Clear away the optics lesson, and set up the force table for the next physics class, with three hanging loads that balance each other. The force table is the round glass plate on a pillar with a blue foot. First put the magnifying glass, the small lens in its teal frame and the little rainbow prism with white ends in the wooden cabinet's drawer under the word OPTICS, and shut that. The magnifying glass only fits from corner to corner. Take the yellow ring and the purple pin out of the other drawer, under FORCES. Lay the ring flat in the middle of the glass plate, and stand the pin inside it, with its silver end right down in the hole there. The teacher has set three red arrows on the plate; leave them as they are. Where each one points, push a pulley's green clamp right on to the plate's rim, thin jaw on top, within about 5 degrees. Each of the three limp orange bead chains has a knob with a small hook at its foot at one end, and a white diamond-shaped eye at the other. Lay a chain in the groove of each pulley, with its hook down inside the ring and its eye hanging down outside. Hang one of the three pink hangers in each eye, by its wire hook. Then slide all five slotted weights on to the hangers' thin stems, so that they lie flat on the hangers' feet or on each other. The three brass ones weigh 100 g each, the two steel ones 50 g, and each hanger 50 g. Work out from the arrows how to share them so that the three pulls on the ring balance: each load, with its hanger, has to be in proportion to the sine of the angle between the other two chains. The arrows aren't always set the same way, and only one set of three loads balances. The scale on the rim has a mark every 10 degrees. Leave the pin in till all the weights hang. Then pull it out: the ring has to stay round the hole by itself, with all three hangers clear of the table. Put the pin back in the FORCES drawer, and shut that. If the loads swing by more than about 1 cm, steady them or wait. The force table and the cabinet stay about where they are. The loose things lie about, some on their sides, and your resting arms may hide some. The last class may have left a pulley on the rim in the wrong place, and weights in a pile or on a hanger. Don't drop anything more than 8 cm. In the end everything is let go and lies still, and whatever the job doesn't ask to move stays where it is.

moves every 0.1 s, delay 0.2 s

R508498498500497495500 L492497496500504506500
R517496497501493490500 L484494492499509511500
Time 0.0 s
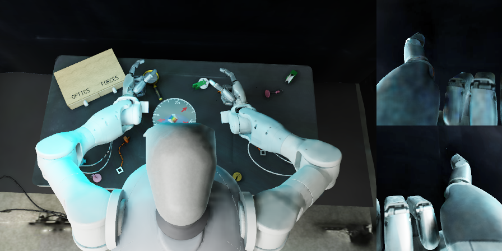C571 R530777391414501551455448427094e603728295 L465779403580497560451553569096e401731301

R529493495502489484500 L472489489499513517500
R536491493501485479500 L466486485499517522500
R541490494501485478500 L462485485499517524500
R540490493502485478500 L463485485499517523500
R540491493502485478500 L463485485499518523500
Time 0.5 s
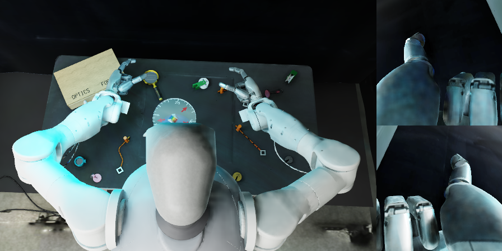C571 R542774388409525534459461417094e610718291 L453775397589522540454540580096e391718298

R540491493502485478500 L463485485499518524500
R540490493502485478500 L464485485500518523500
R539490493502485478500 L464485485500517523500
R534491494502487480500 L468487486499515521500
R529492495501489484500 L471488488499514519500
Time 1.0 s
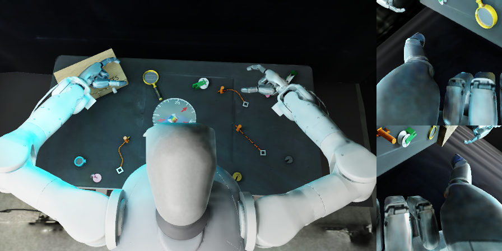C571 R563769383421561509473479406094e616707284 L434767389579561510471523593096e382703290

R521494497501492489500 L480491491499510513500
R514495498501495492500 L487494494500506508500
R506498499500497496500 L494498497500504504500
L498499499
hold
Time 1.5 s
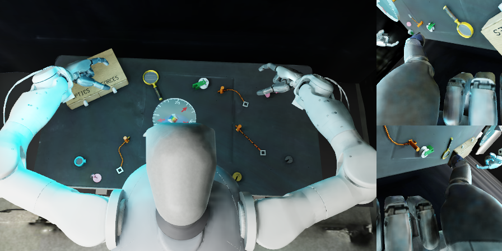C571 R575766381437578499484485403094e617702282 L422762385561579496484517597096e380697286

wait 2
L499502490498496499494
L499504481497492497494
L489505467495484495487
L482507455493479494490
L471508455493475493485
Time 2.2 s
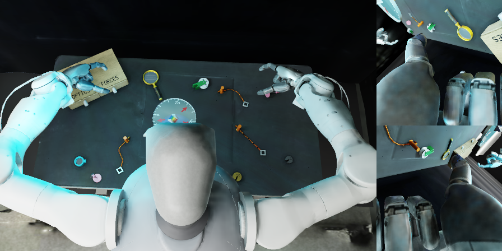C571 R575766381437578498484485402094e617702282 L421763378564577498477522595088e377697279

L465509459494473492490
L461511468494473492486
L462512475495473492491
L465514483495473492488
L466516489495473491492
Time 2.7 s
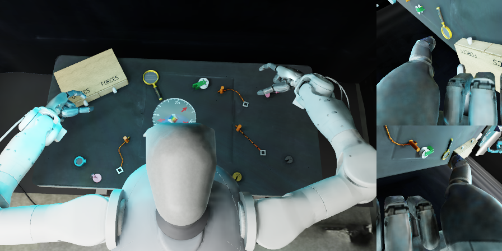C571 R575766381437578498484485402094e617702282 L405768358570569521441538572061e373698254

L471517495495473491489
L474519499494473491493
L479521505494474491491
L482522508494474492494
L488524512492475492500
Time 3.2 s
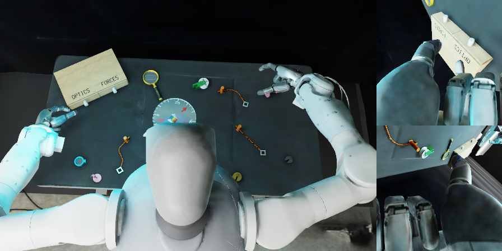C571 R575766381437578498484485402094e617702282 L389777355563561549422555531040e373699250

L492525515490475491500
L499526520488476492500
L504529522486477493500
L511526520485483494500
L515523518485487495500
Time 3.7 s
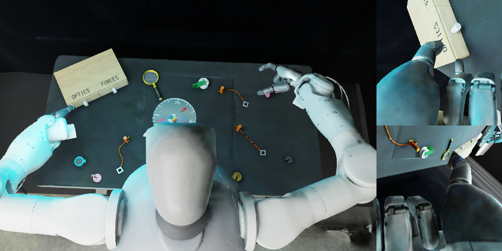C571 R575766381437578498484485402094e617702282 L384790363544564563428568482035e374699267

L513516514488491496500
L511510509491495498500
L505505504496498499500
L503502501e503495507
Le502494504
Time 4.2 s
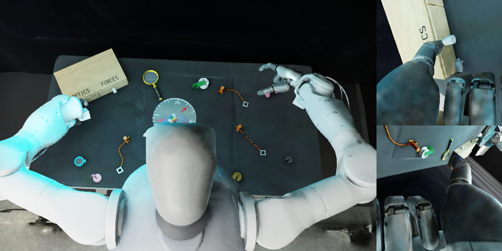C571 R575766381437578498484485402094e617702282 L390799370538574556438565456035e380701286

hold
hold
hold
hold
hold
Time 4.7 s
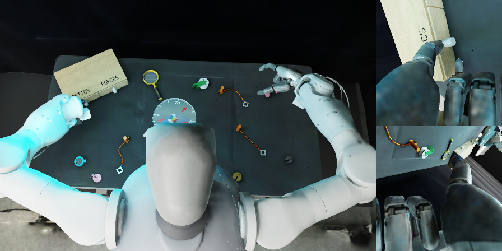C571 R575766381437578498484485402094e617702282 L391799370538574556439565455035e381700288

hold
L501503504
L502507508
L504510509500500500493
L505512510500500500493
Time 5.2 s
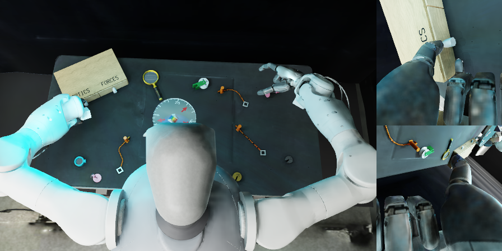C571 R575766381437578498484485402094e617702282 L391800371538574556439565455035e381700289

L505510508e510498518
L504507505e509495515
L502502505
L502503502
L500502502500500500490
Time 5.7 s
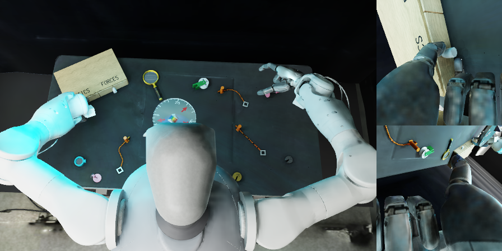C571 R575766381437578498484485402094e617702282 L393804375538574556439565455028e386701296

L499502503500500500490
L499501502500500500486e504495507
L500500500500500500490e503495505
L499500500500500501495
L499500500500500501495
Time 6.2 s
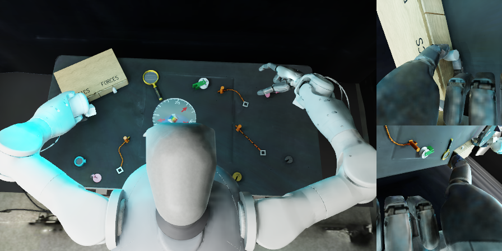C571 R575766381437578498484485402094e617702282 L393805376538573556439566456014e387701298

L499500500500500500495
hold
hold
hold
hold
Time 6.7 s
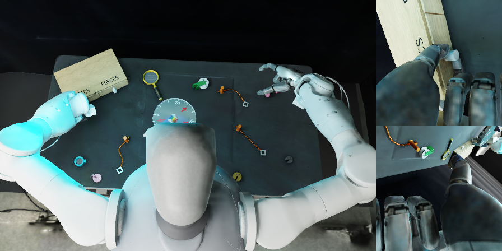C571 R575766381437578498484485402094e617702282 L393805376538574556439566456014e387700298

L504500491
L508500483
L512500476
L514500471
L515500470e492494486
L515500470e493494487
L515500470
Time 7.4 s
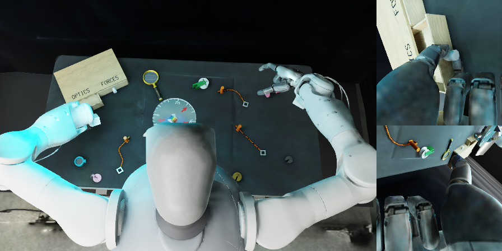C571 R575766381437578498484485402094e617702282 L399805365538573556439566456014e383699291

L515500469
L514500472
L513500474
L510500480
L507500486
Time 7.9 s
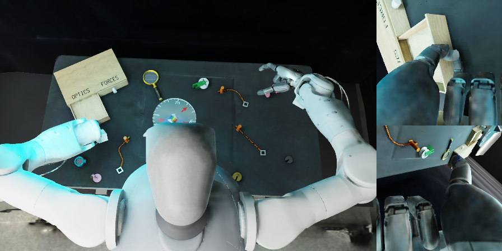C571 R575766381437578498484485402094e617702282 L407805349538573556439566456014e379698284

L503500493e501496501
Le502496504
hold
hold
L500500500500500500514
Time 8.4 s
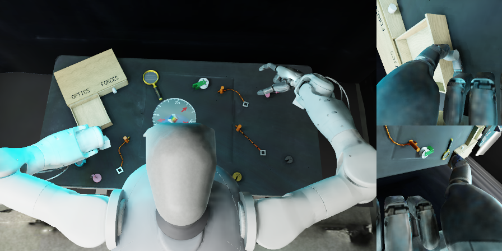C571 R575766381437578498484485402094e617702282 L409805344538573556439566456014e378698282

L500500500500500500507
hold
hold
hold
hold
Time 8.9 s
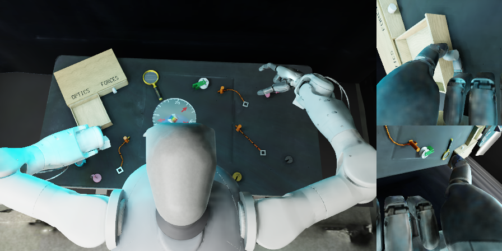C571 R575766381437578498484485402094e617702282 L409805344538574556439566456018e378698282

L501500499500500500508
L501499498500500500508
L501499498500500500505
hold
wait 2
L496493495
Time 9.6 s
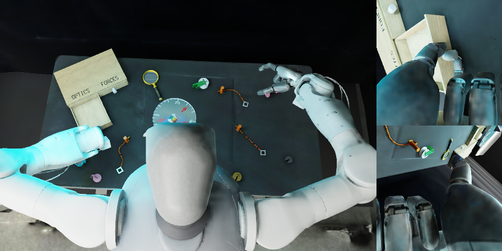C571 R575766381437578498484485402094e617702282 L410805344538574556439565455023e377697280

L492485489
L499478486500508500500
L508473485501516500500
L517475493504522502500
L523479499506527503500
L522484504507528505500e503474513
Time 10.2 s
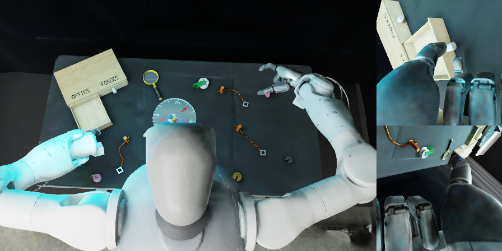C571 R575766381437578498484485402094e617702282 L410795337546574550431565468023e374696267

L519489504507527506500e507452538
L522492505508533509500e511441554
L525492508510537512500e515435565
L526494510511539513500e519431575
L526497510511538514500e524427583
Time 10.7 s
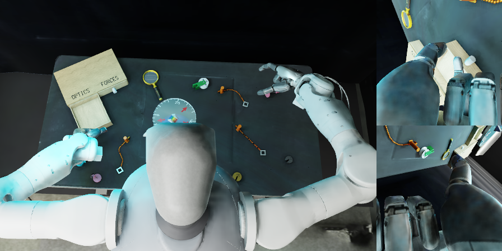C571 R575766381437578498484485402094e617702282 L418788340557573537420559507023e373699260

L519496514510529511500e529422591
L518495517512531513500e535419598
L514495520514535517505e541419600
L499493522516536522505e543431581
L499494522515533520500e535463550
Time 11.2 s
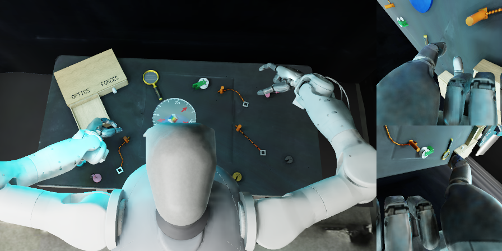C571 R575766381437578498484485402094e617702282 L433789344561577517429543556024e376693274

L512501516511528514500
L515504514510525512500
L516505515510525512500
L516506516510526513500
L516506517510526513500
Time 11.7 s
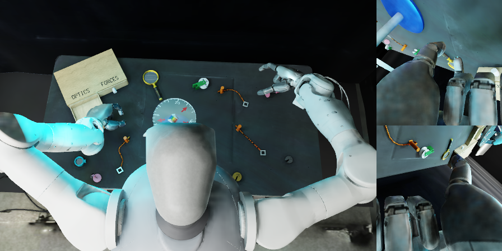C571 R575766381437578498484485402094e617702282 L437788355543590510465507593027e393676300

L517506517509525513500e519505519
L517506518509525513500e517507516
L516508520510525513500
L517508520510525513500
L518508522509525513500
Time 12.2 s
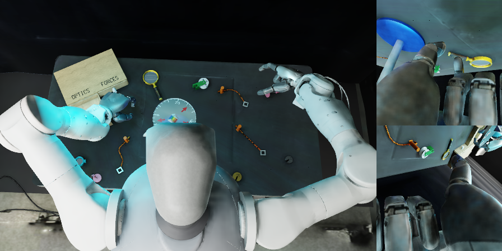C571 R575766381437578498484485402094e617702282 L446791365525596511513485598027e405678312

L518509523509525513500e518513513
L518509525510526512500e514517511
L516510527510525512500
L519510529510525513500
L520510530509525513500
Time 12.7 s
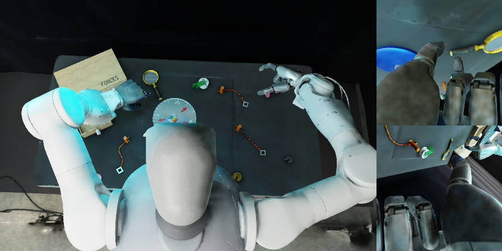C571 R575766381437578498484485402094e617702282 L455795378510597522560476577027e418684320

L519510529508523511500e515525508
L517509528508520510500e510527505
L510507520505513507500
L508505513503509505500
L504503506502505502500
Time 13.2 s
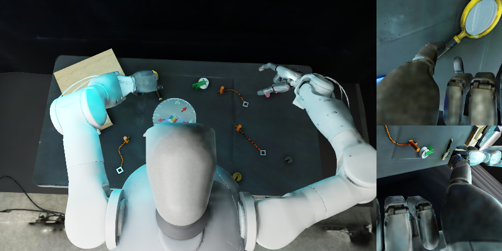C571 R575766381437578498484485402094e617702282 L464799393502593536589482542027e429694325

L502501500
hold
hold
hold
L500505502
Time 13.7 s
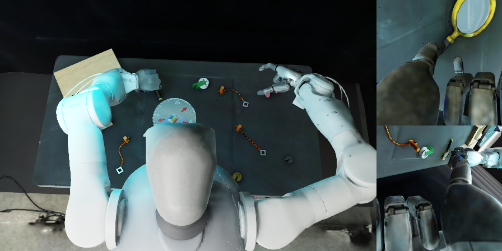C571 R575766381437578498484485402094e617702282 L466800395502593538592483536027e431698325

L500510503
L502514503
L501515505
L501512503499500500496e497519498
L501509502e495514497
L499506502
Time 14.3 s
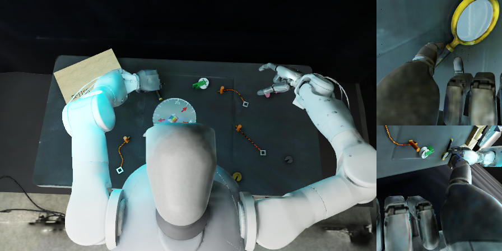C571 R575766381437578498484485402094e617702282 L466805398502593538592484536027e432705325

L500505501
L501504500500500500492
L502503498500500500492
L502501499500500500486
L501500500500500500490
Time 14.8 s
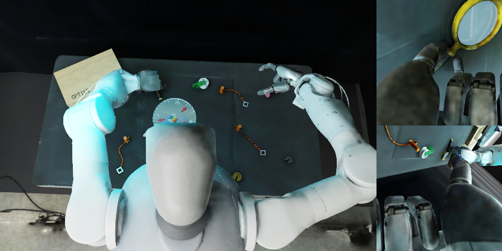C571 R575766381437578498484485402094e617702282 L466808398502593537592484536019e431709325

hold
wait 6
L500490500
L499480499
L481469494501495503500
L464464486502490506500
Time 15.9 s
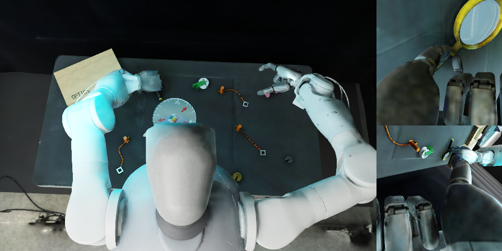C571 R575766381437578498484485402094e617702282 L467806398502593537592484536009e430705324

L453467479502485505500
L449474471502482502500e462456478
L446483466501480501500e459467474
L446489465501478499500
L445494466501480500500
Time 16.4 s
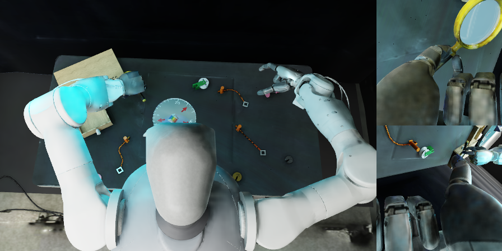C571 R575766381437578498484485402094e617702282 L446791386487592538581488557009e417682319

L444497466500482500500
L447501470499483500500
L450505474499485499500
L459508480501488497500
L468509484502490496500
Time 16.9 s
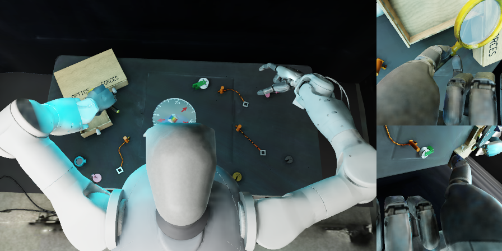C571 R575766381437578498484485402094e617702282 L416790370475592531557488581009e400674306

L478508488501492496500
L485507492501494497500
L493503497501497499500
L499501499
hold
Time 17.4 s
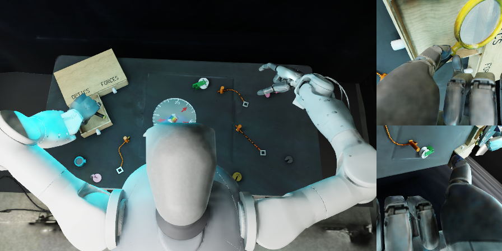C571 R575766381437578498484485402094e617702282 L403793364475593529543484589009e393677301

hold
hold
L500505499497500498500
L500510498493499496500
L500512498495499497500
L500512499
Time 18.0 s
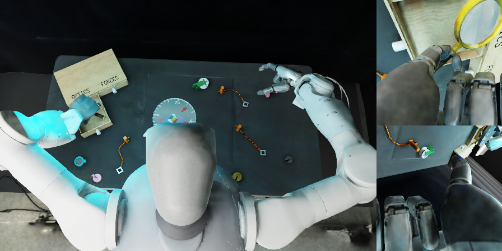C571 R575766381437578498484485402094e617702282 L403795363477594525542486590009e393678301

L500512499
L500512500
L500512500
L501511500
L501510500
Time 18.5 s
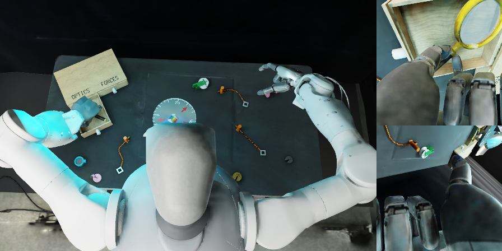C571 R575766381437578498484485402094e617702282 L403801363478595523541488590009e393683303

L500510500
L500506500
hold
hold
L500500500500500500506
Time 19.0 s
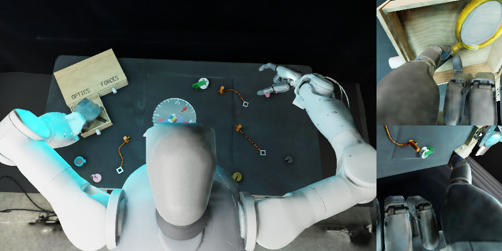C571 R575766381437578498484485402094e617702282 L403806363478595523541488590009e394687305

L500500500500500500514
L500500500500500500511
hold
hold
hold
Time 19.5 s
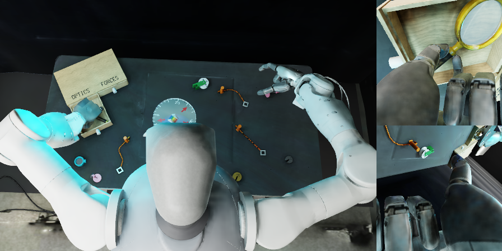C571 R575766381437578498484485402094e617702282 L403806363478595523541488590015e394687305

hold
L499498500500500500509
L498497500500500500509
L499498500500500500505
hold
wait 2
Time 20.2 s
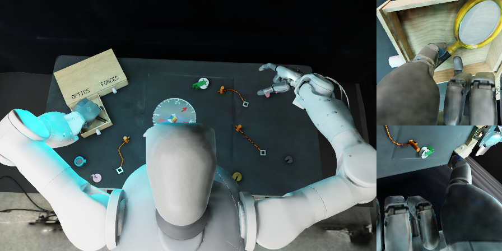C571 R575766381437578498484485402094e617702282 L402805363478595523541488590022e394686304

L501491497
L504482495
L495477501503499492505
L484475506506498484505
L475482508508494478507
L472489510509491475506
L474494504508487475507e475536463
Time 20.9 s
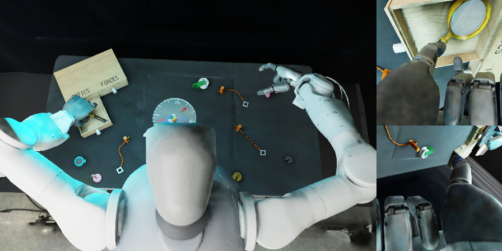C571 R575766381437578498484485402094e617702282 L399795364494596528536476590027e388684296

L477495500506485475505e480533465
L478497493503483475506
L484498490501483476505
L487500481498482476507
L490502473496482477506
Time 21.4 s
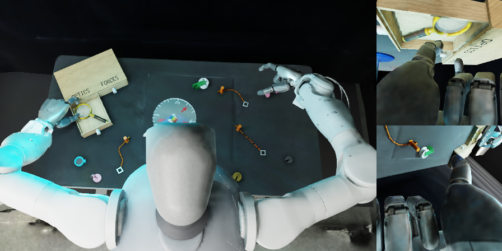C571 R575766381437578498484485402094e617702282 L387791365529587541496459591036e377698280

L494504457492482481510e490502451
L498506444488482484508e491499436
L499509437486482492509
L503512435484483498506
L505511441485483502500e509494439
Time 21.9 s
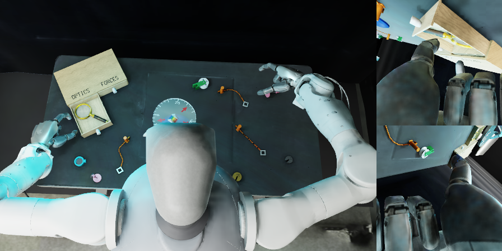C571 R575766381437578498484485402094e617702282 L384794344544580541454481587049e373700258

L506512445485483505500e511491454
L506510456488484505500
L506509463489487504500
L504506475493491503500
L503504483495494502500e499492504
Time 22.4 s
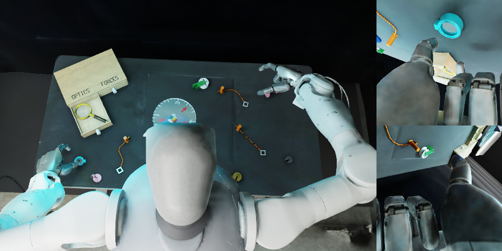C571 R575766381437578498484485402094e617702282 L387800315528591529431498572052e376695235

L502502492497497501500e498494506
L501502497
hold
hold
hold
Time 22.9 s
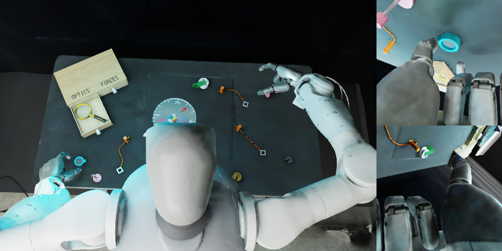C571 R575766381437578498484485402094e617702282 L388801309523594526425500567052e376693235

L501504503
L502509505500502500500
L503513506501502500495
L504514506501501500495
L504511504
L503508503
L501506502
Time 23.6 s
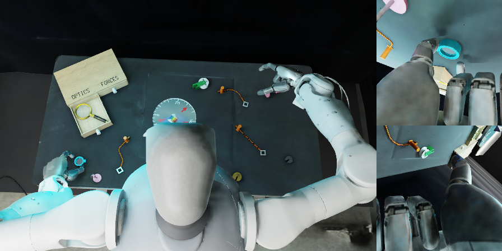C571 R575766381437578498484485402094e617702282 L389807311524594526427500568051e374696242

L501504501
L501502502500500500490
L500500503500500500490
L500500502500500500482
L500500500500500500486
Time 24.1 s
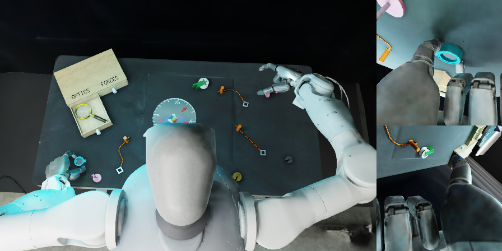C571 R575766381437578498484485402094e617702282 L390809312524594526427500569042e373697246

L499500500500500500491
L499500500499500500491
L500500500499500500491
hold
hold
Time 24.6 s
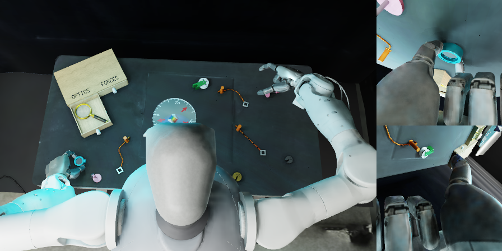C571 R575766381437578498484485402094e617702282 L390809313524594525427500569037e373697245

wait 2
L500490500
L500480500
L503470515501501500490
L507463531501502499490
L508468546501503499490
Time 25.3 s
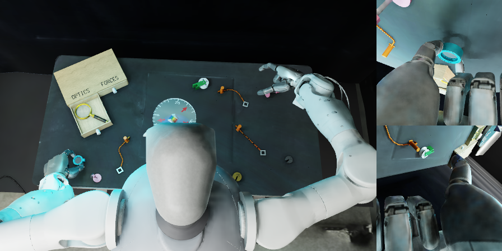C571 R575766381437578498484485402094e617702282 L391803314524594525428500569037e374696241

L507476556501503500490
L510485561
L511492563
L514499563
L517504562
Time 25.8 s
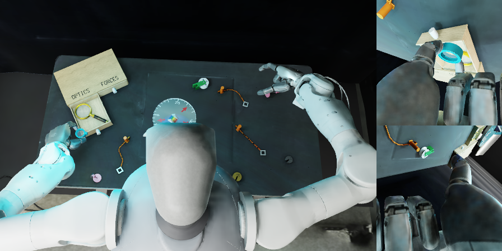C571 R575766381437578498484485402094e617702282 L395790341525593525430500572037e374698249

L516513555500502500490
L514521549500504501490
L509528528500503501490
L506531510
L502525501
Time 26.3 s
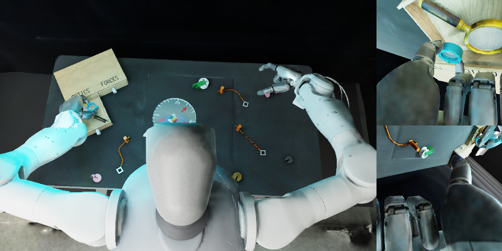C571 R575766381437578498484485402094e617702282 L402797369525594524432499573037e377702278

L502516500
L501508500
L501502500
hold
hold
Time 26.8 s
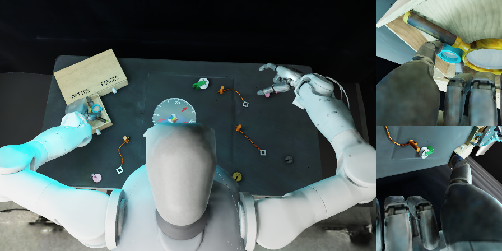C571 R575766381437578498484485402094e617702282 L403806370525594524433499574037e380706285

L500500501500500500514
L500500501500500500506
hold
hold
hold
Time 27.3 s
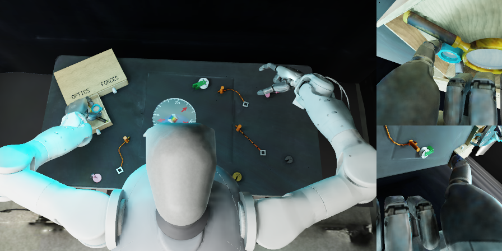C571 R575766381437578498484485402094e617702282 L403806370525594524433499574041e380706286

hold
hold
L500500498500500500509
L499500497500500500509
L499500498
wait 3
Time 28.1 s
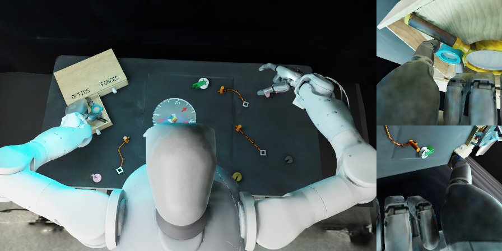C571 R575766381437578498484485402094e617702282 L403806369525594524433500574045e379706284

hold
L497492498
L495483496
L500474495499505500500
L508469495498509500500
L526466497497517499500
L541465499496525499500
L548467498497526501500
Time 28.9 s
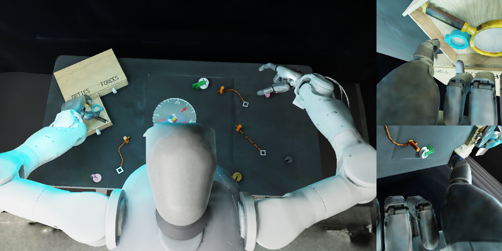C571 R575766381437578498484485402094e617702282 L406795367528594518441501581045e376701278

L550469496499525503500
L552471495500524505500
L553473494500523507500
L554475491501522509500
L554475490503522510500
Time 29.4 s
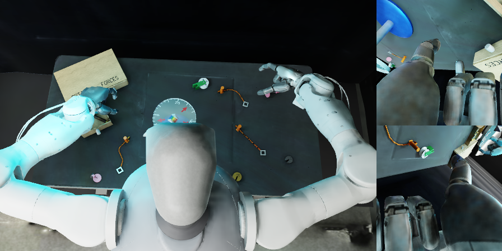C571 R575766381437578498484485402094e617702282 L432778364527596501484503599045e377697278

L553475489504522512500
L553476488505521513500
L554477486506521513500
L554478485506521514500
L549481485505519513500
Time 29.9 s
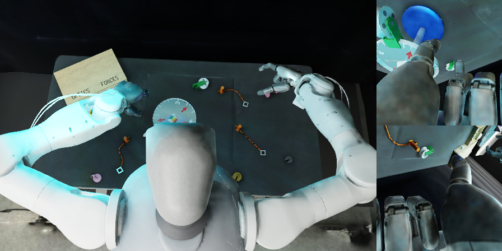C571 R575766381437578498484485402094e617702282 L461765358506600502524497597045e382692290

L544484484504518512500
L535490485502515509500
L529495486501512506500
L520500488500508503500
L512502491499505502500
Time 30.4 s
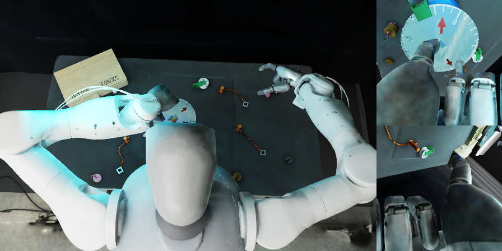C571 R575766381437578498484485402094e617702282 L483757350488599510554498584045e394685305

L505502495
L502501498
hold
hold
hold
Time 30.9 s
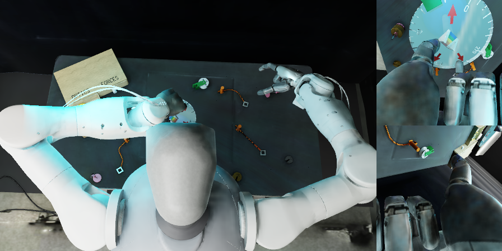C571 R575766381437578498484485402094e617702282 L488757347486598511559500581045e398684308

L499506500
L499511500499502500500
L499514501499502499494
L499516501500502499494
L499514500
L499510500
L500506501
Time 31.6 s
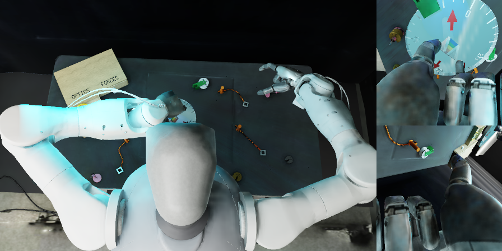C571 R575766381437578498484485402094e617702282 L487764347487599510561500579043e398686309

L500504501
L501503500500500500490
L502502499500500500490
L502501499500500500482
L501500500500500500487
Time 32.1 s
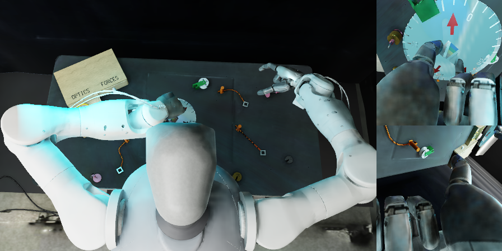C571 R575766381437578498484485402094e617702282 L487766347487599510561500579034e399688310

L501500500500500500493
L500500500500500500493
L500500500500500500493
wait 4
L500490500
L499480500
L477480507494502504490
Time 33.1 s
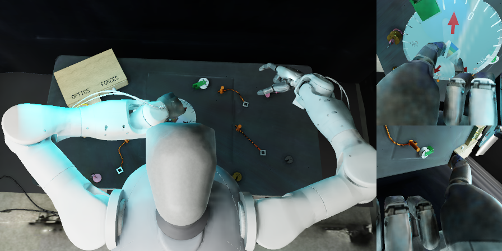C571 R575766381437578498484485402094e617702282 L487766347486599510561500579028e399687309

L456483512488504509490
L444490516488505511490
L440497517490507512490
L439505517493508513490
L440509517495509513490
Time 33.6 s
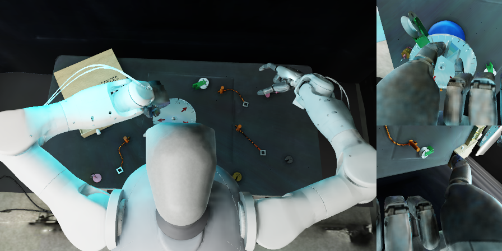C571 R575766381437578498484485402094e617702282 L469758352473596497566520573028e394681303

L440514515497511512490
L441518514500511512490
L442523510502511512490
L444526507503511511490
L445529502504510508490e496494492
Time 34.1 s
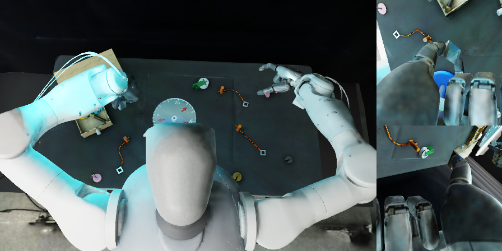C571 R575766381437578498484485402094e617702282 L437766361451587500571540558028e391679299

L445531497506509506490e495494491
L450531490506505499490
L455533483504503492490
L467531482502502481490
L479527483499501473490e490512486
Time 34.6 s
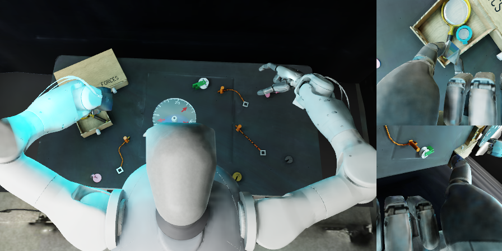C571 R575766381437578498484485402094e617702282 L409782360446582516576540551028e386680293

L486524488498502472490e500509504
L492522494498504473490
L496528496498503483490
L499533498499501493490
L501525499
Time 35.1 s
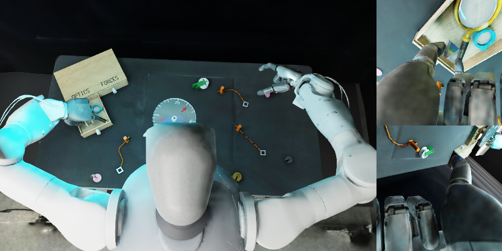C571 R575766381437578498484485402094e617702282 L400796355489598515589503546028e382689290

L501517499
L501508500
L501502500
hold
hold
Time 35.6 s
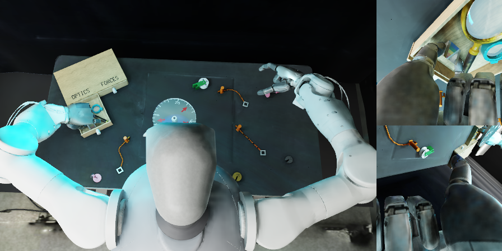C571 R575766381437578498484485402094e617702282 L399805354493599515589500546028e385696296

L500501500500500500514
L500501500500500500507
hold
hold
hold
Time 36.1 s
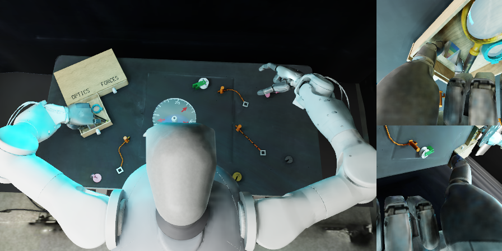C571 R575766381437578498484485402094e617702282 L400805354493599515589500546031e386696296

hold
L500499500500500500509
L499498501500500500509
L498499501500500500505
hold
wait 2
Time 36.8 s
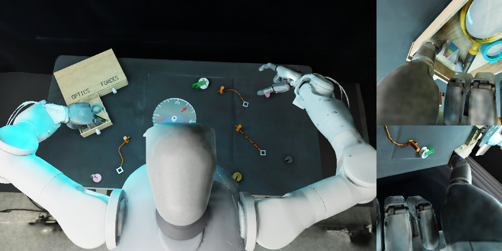C571 R575766381437578498484485402094e617702282 L399805355493599515589499546037e385695296

L500494498
L501488498
L501484498
L501482498
L500486498
L500490499
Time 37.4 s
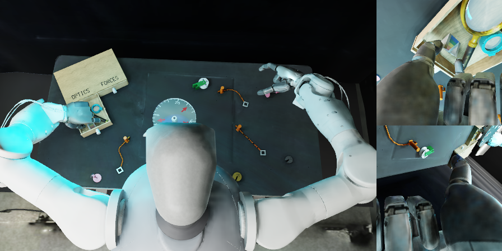C571 R575766381437578498484485402094e617702282 L400800354493599515589500546037e384692293

L504488500499496501495e502485500
L508485501497492502495e504480501
L514483501495485501487
L518483498493479500489
L521492493494476498485
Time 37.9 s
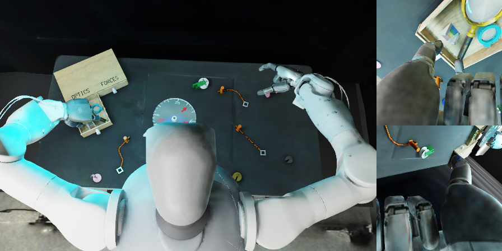C571 R575766381437578498484485402094e617702282 L402793353490599510584503554032e383686290

L522501490497476497490
L523511485501477501492e497498491
L525518483504479505500e499500498
L517519487507484507500
L508517493508488508500
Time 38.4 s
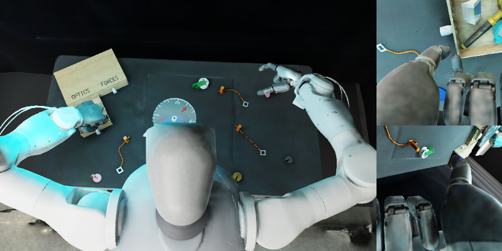C571 R575766381437578498484485402094e617702282 L414793347488599501554506584007e381683284

L503512497507492506500
L501509498505495504500
L501511499502498502500
L501513500
L500511500
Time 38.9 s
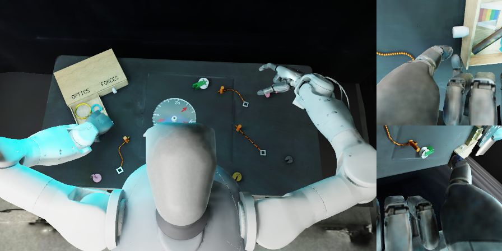C571 R575766381437578498484485402094e617702282 L417801345477597509538500592005e381686287

L500510500
L501506500
L501501500
hold
hold
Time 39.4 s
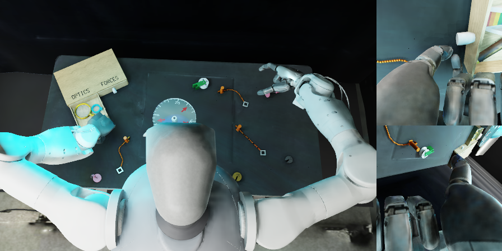C571 R575766381437578498484485402094e617702282 L417805344476597509539500592005e383689291

L496500509
L491500517
L487500526
L484500531
L483499532
L483499532
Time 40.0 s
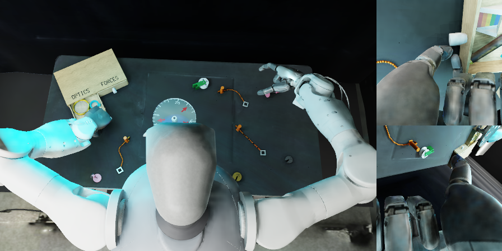C571 R575766381437578498484485402094e617702282 L412805353477597509538500592005e385689294

L483500533
L484500533
L486500530
L487500527
L490500520
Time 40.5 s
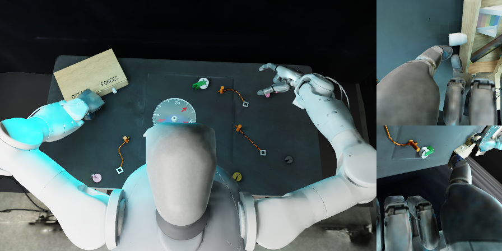C571 R575766381437578498484485402094e617702282 L403805370477597509538500592005e389692301

L493500514
L497500507
L500500502
hold
hold
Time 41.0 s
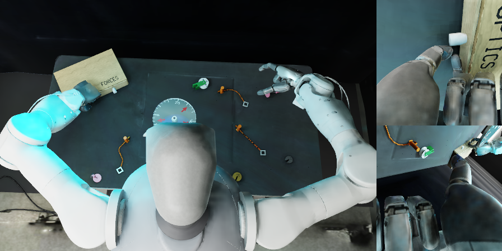C571 R575766381437578498484485402094e617702282 L399805378477597509538500592005e392695304

L500500502
L500500502
L500500502
L500500500
hold
hold
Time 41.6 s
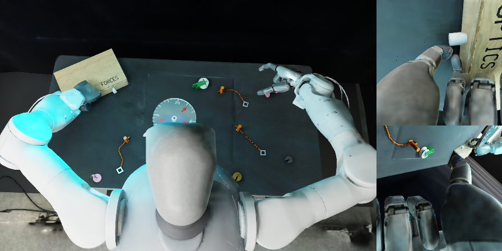C571 R575766381437578498484485402094e617702282 L400806378477597509539501592005e393696305

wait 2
L504497493
L508493486
L518484486502509503510
L527477487505518506510
L533482501502523504516
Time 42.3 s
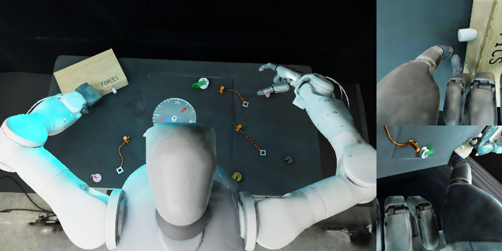C571 R575766381437578498484485402094e617702282 L403803375476597511541500591006e392693303

L534491513497525503512
L534495524495524505515
L532496531494522507510
L523497531496518507506
L513499527498514507500
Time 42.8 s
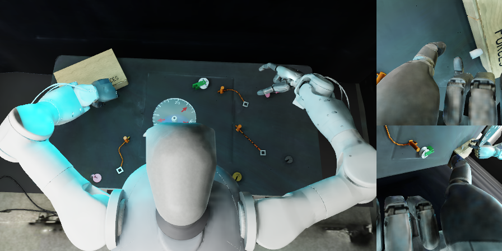C571 R575766381437578498484485402094e617702282 L419796380474595519575507566028e398688309

L506501520498510505500
L504502514499507503500
L501502506
hold
hold
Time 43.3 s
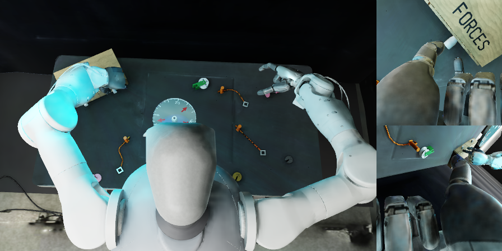C571 R575766381437578498484485402094e617702282 L425796391470593522585516550031e409692317

hold
L500505500
L499511501
L497515502500500500494
L496516503500499500494
L497513502
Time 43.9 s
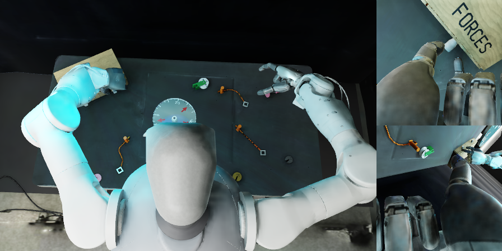C571 R575766381437578498484485402094e617702282 L424799391469593522585516549031e411695318

L498509501
L499505501
L500504501
L501503500500500500490
L501503498499500500490e506499503
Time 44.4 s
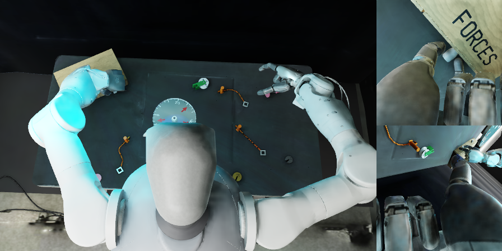C571 R575766381437578498484485402094e617702282 L423804392469592522585517550028e412700319

L500502499500500500486e505499503
L501500501500500500490
L500499501500500500495
L500499501500500500495
L500500501501500500495
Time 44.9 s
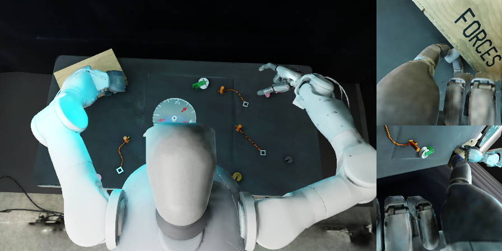C571 R575766381437578498484485402094e617702282 L423805392469593521585517550014e414700320

hold
hold
hold
hold
L505499492
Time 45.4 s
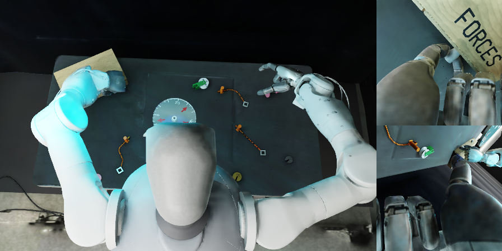C571 R575766381437578498484485402094e617702282 L423805392469593522585517549014e413700320

L509499484
L513499477
L516499472
L516499471
L516499471
L517499471
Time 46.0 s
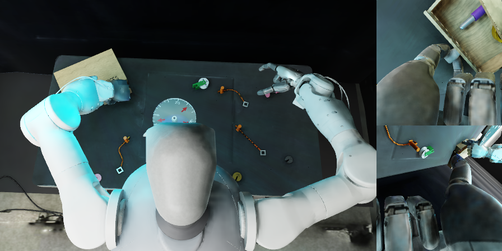C571 R575766381437578498484485402094e617702282 L429806381469592522585517550014e411692318

L516499471
L515499473
L514499475
L511499482
L507499487
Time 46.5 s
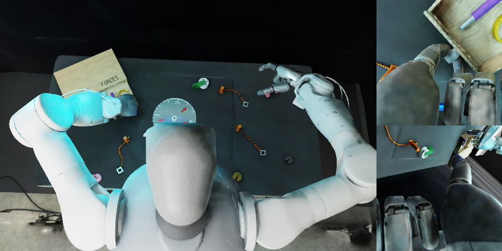C571 R575766381437578498484485402094e617702282 L437805365469592522585517550014e408685316

L504499494
hold
hold
hold
L500500501500500500514
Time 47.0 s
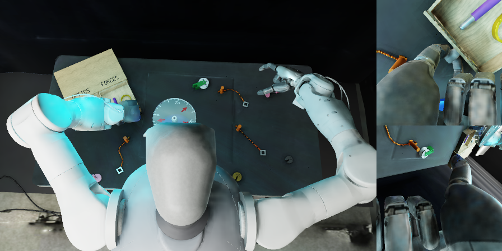C571 R575766381437578498484485402094e617702282 L439805360469593522585517550014e408684315

L500500501500500500507
hold
hold
hold
hold
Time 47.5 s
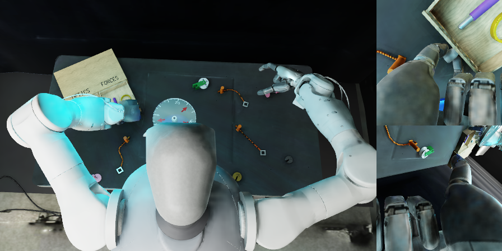C571 R575766381437578498484485402094e617702282 L439805360469592522585517550018e408684315

L499499500500500500508
L499498501500500500509
L499498501500500500505
hold
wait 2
L503491497
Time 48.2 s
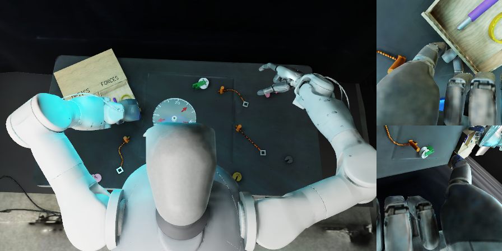C571 R575766381437578498484485402094e617702282 L439805361469592522585517550023e407683314

L506482495
L506472496500494495507
L505465497500489491507
L496473504499482487512
L490484510497477485509
L486494516495475485514
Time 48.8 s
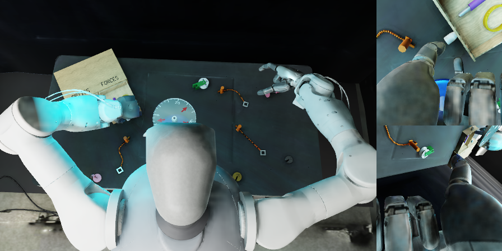C571 R575766381437578498484485402094e617702282 L441792359476595518580509560031e402677309

L484500521493475486510
L485506524492475486515
L486509526492476486511
L489512525493477484509
L491513524494477482505
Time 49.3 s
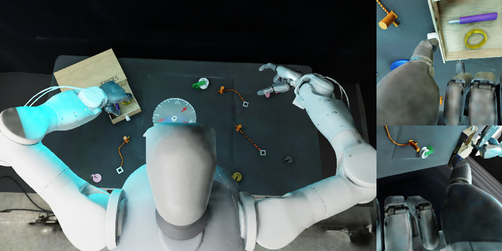C571 R575766381437578498484485402094e617702282 L434791370499600500545500589052e394683304

L492514519496480483500
L492514514498483484500
L494511509499488488500
L496508505500492493500
L498504503500497497500
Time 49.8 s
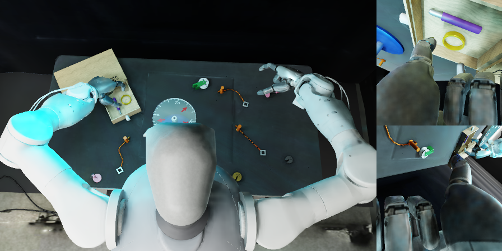C571 R575766381437578498484485402094e617702282 L430797380530595497510500599058e393696306

L499502500
hold
hold
hold
hold
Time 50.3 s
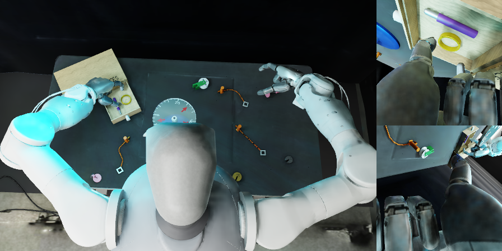C571 R575766381437578498484485402094e617702282 L429799382534594498506500600058e394700306

L503505500
L505509500
L506512501500499500494
L506514501500499500494
L505511500
L503508500
L502505501
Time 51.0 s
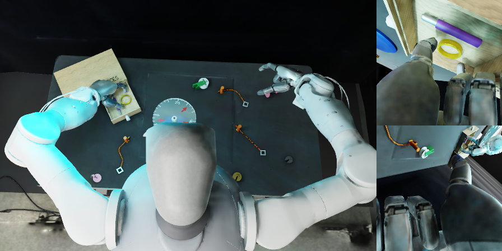C571 R575766381437578498484485402094e617702282 L431804381534594498505501600056e396703308

L502504500
L502501501501500500491
L502500502501500500491
L502499501500500500482
L501499501500500500486
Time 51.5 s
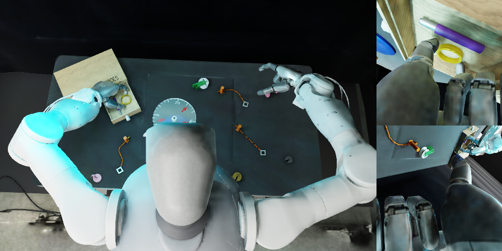C571 R575766381437578498484485402094e617702282 L432807382534594498505500600048e397704308

L500500501500500500491
L499500500500500500491
L500500500500500500491
hold
hold
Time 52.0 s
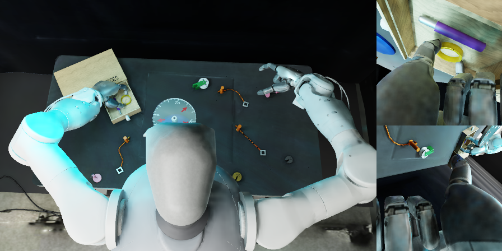C571 R575766381437578498484485402094e617702282 L433806382534594498505500600042e397704308

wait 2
L500491500
L500483500
L502471499500502500490
L505464496499503499490
L517457491498508499490
L527455484496514499490
L532454482497516498490
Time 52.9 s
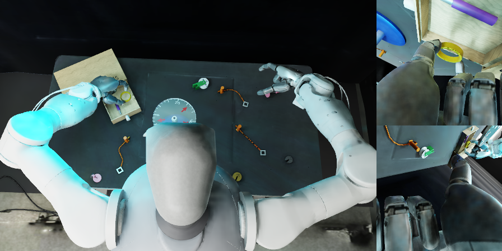C571 R575766381437578498484485402094e617702282 L436793380535594495510502600042e393695305

L533456481498516498490
L537459480499516498490
L539462480500516499490
L542466478501516500490
L545470477502516500490
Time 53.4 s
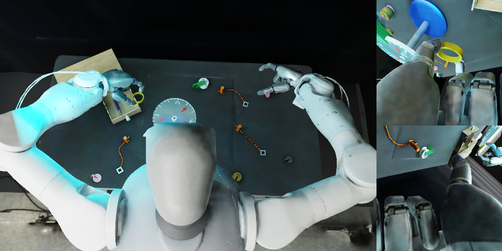C571 R575766381437578498484485402094e617702282 L454770369534592480538506592042e392683301

L547477476503516500490
L549483475504516500490
L545495475504515500490
L539506476504515501490
L526516482502511501490
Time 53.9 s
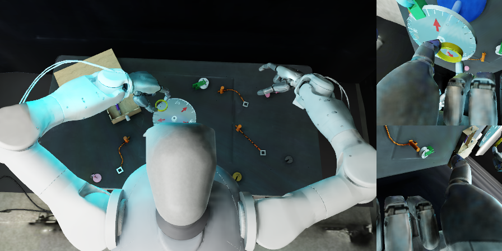C571 R575766381437578498484485402094e617702282 L478758356527593476563502577042e397676304

L515522489500506500490e508513512
L506519495e503514508
L502514499
L500507500
hold
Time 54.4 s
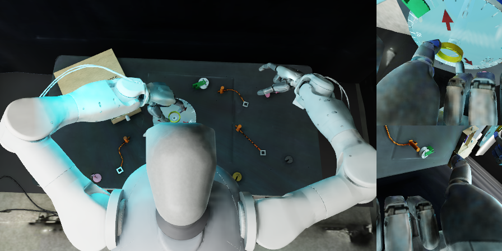C571 R575766381437578498484485402094e617702282 L488766349523594474573501568042e402679310

hold
hold
hold
L500500501501500500514
L500500500501500500506
hold
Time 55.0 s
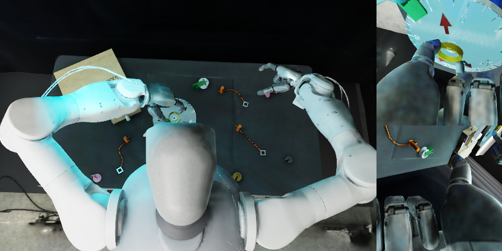C571 R575766381437578498484485402094e617702282 L488767349523594475573500568043e403680310

hold
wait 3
L499500501500500500509
L498500501500500500509
hold
hold
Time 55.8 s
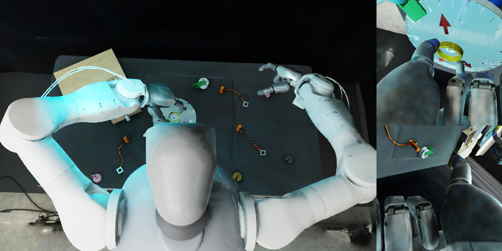C571 R575766381437578498484485402094e617702282 L487767349523594475573500568049e402679310

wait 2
L497492503
L495483505
L486477511503500501500
L477475516507501503500
L462494524510502505492
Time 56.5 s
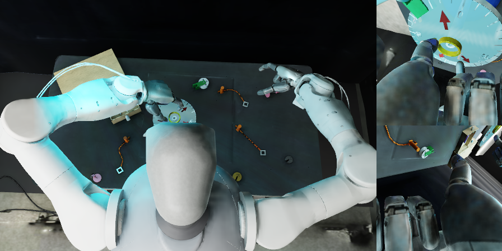C571 R575766381437578498484485402094e617702282 L485762351523594476574499568050e401678308

L452513528512502506492
L450525526511503508491
L452530524509504509495
L454534521508504510493
L454537519508505510495
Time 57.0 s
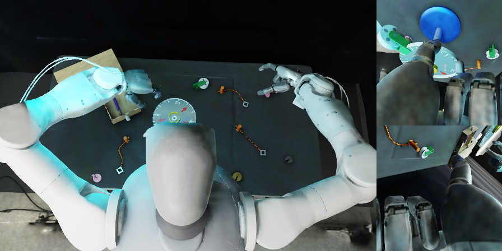C571 R575766381437578498484485402094e617702282 L463765365511599494577495563041e397677304

L454538517507504510495
L455539515506503509500
L459537512506502507500
L462535510505502505500
L469529508503501503500
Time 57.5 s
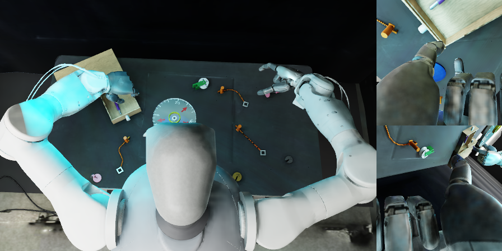C571 R575766381437578498484485402094e617702282 L439785375494599508582500557032e398685308

L475524505502500501500
L483516503
L489511502501499500500
L496505501e504501504
Le504498503
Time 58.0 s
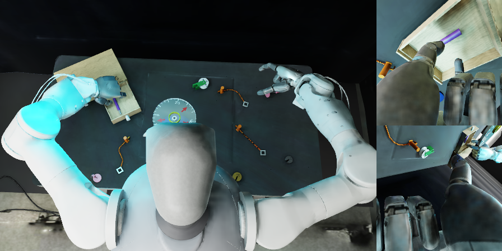C571 R575766381437578498484485402094e617702282 L425797379491599514582500557032e399693310

hold
hold
hold
L500505501
L500511502
L500515502500500500494
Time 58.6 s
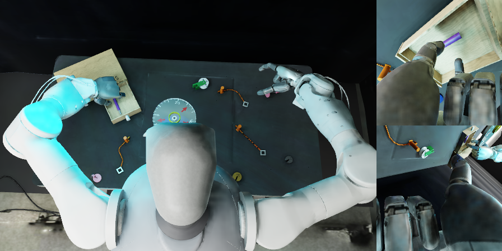C571 R575766381437578498484485402094e617702282 L424798379491599514582500557032e400694311

L499516502500500500494
L499513501
L500510500
L500506500
L500504500
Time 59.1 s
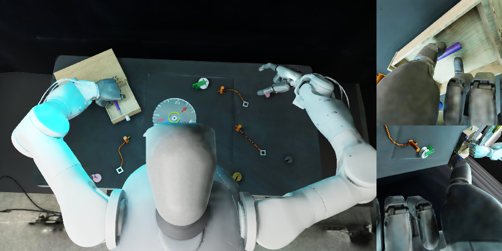C571 R575766381437578498484485402094e617702282 L424805380491599514582500557025e402699313

L501503500500500500490e506499504
L502503499500500500490e506498505
L502501500500500500483
L501501500500500500487
L500500500500500500494
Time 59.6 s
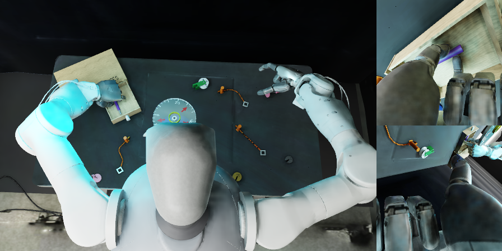C571 R575766381437578498484485402094e617702282 L424807380491599514582500557012e404700314

L500500500500500500494
L500500500500500500494
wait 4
L501492501
L501484502
L508474512501494499494
L516467520501489498494
L532474525501484499494
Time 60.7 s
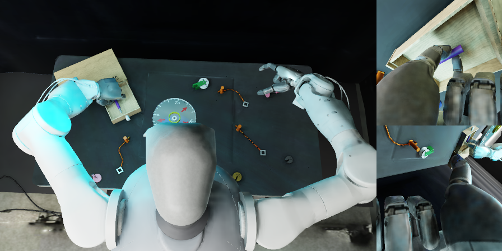C571 R575766381437578498484485402094e617702282 L426802381491599514581499559009e404697314

L544486526501480501494
L550500524500480502494
L550509522499480502494
L542519518499480501494
L533525516499481500494
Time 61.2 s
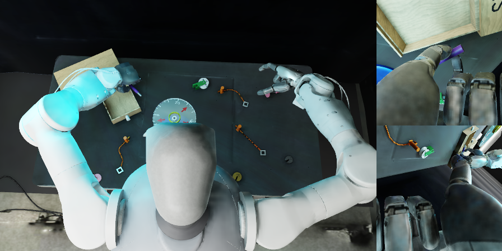C571 R575766381437578498484485402094e617702282 L445795393486598512557498582009e412693318

L520527511499485500494
L512525508499488499494
L505520503499493500494
L503514500
L501506500
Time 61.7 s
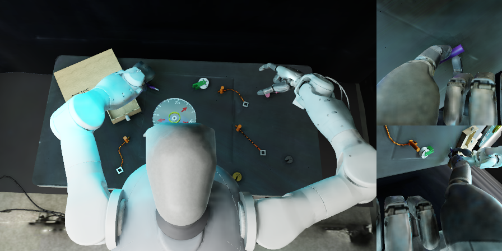C571 R575766381437578498484485402094e617702282 L457807400484599506531499595009e424704323

hold
hold
hold
L500500500500500499514
L500500500500500499508
L500500500500500500505
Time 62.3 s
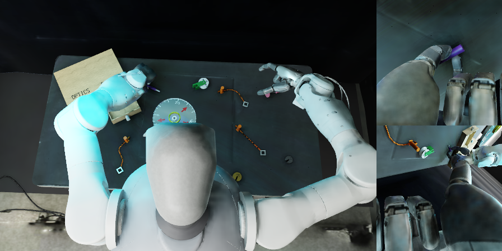C571 R575766381437578498484485402094e617702282 L458809400483598505530500595009e426707324

hold
hold
hold
L498499500500500500509
L498498500500500500509
L498499500500500500505
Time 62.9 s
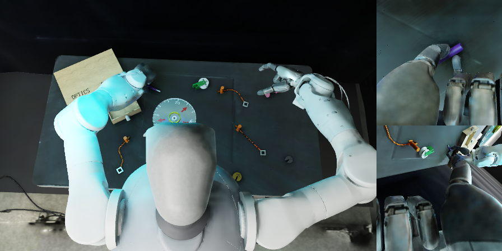C571 R575766381437578498484485402094e617702282 L458809400484599505530500595014e426706324

hold
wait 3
L501493500
L503486499
L502477500
L501472500499500498500
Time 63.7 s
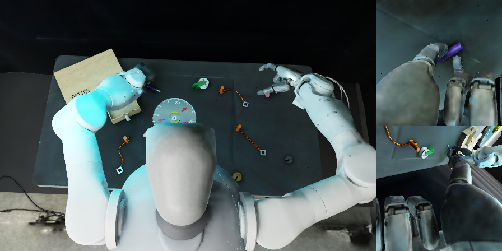C571 R575766381437578498484485402094e617702282 L458807400484599505530500595019e424705323

L494481503498499492509
L488493504497499487509
L489502502497500489505
L494507501498500493500
L498505501499500497500
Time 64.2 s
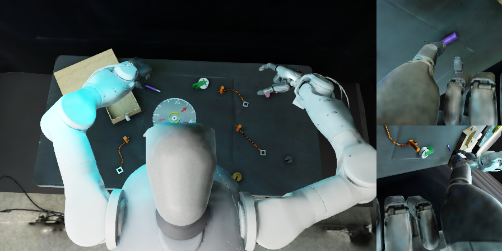C571 R575766381437578498484485402094e617702282 L455799401496600501530500595027e419700322

hold
hold
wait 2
L501506500
L501511500
L501515500500501500495
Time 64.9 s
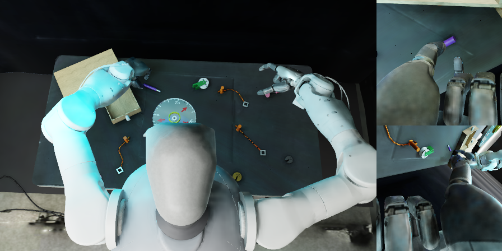C571 R575766381437578498484485402094e617702282 L454801401500600500530500595027e419704322

L501516501500501500495
L501514500
L501510500
L501506500
L501504500
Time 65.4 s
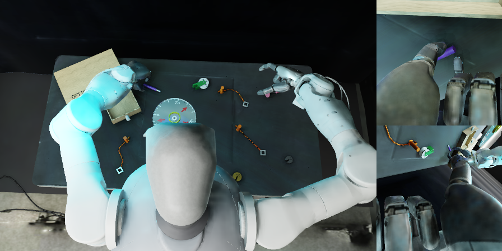C571 R575766381437578498484485402094e617702282 L454808401500600500531500595025e422709322

L501503500500501499490
L502502500500501499490
L502501500500500500483
L501500500500500500487
L500500500500500500495
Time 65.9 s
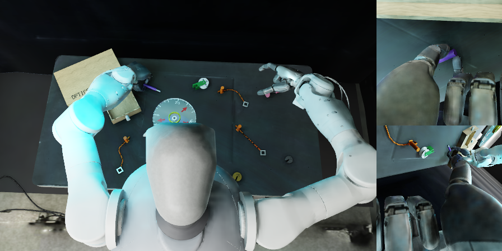C571 R575766381437578498484485402094e617702282 L455810401501600500532500595011e422711322

L500500500500500500495
L500500500500500500495
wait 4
L500490500
L500480500
L505470496498496497495
L513465489495492493495
L522466484491487487495
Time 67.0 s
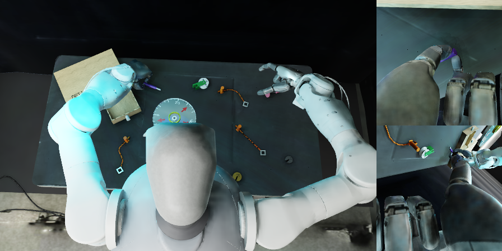C571 R575766381437578498484485402094e617702282 L456804400502600499531501595008e420707322

L528471478488483482495
L527473478488481481495
L524473480488481482495
L521474482487481482495
L519475483487480482495
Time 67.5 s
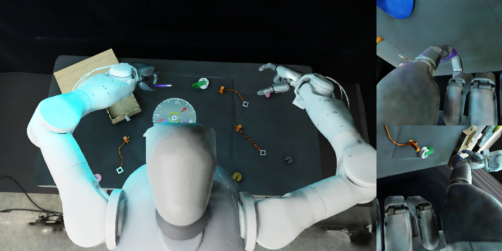C571 R575766381437578498484485402094e617702282 L469788390532593484505515599008e409698317

L516476485487480483495
L514476486487480484495
L511477488487480484495
L509478489486480484495
L507479490485480484495
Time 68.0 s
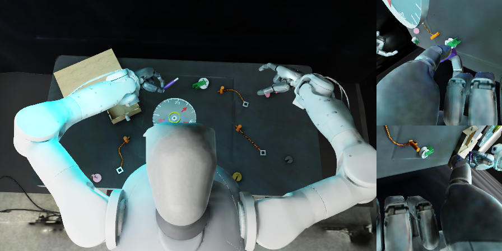C571 R575766381437578498484485402094e617702282 L479775381566573481478542588008e400697311

L506479490485480485495
L504481490484481485495
L504481491483481485495
L503482491482482486495e492495491
L502483491482482486495e493493492
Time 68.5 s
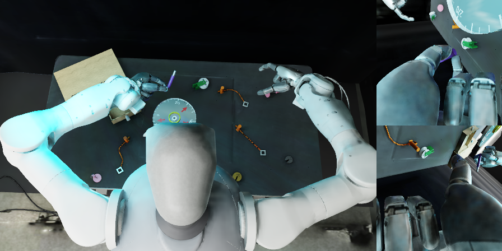C571 R575766381437578498484485402094e617702282 L483764375589546493467573560008e393698305

L501483491482483486495
L501484491481484486495
L501486490480484486495
L501487490479485486495
L501488489479486486495e494496492
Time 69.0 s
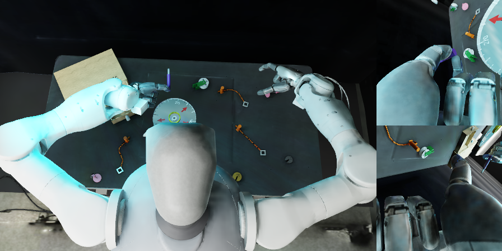C571 R575766381437578498484485402094e617702282 L484755369597521511477596518008e388697300

L501488489479486486495e494495492
L501488489479486485495
L502490488479487485495
L502492488478488485495
L502492487478489485495
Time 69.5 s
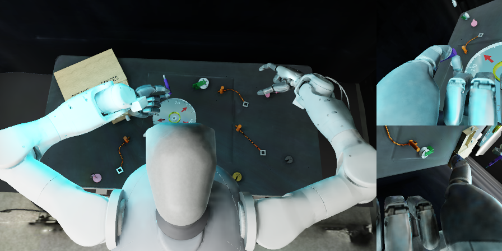C571 R575766381437578498484485402094e617702282 L485748363595504532505597475008e385698295

L503494487478489485495
L504495487478489484495
L504497486478490484495
L503498486478490484495
L504499487478490484495
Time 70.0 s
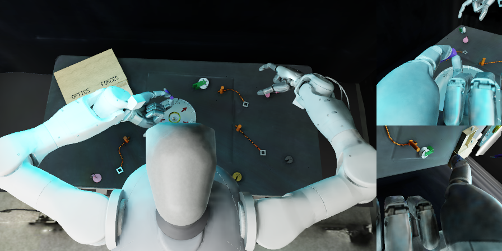C571 R575766381437578498484485402094e617702282 L487744356586495551539572442008e382701290

L504500488478490484495
L503503489478491483495
L503505489479491483495
L502507491481492484495
L501509494483493486495
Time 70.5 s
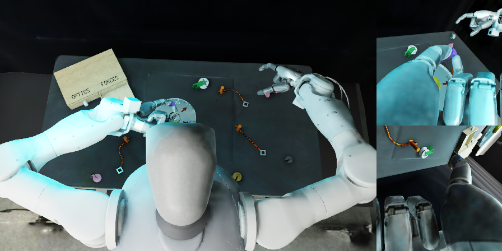C571 R575766381437578498484485402094e617702282 L489743349574497568566527430008e380704287

L500511497489496492495
L500513499495499496495
L500507500
L501502500
hold
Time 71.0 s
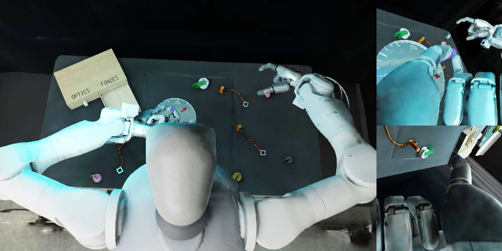C571 R575766381437578498484485402094e617702282 L490748347568500574574500432008e380707286

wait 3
L499501500
L499503500
L499504499
L500504499499500499495
L500504499
L500503499
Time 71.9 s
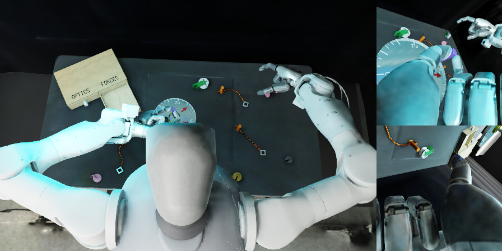C571 R575766381437578498484485402094e617702282 L489750347568500574574500432008e381708286

L499502500499500499495
L499503500
L500504499
L500504499e500507497
L500504500e500507497
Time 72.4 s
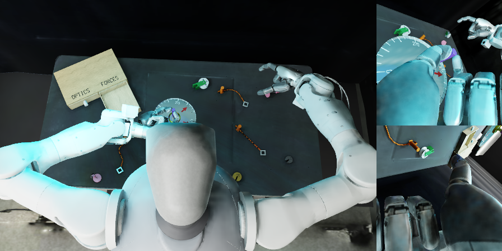C571 R575766381437578498484485402094e617702282 L489751347567500574574498433008e381708286

L500505500
L500500500
L500500500500500500495
hold
hold
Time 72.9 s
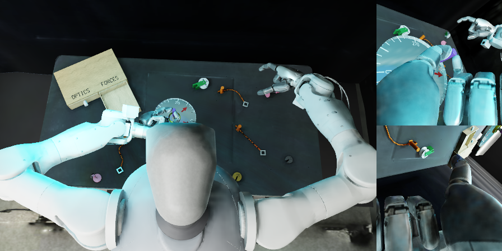C571 R575766381437578498484485402094e617702282 L490751347567499574574497433008e381710286

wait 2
L499500499499500499495
L499498499
L499500499
L500502499
L500503500
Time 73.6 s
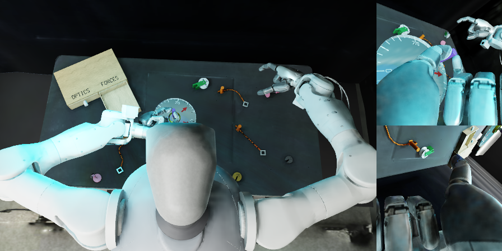C571 R575766381437578498484485402094e617702282 L489751347567499574574496433008e381710286

L500503500
L500503500
L499503501
L499503501e500507497
L500503500e500508497
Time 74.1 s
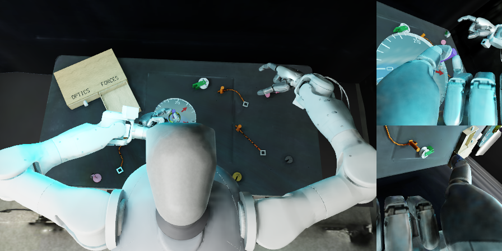C571 R575766381437578498484485402094e617702282 L489753347567500574574496433008e381711286

L500504500
L500502500
L500502500
L500502500
L500503500
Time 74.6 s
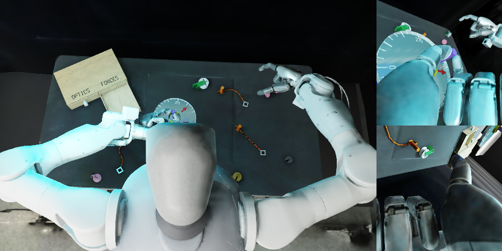C571 R575766381437578498484485402094e617702282 L489755347567500574574496433008e381713285

L500503500
hold
L500502500
L500503500e501507497
L500503500e501508497
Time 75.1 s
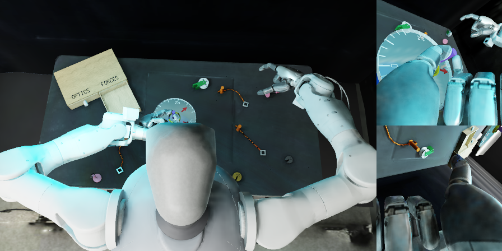C571 R575766381437578498484485402094e617702282 L489756347567500574574496433008e381714286

L500503500
L500503500
L500500500
hold
L499500500
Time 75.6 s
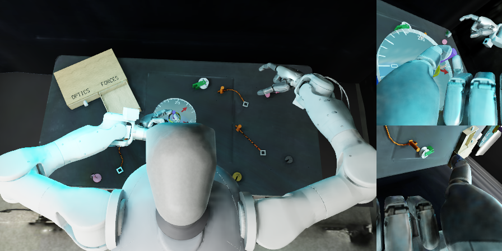C571 R575766381437578498484485402094e617702282 L489757347567499574574495433008e382716285

hold
L500500500500500500514
L500500500500500499509
L500500500500500500506
hold
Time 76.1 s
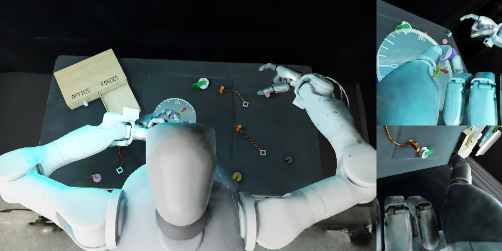C571 R575766381437578498484485402094e617702282 L489757347567499574574496433010e382715285

hold
hold
L499499499500500499509
L498498499500500499509
L498498500500500500505
hold
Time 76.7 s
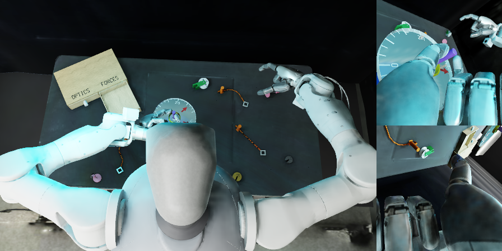C571 R575766381437578498484485402094e617702282 L489757347567499574574495433017e381715285

hold
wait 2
L494500492
L488501485
L478496486507498503500
L471489489514496506500
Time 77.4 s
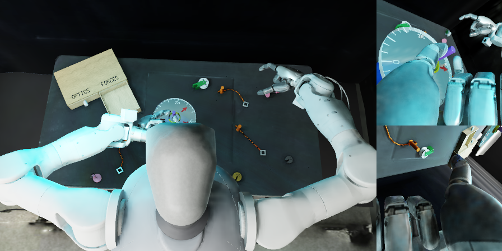C571 R575766381437578498484485402094e617702282 L487756345568499574574495433019e380714282

L470485497521495509506
L472482504525494511506
L474481507526495513505
L476483507526496513500
L478484506526496513505
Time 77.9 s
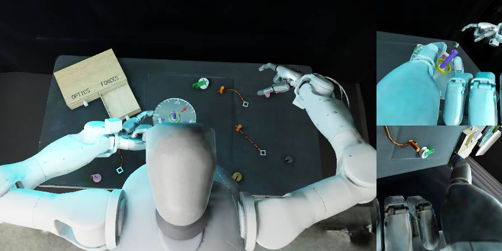C571 R575766381437578498484485402094e617702282 L473749342563482575577528442024e375705269

L480485506526497514500
L482488506525498515500
L484489506525498515500
L486491506525499515500
L487493506525500516500
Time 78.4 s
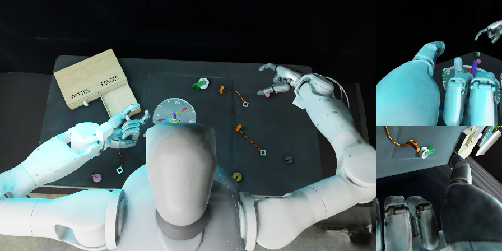C571 R575766381437578498484485402094e617702282 L463742346567464565566569471029e373699261

L488495505524501517506
L489497504524501517506
L490499504524502517505
L491502503523502517500
L493504501522502518500
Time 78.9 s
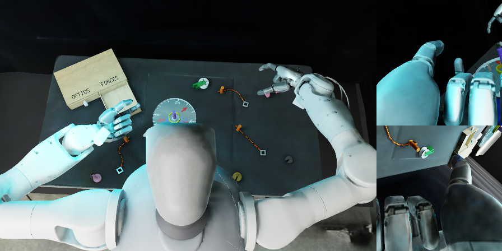C571 R575766381437578498484485402094e617702282 L456740349579460545541591509034e373698259

L494506500522503518500
L495508499522503519500
L497509498522503519500
L497512497521502519506
L499514495521502519506
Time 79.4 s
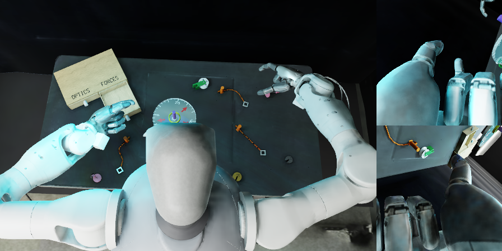C571 R575766381437578498484485402094e617702282 L453743349593474526511587548035e373698259

L502515492521502520505
L503517490521502520500
L506519487520501520500
L509520485520500521500
L513522481520499521500
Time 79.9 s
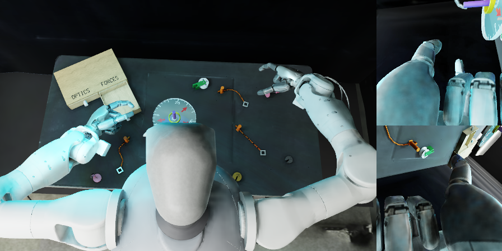C571 R575766381437578498484485402094e617702282 L453751346599501517486559579041e373699259

L517524477520498520500
L519522476517498517500
L520519477515498514500
L515513483510498509500
L510509489505498505500
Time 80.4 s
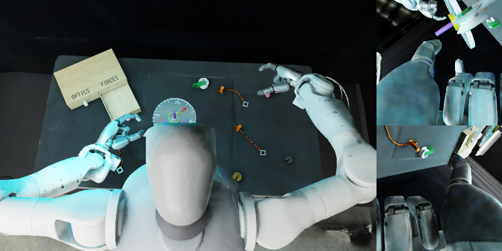C571 R575766381437578498484485402094e617702282 L460763335592528526468518593041e373702262

L505505495502499503500
L502501498
hold
hold
hold
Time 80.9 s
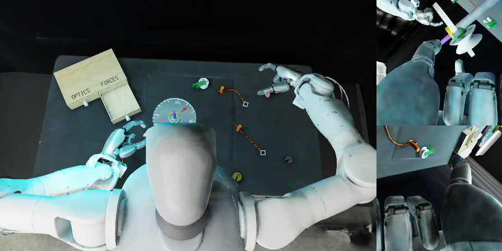C571 R575766381437578498484485402094e617702282 L464766331590533530465509593041e374706265

L502505501
L504510502
L506514502500501500494
L506515501500501500494
L505511501
L504508501
L502506501
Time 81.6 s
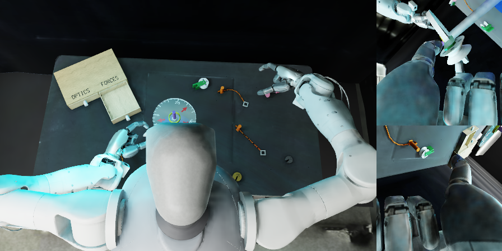C571 R575766381437578498484485402094e617702282 L466771332590533529466509594039e375710268

L501504500
L502501501500500500490
L503499501500500500490e500505496
L502499501500500500482e500504495
L500501499500500500487
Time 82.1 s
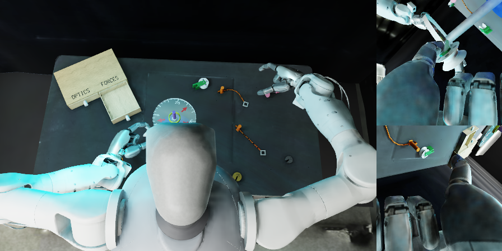C571 R575766381437578498484485402094e617702282 L467773332590533530466508594030e376712270

L500501499500500500492
L500501500500500500492
L500501500500500500492
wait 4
L497500498
L494500496
L493500495
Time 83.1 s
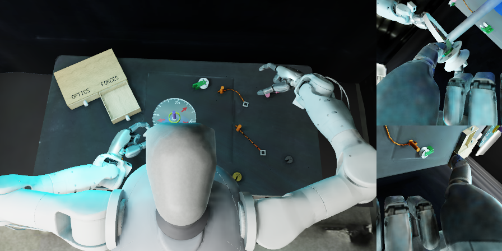C571 R575766381437578498484485402094e617702282 L467773332590533530466508594025e376713268

L493500495
L487500491
L482500488
L474500500498508502490
L468500513497517503490
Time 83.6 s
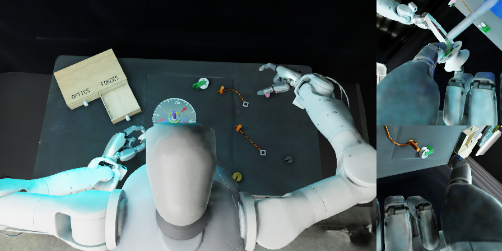C571 R575766381437578498484485402094e617702282 L462773329590533530466508594024e375710266

L476497529496520501490
L489497538494522499490
L501497527501519497490
L508498513508515496490
L511500505506508498490
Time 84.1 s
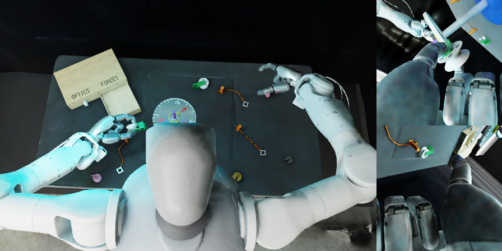C571 R575766381437578498484485402094e617702282 L451773340594535497497515599024e374707266

L512499503502503499490
L506499502e501506498
L502499501e500505496
hold
hold
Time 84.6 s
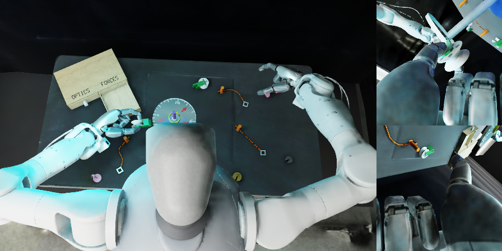C571 R575766381437578498484485402094e617702282 L456773342594533489508508599024e376712271

hold
L502499500500499501490
L503499500500498502490
L502499500
L503499500500498502490
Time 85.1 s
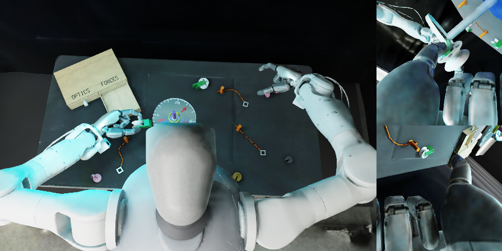C571 R575766381437578498484485402094e617702282 L456773342594533490508509599024e376713270

L503499501500497502490
L502498501
L502499500
L503500500
L504500501
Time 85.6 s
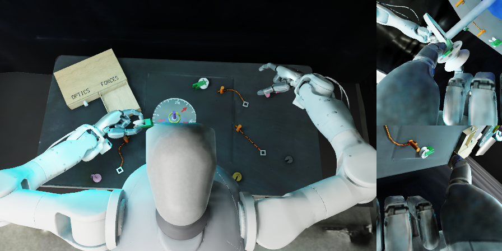C571 R575766381437578498484485402094e617702282 L457773342593535493505509599024e376712270

L504500501
L503500501
L503500501
L504500501
L504499501
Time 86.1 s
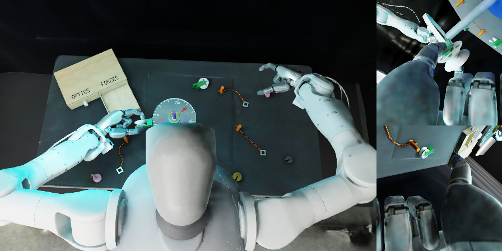C571 R575766381437578498484485402094e617702282 L459773342593535493504509599024e376712270

L504499501
L503500500
Le500504496
Le500503496
hold
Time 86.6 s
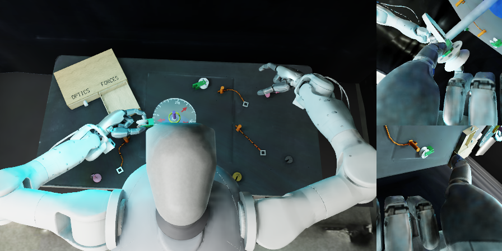C571 R575766381437578498484485402094e617702282 L460773343593536493504509600024e376713271

hold
L503499501
L506500502
L508500502
L507500501
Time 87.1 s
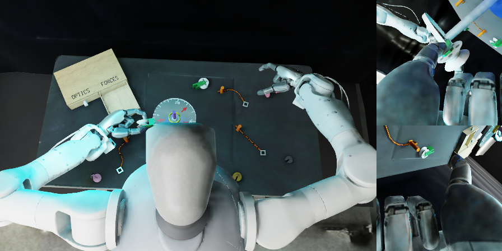C571 R575766381437578498484485402094e617702282 L461773343593536493504509599024e376714270

L504500501
hold
hold
hold
hold
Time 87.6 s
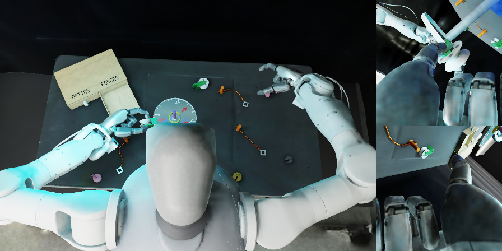C571 R575766381437578498484485402094e617702282 L463773343593536493504509600024e377715271

L501500500500500501514
L501500500500500501507
hold
hold
hold
hold
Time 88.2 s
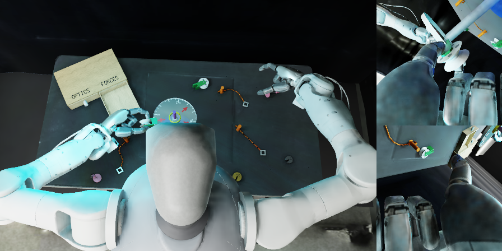C571 R575766381437578498484485402094e617702282 L464773343593536493504509600028e377715271

hold
L498501499500500500509
L497501499500500500509
L498501500
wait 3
R493504502501499500495 L494493500
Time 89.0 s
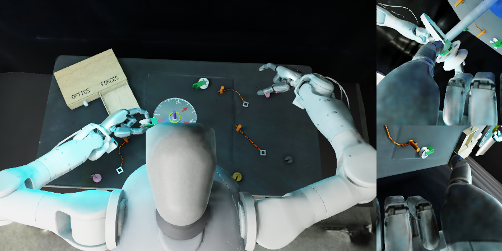C571 R575766381437578498484485402094e617702283 L463773343593536493504509600033e376714270

R486508504503497499495 L487487500
R472516507504493497487 L475481507500498503500
R462523510505491496489 L467478514500496506500
R454526512507489496482 L460484529500495513500
R452528513507488496487 L456491540499495518500
R449529512507488496481 L457493546498495520500
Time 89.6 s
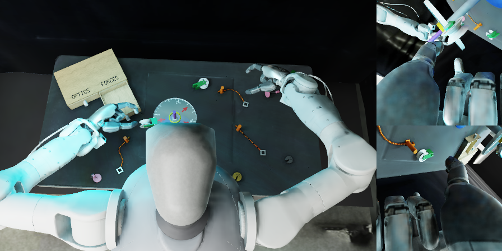C571 R562774385441581498494493400073e612705291 L451765348590543496500510600033e374708267

R449529512507488496488 L460495549497496522500
R450529513507488496486 L467495547495497520500
R450529513507488495491 L471494545494497517500
R455526511506489496500 L476496536495498512500
R459523509505490497500 L480498528496499507500
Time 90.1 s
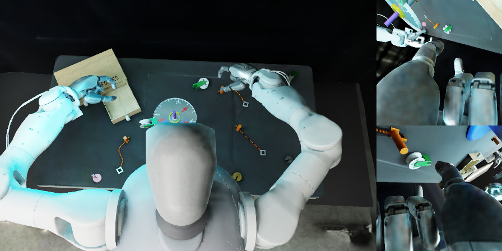C571 R537789393449586497515505401042e596713308 L430763373568573498488514598033e376708273

R467519507504492497500 L485500519497499503500
R472515506504494498500 L491500513
R481510504503496498500 L495500506
R487507502502497499500
R494504501
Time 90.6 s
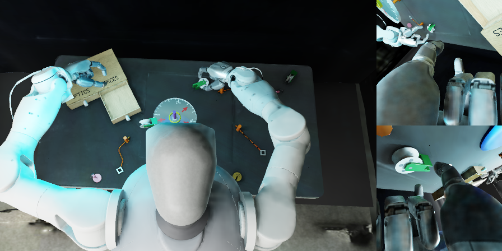C571 R519799399455589497529512405040e578721317 L422762384561579495485518597033e379711282

R498502499
hold
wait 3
R497505500500499500500
R495510500500498500500
R492513499499498500494
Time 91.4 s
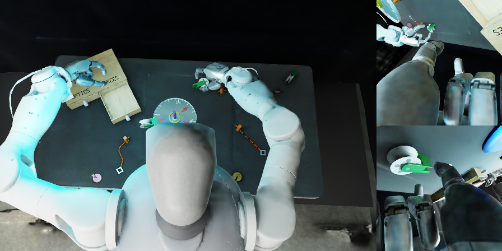C571 R517801399455589498531513406040e575723318 L422762384561579495485517597033e379711282

R492514500499499500494
R493511499
R495508499
R497505500
R497504499
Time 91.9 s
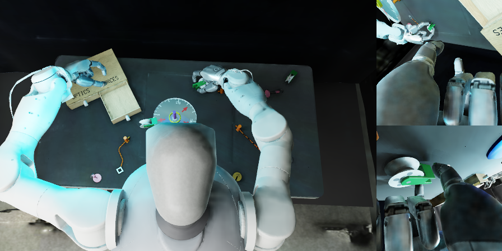C571 R514807399456590496533512407034e568728318 L422762384561579495485517597033e379711282

R497502499500500500490
R496500499500500500490
R497500500500500500483
R499500501500500500487
R500500500500500500494
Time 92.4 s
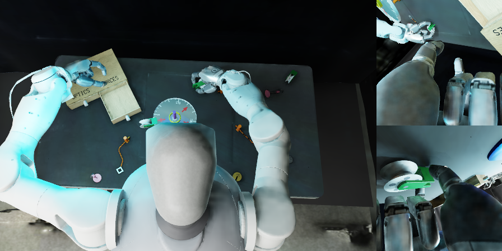C571 R512809399455589496534512407020e566729318 L422762384561579495485517597033e379711282

R500500500500500500494
R500500500500500500494
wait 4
R500490500
R500481500
R501470488490500496490
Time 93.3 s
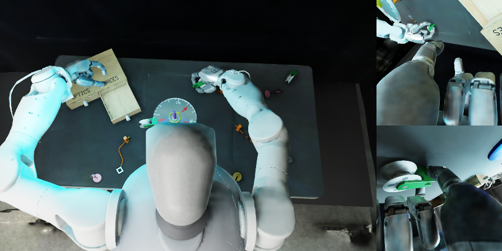C571 R512808398455589496534513407018e567727318 L422762384561579495485517597033e379711282

R499465473480500493490
R513463466476501494490
R526468461474502495490
R536472461473505496490
R539475460473507498490
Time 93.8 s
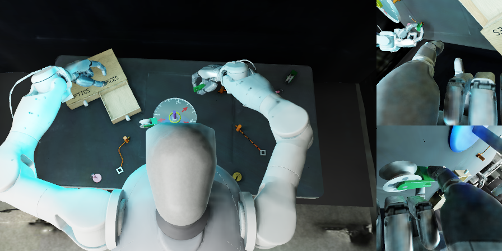C571 R514792386461587468534481408018e580712318 L422762384561579495485517597033e379711282

R539478462474509499490
R536479462474510499490
R528481463474511498490
R521483465474511498490
R511485466474512498490
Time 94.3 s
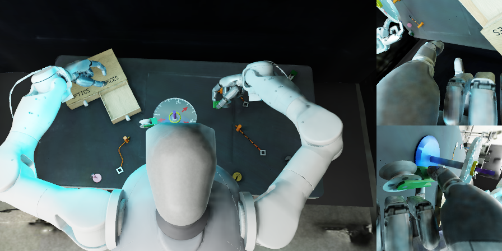C571 R533779363455562436520437425018e596703310 L422762384561579495485517597034e379711282

R503486467475513498490
R492489469476513497490
R485491470476514496490
R474496473477515495490
R465500476479515494490e484477512
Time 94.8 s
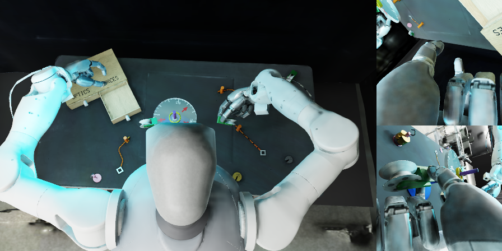C571 R533772345439529426504408460018e601698305 L422762384561579495485517597034e379711282

R466502483485512494490e478476516
R470503491490509494490
R478503496494504496490
R485502501
R493500503e486491508
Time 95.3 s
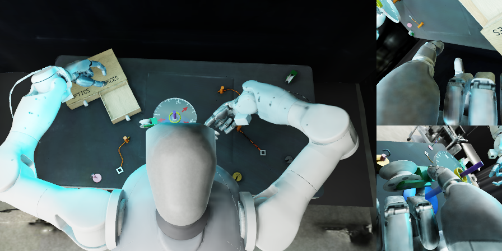C571 R517772337425514435490401490018e595690309 L422762384561579495485517597034e379711282

Re490490505
hold
hold
hold
R498500501
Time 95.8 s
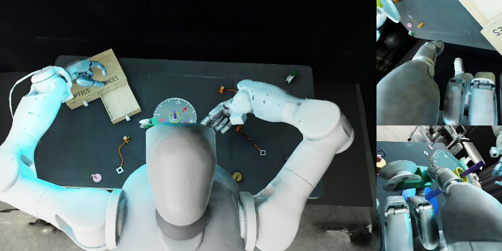C571 R514772337425514435489401491018e591688312 L422762384561579495485517597034e379711282

R497500502
R497500502e487488505
R497499502500500499490e483484506
R497499502
R498500501
R498500501e486489504
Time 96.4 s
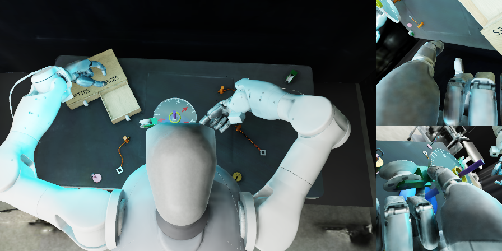C571 R513772338425515435488401491017e586684314 L422762384561579495485517597034e379711282

R497500502e481487505
R496500502
R497500501500500499490
R498500501
R498500501e486492503
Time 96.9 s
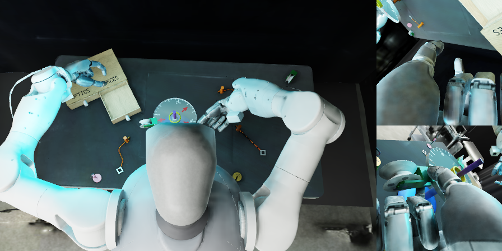C571 R511772339425515435488401491017e581681316 L422762384561579495485517597034e379711282

R497500501e483491504
R496500502
R496500502
R497500501
hold
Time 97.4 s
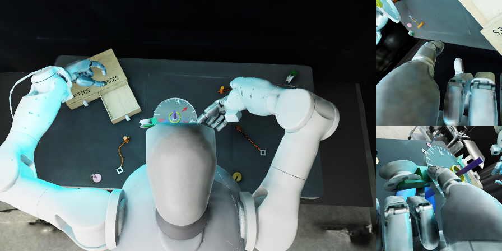C571 R510772339425516435487401491017e576679317 L422762384561579495485517597034e379711282

Re494496501
Re494496501
hold
R497500501
R495500502
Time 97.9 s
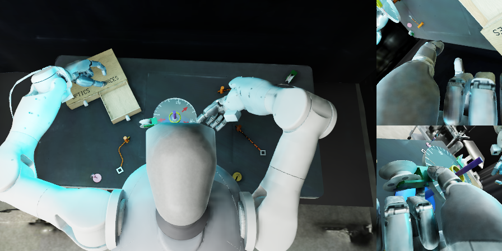C571 R510773340425515435487401491017e574679318 L422762384561579495485517597034e379711282

R493500503
R493500503
R496500501e489496502
Re491495501
hold
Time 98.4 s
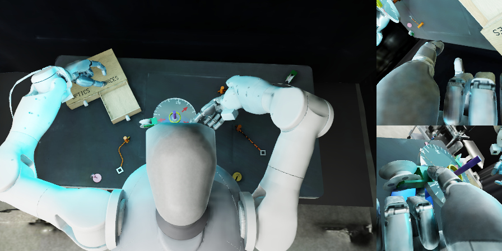C571 R507773341425516435487401491017e573679319 L422762384561579495485517597034e379711282

hold
hold
R499500501500501500514
R499500501500501500508
hold
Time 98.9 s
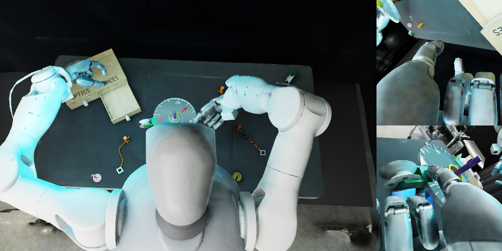C571 R507773341425516435487401491017e571678319 L422762384561579495485517597034e379711282

hold
hold
hold
R502499499500500500509
R503499499500500500509
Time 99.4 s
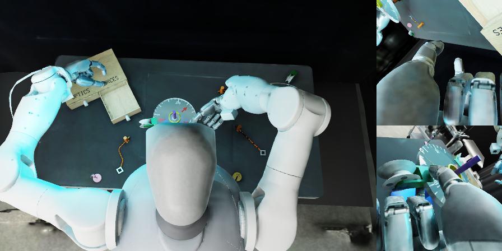C571 R507773341425516436487401491022e571678319 L422762384561579495485517597034e379711282

R502500499500500500505
hold
hold
hold
hold
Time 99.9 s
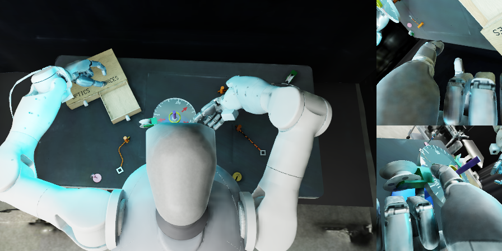C571 R507772341425515436487401491028e572678319 L422762384561579495485517597034e379711282

R508500507
R515500513
R520499517501506501500
R523497519502513503500
R520494519503521506500
R517494516503527508500
R518494516502528510500
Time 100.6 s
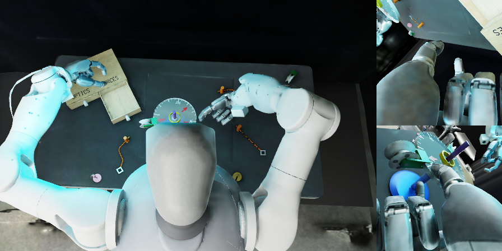C571 R516771348416514447490401490028e578679316 L422762384561579495485517597034e379711282

R518495517502527511500
R519497517502526513500
R520497517501526514500
R520499517500526515505
R521500518500525515505
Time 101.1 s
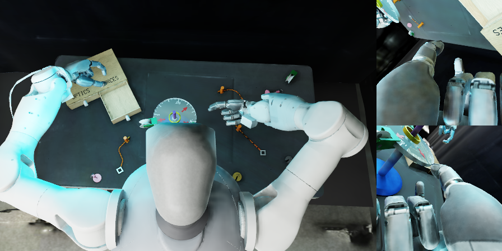C571 R526768357400496495505401487028e594681308 L422762384561579495485517597034e379711282

R522502519500523517500
R522502519500523518500
R523503519500522519500
R524503519500521520500
R526504520499520522505
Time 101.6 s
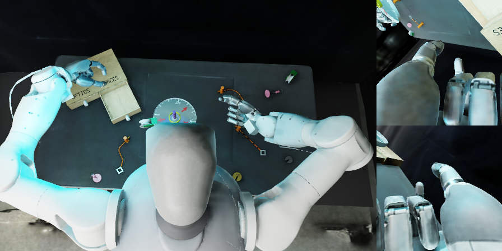C571 R537768367414465538529407479032e603694303 L422762384561579495485517597034e379711282

R527505520500519523505
R527506520500518523500
R527506520499516523500e500535493
R529506519498514524500e502535489
R533506519498515525500
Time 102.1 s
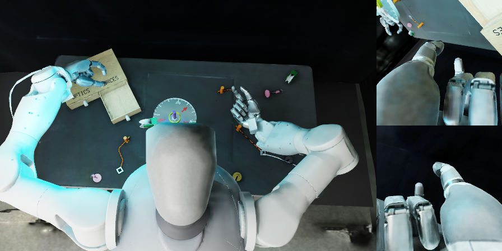C571 R552770379455436562554425463036e603711302 L422762384561579495485517597034e379711282

R534505519497513526500
R534505519497511526500
R539505519495510526506e505524481
R540505518492508527506e508520478
R544508515489506526500
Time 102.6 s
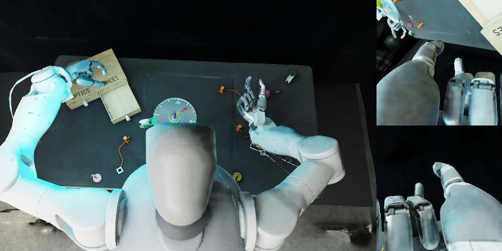C571 R571772389505430571573454449038e603724297 L422762384561579495485517597034e379711282

R542509514488504525500
R540512513485504524500
R537514512483503523500
R534518510482502522500e509501484
R532521510482503522500e506505486
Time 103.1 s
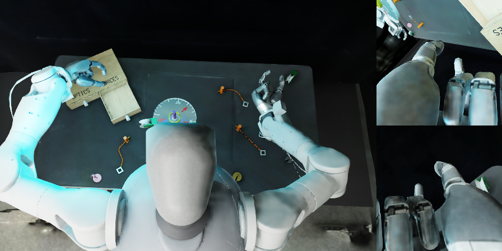C571 R593778397541460582583480448041e608728288 L422762384561579495485517597034e379711282

R530527508480505521500
R526528509480506520500
R522527509483506518500
R517527507485506516500
R511522504489505511500
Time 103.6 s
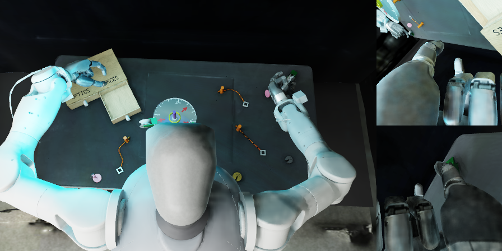C571 R610791402555509583584496445041e609730285 L422762384561579495485517597034e379711282

R506514503493504507500
R502507502496502504500
hold
hold
hold
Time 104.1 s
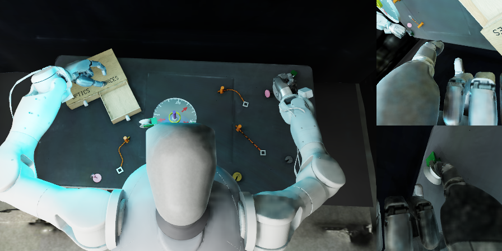C571 R614799404557529576580500440041e604737285 L422762384561579495485517597034e379711282

R502505500499500501500
R504510501497500502500
R504511505498500502495
R505512507499501502495e484513509
R503508507e484513506
R502508504
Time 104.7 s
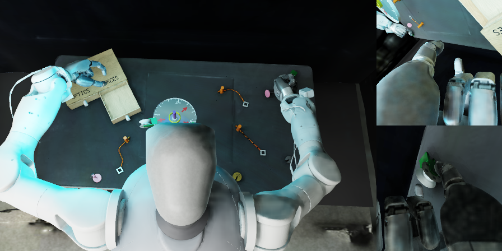C571 R616803405557533575580500439041e601739288 L422762384561579495485517597034e379711282

R502504503
R500502503
R500502502500499500490
R499502502500499500490e491509500
R500501502500500500482e492509499
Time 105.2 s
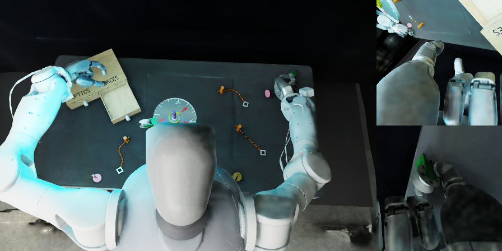C571 R618806407557534575579500439036e596742291 L422762384561579495485517597034e379711282

R499503499500501501486
R500500500500500500493
R500500500500500500493
R500500500500500500493
hold
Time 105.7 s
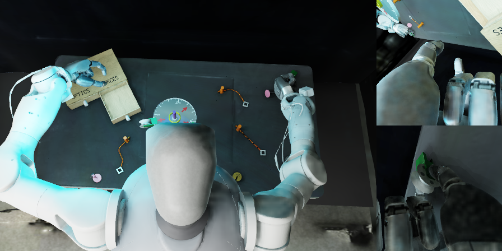C571 R617806407557534575580500439024e595744290 L422762384561579495485517597034e379711282

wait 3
R500490500500499498490
R500480499500498497490
R504479498500494487490
R506483496500489477490
R506486495501487474490e512494490
R505487495502487474490e511495490
R503490494502488474490
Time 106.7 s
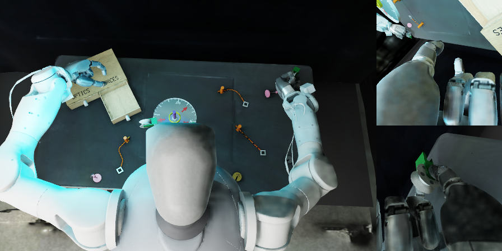C571 R618798406554521582584479450024e601741286 L422762384561579495485517597034e379711282

R504490493502489474490
R504491493502489474490
R504491493503489473490
R503492492503489473490
R503493491503489474490
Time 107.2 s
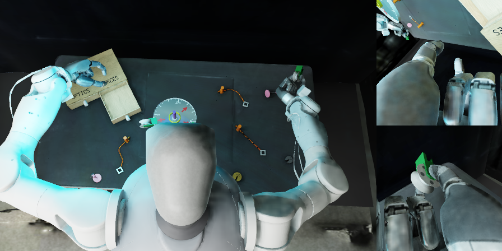C571 R620793403538495592572439467024e606737281 L422762384561579495485517597034e379711282

R503494491503489474490
R503494491503489473490
R503495490503489473490
R503496490503489473490
R502496490503489473490
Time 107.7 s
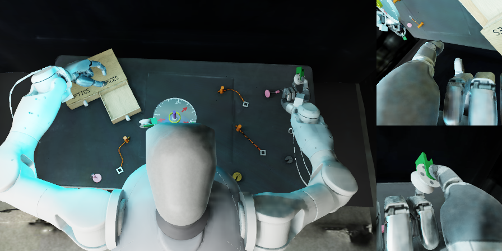C571 R621790398510478597540411476024e611733278 L422762384561579495485517597034e379711282

R502496490503489474490
R502497489503488474490
R501498489503488473490
R501499489502489473490
R501499489502489474490
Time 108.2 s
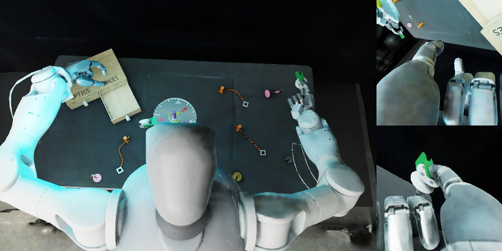C571 R621788392477477595496403476024e613729275 L422762384561579495485517597034e379711282

R501499489503488473490
R501500488503488473490
R500501488502489474490
R500501489502489474490
R500503489502489473490
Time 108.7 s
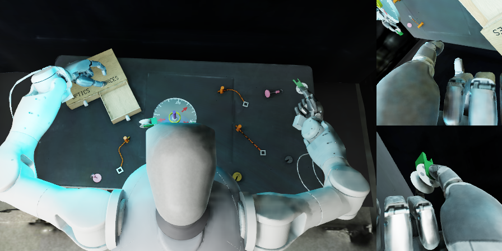C571 R621789386449494586455417468024e616725273 L422762384561579495485517597034e379711282

R500504489502489473490
R500505489502489474490
R500506489502489473490
R499507490503489473490
R499508490503489474490
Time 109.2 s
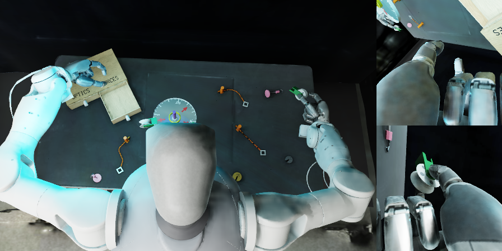C571 R621791380436523573429448453024e617722272 L422762384561579495485517597034e379711282

R499511491503490473490
R500512492504490473490
R499513493504490477490
R500514495503491480490
R500515498502495488490
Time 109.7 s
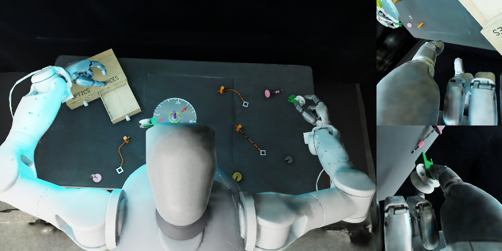C571 R620797375441551562424489436024e617721272 L422762384561579495485517597034e379711282

R500514500501499496490
R499508500
hold
hold
hold
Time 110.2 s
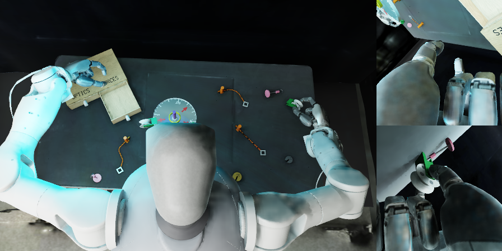C571 R620803374445559560427501432024e616724274 L422762384561579495485517597034e379711282

R500500500500500500514
R500500500500500500508
hold
hold
hold
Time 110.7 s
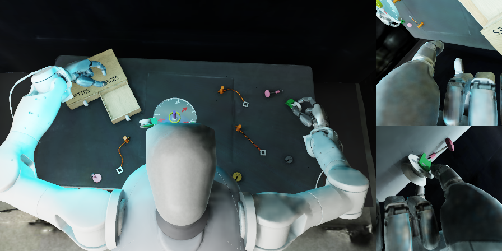C571 R620803374445559560427501432028e616724274 L422762384561579495485517597034e379711282

hold
R501500499500500500509
R502501498500500500509
R501501498500500500505
hold
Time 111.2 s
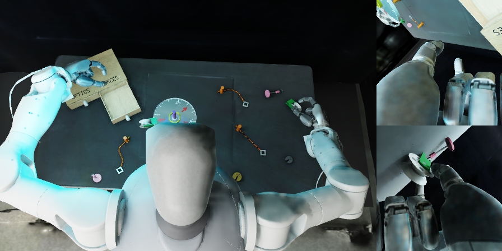C571 R621803374445559560427501432032e616724274 L422762384561579495485517597034e379711282

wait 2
R505495495
R510490490
R513487487494501498500
R512485486489501496500
R501487501484502491506
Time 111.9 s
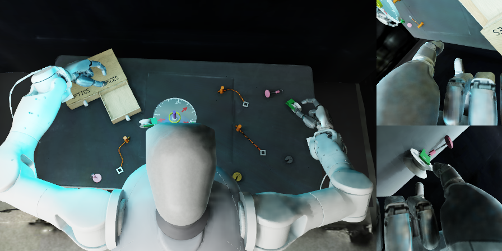C571 R623800370446560559427501432034e618721271 L422762384561579495485517597034e379711282

R487492517479502487506
R485494517479502484506
R491497511480502483500
R496500504481503482500
R498501499482504481500
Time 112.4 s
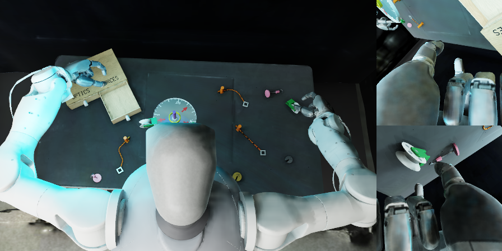C571 R621796373463586535424493435041e620712269 L422762384561579495485517597034e379711282

R499502497485504483500
R500502497488504486500
R501502497491503490500
R500501498494502493500
R501497501497502495500e493469524
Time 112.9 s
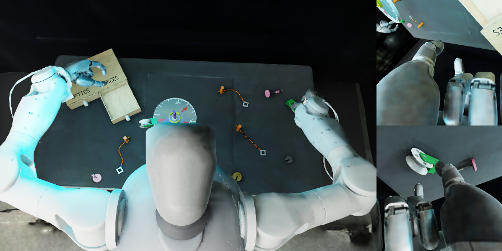C571 R620797372491599509419498442042e618711276 L422762384561579495485517597034e379711282

R504495501499501496500e495482513
R503496502
hold
hold
hold
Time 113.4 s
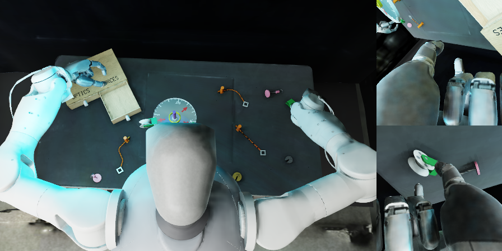C571 R620797372496600505418500443042e616702284 L422762384561579495485517597034e379711282

R501505500
R500511501500501500500
R499515501500501500495
R498516501500501500495
R498513501
R499510501e493497511
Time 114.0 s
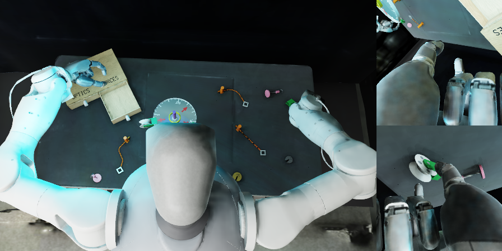C571 R620802372497600505417500445041e615704287 L422762384561579495485517597034e379711282

R499506501e494494510
R499502502
R499503502500500500490
R499503503500500501490
R498501502500500501481
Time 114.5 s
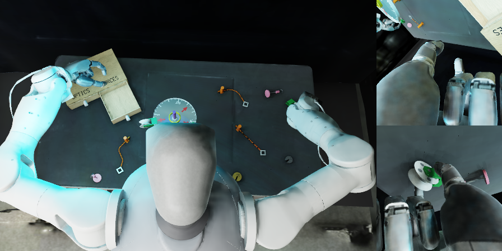C571 R620806373497600505417500445037e613704291 L422762384561579495485517597034e379711282

R499500500500500500486e498496504
R500500500500500500493e498496504
R499500501500499500493
R499500500500499500493
hold
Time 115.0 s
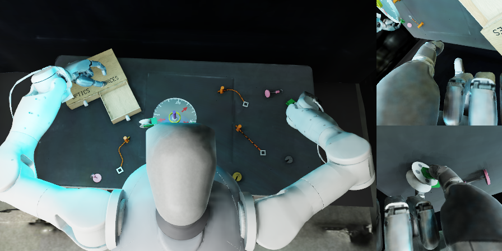C571 R620806373497600505416500445024e612703292 L422762384561579495485517597034e379711282

hold
hold
hold
R500490500
R499481500
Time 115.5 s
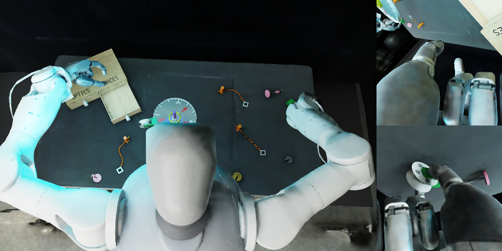C571 R620806373497600505417500445024e612703292 L422762384561579495485517597034e379711282

R481479500500491502490
R462480499500481504490
R450481498501475505490e502482496
R445483498501473505490e499483500
R443483500501473505490
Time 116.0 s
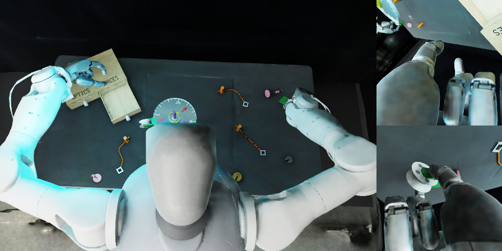C571 R608797373491600504429497429024e614698288 L422762384561579495485517597034e379711282

R443484498501473505490
R443484498501472505490
R443484499500472505490
R442484499500472505490
R442484498501472505490
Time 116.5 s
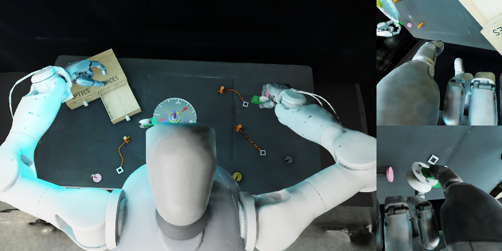C571 R577789373481598498474493404024e612692290 L422762384561579495485517597034e379711282

R443484498501472505490
R443484498500472505490
R443485499500472505490
R443485499501472505490
R446486498501474504490
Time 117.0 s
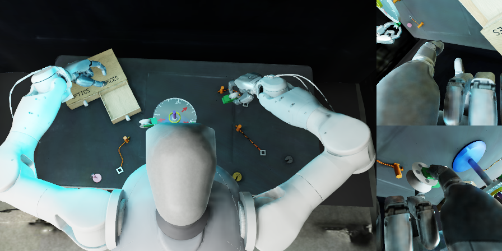C571 R546780373474596488527495404024e603689301 L422762384561579495485517597034e379711282

R450487498500476504490
R459490498500481503490
R467493497501485503490
R479496494500492502490
R487499492
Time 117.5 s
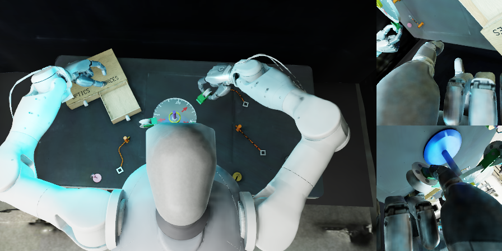C571 R520773373474594478565500424024e590689313 L422762384561579495485517597034e379711282

R495500496
hold
hold
hold
hold
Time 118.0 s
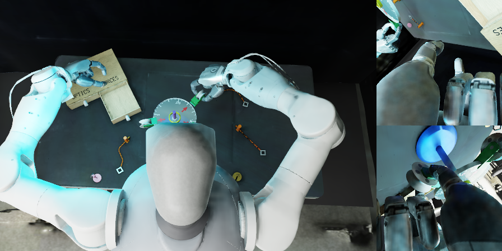C571 R515772371474594476568500427024e587689315 L422762384561579495485517597034e379711282

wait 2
R499500499499501500490
R499500498498502500490
R498500497498502501490
R498499497498502501490
R499500498
R498500499
R497500498
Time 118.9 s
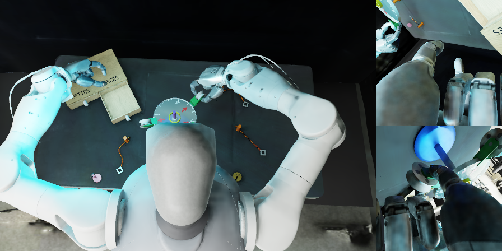C571 R514772370472593474566499425024e588689314 L422762384561579495485517597034e379711282

R497500497e505506498
R497500497e505506498
R498501498
R498500498
R498500497
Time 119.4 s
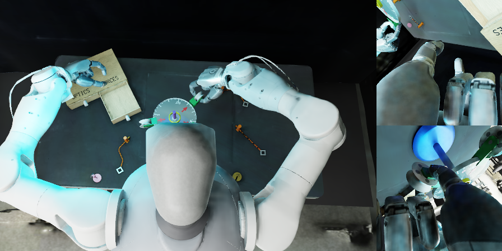C571 R513772369472593474566499425024e589690314 L422762384561579495485517597034e379711282

R497500497
R496500497
R498500499
hold
hold
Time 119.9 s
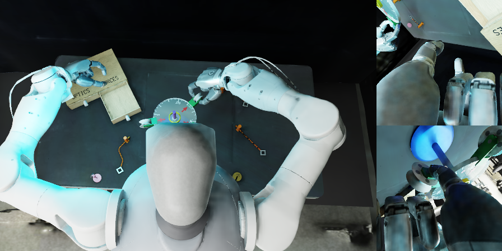C571 R512772368473593474566499425024e589690314 L422762384561579495485517597034e379711282

hold
R497499498
R495500495499501500490
R494500494
R495500495
R497500497
R499500499
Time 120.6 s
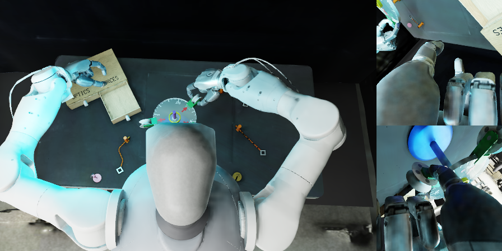C571 R510772367472592474565498424024e589690314 L422762384561579495485517597034e379711282

hold
hold
R499500499500500500514
R499500499500500500508
hold
hold
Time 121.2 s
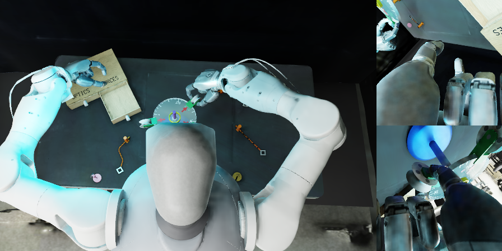C571 R510772366472592474565498424026e589690314 L422762384561579495485517597034e379711282

hold
hold
R502500501500500500509
R503499502500500500509
R502499501500500500505
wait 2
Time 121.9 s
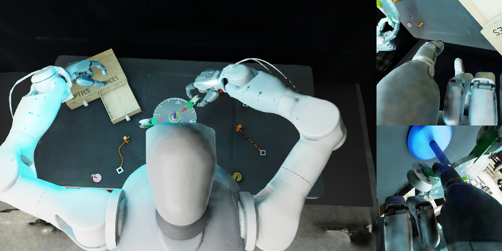C571 R510772367472592474565498424034e589690313 L422762384561579495485517597034e379711282

hold
R503492501
R505483504
R515476507498503504500
R526473508496506507500
R539498498498510508500
R547524487500513509500
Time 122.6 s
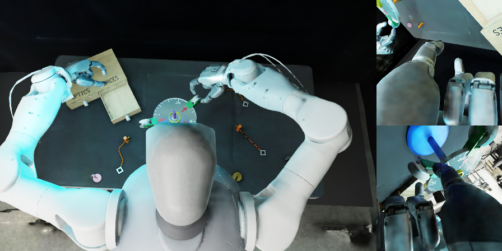C571 R515764368468591473563499422034e593689310 L422762384561579495485517597034e379711282

R550538485501516509500
R548540488502517509500
R550539488500520510496e528529465
R551537488497522511500e524528465
R547534485495520508500
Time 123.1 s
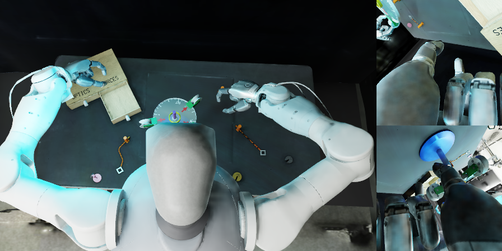C571 R539778362447584486539509408034e610697295 L422762384561579495485517597034e379711282

R541531481494518505500
R531525481494513503500
R524521483495509501500
R515514488497506500500
R510510491497504500500
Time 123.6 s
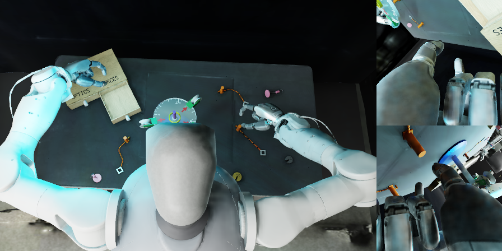C571 R560794353436576497508503400033e618706281 L422762384561579495485517597034e379711282

R505505496
R502502499
hold
hold
R496504500
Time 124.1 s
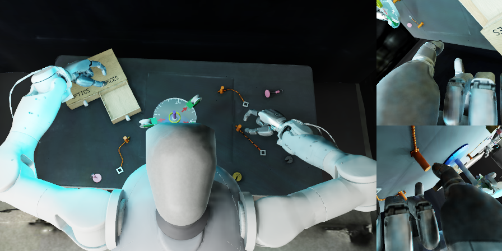C571 R564798350435576498503500400033e618707279 L422762384561579495485517597034e379711282

R492508501500499500500
R490511501501499500494
R489512500501499500494
R491510500
R494507500
R496504500
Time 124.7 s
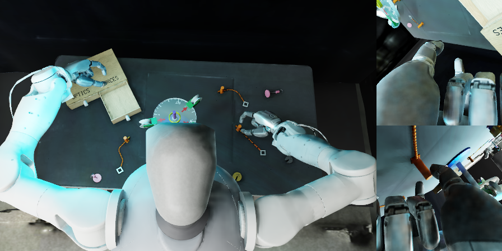C571 R559803350435576497504500400026e616709283 L422762384561579495485517597034e379711282

R498503500
R497502501500500500490
R497501501500500500490
R498500501500500500481e501504496
R500500501500500500486e502503495
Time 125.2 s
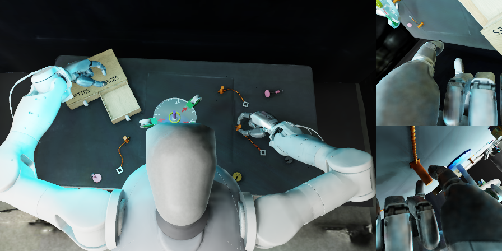C571 R557804350435576497505500400018e615710285 L422762384561579495485517597034e379711282

R501500500500501500493
R500500500500500500493
R500500500500500500493
hold
hold
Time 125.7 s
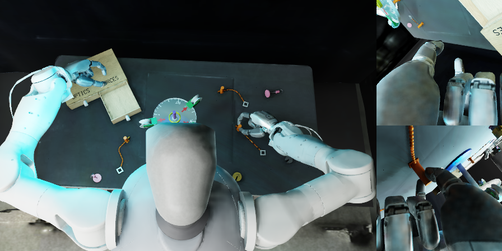C571 R557804350435576497505500400010e616711284 L422762384561579495485517597034e379711282

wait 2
R501491499
R502481498
R511470490
R519462482
R524459480
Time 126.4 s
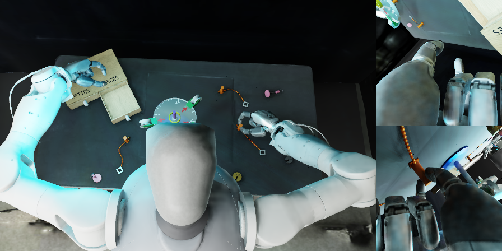C571 R558798349435576497505500400010e618709278 L422762384561579495485517597034e379711282

R524458479
R523457479
R523456478
R510455480501496497493
R497455483501491494493
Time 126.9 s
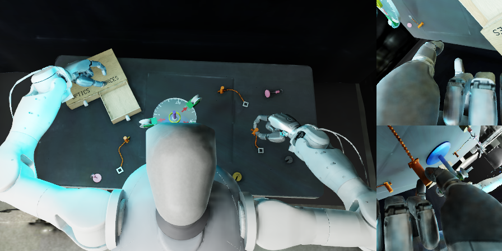C571 R569776337435576497505500400010e623705251 L422762384561579495485517597034e379711282

R471471498500487495493
R448487511500484496493
R438493509501483497493
R438494504501484499493
R444494498500486501493
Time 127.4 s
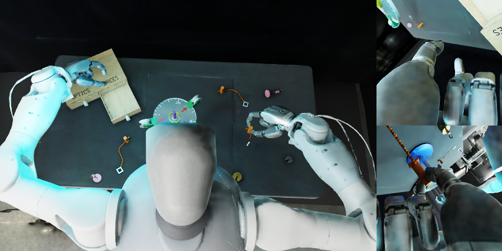C571 R555761335444581484526499403010e623705249 L422762384561579495485517597034e379711282

R448494493500488503493
R458495493499492504493
R466496493498495504493
R477497496498497504493
R485498498498498503493
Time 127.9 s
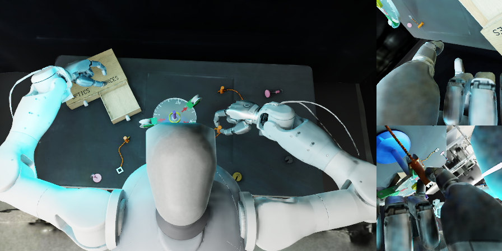C571 R529758333445579472546500411010e621701270 L422762384561579495485517597034e379711282

R492499499
R497500500
hold
hold
hold
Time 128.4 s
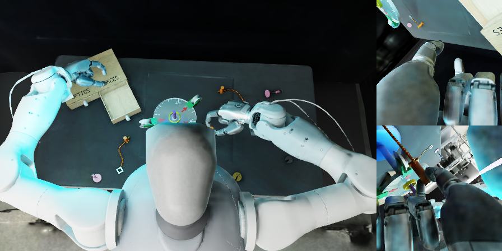C571 R523758332443576469548500412010e620700275 L422762384561579495485517597034e379711282

hold
hold
hold
hold
hold
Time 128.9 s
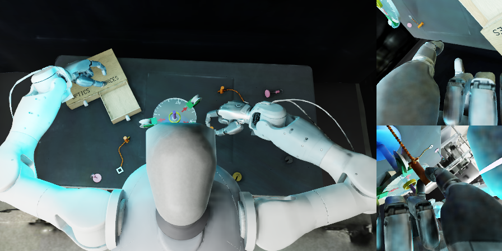C571 R523758333443576469548500412010e620700275 L422762384561579495485517597034e379711282

hold
hold
hold
hold
hold
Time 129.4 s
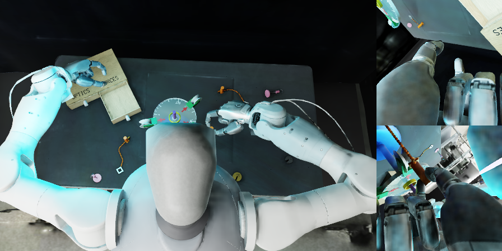C571 R523758333443576469548500412010e620700275 L422762384561579495485517597034e379711282

hold
hold
hold
hold
hold
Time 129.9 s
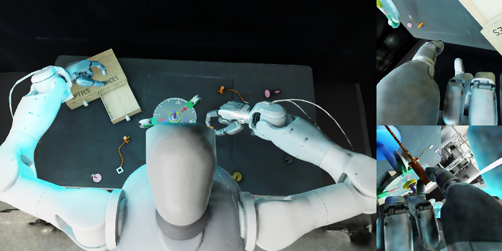C571 R523758333443576469548500412010e620700275 L422762384561579495485517597034e379711282

hold
hold
hold
hold
hold
hold
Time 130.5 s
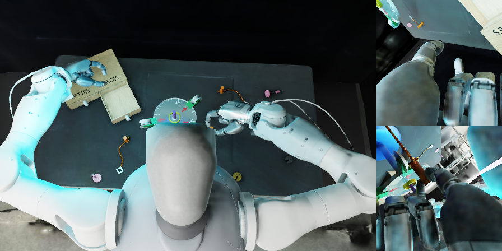C571 R523758333443576469548500412010e620700276 L422762384561579495485517597034e379711282

R493500503500500501493
R486500505500501503493
R481500507
R478500509
R476500510
R476500510
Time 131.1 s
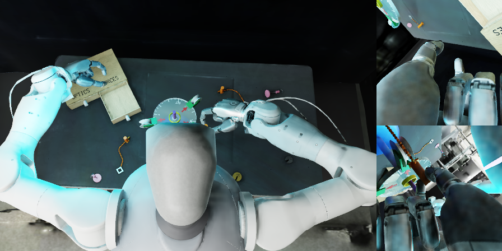C571 R517758336441575470547501412010e617700282 L422762384561579495485517597034e379711282

R476501510
R476502510
R477503510
R477503511
R482502508
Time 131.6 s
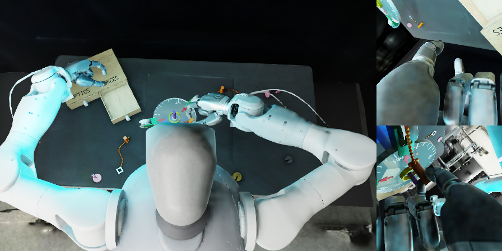C571 R504758342441575470547501412010e610700294 L422762384561579495485517597034e379711282

R487501505
R494501503
hold
hold
hold
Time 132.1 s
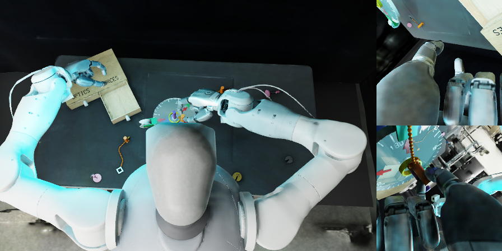C571 R498759345441575470547501412010e605700301 L422762384561579495485517597034e379711282

hold
hold
hold
hold
hold
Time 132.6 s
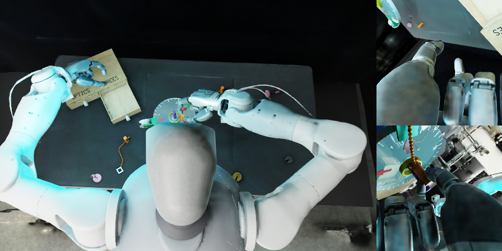C571 R498759345441575470547501412010e605700301 L422762384561579495485517597034e379711282

hold
R500501500
R500503500499500500493
R499504500
R499504499498501500493
R500503499
R500503500
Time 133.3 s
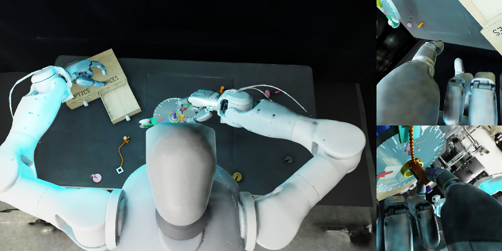C571 R497760345441574469547500412010e605701301 L422762384561579495485517597034e379711282

R500503500
R500504500
R500504501
R500504500
R500503500
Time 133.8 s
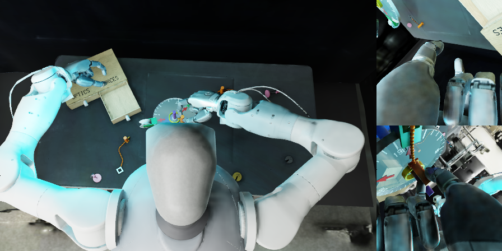C571 R497762345441574469546500411010e605701302 L422762384561579495485517597034e379711282

hold
hold
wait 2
R500500500500500500514
R500500500500500500508
R500500500500500500505
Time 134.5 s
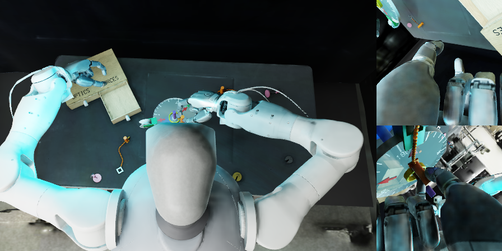C571 R497763345441574469546500411010e604702302 L422762384561579495485517597034e379711282

hold
hold
hold
R502500500500500500509
R503500501500500500509
R502500501500500500505
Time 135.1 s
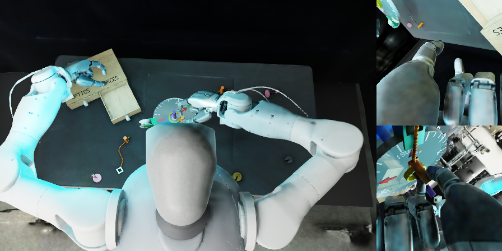C571 R497763345441574469546500411016e604702302 L422762384561579495485517597034e379711282

hold
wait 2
R506494502
R511487505
R518483513501502497500
R524481520501505495500
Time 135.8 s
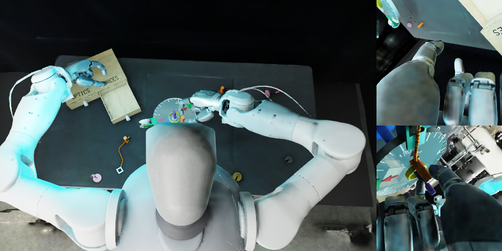C571 R500761346441574469546499411021e606701300 L422762384561579495485517597034e379711282

R531494532505509489500
R536507541508511484500
R535519542508508483506
R532528541508505484506
R529533539507504484505
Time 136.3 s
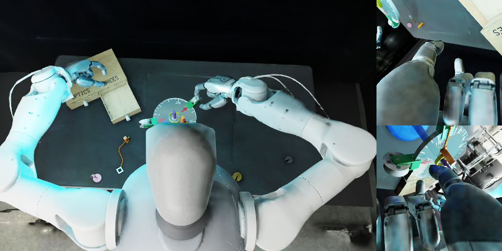C571 R515759361453586482535499406023e608696298 L422762384561579495485517597034e379711282

R528535538506503484500
R527536537505502484500
R526538536505501485500
R522536531504500487500
R519534526503499489500
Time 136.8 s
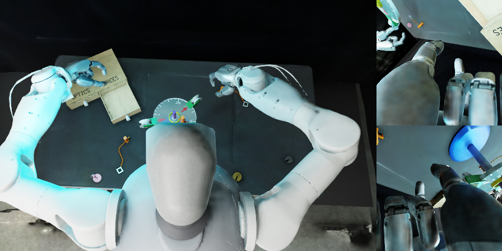C571 R532777382481598494529500404028e600697306 L422762384561579495485517597034e379711282

R513529520503498491500
R509526515502498493500
R506518510501498496500
R503512506501498498500
R501506503
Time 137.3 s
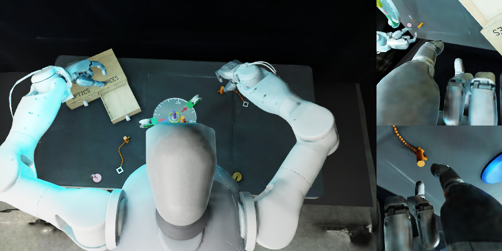C571 R541793393498600499531500405028e591702314 L422762384561579495485517597034e379711282

R499502500
hold
hold
R499506501500502500500
R499511501500504500500
R499515500500504500496
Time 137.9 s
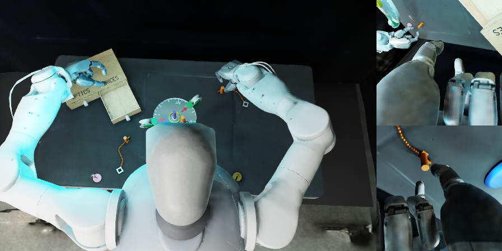C571 R541795394500600500532500405028e589704315 L422762384561579495485517597034e379711282

R500516500
R500513500
R500510500
R499507501
R499504500
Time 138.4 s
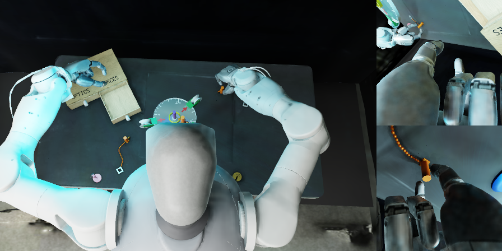C571 R541802394500600500529500404027e587708316 L422762384561579495485517597034e379711282

R498502500500501500490
R497502500500501500490
R498502500500501500481
R500501500500500500486
R501500501501500500492
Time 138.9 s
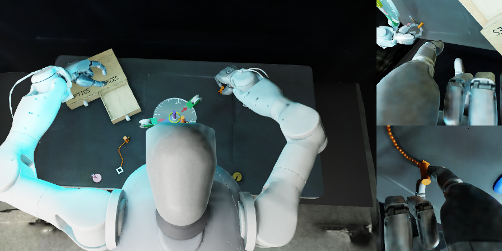C571 R540804394500600499528500404013e586709316 L422762384561579495485517597034e379711282

R500500500500500500492
R500500500500501500492
hold
hold
hold
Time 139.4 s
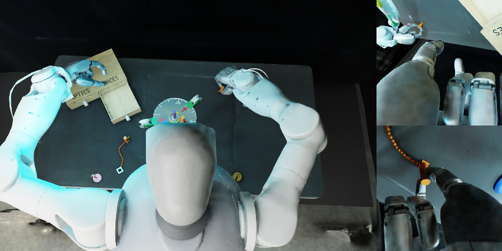C571 R540804394500600500528500404011e586709316 L422762384561579495485517597034e379711282

hold
R502490500
R503480499
R513467494
R521459488
R527455488
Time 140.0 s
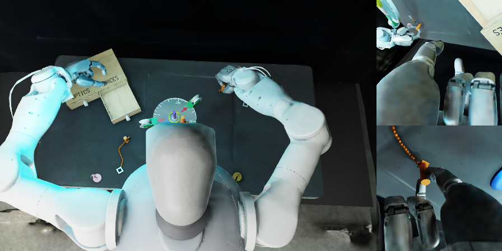C571 R542798393499600500528500404011e589705314 L422762384561579495485517597034e379711282

R527454487
R526452486
R525451485500499500493
R501453485500492500493
R477456485500485501493
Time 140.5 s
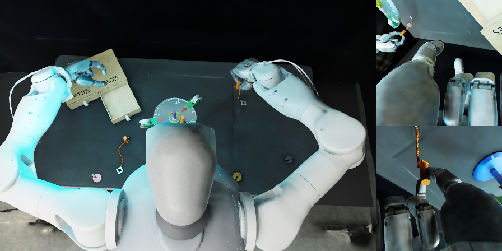C571 R555774386500600500528500404011e603692303 L422762384561579495485517597034e379711282

R457465485500479501493
R447474484500477500493
R445486484500477499493
R448494485500477500493
R457502487500481500493
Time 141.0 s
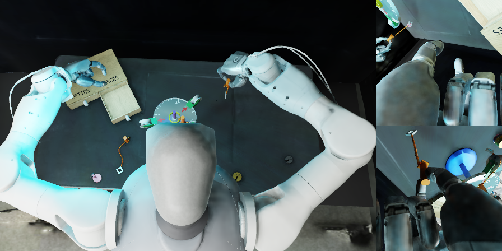C571 R537756378499600500557500418011e602683301 L422762384561579495485517597034e379711282

R466506490500485500493
R477506493500490500493
R484505495500493500493
R492503498500496500493
R498501499
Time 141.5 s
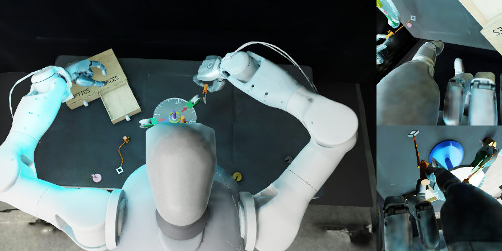C571 R518757373499600500577500436011e593682309 L422762384561579495485517597034e379711282

hold
hold
hold
hold
hold
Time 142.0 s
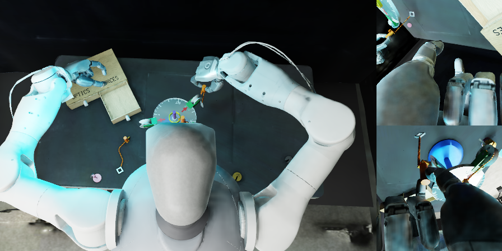C571 R517758373499600500578500438011e592682310 L422762384561579495485517597034e379711282

hold
hold
hold
hold
hold
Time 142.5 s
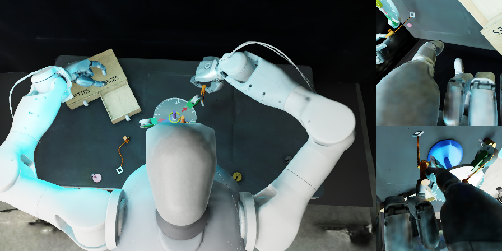C571 R517758373499600500579500438011e592682310 L422762384561579495485517597034e379711282

hold
hold
hold
hold
hold
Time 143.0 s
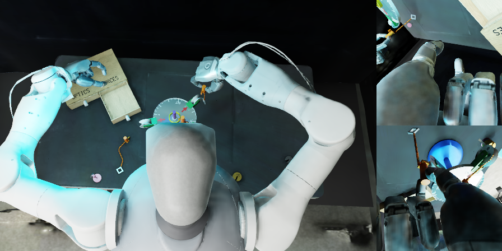C571 R517758373499600500579500438011e592682310 L422762384561579495485517597034e379711282

hold
hold
hold
hold
hold
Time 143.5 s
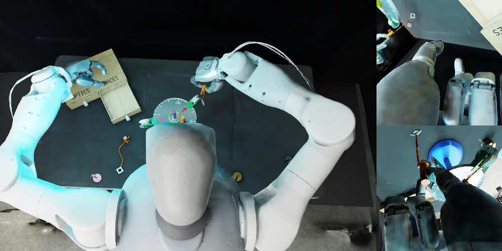C571 R517758373499600500579500438011e592682310 L422762384561579495485517597034e379711282

hold
hold
hold
hold
hold
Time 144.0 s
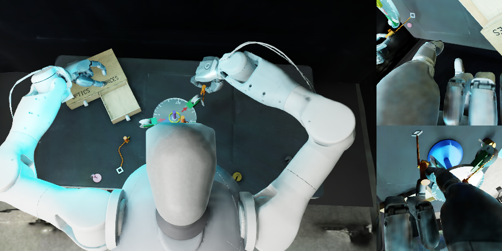C571 R517758373499600500579500438011e592682310 L422762384561579495485517597034e379711282

hold
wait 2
R494500494499502501493
R489501489497503502493
R485501486498503501493
R483500483
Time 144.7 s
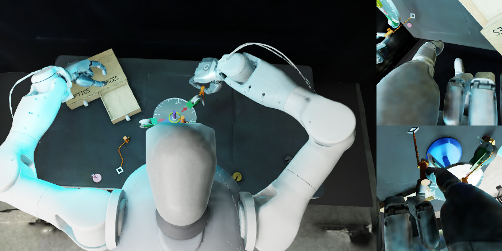C571 R515758371498600498578500437011e592682310 L422762384561579495485517597034e379711282

R481500482
R481500482
R481501482
R481502483
R481503483
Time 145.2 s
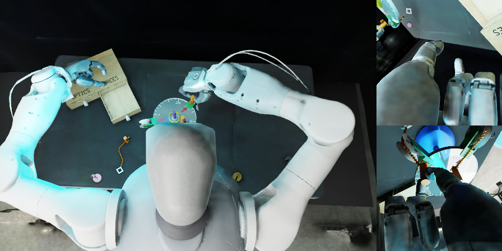C571 R505758362498600497577500436011e591682311 L422762384561579495485517597034e379711282

R480503484
R484503487
R489502490
R495501496
hold
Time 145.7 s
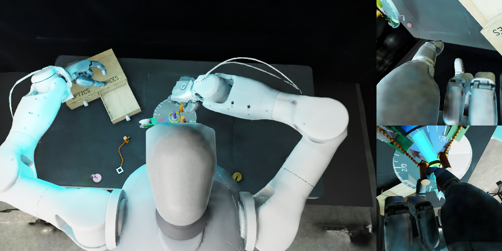C571 R496759354497600497577500436011e588682313 L422762384561579495485517597034e379711282

hold
hold
hold
hold
hold
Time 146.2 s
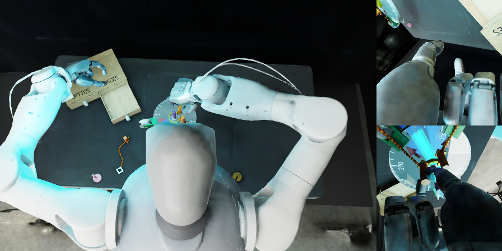C571 R495759353498600497577500436011e587682313 L422762384561579495485517597035e379711282

hold
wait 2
R500502500
R500503500
R500503500
R500504500
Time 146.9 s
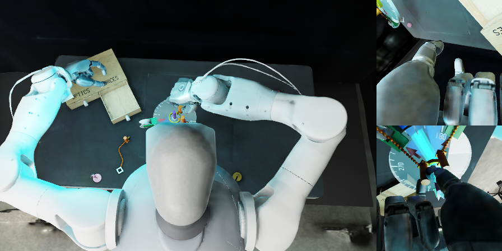C571 R495760353498600497576500436011e587682313 L422762384561579495485517597035e379711282

R499504500500499501493
R499502500
R500502500
R500503500
R500504499
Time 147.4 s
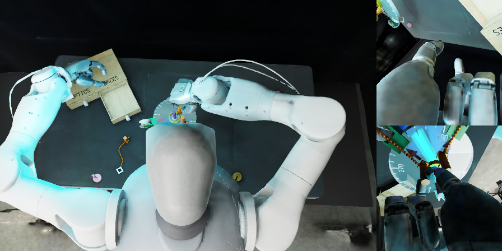C571 R495761354497600497577501436011e587683313 L422762384561579495485517597035e379711282

R500503499
R500503499
R500502500
hold
hold
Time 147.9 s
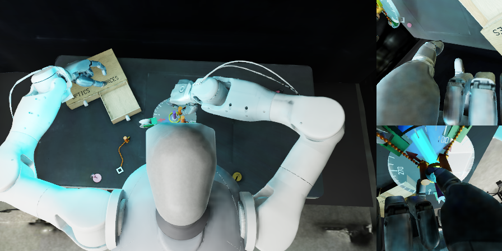C571 R495763353497600497577500436011e587684314 L422762384561579495485517597035e379711282

hold
R499500499500500500514
R500500499500500500508
hold
hold
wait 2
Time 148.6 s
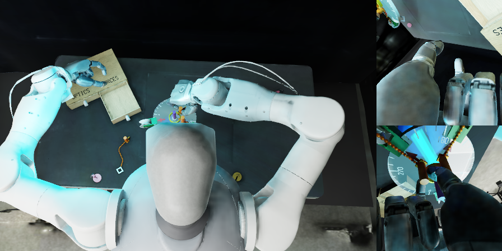C571 R495763353497600497577500436015e587684314 L422762384561579495485517597035e379711282

R501499501500500500509
R502498502500500500509
R501499501500500500505
hold
hold
hold
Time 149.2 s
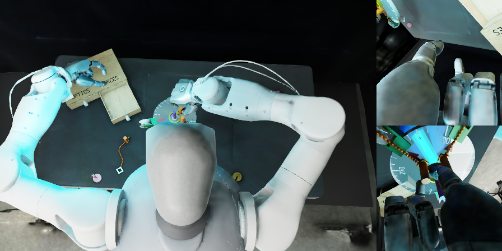C571 R495762354497600497577501436021e587683313 L422762384561579495485517597035e379711281

R500492500 L502505493501500501500
R501483500 L504510486501501502500
R509476503499503501500 L505520473502502503500
R516473505498506503500 L507527463504503503500
R534482512495513506500 L508533456504503504500
R550492517492519509500 L510534453504503504500
R556501520492521510500 L510534452504503504496
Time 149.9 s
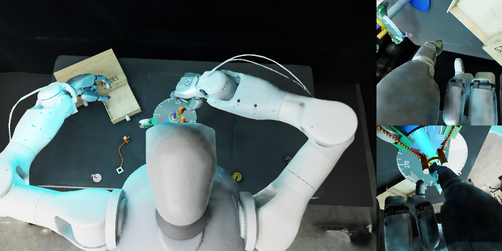C571 R501752356493600495572502430022e593681308 L425771371558582497488512599035e376708274

R555505520492521510500 L509534453504503504500
R554509521492522511500 L509531457504503503500
R553510522493522511500 L508528461503503503500
R553512521493522511500 L506523468502502503500
R553512521493522512500 L505519474502502502500
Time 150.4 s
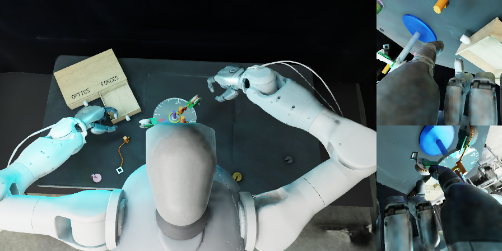C571 R530754366471595488539501408022e609688294 L430789347552585501493503600033e374704264

R553512521493521512500 L504513482
R553513521493521511500 L503508488501501501500
R548513517494518510500 L501504495
R543512514495515509500
R535511510496512508500
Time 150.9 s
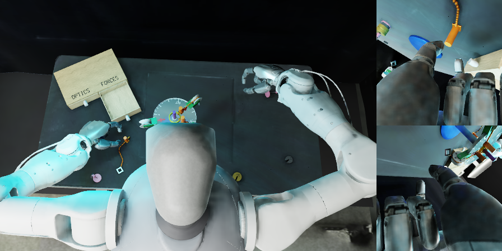C571 R559761377448585493501493400022e616695285 L432796337550587502496500600033e373704262

R528510507497509506500
R519507505498505504500
R513504503498503503500
R505502501
hold
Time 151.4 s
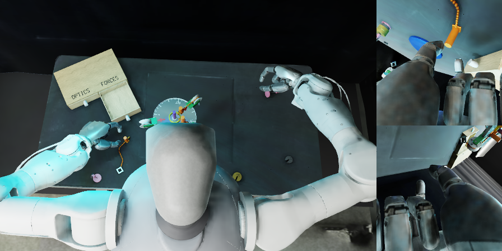C571 R574766381438578499485486402022e617698283 L432796337550587502496500600033e373704262

hold
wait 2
L504504500
L507509501
L510513501500500499493
L511514500500500499493
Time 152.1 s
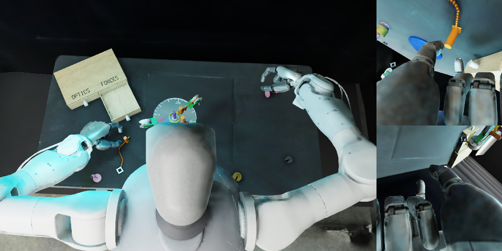C571 R575766381437578498484485402022e617699283 L433797337549587502496499600033e373705263

L508511500
L506509500
L504506500
L502503500
L502502501500500500490
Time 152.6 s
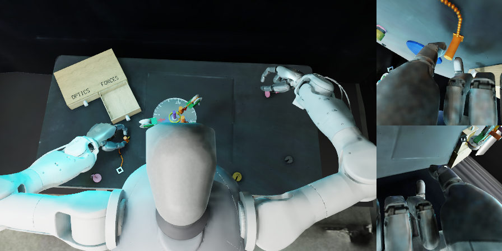C571 R575766381437578498484485402022e617699283 L437803337550586502496499600025e375710266

L503501501500500500490
L502500500500500500482
L501500500500500500486
L501500500500500500492
L500500500500500500492
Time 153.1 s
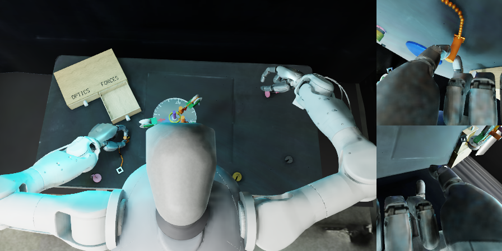C571 R575766381437578498484485402022e617699283 L438804337550586502496499600011e375711266

L500500500500500500492
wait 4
L500492500
L500483500
L499469500
L499458500
L498452501
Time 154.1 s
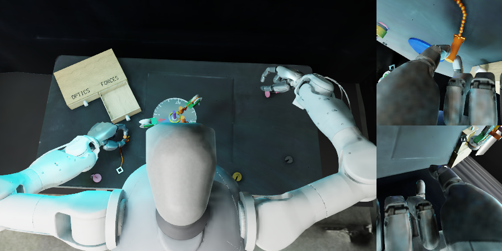C571 R575766381437578498484485402022e617699283 L439798337550586502496499600011e374707265

L498451501
L498451500
L498450500500501500492
L501455501500510500492
L504461501501518500492
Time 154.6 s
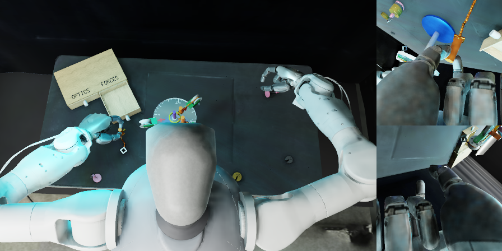C571 R575766381437578498484485402022e617699283 L438773337551586502497500600011e373694256

L516473504500522500492
L528482507500524501492
L530489509500521500492
L526494511500517500492
L518499509500513500492
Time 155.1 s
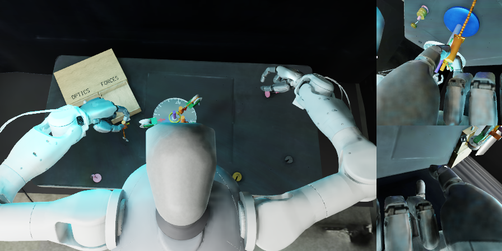C571 R575766381437578498484485402022e617699283 L446758339548587484531500595011e373696259

L511501507500509499492
L505501504500504500492
L502499501
hold
hold
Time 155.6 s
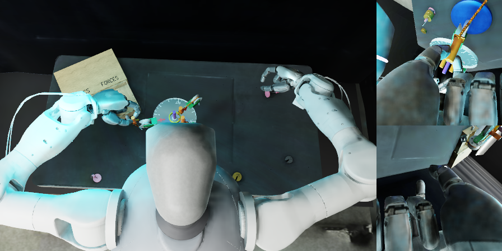C571 R575766381437578498484485402022e617699283 L453757343544586477547500588011e374704269

hold
hold
hold
hold
hold
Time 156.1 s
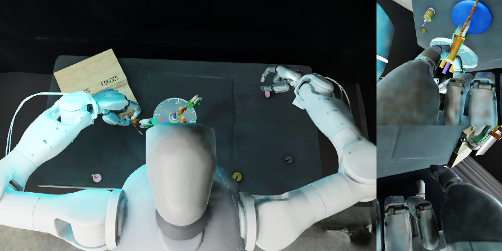C571 R575766381437578498484485402022e617699283 L453757343544587477547500588011e374704269

hold
hold
hold
hold
hold
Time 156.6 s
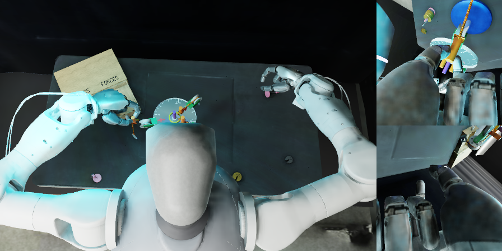C571 R575766381437578498484485402022e617699283 L453757343544587477547500588011e374704269

hold
hold
hold
hold
hold
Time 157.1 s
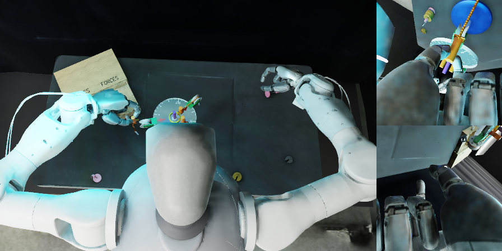C571 R575766381437578498484485402022e617699283 L453757343544587477547500588011e374704269

hold
hold
hold
hold
hold
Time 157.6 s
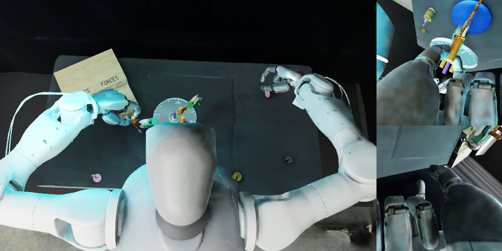C571 R575766381437578498484485402022e617699283 L453757343544587477547500588011e374704269

hold
hold
hold
hold
hold
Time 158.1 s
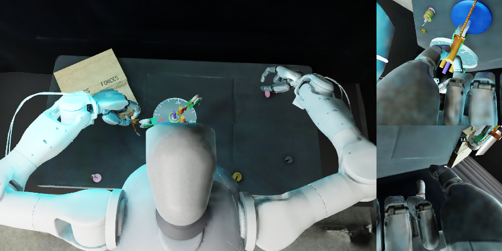C571 R575766381437578498484485402022e617699283 L453757343544587477547500588011e374704269

hold
hold
hold
L507501502501498497492
L515502503502496495492
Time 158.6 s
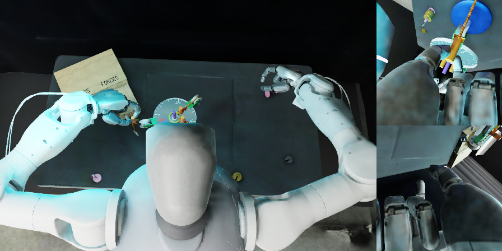C571 R575766381437578498484485402022e617699283 L453757343544587477547500588011e374704269

L522502503502497496492
L525501504501498498492
L527500505
L527500505
L527501503
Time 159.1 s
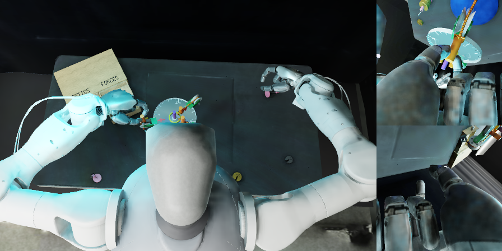C571 R575766381437578498484485402022e617699283 L463758344550585481542496590011e375707272

L528501503
L527502503
L527503502
L521503501
L516502501
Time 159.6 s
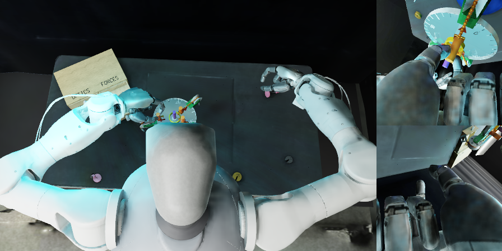C571 R575766381437578498484485402022e617699283 L477758346550585481542495590011e379714280

L508501501
L502500500
hold
hold
hold
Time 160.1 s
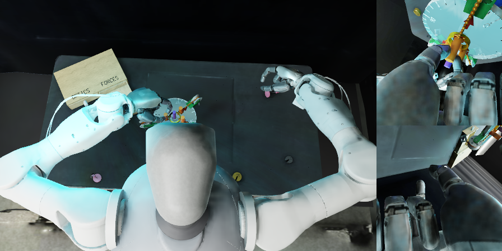C571 R575766381437578498484485402022e617699283 L482759346550584481543495590011e382717284

hold
hold
hold
hold
hold
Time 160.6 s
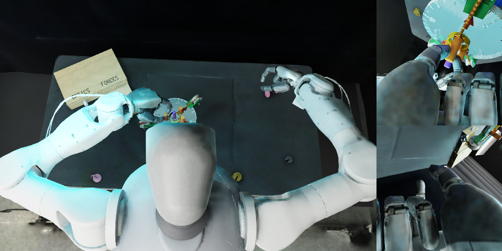C571 R575766381437578498484485402022e617699283 L482759346550585481543495590011e382717284

L500502500
L500503499
L500504499
L501504500
L500503500501499501492
hold
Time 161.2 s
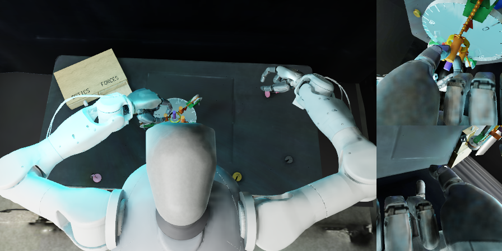C571 R575766381437578498484485402022e617699283 L482760346550585481543496590011e382717284

L500502500
L501503500
L501504500
L500504501
L500503501
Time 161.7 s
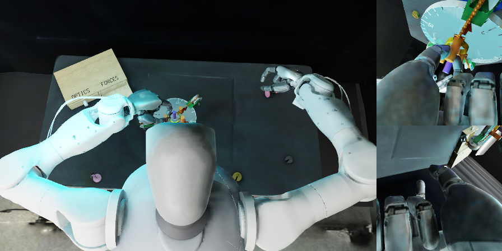C571 R575766381437578498484485402022e617699283 L482762346549585482542495591011e382717284

hold
hold
hold
hold
L500500500500500499514
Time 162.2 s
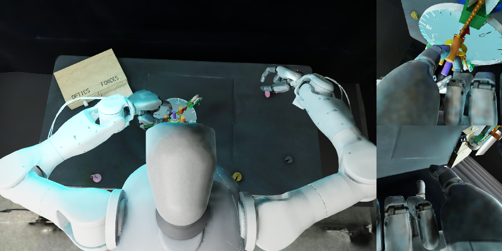C571 R575766381437578498484485402022e617699283 L482762346549585482542495591011e382718284

L500500500500500499507
hold
hold
hold
hold
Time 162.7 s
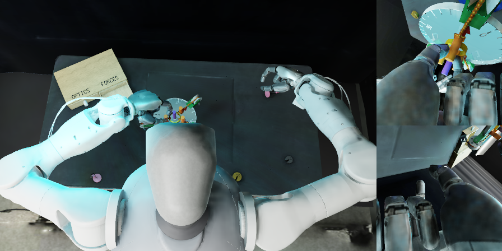C571 R575766381437578498484485402022e617699283 L482762346550585482542495591015e382718284

L499500500500500500509
L497500500500500500509
L498500500500500500505
hold
hold
hold
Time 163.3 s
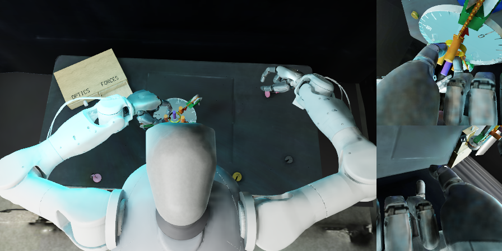C571 R575766381437578498484485402022e617699283 L481763346549585482542495591020e381717283

L496492502
L491484504
L481479502500499502500
L473476499499498504500
L461491487493494503500
L452506475487490502500
L449516470484489502500
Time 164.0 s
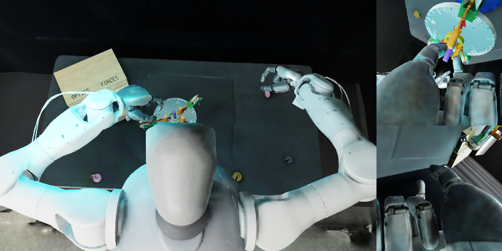C571 R575766381437578498484485402022e617699283 L472754346548586481539498592020e378710278

L450520469484490501500
L451524470484491501505
L452527471485491500505
L455530471487491500500
L456532471490492501500
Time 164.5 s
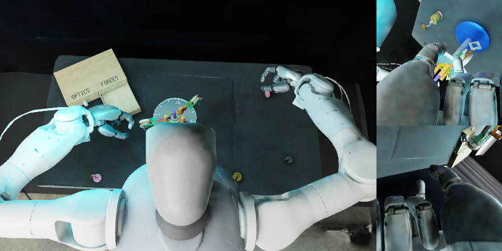C571 R575766381437578498484485402022e617699283 L446764331551579466522526594023e373696259

L458532469495493501500
L459532468499494502500
L458526464503493503500
L459521461507493504500
L461514462507493504500
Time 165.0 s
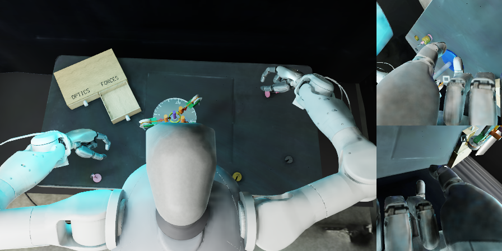C571 R575766381437578498484485402022e617699283 L423780315554577466509535593024e374686250

L465508464506493503500
L471504470505493503500
L477502475503494502500
L484501483502496501500
L489501489
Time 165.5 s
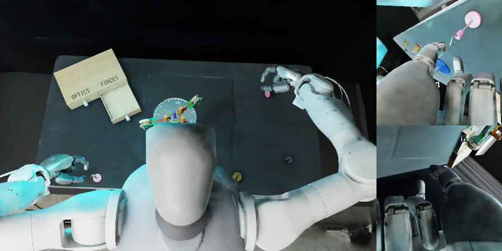C571 R575766381437578498484485402022e617699283 L404786298553583482495524597024e377676243

L495500495
hold
hold
hold
L502506502501498500500
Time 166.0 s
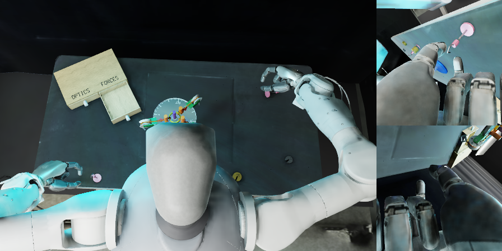C571 R575766381437578498484485402022e617699283 L400786294553583484492523597024e378675243

L505512503501497500500
L507515504500497500500
L507517504500497500500
L506518504500496500500
L507517504500496500500
L509515505
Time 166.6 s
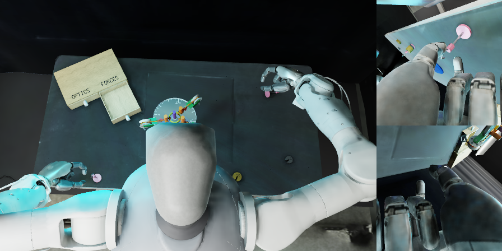C571 R575766381437578498484485402022e617699283 L403793295554584488487522597024e376679245

L511513505500498500500
L511507503500498500496
L511501502
L507499501
L504500501
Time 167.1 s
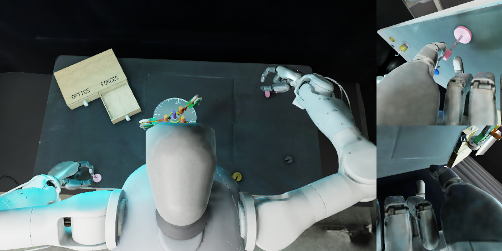C571 R575766381437578498484485402022e617699283 L408799297554584491482522596024e374684248

L503501501500501500491
L504501501500501500491
L503500501500500500484
L501500500500500500488
L500500500500500500494
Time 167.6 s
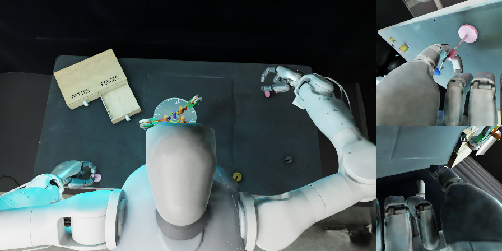C571 R575766381437578498484485402022e617699283 L410799298554584491483522596011e374684249

L500500500500500500494
L500500500500500500494
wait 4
L502491502500501500494
L504482504500502501494
L516480519500511501494
L528481534500519501494
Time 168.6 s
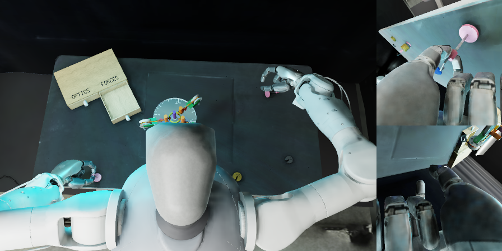C571 R575766381437578498484485402022e617699283 L411796299554584490484522596009e374684249

L537486544501522501494
L540491547501524501494
L541494548501524501494
L542496548502523501494
L541498544501521499494
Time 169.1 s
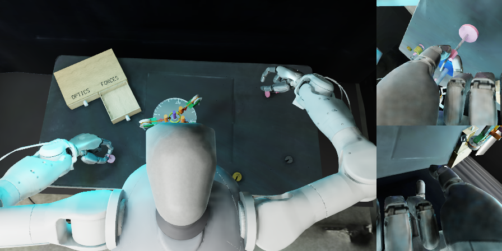C571 R575766381437578498484485402022e617699283 L428789318545585472519522596009e373693255

L539498540499520499494
L534499532498516499494
L530500525498511498494
L521500515499506499494
L515499508
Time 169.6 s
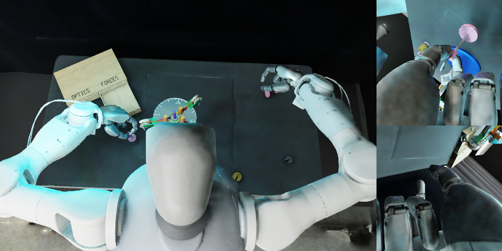C571 R575766381437578498484485402022e617699283 L447788338533584458550522584009e378713276

L507500503
L502500500
hold
hold
hold
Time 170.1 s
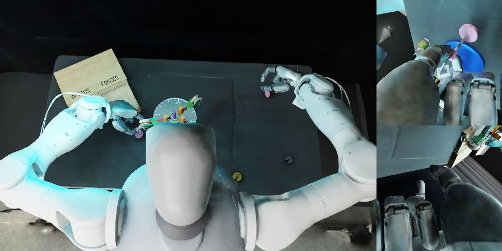C571 R575766381437578498484485402022e617699283 L453788341532584456554522582009e381717281

L504501501500500499494
L508502501501500498494
L509501501
L508501502501500499494
L508501502
L507501502
L506501502
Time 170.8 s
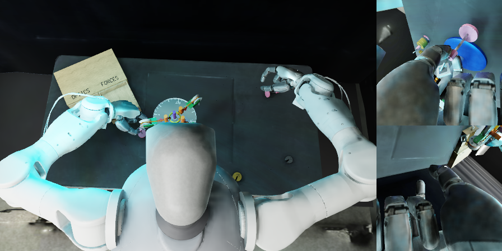C571 R575766381437578498484485402022e617699283 L456788342534584457554520582009e381718282

L505502502
L505503502
L506503501
L502504500
L498505499
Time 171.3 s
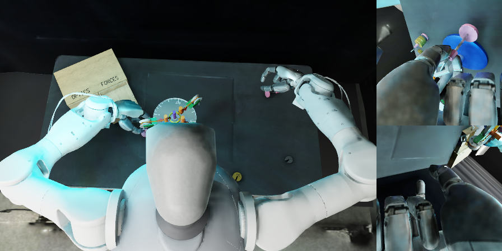C571 R575766381437578498484485402022e617699283 L459789343534584457554520582009e382720284

L498507500
L500508500
L501508499
L500508500
L500504500
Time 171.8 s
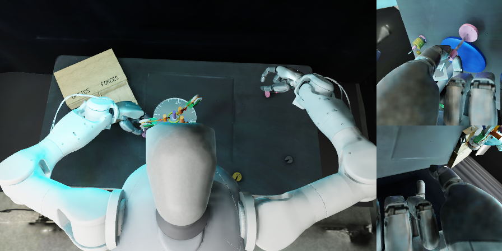C571 R575766381437578498484485402022e617699283 L459793343534584457554520582009e383721284

hold
hold
hold
hold
L500500500500500500514
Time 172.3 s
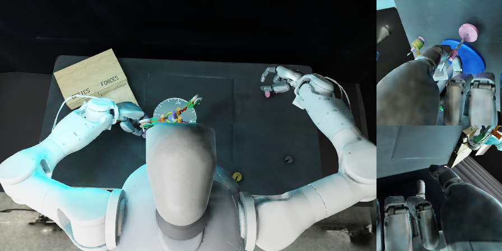C571 R575766381437578498484485402022e617699283 L459794343534584457554520582009e384722285

L500500500500500500507
hold
hold
hold
hold
L498500501500500500509
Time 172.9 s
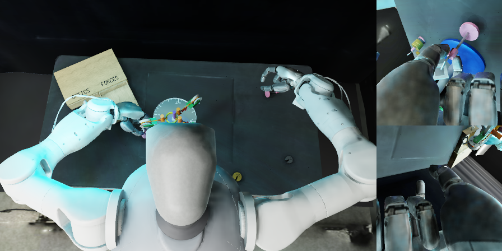C571 R575766381437578498484485402022e617699283 L459794343534584457554520582013e384722285

L497500501500500500509
L498500501501500500505
hold
hold
hold
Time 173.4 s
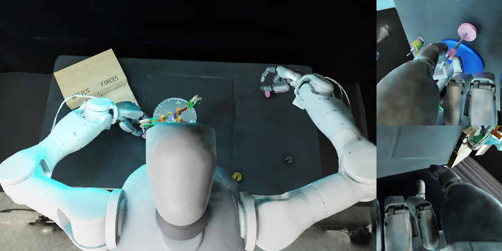C571 R575766381437578498484485402022e617699283 L458794343534584458554519582019e383721284

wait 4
L499491501
L498482502
L493477505500499501500
L488477507500499502500
L473503508501495506508
L461528507502492509508
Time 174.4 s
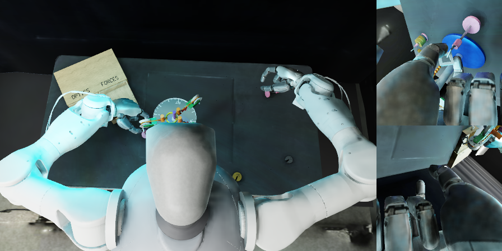C571 R575766381437578498484485402022e617699283 L456787344534584458553520582019e382718283

L456536494505491508511
L456534484507490505508
L479521464507491497511
L505507448507493490508
L528500451504496489511
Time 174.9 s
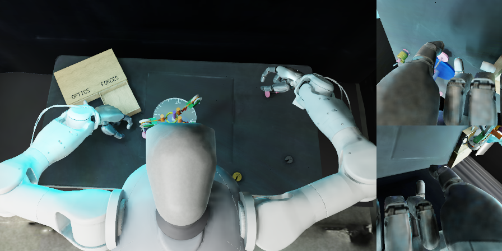C571 R575766381437578498484485402022e617699283 L438799341531591471539516591034e378715275

L542496460502499490508
L552496470501500491509
L555499476500500492506
L559501482500501492505
L560502486499501493500
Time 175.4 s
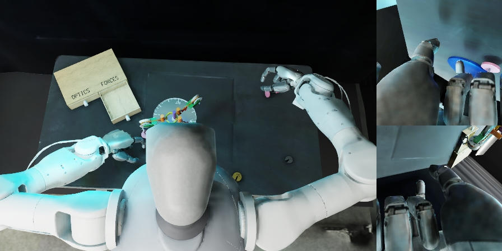C571 R575766381437578498484485402022e617699283 L456799320548585478536504593048e375712267

L557501491499501494500
L553501494500501494500
L543502496500501495500
L535502497499501496500e514518517
L525501498e511511514
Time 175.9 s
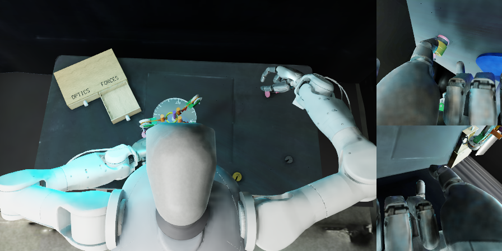C571 R575766381437578498484485402022e617699283 L485800314557578476538500593051e381726274

L517500500
L508501500
L502500500
hold
hold
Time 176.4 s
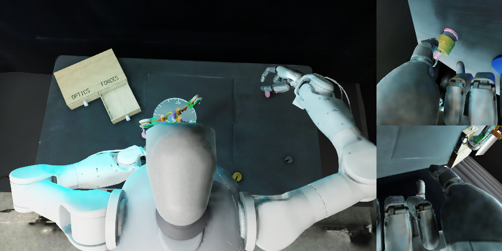C571 R575766381437578498484485402022e617699283 L495800313559577475538500592051e386732279

L505502498
L510503496
L515503494500501499494
L516503494500501499494
L513502495
L510502497
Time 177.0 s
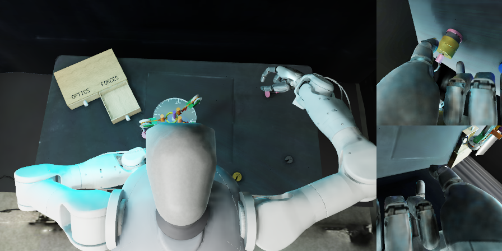C571 R575766381437578498484485402022e617699283 L499802311559576475539500592050e388734280

L506502498
L504501498
L503500499500500500490
L503499500500500500490
L502500501500500500482
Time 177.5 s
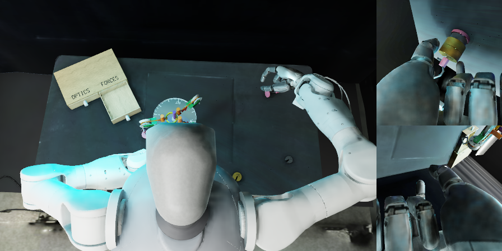C571 R575766381437578498484485402022e617699283 L503802309560576475539500592046e390737281

L501500500500500500486
L500500500500500500491
L500500500500500500492
L500500500500500500492
hold
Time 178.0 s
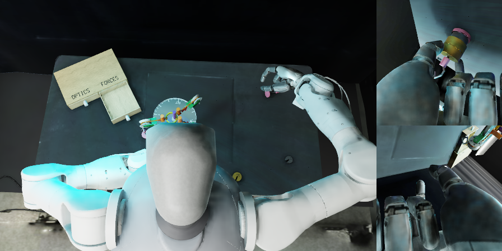C571 R575766381437578498484485402022e617699283 L503802309560576475539500592034e390737281

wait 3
L497499500
L494498500
L492499501
L491499501
L489499501
L488499501
L481499501499498499490
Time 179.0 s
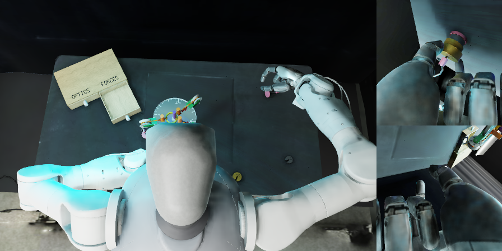C571 R575766381437578498484485402022e617699283 L499802309559576475539500592034e388734279

L474499500498497499490
L460497502496490500490
L450495505493483500490
L444497513495479502490
L443498519498477503490
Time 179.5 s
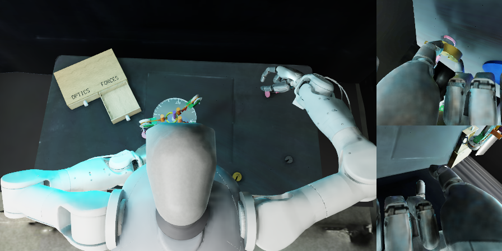C571 R575766381437578498484485402022e617699283 L484801311563575478529505596034e381726274

L444500525500478504490
L447501529502479504490
L454502531504482502490
L461504531504484501490
L479503530504486500490
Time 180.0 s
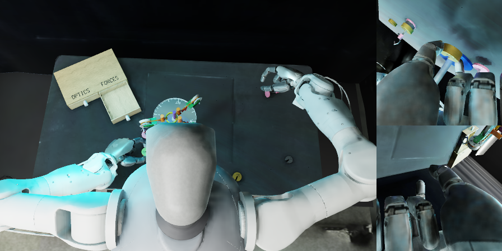C571 R575766381437578498484485402022e617699283 L456801323563578502489506599034e375713265

L494503528505488499490
L505501519503493498490
L509500511
L506499506
L502499502
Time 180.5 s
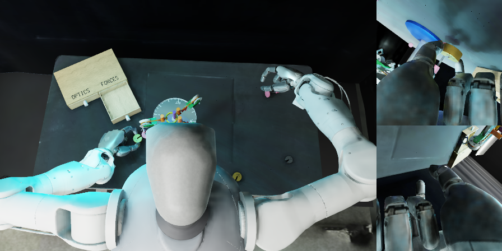C571 R575766381437578498484485402022e617699283 L450802336562576519470500595034e376716267

hold
hold
L504501503500500501490
L508502505
L509501506
L509500507
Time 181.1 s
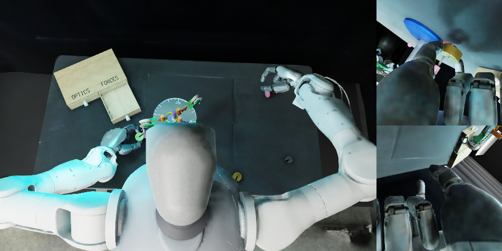C571 R575766381437578498484485402022e617699283 L451802338561577520469500595034e377718268

L509500507
L508500507
L508499506
L508499506
L504501503
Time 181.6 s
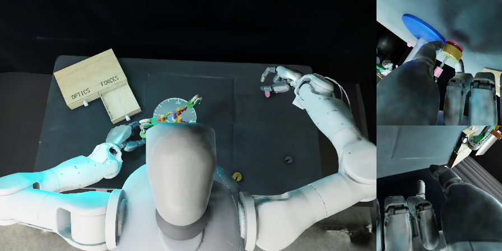C571 R575766381437578498484485402022e617699283 L456803341561577520469500595034e378721270

L501503501
L500504500
L500503499
hold
hold
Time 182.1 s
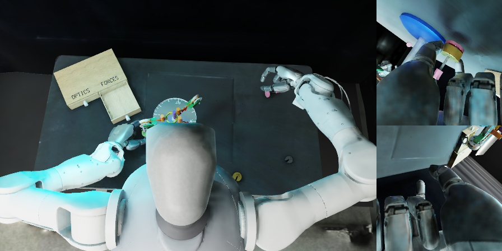C571 R575766381437578498484485402022e617699283 L457804342561577520469500595034e379723272

hold
hold
L500500500500500501514
L500500500500500501507
hold
hold
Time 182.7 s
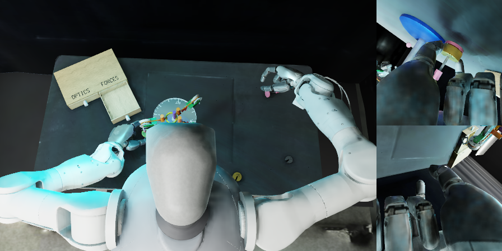C571 R575766381437578498484485402022e617699283 L457804342560577520469500595036e379723271

hold
hold
L499501499500500500508
L498501498500500500508
L498500499500500500505
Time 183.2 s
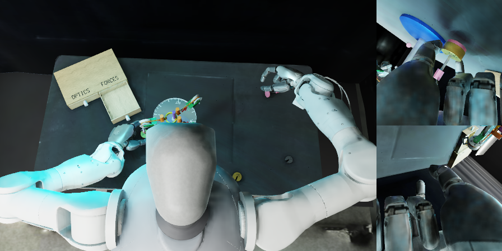C571 R575766381437578498484485402022e617699283 L457804342560577520470500595039e379723271

hold
hold
hold
hold
hold
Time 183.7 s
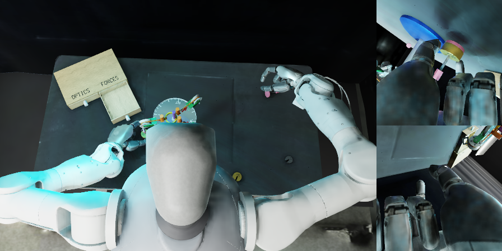C571 R575766381437578498484485402022e617699283 L457804342560577519470500595043e379723271

hold
hold
hold
hold
hold
hold
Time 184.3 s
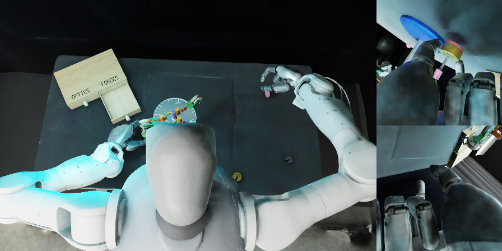C571 R575766381437578498484485402022e617699283 L457804342560577519470500595043e379723271

hold
hold
hold
hold
hold
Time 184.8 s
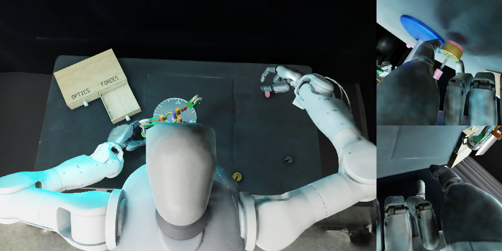C571 R575766381437578498484485402022e617699283 L457804342560577519470500595043e379723271

hold
hold
hold
hold
hold
hold
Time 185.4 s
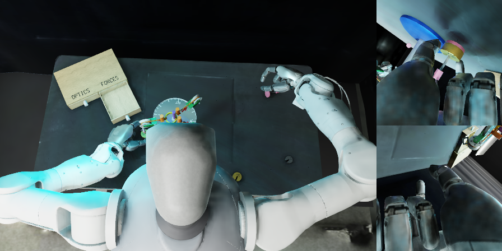C571 R575766381437578498484485402022e617699283 L457804342560577520470500595043e379723271

hold
hold
hold
hold
hold
hold
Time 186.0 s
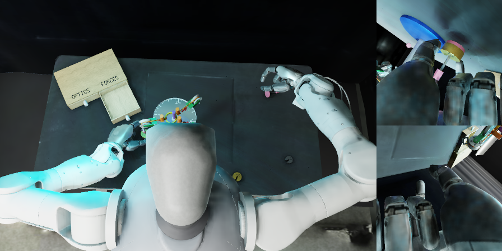C571 R575766381437578498484485402022e617699283 L457804342560577520470500595043e379722271

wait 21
L494496495
L487492489
L480489484500501499500
L477487480501502499500
L490492467503509498500
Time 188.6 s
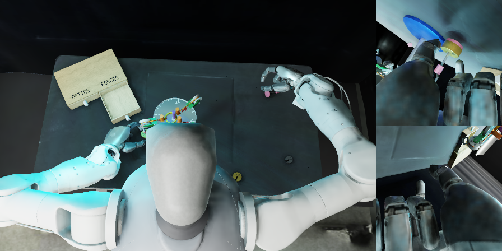C571 R575766381437578498484485402022e617699283 L453801339561577519470500595043e377719269

L505496455504517496500
L528501458500517502505
L545504464497514509505
L556505475497517510506
L559506484498521509500
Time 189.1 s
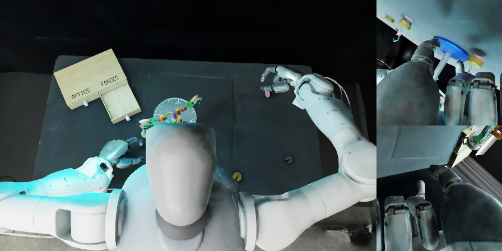C571 R575766381437578498484485402022e617699283 L457799320564577507492498600046e375713264

L557506492499521503500
L553507497499521498500
L543506499499518495500
L535505500499514493500
L524504500499509495500
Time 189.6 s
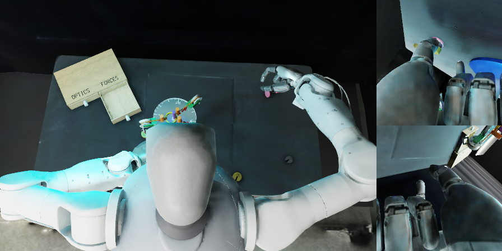C571 R575766381437578498484485402022e617699283 L485802313556581483528501596050e382727274

L517503499499506496500
L508502499499503498500
L502500500
hold
hold
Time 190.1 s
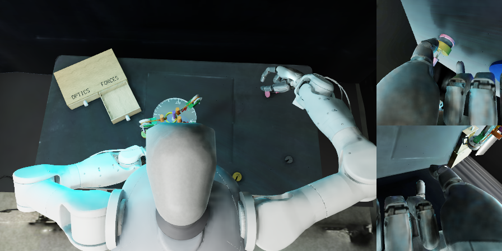C571 R575766381437578498484485402022e617699283 L495804313559576474540500592050e387734279

hold
L505502497
L511503496
L515503494500500500495
L516503493500500500495
L513503494
L509503496
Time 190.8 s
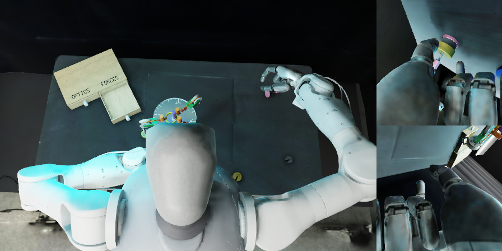C571 R575766381437578498484485402022e617699283 L499805311559577474540500592050e389736280

L506502498
L504501499
L503500499500500500490
L503500500500500500490
L502500500500500500482
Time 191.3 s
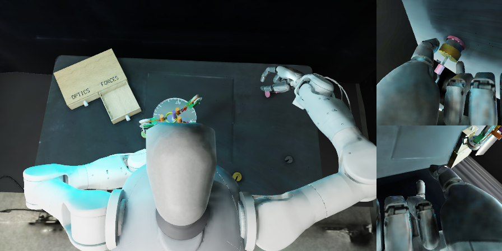C571 R575766381437578498484485402022e617699283 L503806310559576474540500592045e391738281

L501500500500500500486
L500500500500500500492
L500500500500500500492
L500500500500500500492
hold
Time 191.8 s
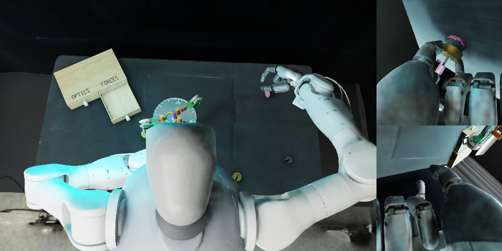C571 R575766381437578498484485402022e617699283 L504806310559576474540500592034e392739281

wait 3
L498499499
L496497498
L493498498
L491500497
L490500497
L490500497
L485499496
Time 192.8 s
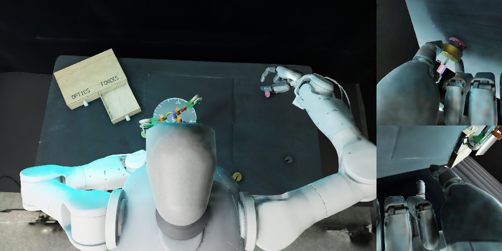C571 R575766381437578498484485402022e617699283 L500805309559576474540500592034e389736279

L479499494500499499490
L466495501497492496490
L456490509493485492490
L447491515494480494490
L444493518496476497490
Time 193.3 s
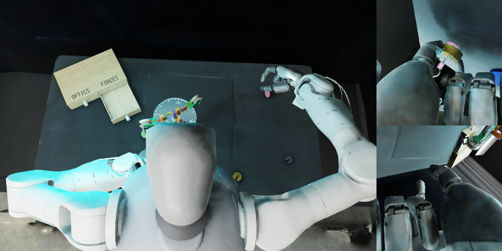C571 R575766381437578498484485402022e617699283 L488803308565572476533502594034e383729274

L444497524498476502490
L446499528500478505490
L454499530502481505490
L461498530503483504490
L476496530503485505490
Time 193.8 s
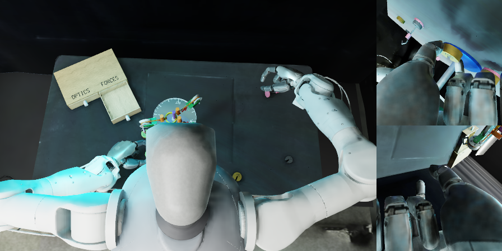C571 R575766381437578498484485402022e617699283 L460801321570572502492505600034e376716266

L489494528503486506490
L500495521502492503490
L505498514
L504499507
L502499502
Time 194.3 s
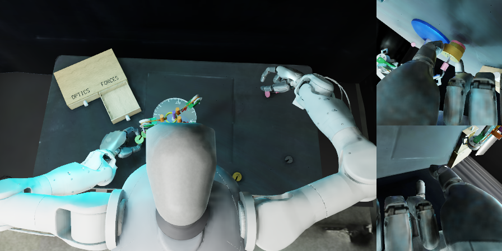C571 R575766381437578498484485402022e617699283 L452799334562576519470500595034e376715266

hold
hold
L503501504501500501490
L505502507
L506501508
L506500509
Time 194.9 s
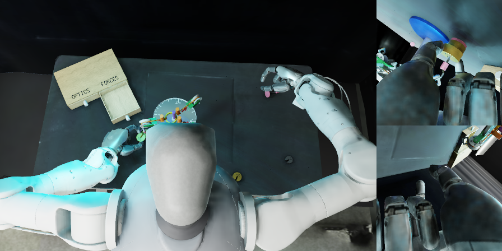C571 R575766381437578498484485402022e617699283 L453799336561577520470499595034e376717267

L506500509
L506500509
L505500509
L505499509
L503501504
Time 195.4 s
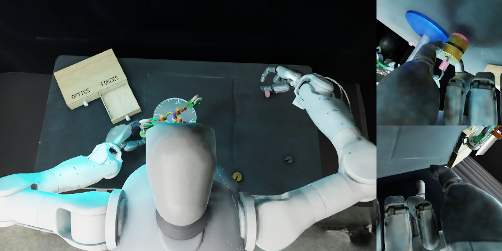C571 R575766381437578498484485402022e617699283 L456800341561577520470499595034e378720269

L501503500
L499503499
L499503500
L500502500
hold
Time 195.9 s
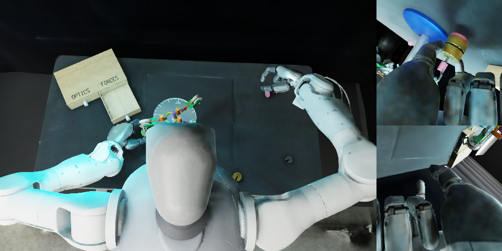C571 R575766381437578498484485402022e617699283 L457801342561577520470499595034e379721270

hold
hold
L500500500500500500514
L500500500500500500507
hold
hold
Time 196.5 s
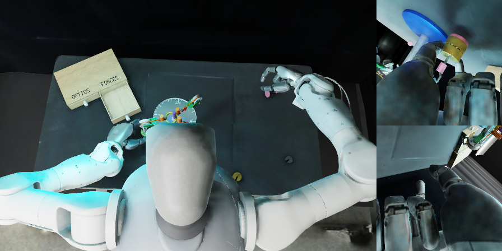C571 R575766381437578498484485402022e617699283 L457801342561577520470499595036e379722271

hold
hold
L499500499500500500509
L499500498500500500509
L499501498
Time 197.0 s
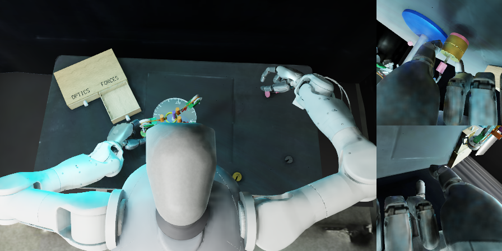C571 R575766381437578498484485402022e617699283 L457801342561577520470499595039e379722271

hold
hold
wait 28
R495505494501499500500 L494492498
R490509488502497499500 L488485496
R481515477502495499500 L482479496
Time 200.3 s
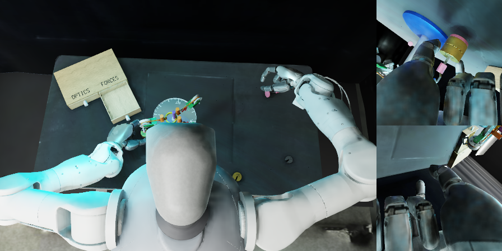C571 R574766380437578498484485402023e617699283 L457800342561577520470499595043e378720270

R472519468503495499500 L479475496499500501500
R468520461504496499500 L472469512493503500500
R465517457504496500500 L467465528488506500500
R466515454504496501500 L468464540492505500500
R467514453504497502500 L471466545495504501500
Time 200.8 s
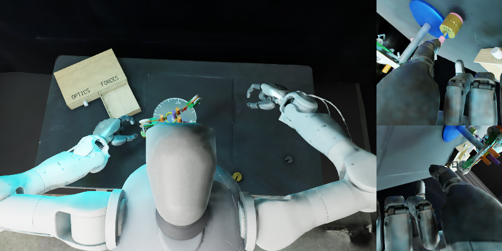C571 R560775365438579498493491401023e619701276 L445788344561578512473506596043e374708265

R468514452504497502505 L474467547497504501500
R469514452503496502505 L476467548499504500500
R470515452503495502500 L478471545499504500500
R469516452503495502500 L480473541498504500500
R468517453502494501500 L483480534498503500500
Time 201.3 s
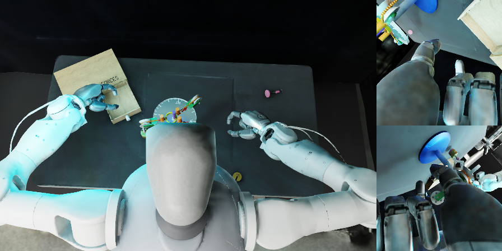C571 R542782340436577499501499400026e622704268 L430770368560580501481513597043e375707270

R466517454501493501500 L486485528498502500500
R466514460501492501500 L491491519
R467512465500492500500 L494494513
R470508475499493499500 L497498506
R473505482499494499500
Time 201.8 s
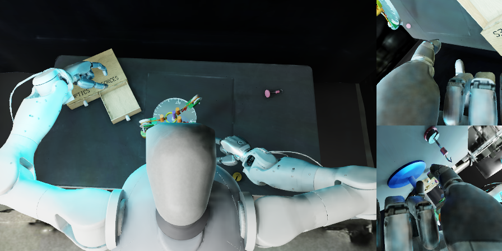C571 R523790317435576493514503401026e620708274 L422762383560580496484516597043e379712280

R480502490499496500500
R486500494499497500500
R493500498
hold
hold
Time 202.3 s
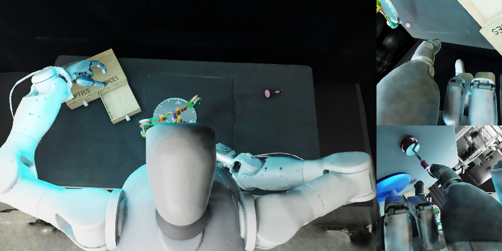C571 R512792310437576486522501402026e615711284 L422762384560580496484516597043e379712282

hold
R497505501
R492509500500501500500
R489511499500501500496
R488512498
R491509498
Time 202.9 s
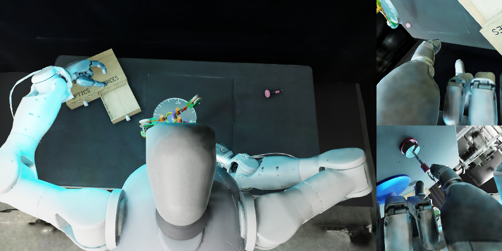C571 R510795310437576486521500402026e613713287 L422762384560580496484516597043e379712282

R493507499
R496505500
R497503499
R497501500500501500490
R496500500500501500490
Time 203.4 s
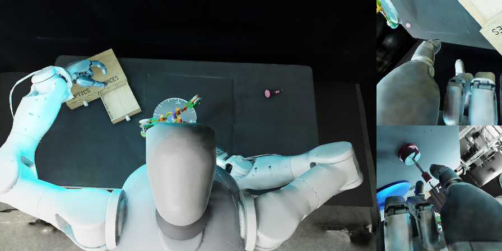C571 R506799309437576486521500402025e610717292 L422762384560580496484516597044e379712282

R498500500500500500483
R499500500500500500488e502502496
R500500500500500500495e502502496
R500500500500500500495
R500499500500500500495
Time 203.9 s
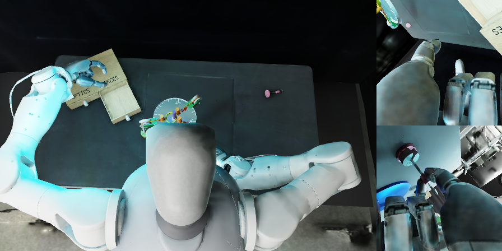C571 R505799310437576487521500402009e609718292 L422762384560580496484516597044e379712282

hold
hold
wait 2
R504493501
R509485502500501501495
R525483509500503502495
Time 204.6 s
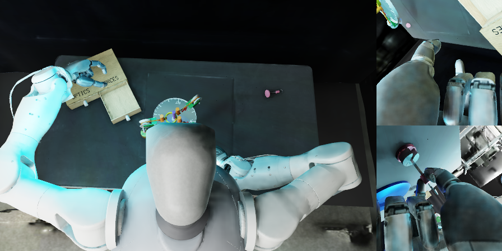C571 R506798310437576487521500402008e610717291 L422762384560580496484516597044e379712282

R539484514500505502495
R544486519500505502495
R543487522500504503495
R541490528500504502495
R538492532499503501495
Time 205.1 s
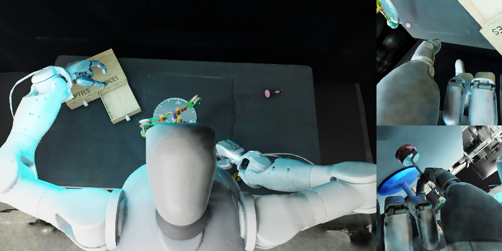C571 R522791316434574491514500401008e619709276 L422762384560580496484516597044e379712282

R534494536499502501495
R532496539
R529498540500502501495
R527500541
R526501541500502501495
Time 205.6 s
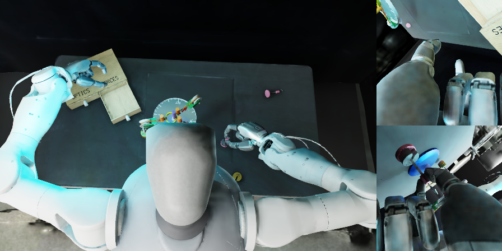C571 R542788334432573493509499400008e621706269 L422762384560580496484516597044e379712282

R526501541500503500495
R526503541501503500495
R525504541501504500495
R523508540501504499495
R522511540501504498495
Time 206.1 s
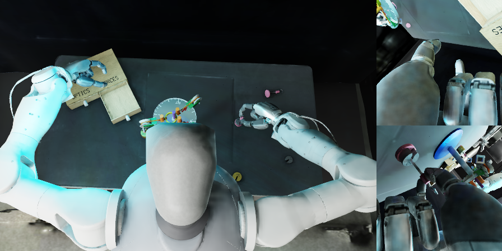C571 R558789356431573498503499400008e618707279 L422762384560580496484516597044e379712282

R515514533500503497495
R509517527500502496495
R503516514e491514510
R499513504e495513503
R500508500
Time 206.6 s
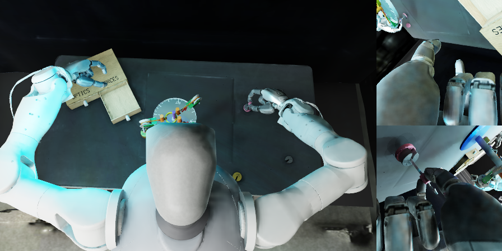C571 R567796374435576503496500400008e612711291 L422762384560580496484516597044e379712282

hold
hold
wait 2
R500500500500501500514
R500500500500501500509
R501500500500500500505
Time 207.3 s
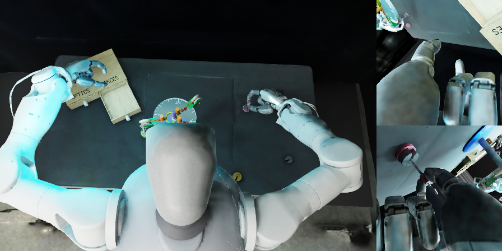C571 R567799374435576502496500400008e611714292 L422762384560580496484516597044e379712282

hold
hold
hold
R502501500500500500509
R503501499500500500509
R502500499500500500505
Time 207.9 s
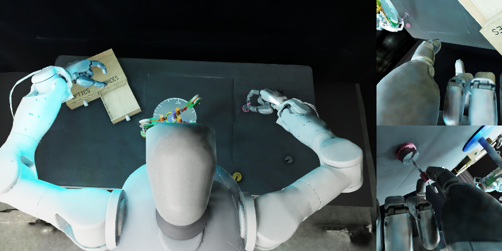C571 R567799374435576503496500400014e611714291 L422762384560580496484516597044e379712282

hold
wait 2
R505493500
R510487500
R515482499503503503500
R517480498506507506500
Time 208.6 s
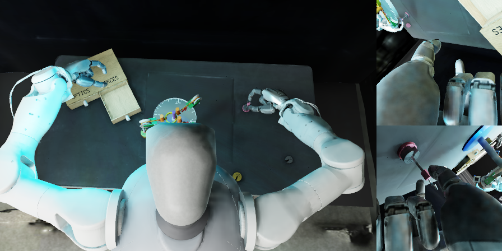C571 R569797374435576503496500400020e612713290 L422762384560580496484516597044e379712282

R512486497509513510505
R505492496511518513505
R500498494508521514505
R497500493505522514500
R496503493502524511500e504511484
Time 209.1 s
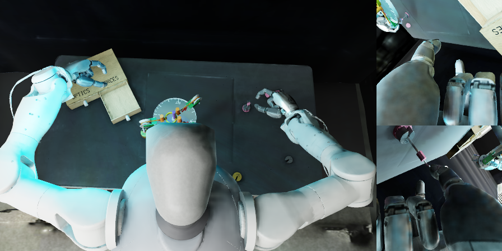C571 R574790372427562528473512404024e616713281 L422762384560580496484516597044e379712282

R496504493499525510500e502511487
R498505494497522508500
R498506497496519505500
R498506499496514503500
R498505499496508502500
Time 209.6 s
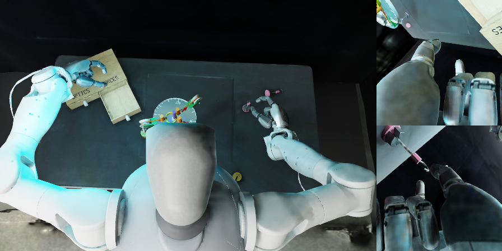C571 R572791369436549559434505425026e618717275 L422762384560580496484516597044e379712282

R500502500497504501500
hold
hold
hold
hold
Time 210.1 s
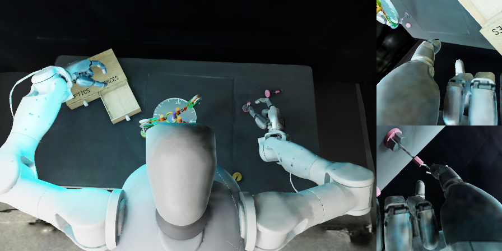C571 R571792369441550564427500432026e617718276 L422762384560580496484516597044e379712282

R499506502
R497512503
R494513505
R493512508
R492508507501499500495
R493505506501499500495
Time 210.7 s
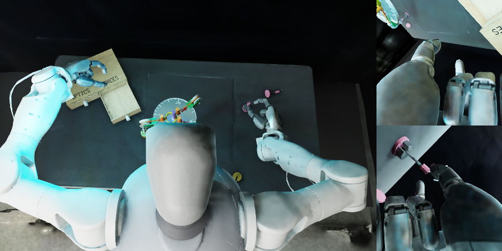C571 R570797371442550564426500433026e615721279 L422762384560580496484516597044e379712282

R496503504e497509498
R497501503e499508496
R499502502499501500491
R498500503500500500491
R498499502500500500484
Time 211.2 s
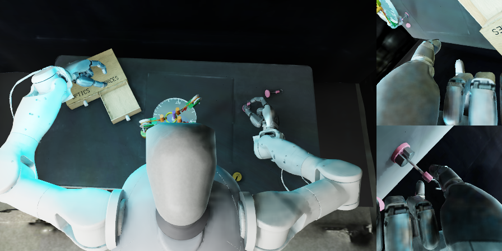C571 R568799374441550564427500432021e613725280 L422762384560580496484516597044e379712282

R499499500500500500488
R500500500500500500495
R500500500500500500495
R499500500500500500495
hold
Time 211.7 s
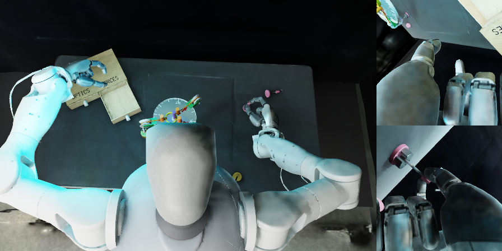C571 R567799374441550564426500432008e613725280 L422762384560580496484516597044e379712282

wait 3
R498491499501499501495
R496483499501497502495
R479483497502489504495
R463485495503483505495
R455488498503481504495
R453491502503481502495
R452495504503482500495
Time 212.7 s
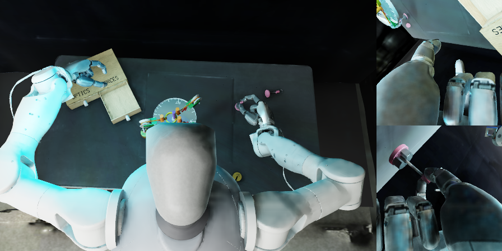C571 R556792373428544553440499420008e613724281 L422762384560580496484516597044e379712282

R452497505503482498495e486511517
R451500504501481497495e483510519
R453505504499482496495
R452506502498480495495
R452508499496478494495
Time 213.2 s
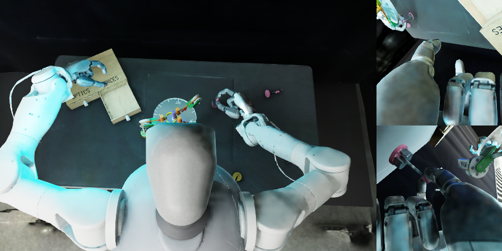C571 R531791376415545527471503404008e606727291 L422762384560580496484516597044e379712282

R456501490496477496495
R459494482497475498495
R473486481500480501495
R483479482502486503495
R498487491501493502495
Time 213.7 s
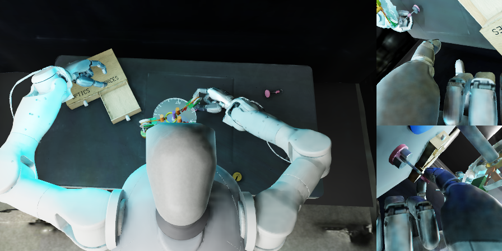C571 R508791371415552489512498401008e596727303 L422762384560580496484516597044e379712282

R508494499501497501495
R507498501
Re501504497
Re501505497
hold
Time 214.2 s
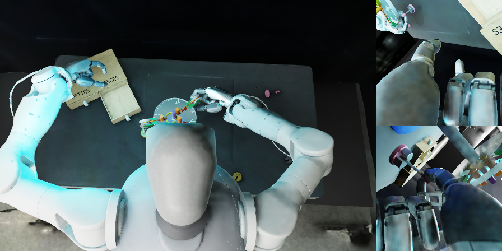C571 R507786368415550481522501402008e597725303 L422762384560580496484516597044e379712282

hold
hold
hold
hold
R505500501498500500495
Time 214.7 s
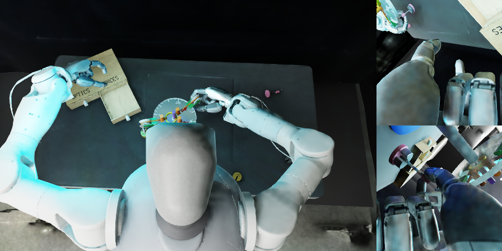C571 R507786368415550481522501402008e597726302 L422762384560580496484516597044e379712282

R509500503496500499495
R509499504
R508498503
R507499501
R507501501
R506502501
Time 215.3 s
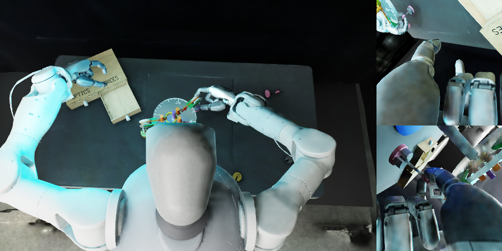C571 R511786370416550480522497402008e598725302 L422762384560580496484516597044e379712282

R506503501e501507495
R502503500e501508495
R499504499
R498503499
R498503499
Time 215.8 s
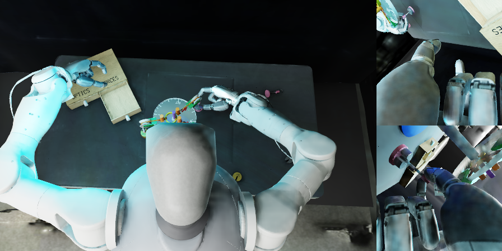C571 R514788370416550480522497402008e598727301 L422762384560580496484516597044e379712282

R499502500
hold
hold
hold
hold
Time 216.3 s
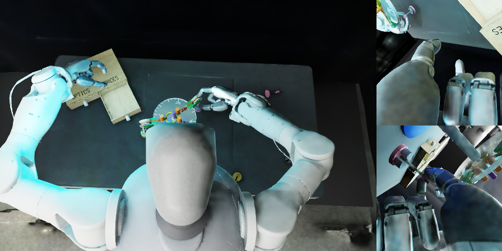C571 R514789370416550480522497402008e598728301 L422762384560580496484516597044e379712282

hold
hold
hold
R500500500500500499514
R500500500500500499509
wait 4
R501501500500500500509
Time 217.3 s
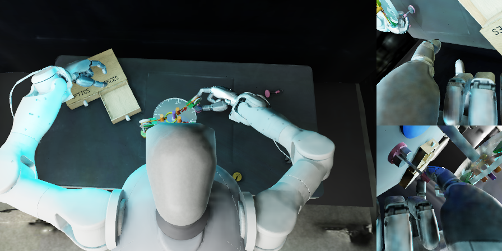C571 R513789370416550479522497403013e598728301 L422762384560580496484516597044e379712282

R502501500500500500509
R502500499500500500505
hold
hold
hold
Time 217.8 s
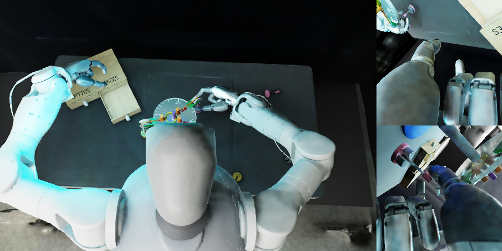C571 R514789370416551480522497402020e598727301 L422762384560580496484516597044e379712282

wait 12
R507496502
R515491504
R523487507
R527485509
R541492511502503493500
R552500513504505487500
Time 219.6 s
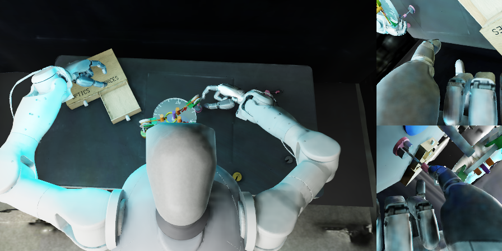C571 R521785372416551479522497403020e601725299 L422762384560580496484516597044e379712282

R558508514505505484505
R558513514505505483505e511494488
R558515514506505483500e508497490
R558516514506504484500
R557514515507504484500
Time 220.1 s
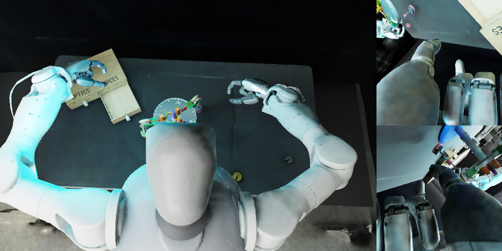C571 R550788378431572490515500401024e608719294 L422762384560580496484516597044e379712282

R557512515507504484500
R558511515505505484505
R557511514505505484505
R552511513504505485500
R548511512502506487500
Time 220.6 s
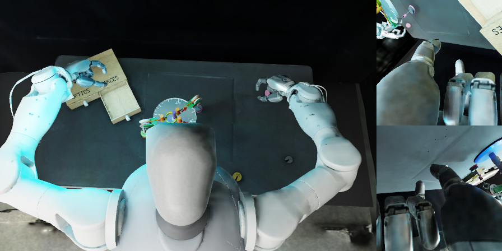C571 R581795385456590503508507401027e609717292 L422762384560580496484516597044e379712282

R538510509501506489500
R530510507501505490500
R521508505501504493500
R514506503500503495500
R507503502
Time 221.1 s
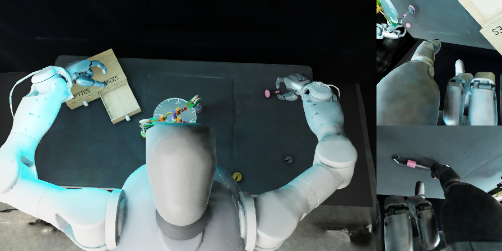C571 R602800389476597508501509400028e608718294 L422762384560580496484516597044e379712282

hold
hold
hold
R499504505499501500500
R498508509498501500500
R494512508497500500494
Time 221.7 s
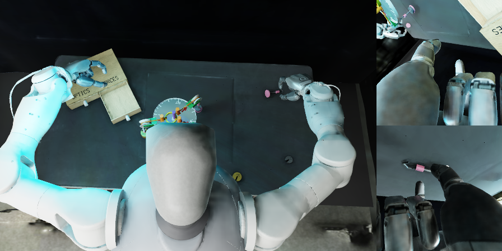C571 R605802390480598508499508400028e606719296 L422762384560580496484516597044e379712282

R495514507498501500494
R495512505
R496510502
R497506500
R498504500
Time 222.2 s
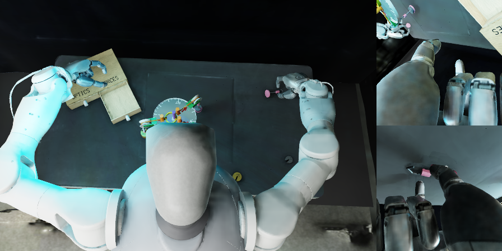C571 R604808393481598506497505400025e599724301 L422762384560580496484516597044e379712282

R498502501500499500490
R496502501500499500490
R497501501500500500483
R499500500500500500488
R500500500500500500495
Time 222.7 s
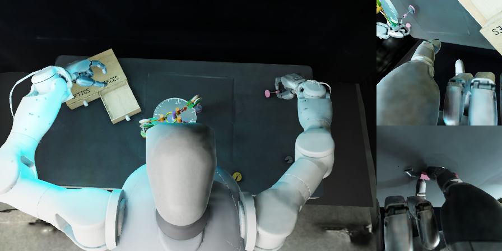C571 R603810393481598505498505400011e598725302 L422762384560580496484516597044e379712282

hold
hold
hold
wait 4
R500493500
R500485500
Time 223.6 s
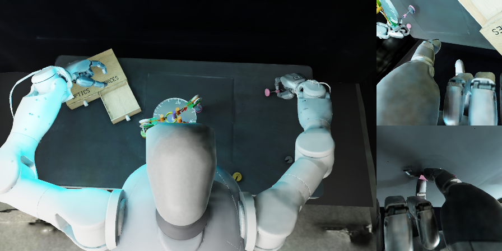C571 R603809394481598506498505400006e598725302 L422762384560580496484516597044e379712282

R502484501
R501487500
R501493500
R502497501
hold
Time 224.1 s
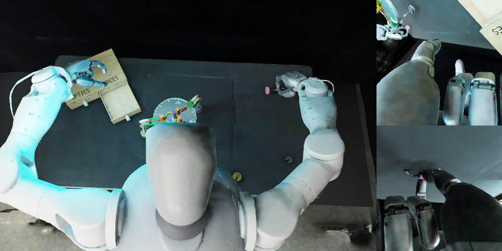C571 R602804393480598505498505400003e602721300 L422762384560580496484516597044e379712282

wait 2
R505493504501500494500
R509487508502500488500
R511483512504499483500
R512483515505498479500
R511485516506498478500
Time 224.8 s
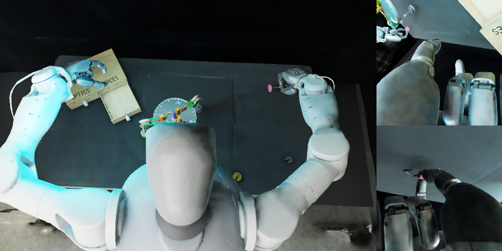C571 R605800395493600507499507400003e604717300 L422762384560580496484516597044e379712282

R509489516507498479500
R507493516507498479500
R506494516507498478500
R505496514507498478500
R505497513507498478500
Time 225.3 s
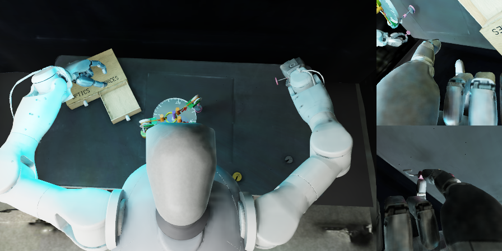C571 R611794404533593518508516402003e603712302 L422762384560580496484516597044e379712282

R504498512506498478500
R504498511505498478500
R504500509504498478500
R504501508504498478500
R503502506504499478500
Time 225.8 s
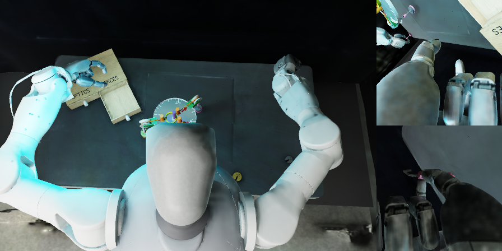C571 R614793410567568528520520404002e597713307 L422762384560580496484516597044e379712282

R502502504503499477500
R501505503503499479500
R500508502503499481500
R499511501501499488500
R499512500500500496500
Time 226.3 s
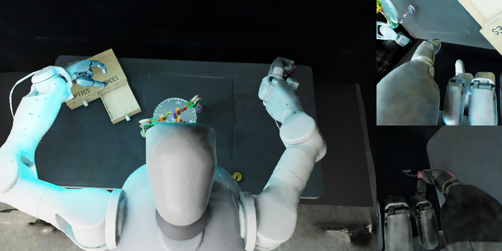C571 R616794412588534533529515406002e587720312 L422762384560580496484516597044e379712282

R499507500
R499503500
hold
hold
hold
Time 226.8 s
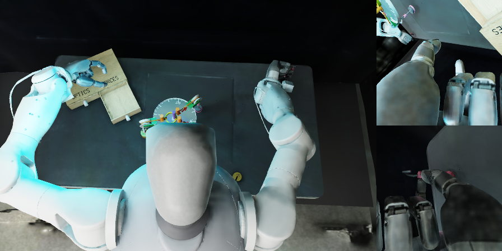C571 R616797413590527533530514406001e582725313 L422762384560580496484516597044e379712282

hold
R499502500
R499503500
R500503500
hold
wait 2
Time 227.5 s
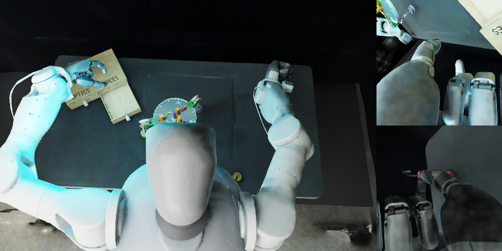C571 R616798413590528533530514406001e581726313 L422762384560580496484516597044e379712282

R500500500500500500514
R500499500500499500514
R499498499500499500518
R500497499500500500510
R500497499501500500505
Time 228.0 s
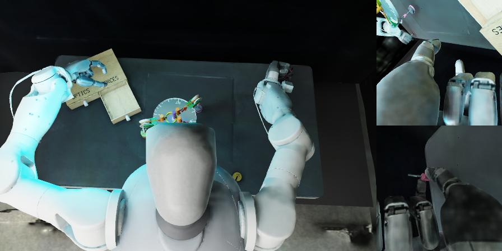C571 R616799412590528533531513406013e582726313 L422762384560580496484516597044e379712282

hold
hold
hold
hold
hold
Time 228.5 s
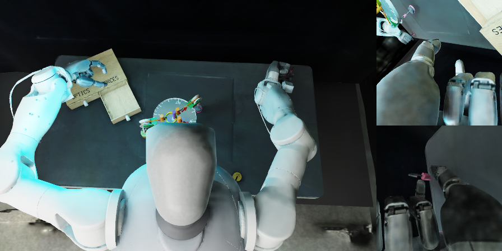C571 R615798412590528534531514406019e583724313 L422762384560580496484516597044e379712282

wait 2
R493493498
R487487495
R486476494499504506500
R486469493498507513500
R490468495497508521500
R495471495496510527500
R496477496497510528505
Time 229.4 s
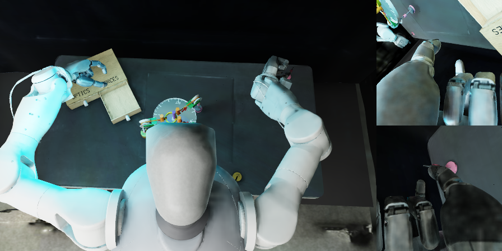C571 R609787409587541527522516404019e591713312 L422762384560580496484516597044e379712282

R495485497498509528505
R496493499501510528500
R498498501504511528500
R501503502507512526500
R504505504508514525500
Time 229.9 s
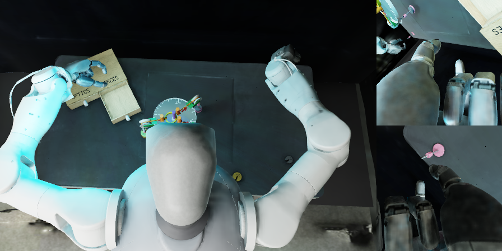C571 R606778408558580513494521402023e600706306 L422762384560580496484516597044e379712282

R506506506509516524500
R508505507509517522500
R509505507509518522505
R509505508509518522505
R509506506509518521500
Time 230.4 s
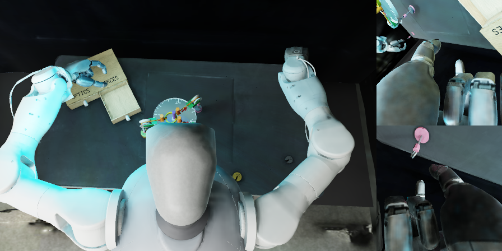C571 R609781411522596517456526414024e603711303 L422762384560580496484516597044e379712282

R508506505509519521500
R509507504509520521500
R509509502509519521500
R507512498508517518500
R506514496508516516500
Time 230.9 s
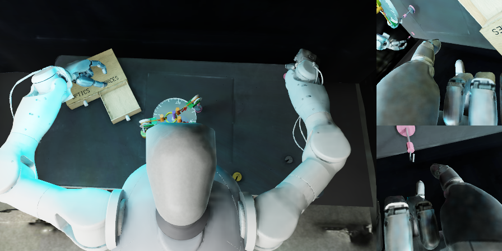C571 R614784414492594533421514440027e602718301 L422762384560580496484516597044e379712282

R503513495506512512500
R503511494503508507500
R501505497502503504500e501498500
Re500496502
R500499501
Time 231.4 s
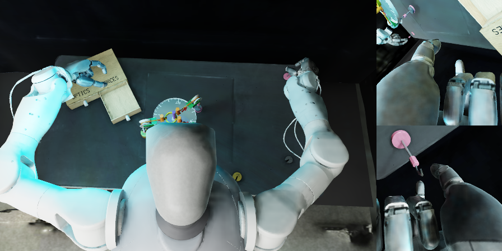C571 R616790412480587546408501460027e603723298 L422762384560580496484516597044e379712282

hold
hold
hold
hold
hold
R501496497503504502500
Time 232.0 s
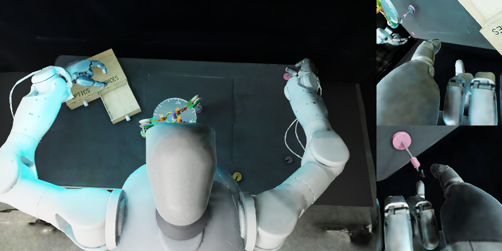C571 R616790412480586546408500460027e603722298 L422762384560580496484516597044e379712282

R502492494507507504500
R506500490509510504500
R507509487509513503500
R504512489506510502500
R503510493503506501500
R501505497
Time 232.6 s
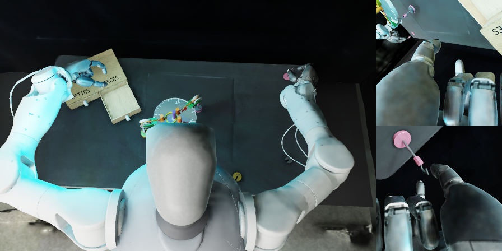C571 R617790408484578561403500474027e606724293 L422762384560580496484516597044e379712282

R500502499e500496502
Re500495502
hold
hold
hold
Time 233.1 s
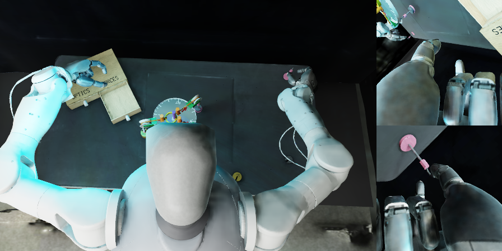C571 R618792406486577563402500478027e606724293 L422762384560580496484516597044e379712282

hold
hold
R499504504
R499508508
R496512510500499500495
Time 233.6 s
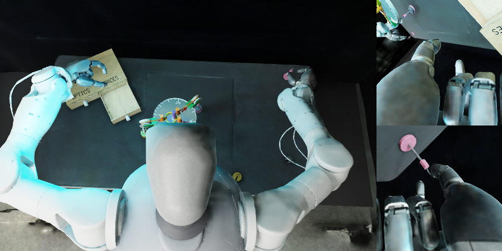C571 R618793407486576563402500478028e606725294 L422762384560580496484516597044e379712282

R496513510500499500495
R496510508
R497507506
R498505504
R498504503
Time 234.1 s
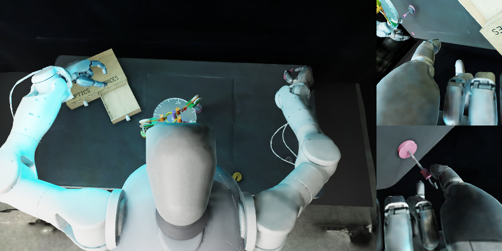C571 R617798411486576563403500478026e600728298 L422762384560580496484516597044e379712282

R499502503500500500490
R499501503500500500490
R499500502500500500483e498496505
R499500501500500500487e499495504
R500499501501500500495
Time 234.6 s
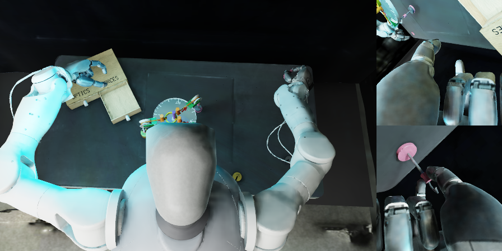C571 R617799413486577563402500478011e597730300 L422762384560580496484516597044e379712282

R500499501501500500495
R500500500500500500495
hold
hold
hold
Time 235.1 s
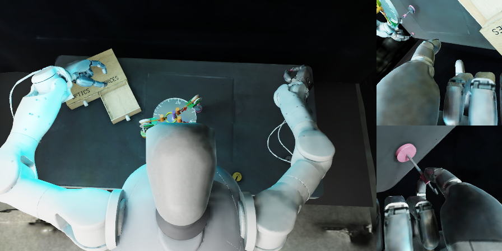C571 R617799413486576563403501478008e597728301 L422762384560580496484516597044e379712282

hold
R499491499500499500495
R498483499501497500495
R491475493503487499495
R480471488504477498495
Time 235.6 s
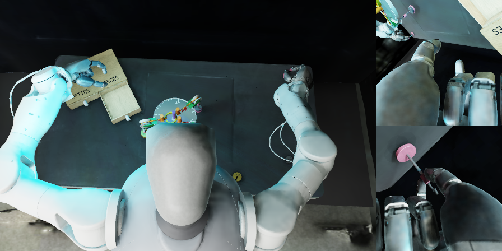C571 R616797413485576563403500476008e599727300 L422762384560580496484516597044e379712282

R472474480503474499495
R464479475502474500495
R461485469501474500495
R459490465500474500495
R460496463499474499495
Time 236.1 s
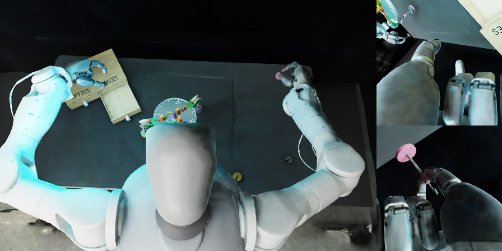C571 R600784404460573555422503438008e612718288 L422762384560580496484516597044e379712282

R461500462499473499495
R464507462498473499495
R466513463498474499495
R470519468498475499495
R474524473498476499495
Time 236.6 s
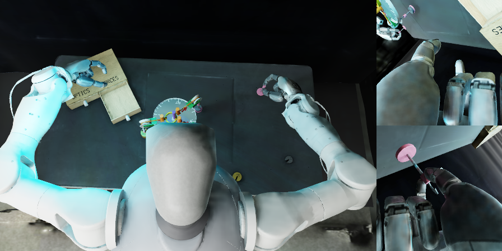C571 R579785385440575527461502408008e616715280 L422762384560580496484516597044e379712282

R479524482499481499495
R484523488499486499495
R492518493500492500495
R497514497
R499507500
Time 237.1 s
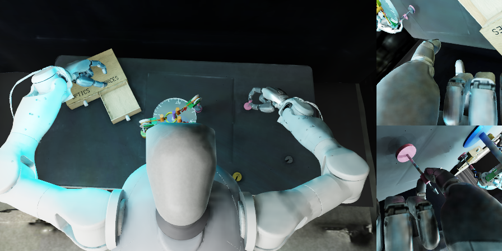C571 R568796374436577504494500400008e614718285 L422762384560580496484516597044e379712282

R499502500
hold
hold
R499499500500500500514
R499499500500500500509
hold
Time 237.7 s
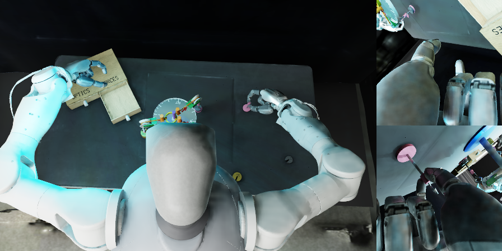C571 R567799374436576503496500400008e612720286 L422762384560580496484516597044e379712282

hold
hold
hold
R502500499500500500509
R503500499500500500509
R502500499500500500505
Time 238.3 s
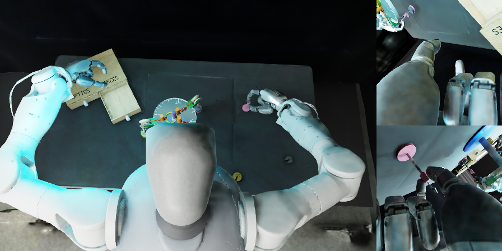C571 R567799374436576503496500400014e612720286 L422762384560580496484516597044e379712282

hold
hold
hold
R504494500
R510487499
R513480500498499496500
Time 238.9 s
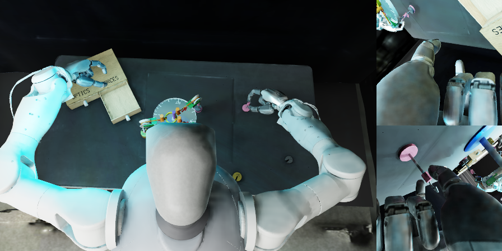C571 R568798374436577503495500400020e613719285 L422762384560580496484516597044e379712282

R514476500497499491500
R509480502496499483500
R503486502494499476500
R500489502493499474506
R502493501493499475506
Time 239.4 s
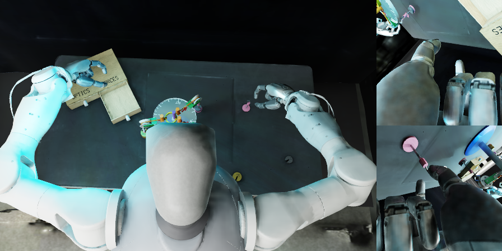C571 R573789374451587497497495400020e616712283 L422762384560580496484516597044e379712282

R500497501494499475505
R500500502494499475500
R500503502493498475500
R500506502493498475500
R499508502495499478500
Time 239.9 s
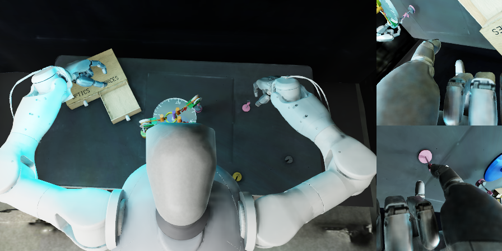C571 R574787374496598483493483402026e613707289 L422762384560580496484516597044e379712282

R499509501495499481500
R500508501496499487500
R499506501498499491500
R501503500499500495500
hold
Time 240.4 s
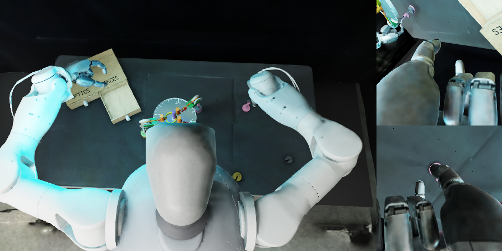C571 R574791375529592473489476404026e605707300 L422762384560580496484516597044e379712282

hold
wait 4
R505505503503503506500
R511510506507506511500
R513516507511510517500
R512519508514512521500
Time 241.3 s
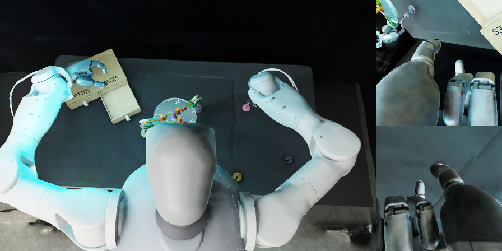C571 R576793376525594475486478403026e606709299 L422762384560580496484516597044e379712282

R509518506515513521500
R504515505515514521500
R500512504516514520500
R499510502517515519500
R498506499516516519500
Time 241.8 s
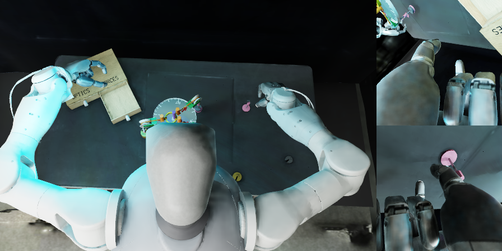C571 R580802379486599502467497406026e613714288 L422762384560580496484516597044e379712282

R499503498516516518500
R501498496516516518500
R502495493516516519500
R501490487516514520500
R499485481515513521500
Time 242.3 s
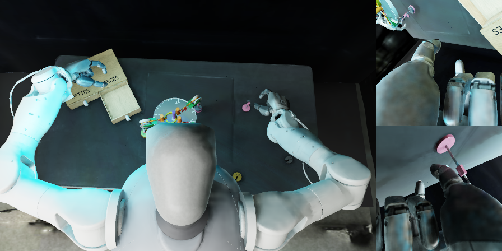C571 R580803379461583540438509422026e615720279 L422762384560580496484516597044e379712282

R491484479512508520500
R481486478510502517500
R483490484507499511500
R488495490504499506500
R494497496502500503500
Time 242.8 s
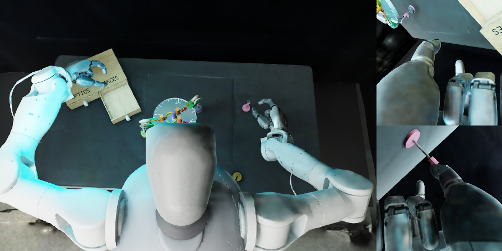C571 R575796369444554563425501434026e617723271 L422762384560580496484516597044e379712282

R497498499
R499498501
R499499500
hold
R496502504
R493504509
R491506511501499500496
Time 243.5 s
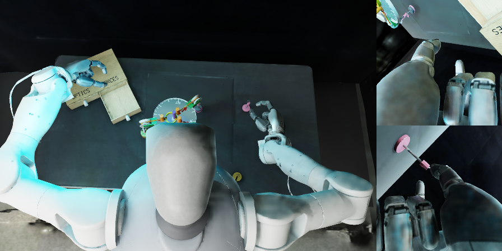C571 R572795368442550565425500433026e617724271 L422762384560580496484516597044e379712282

R491508511
R491506508
R493504506
R496503504
R497503503e498508496
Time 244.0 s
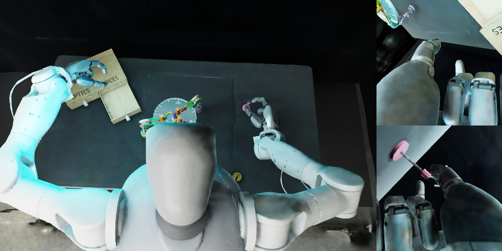C571 R568798373442549565426500433025e614728274 L422762384560580496484516597044e379712282

R498501502500500500490e498508495
R498501501499500500490
R499500502500500500483
R499500501500500500487
R500500500500500500495
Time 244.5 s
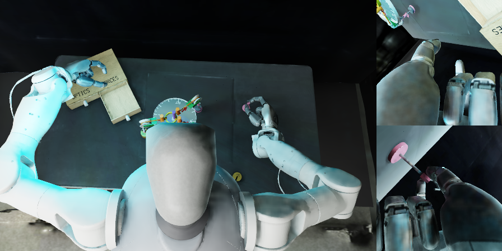C571 R567799375442549565426501433011e613731274 L422762384560580496484516597044e379712282

R500501499500500500495
R500501499500500500495
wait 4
R501492498499499500495
R502483496499497500495
R503480485499487503495
R502483473497477505495
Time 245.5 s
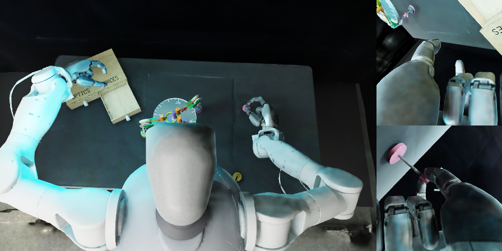C571 R567797374441549563427500432008e614729273 L422762384560580496484516597044e379712282

R487487468499477505495
R470490467501479505495
R455498469502485504495
R449504473502492502495
R446507474501496500495
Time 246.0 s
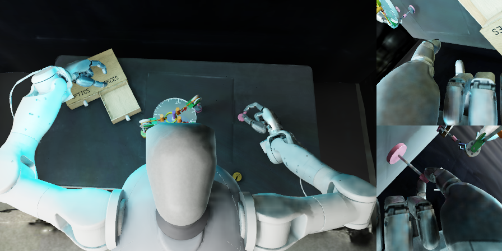C571 R558790359418544537456494410008e618722268 L422762384560580496484516597044e379712282

R447507475
R447505473501499498495
R448504472500498497495
R454497475500497497495
R458491478501496497495
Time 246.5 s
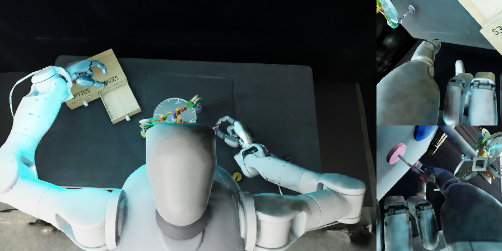C571 R529793345417545533462496408008e615729271 L422762384560580496484516597044e379712282

R468486485502495497495e496508500
R477482490502495497495e499505496
R494489494501497498495
R506495496
R505497498
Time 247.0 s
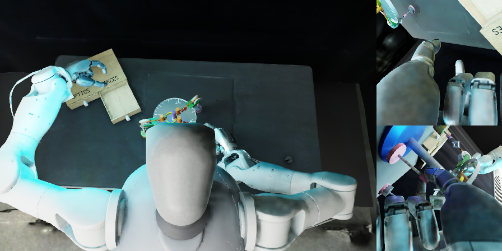C571 R512788337418550527469500405008e612733273 L422762384560580496484516597044e379712282

hold
hold
hold
R504497500
R507495499499500501495
R507496498
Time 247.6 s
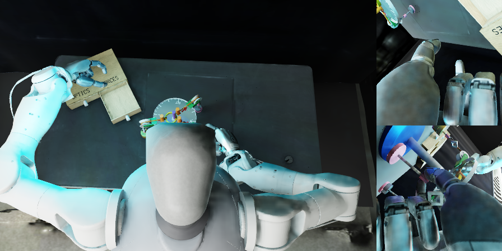C571 R514787336418550527469500405008e614731271 L422762384560580496484516597044e379712282

R507497498
R507500498
R506502499
R505503499e502502491
R505502499e502502490
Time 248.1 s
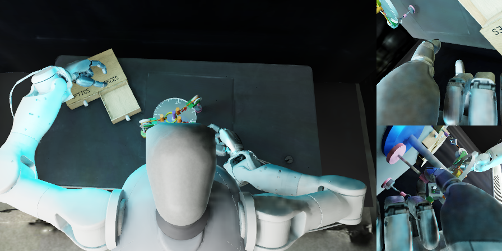C571 R518786335417549526469499405008e616728269 L422762384560580496484516597044e379712282

R503503499
R500504500
R498504500
R498503500
R499501500
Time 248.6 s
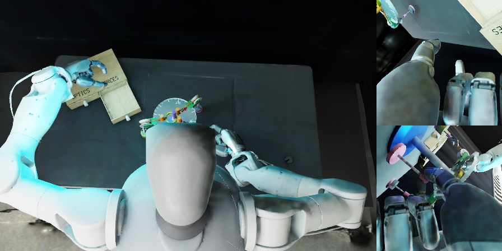C571 R519788335417550526469499405008e616729267 L422762384560580496484516597044e379712282

hold
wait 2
R499500500500500500514
R499500500500500500509
hold
hold
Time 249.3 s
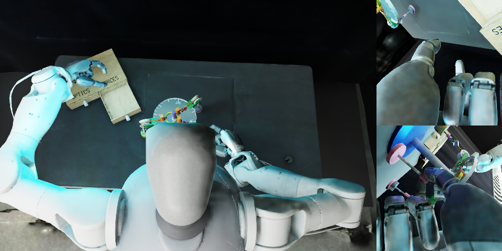C571 R519788335417549526469499405011e615730267 L422762384560580496484516597044e379712282

hold
hold
R502501499500500500509
R503501499500500500509
R502501499500500500505
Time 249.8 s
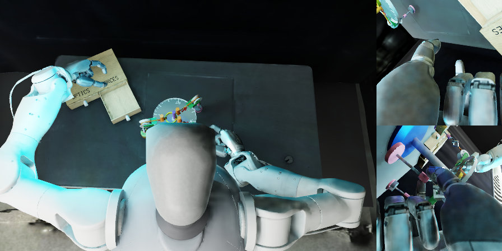C571 R519788335417549526469499405015e615730267 L422762384560580496484516597044e379712282

hold
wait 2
R507495498
R515490496
R522487494499499499500
R527485492
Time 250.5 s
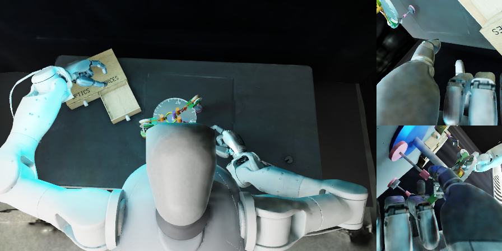C571 R522787334417549526469499405020e617726265 L422762384560580496484516597044e379712282

R541491491496498490508
R552497490493496481508
R558506492495496480510
R560514493497495483507
R559516492498495485510
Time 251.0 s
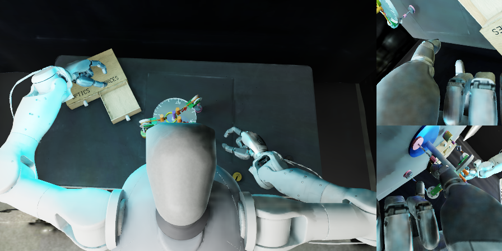C571 R542783329426565518473497404028e623708256 L422762384560580496484516597044e379712282

R558516491499497487508
R557516490500498489510
R557515489499499491507
R558514488499500493505
R558514488499500494500
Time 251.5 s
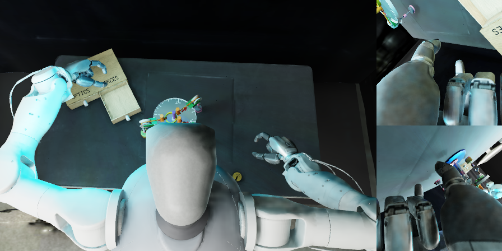C571 R573792323444582512479500402043e623695249 L422762384560580496484516597044e379712282

R552513489500500496500
R547512490500500498500
R538510493
R530509495
R520507496
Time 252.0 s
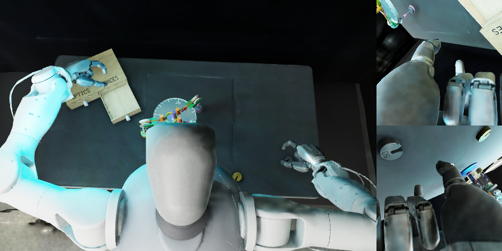C571 R601798317450586511479501402046e623693248 L422762384560580496484516597044e379712282

R513505497
R506502498
hold
hold
hold
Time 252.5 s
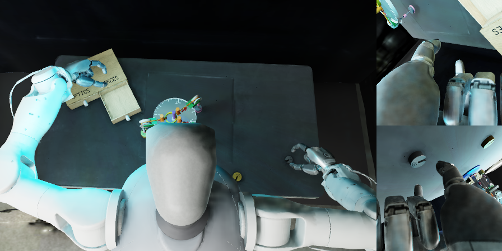C571 R610801316450586511479501402046e623696249 L422762384560580496484516597044e379712282

R499505500499499500500
R498510500
R498514501500499499495
R499516501500499499495
R500513500
R500509500
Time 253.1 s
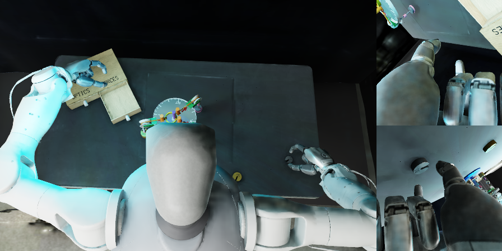C571 R609805316451586510481500402045e623699250 L422762384560580496484516597044e379712282

R500506500
R500504500
R499502501500500500490
R497500502500500500490
R498500501500500500481
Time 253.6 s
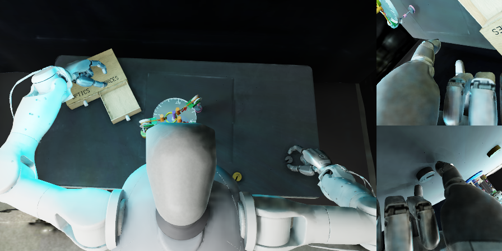C571 R609809316451587510481500402041e623702252 L422762384560580496484516597044e379712282

R500500501500500500486
R501500501500500500495
R501500500500500500495
R500500500500500500495
R500500500500500500505
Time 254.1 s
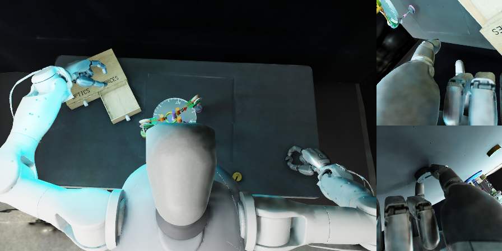C571 R608809316451586509481500402026e623702252 L422762384560580496484516597044e379712282

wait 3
R498492502
R497483504
R484480517499498498500
R470480530498495497500
R460483537499495498500
R456487539500495499500
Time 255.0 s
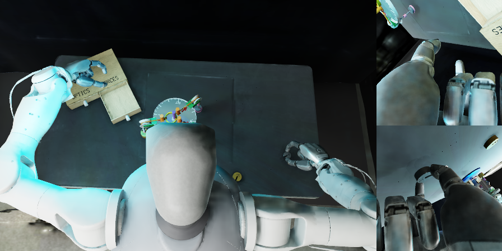C571 R603803321451587507484499401026e623700251 L422762384560580496484516597045e379712282

R454491539501494500500
R453494539501495500500
R452496539501495501500
R451496539501494501500
R451496539501494501500
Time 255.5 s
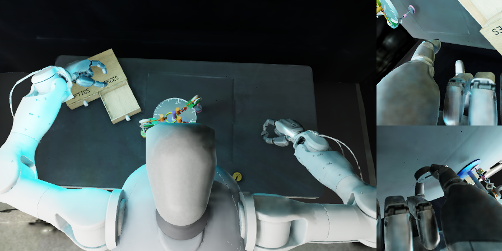C571 R580797342452588502494499400026e622708258 L422762384560580496484516597045e379712282

R451495538501495501500
R449495536501495501500
R448495535501494500500
R446495532501494500500
R445495530501495500500
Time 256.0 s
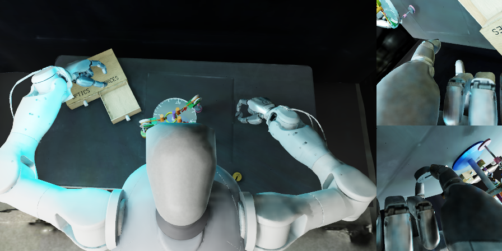C571 R554795362451587498504500400026e616723274 L422762384560580496484516597045e379712282

R449496524500496501500
R451497518500496501500
R460499512
R467500507500498500500e483503519
R479501499e492499510
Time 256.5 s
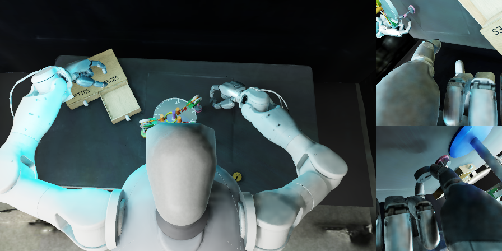C571 R528793376450587494512501401025e604732291 L422762384560580496484516597045e379712282

R487499495
R495500496
hold
hold
hold
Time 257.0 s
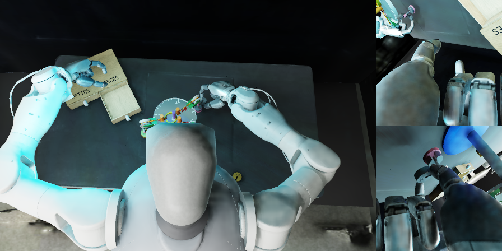C571 R519794375450587493514501401025e600733295 L422762384560580496484516597045e379712282

R498501497
R494502493500500501500
R493502492
R494501492
R494500492
R494500492
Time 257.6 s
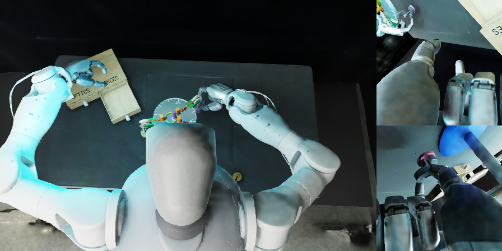C571 R517794373450586493514501401025e600733294 L422762384560580496484516597045e379712282

R494500493
R494500493
R497502497
R500503500
R500503501
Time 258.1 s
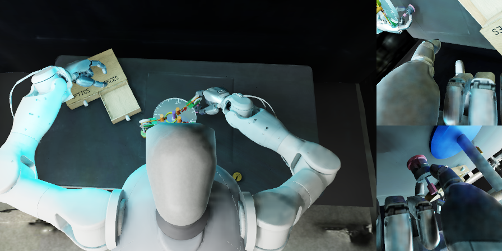C571 R514794369450586493514501401025e601734293 L422762384560580496484516597045e379712282

R500503500
hold
hold
hold
hold
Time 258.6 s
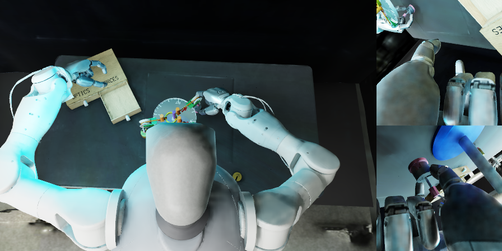C571 R514795369450586494514501401025e601734293 L422762384560580496484516597045e379712282

R500500500500500500514
R500500500500500500510
hold
hold
hold
hold
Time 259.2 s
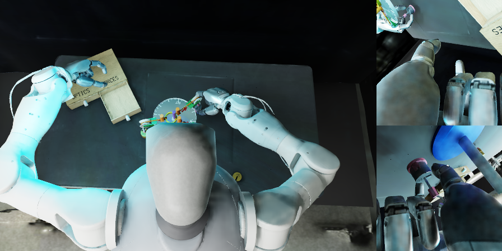C571 R514795369450586494514501401030e601734293 L422762384560580496484516597045e379712282

R501500500500500500510
R503500500500500500510
R502500500500500500505
hold
hold
hold
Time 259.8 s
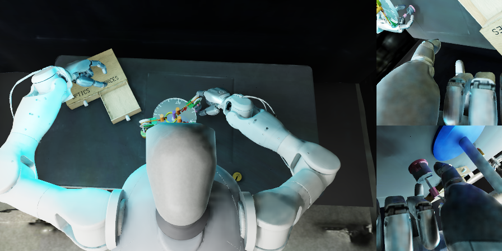C571 R514795369450586494514501401038e601734293 L422762384560580496484516597045e379712282

R506496507
R511492513
R518487519
R523484521499499501500
R538488503499495502505
R550492484499492503505
R549501465499492502506
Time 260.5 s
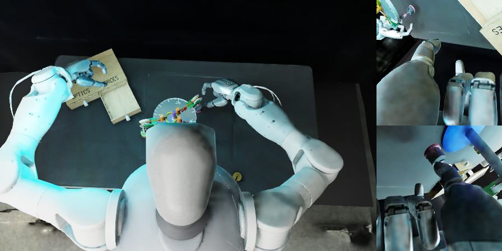C571 R524790375449585492516500401039e603730293 L422762384560580496484516597045e379712282

R539506451499493501500
R533510445499495501505
R530511444499496501500
R527512442499496501506
R525512441500496501500
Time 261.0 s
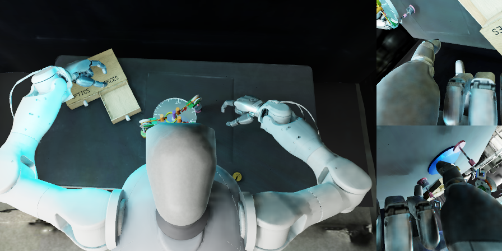C571 R544791353447583484529500404047e616722276 L422762384560580496484516597045e379712282

R522513440500496501500
R520514440499497501500
R518513444499497501500
R516512447
R512510456500498500500
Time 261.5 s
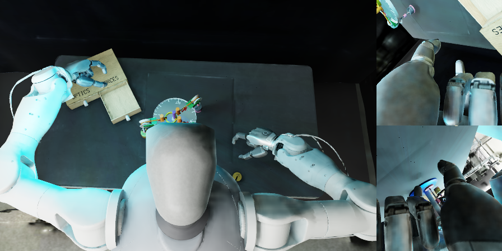C571 R555798321446582480536500407051e622711260 L422762384560580496484516597045e379712282

R509508464
R506505476
R504504484499499500500
R502502492
R501501498
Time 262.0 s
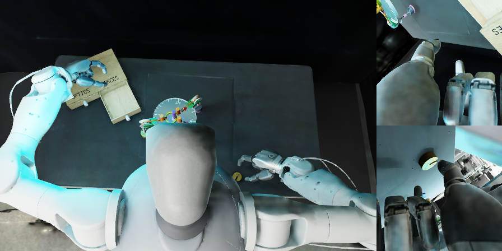C571 R560803302447582478538500408051e623704253 L422762384560580496484516597045e379712282

hold
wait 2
R496503499
R492507498
R490511497500500500495
R490513497500500500495
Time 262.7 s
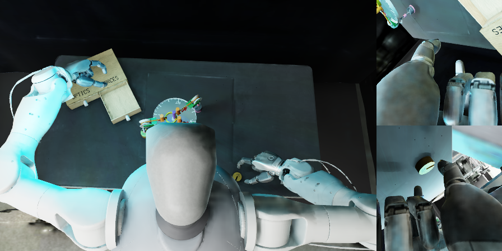C571 R559804300447581477539500408051e623705254 L422762384560580496484516597045e379712282

R493511497
R495508498
R497505499
R498504500
R498502501500500500490
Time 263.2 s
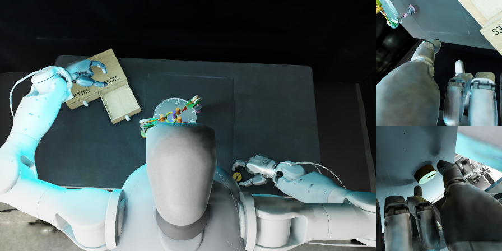C571 R555809299446581477540500408049e623709256 L422762384560580496484516597045e379712282

R498500501500500500490
R499500501500501500482
R500500501500501499487
R500501501500500499493
R500501500500500500493
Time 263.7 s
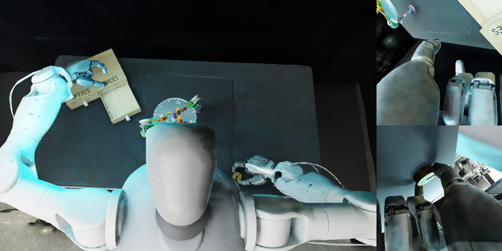C571 R554809299446581477539500408034e623710256 L422762384560580496484516597045e379712282

R501500500500500500493
hold
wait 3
R498492503
R497483505500501500490
R488477524498502502490
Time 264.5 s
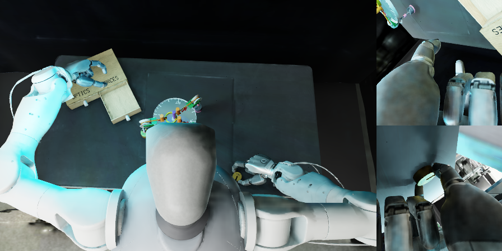C571 R553809299447581477540500408034e622710256 L422762384560580496484516597045e379712282

R480475541497503504490
R475477551500501505490
R475481555501498504490
R473486557503497502490
R471490557505497501490
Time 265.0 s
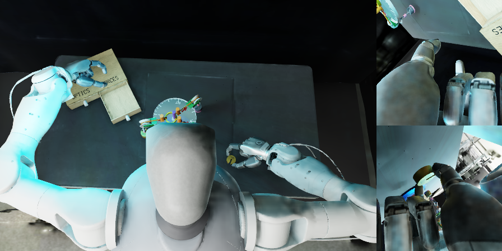C571 R546798317442578476538500407034e621713261 L422762384560580496484516597045e379712282

R469495551505497498490
R466499544505497496490
R467502527501496497490
R468504512496496497490
R480503499497498498490
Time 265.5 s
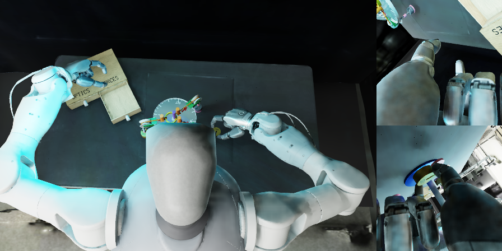C571 R531795343446581478544504410033e614725277 L422762384560580496484516597045e379712282

R489500491
R497501494
hold
hold
hold
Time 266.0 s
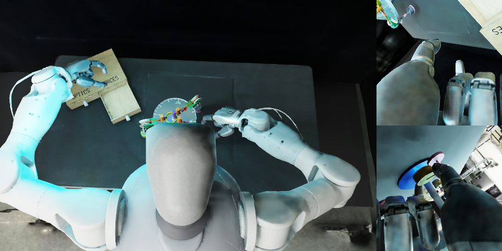C571 R523796343448581473546500411033e611728282 L422762384560580496484516597045e379712282

hold
R498500496499500500490
R496501493
R496501491
R496501491
R497501492
R497500492
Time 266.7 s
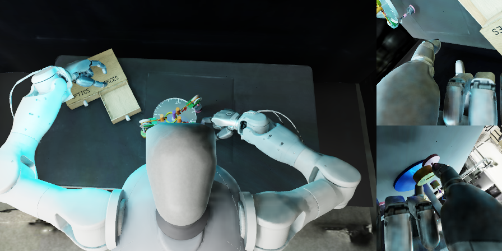C571 R522796340448581473546500411033e612728281 L422762384560580496484516597045e379712282

R497500491
R497500491
R498500492
R498500493
R499502497
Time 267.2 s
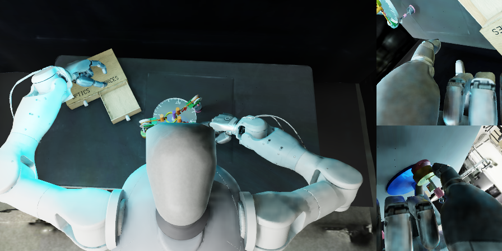C571 R520797335448581473546500411033e612728279 L422762384560580496484516597045e379712282

R500505500
R500506501
R499506500
R499507499
R500507499
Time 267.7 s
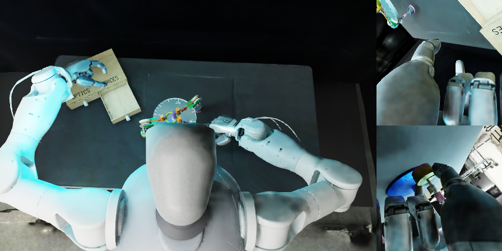C571 R520799334448581473546500411033e612728279 L422762384560580496484516597045e379712282

R500503499
hold
hold
hold
hold
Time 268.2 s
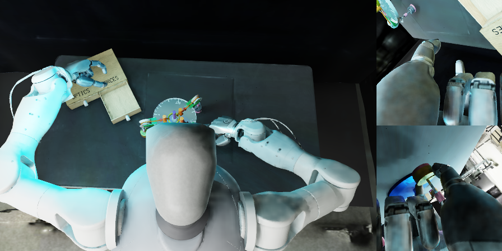C571 R520801334448581473546500411033e612729279 L422762384560580496484516597045e379712282

hold
hold
hold
hold
R500500500499500499514
R500500500499500499508
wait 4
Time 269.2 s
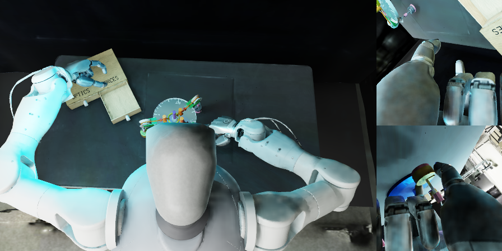C571 R520800334449581472546499411038e612729279 L422762384560580496484516597045e379712282

R501501500500500500509
R502501500500500500509
R502500500500500500505
hold
hold
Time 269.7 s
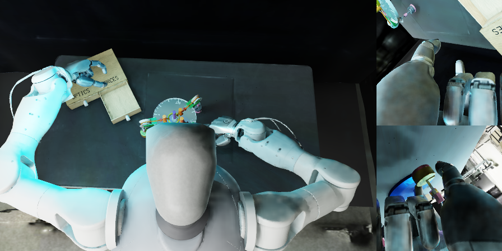C571 R520801334449582473546499411043e612729280 L422762384560580496484516597045e379712282

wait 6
R502497508 L508498496499501499500
R505493515 L515497492499502498500
R508488522 L528496484501504497495
R510486526 L538494479502505496495
R523481529499507501500 L544493475503505496495
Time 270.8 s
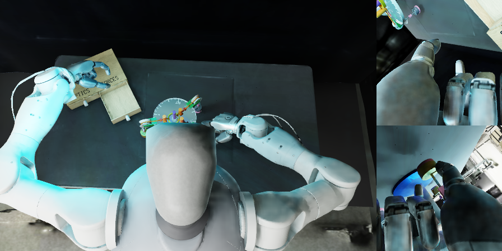C571 R522799338449581472546499411044e612728280 L427761381562578494487517598045e379712281

R535477531497513501500 L547492473504505496500
R543476533497515500500 L548492471504504496495
R543475534497515500500 L548492471504504495500
R544476534496516500500 L548491471504504495495
R544475534496516500500 L548491472504503495500
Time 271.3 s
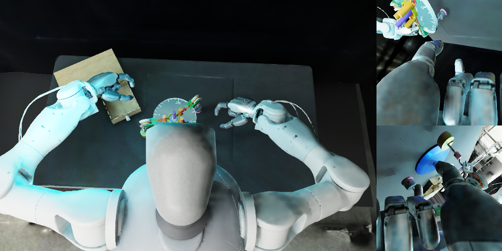C571 R538787354443579479530496405044e615723279 L452757367567574493498511599036e377710276

R543475533496516500500 L544494474504502495500
R543475533496516500500 L540497476504502495500
R539478530497514499500 L532500480504502495500
R535480527497513499500 L525502484503501496500
R529483522498511500500 L517503489502500497500
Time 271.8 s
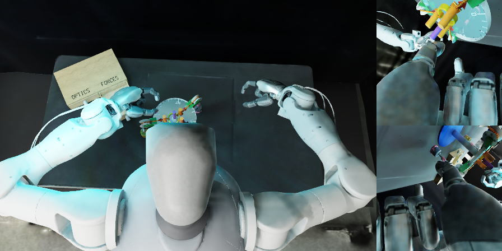C571 R561774371438578490501489401044e617718277 L475753353574567495503503600031e377712275

R524486518498509500500 L511503492502500498500
R516491513498506500500 L505502496
R510494509499504500500 L502501499
R505498504
R502500501
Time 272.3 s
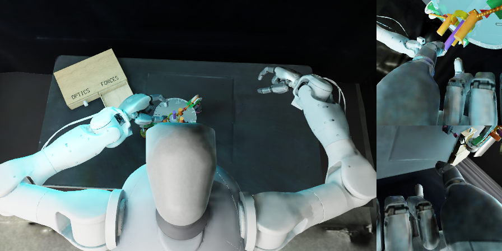C571 R574766380437577498485485402044e617716278 L481754348576564497504500600031e378714276

hold
hold
L504504500
L508507499
L511509499500500499494
L513511500500500499494
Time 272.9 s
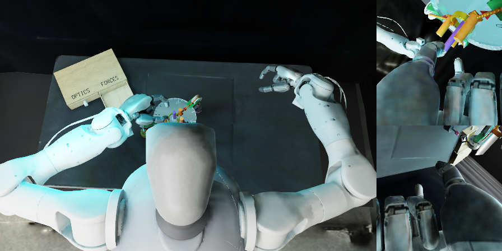C571 R575766381437577498484485402044e617716278 L482755348576564497504500600031e378716277

L511509499
L508506499
L504504500
L503502500
L503501500500500500490
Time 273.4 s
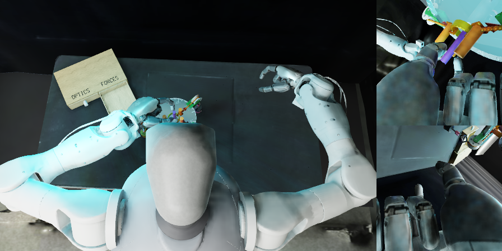C571 R575766381437578498484485402044e617716278 L487760348577564497504500600025e381720279

L504500501500500500490
L502499501500500500483
L500499500500501500487
L500500500500501500495
L500500500500500500495
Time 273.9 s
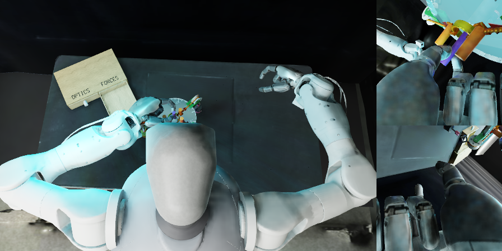C571 R575766381437578498484485402044e617716278 L489760348577564497504500600008e381721280

L500500500500500500495
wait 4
L500496500
L500491500
L500489500
L500490500
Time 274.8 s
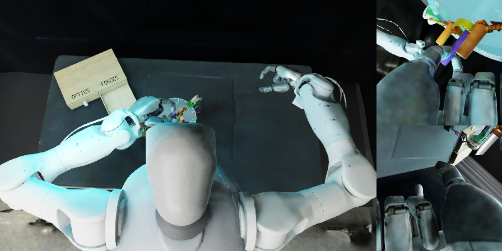C571 R575766381437578498484485402044e617716278 L489759348577564497504500600008e381720280

L500486500
L500482500
L499475500
L499469500
L493470518499502510495
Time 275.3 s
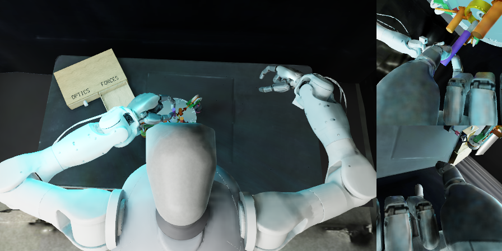C571 R575766381437578498484485402044e617716278 L489751348577564497504500600008e381718281

L486473535499505519495
L480484542500506524495
L475497544499506528495
L472509540500506529495
L472517535501506529495
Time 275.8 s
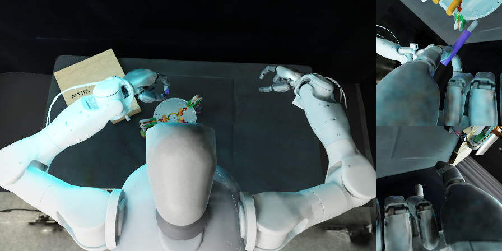C571 R575766381437578498484485402044e617716278 L481740362554584491511504599008e384713291

L471526530502506528495e515486524
L470529527503506528495e514485520
L468532523505507528495
L469534519506509528495
L467537514507510527495
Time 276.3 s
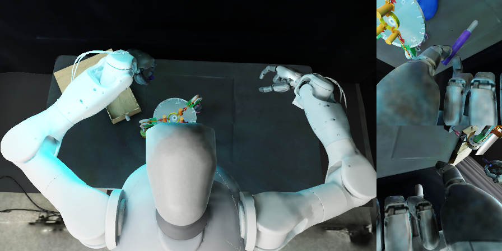C571 R575766381437578498484485402044e617716278 L465752380502600493519506598008e393707304

L466538512508511526495
L463543506509512524495e499494500
L462546500509514522495e495496495
L460547491508513518495
L462549484508513513495
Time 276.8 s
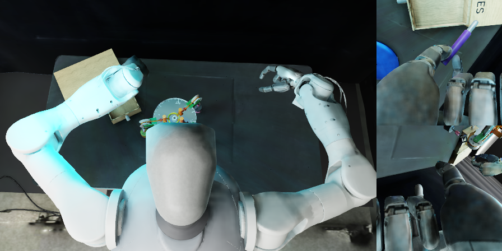C571 R575766381437578498484485402044e617716278 L447773387456588514536503593008e395706306

L465547480506511507495
L469543478504508504495e490499489
L482539486502504502495e501498502
L494534495
L501525499
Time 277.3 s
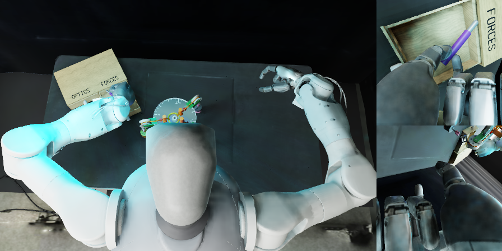C571 R575766381437578498484485402044e617716278 L429797379446577534553501585008e390708300

L501517499
L501508500e506496508
L501503500e504493507
hold
hold
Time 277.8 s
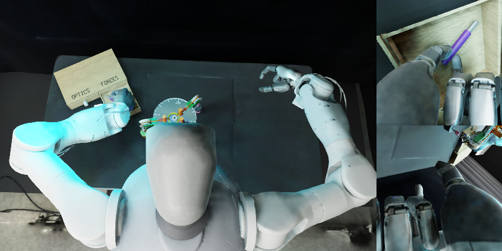C571 R575766381437578498484485402044e617716278 L428807378446577534554501584008e393710304

L500500500500501500514
L500500500500501500509
hold
hold
hold
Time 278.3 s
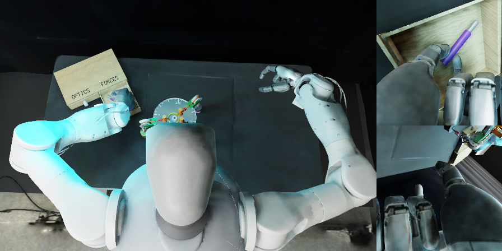C571 R575766381437578498484485402044e617716278 L428807378446577535554501584013e393709304

hold
L500498500500500500509
L499497500500500500509
L499498500500500500505
Le501496503
Le502496503
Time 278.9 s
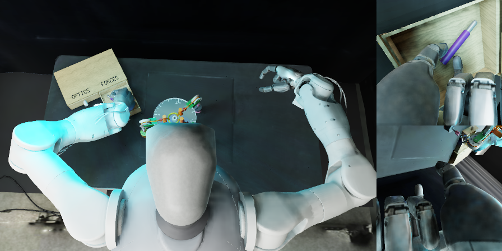C571 R575766381437578498484485402044e617716278 L428806378446577535554500584019e393708304

hold
hold
hold
hold
hold
hold
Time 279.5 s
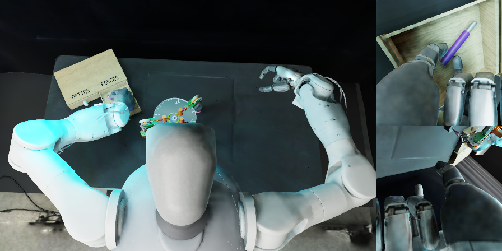C571 R575766381437578498484485402044e617716278 L428806378446577535555501584019e393708304

hold
L502494498
L504489497
L504486497
L506484496
L504487497e500487502
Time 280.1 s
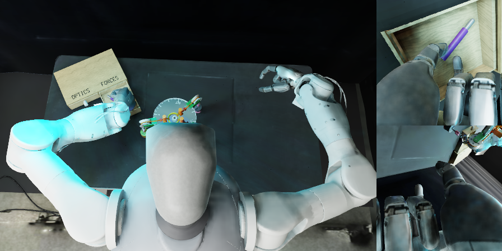C571 R575766381437578498484485402044e617716278 L429803377446577535555500584019e393706304

L502491498e502488504
L505488497497501499500
L507485493493502498500
L510481483486501494490
L514479474481500490490
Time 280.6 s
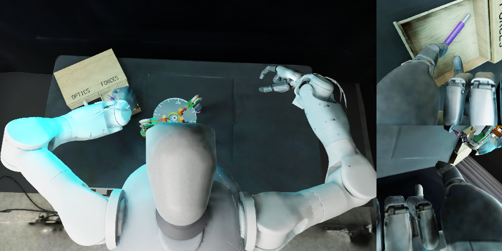C571 R575766381437578498484485402044e617716278 L432797375448579532556503583019e392700304

L521488473481497491492
L527499474481494493500
L524511482482495496500
L516518491484496498500
L509516495489497498500
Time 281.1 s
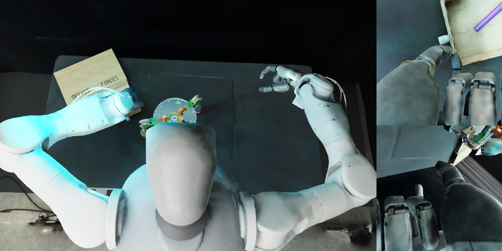C571 R575766381437578498484485402044e617716278 L442792362459591501553523581006e391696303

L504512497494498499500
L502512499497499500500
L501514500
L500513499
L500510499
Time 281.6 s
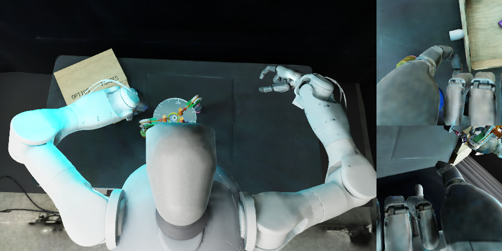C571 R575766381437578498484485402044e617716278 L446800361460591486550534579006e397699309

L500505500
hold
hold
hold
L495501509
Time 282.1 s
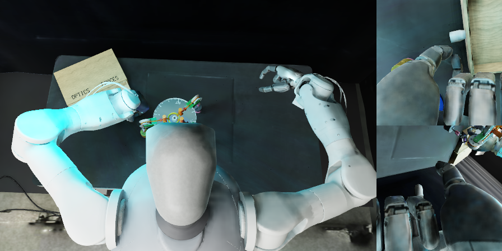C571 R575766381437578498484485402044e617716278 L446803360461591486550534579006e398701310

L491500517
L487500525
L483500531
L483500532
L483500532
L483500532
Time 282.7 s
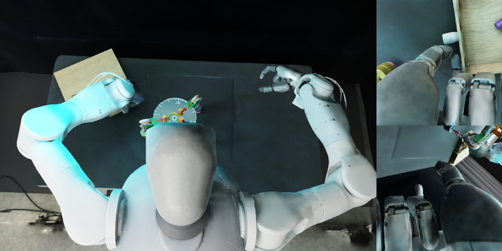C571 R575766381437578498484485402044e617716278 L440803373461591486550534579006e402702313

L483500532
L485500529
L487501526
L491501520
L494500514
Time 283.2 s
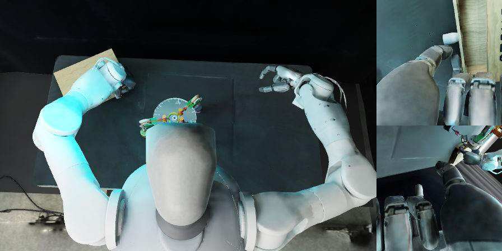C571 R575766381437578498484485402044e617716278 L431803389460591486550534580006e410706317

L497500507
hold
hold
hold
hold
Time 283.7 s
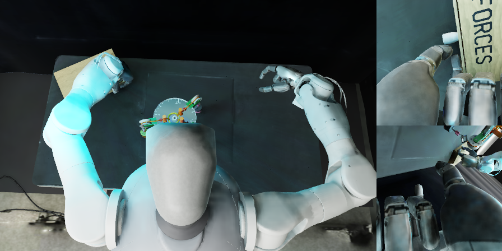C571 R575766381437578498484485402044e617716278 L428803394460591486550534579006e415709319

L500500501
hold
L499500502
L499500502
L500500500
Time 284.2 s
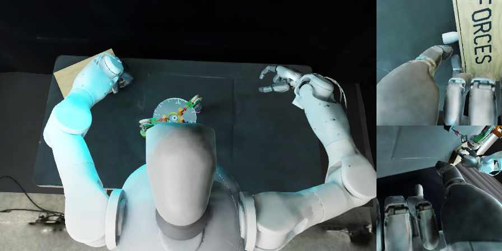C571 R575766381437578498484485402044e617716278 L428803394460591486550534579006e415709320

hold
hold
hold
hold
hold
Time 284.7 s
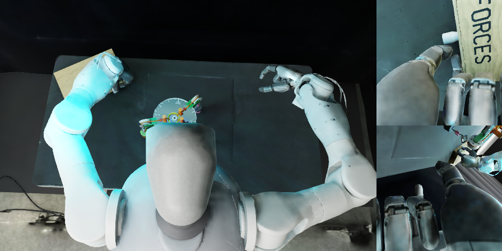C571 R575766381437578498484485402044e617716278 L428803395461591486550534579006e414709319

L504497492
L508493485
L507486482500491491510
L507482481501483483510
L500479486501480481517
L498477491499480481513
L494473495498479481520
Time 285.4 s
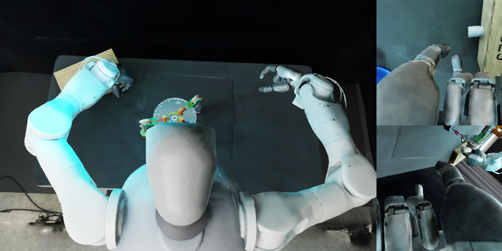C571 R575766381437578498484485402044e617716278 L432797387479596481542526587015e403704313

L492471498498479480514
L488468501499480481522
L487466502499480481516
L487463501500480480514
L486462500501480480507
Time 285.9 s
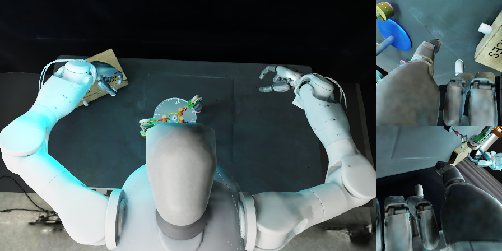C571 R575766381437578498484485402044e617716278 L429781385523595478514519597046e390702301

L487467499501482483500
L489472498501484485500
L493480498501489489500
L494487498501493493500
L498494498501497496500
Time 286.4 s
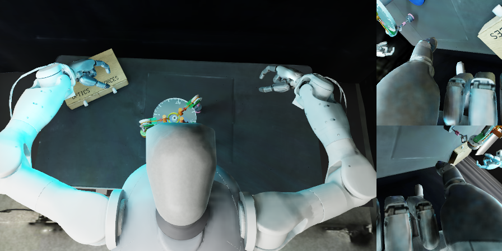C571 R575766381437578498484485402044e617716278 L423764385557582492488518598055e381701288

hold
hold
hold
hold
hold
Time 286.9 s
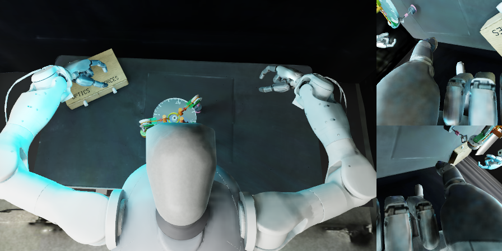C571 R575766381437578498484485402044e617716278 L422762384561579495485518597055e379701286

hold
hold
hold
hold
hold
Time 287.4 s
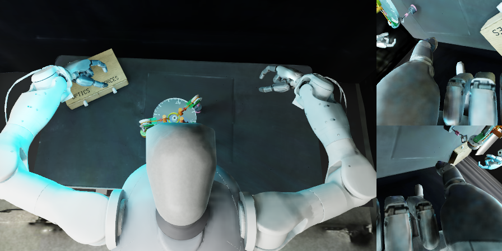C571 R575766381437578498484485402044e617716278 L422762384561579495485518597055e379701286

hold
hold
hold
hold
hold
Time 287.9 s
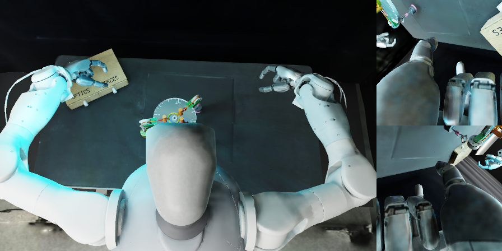C571 R575766381437578498484485402044e617716278 L422762384561579495485518597055e379701286

done
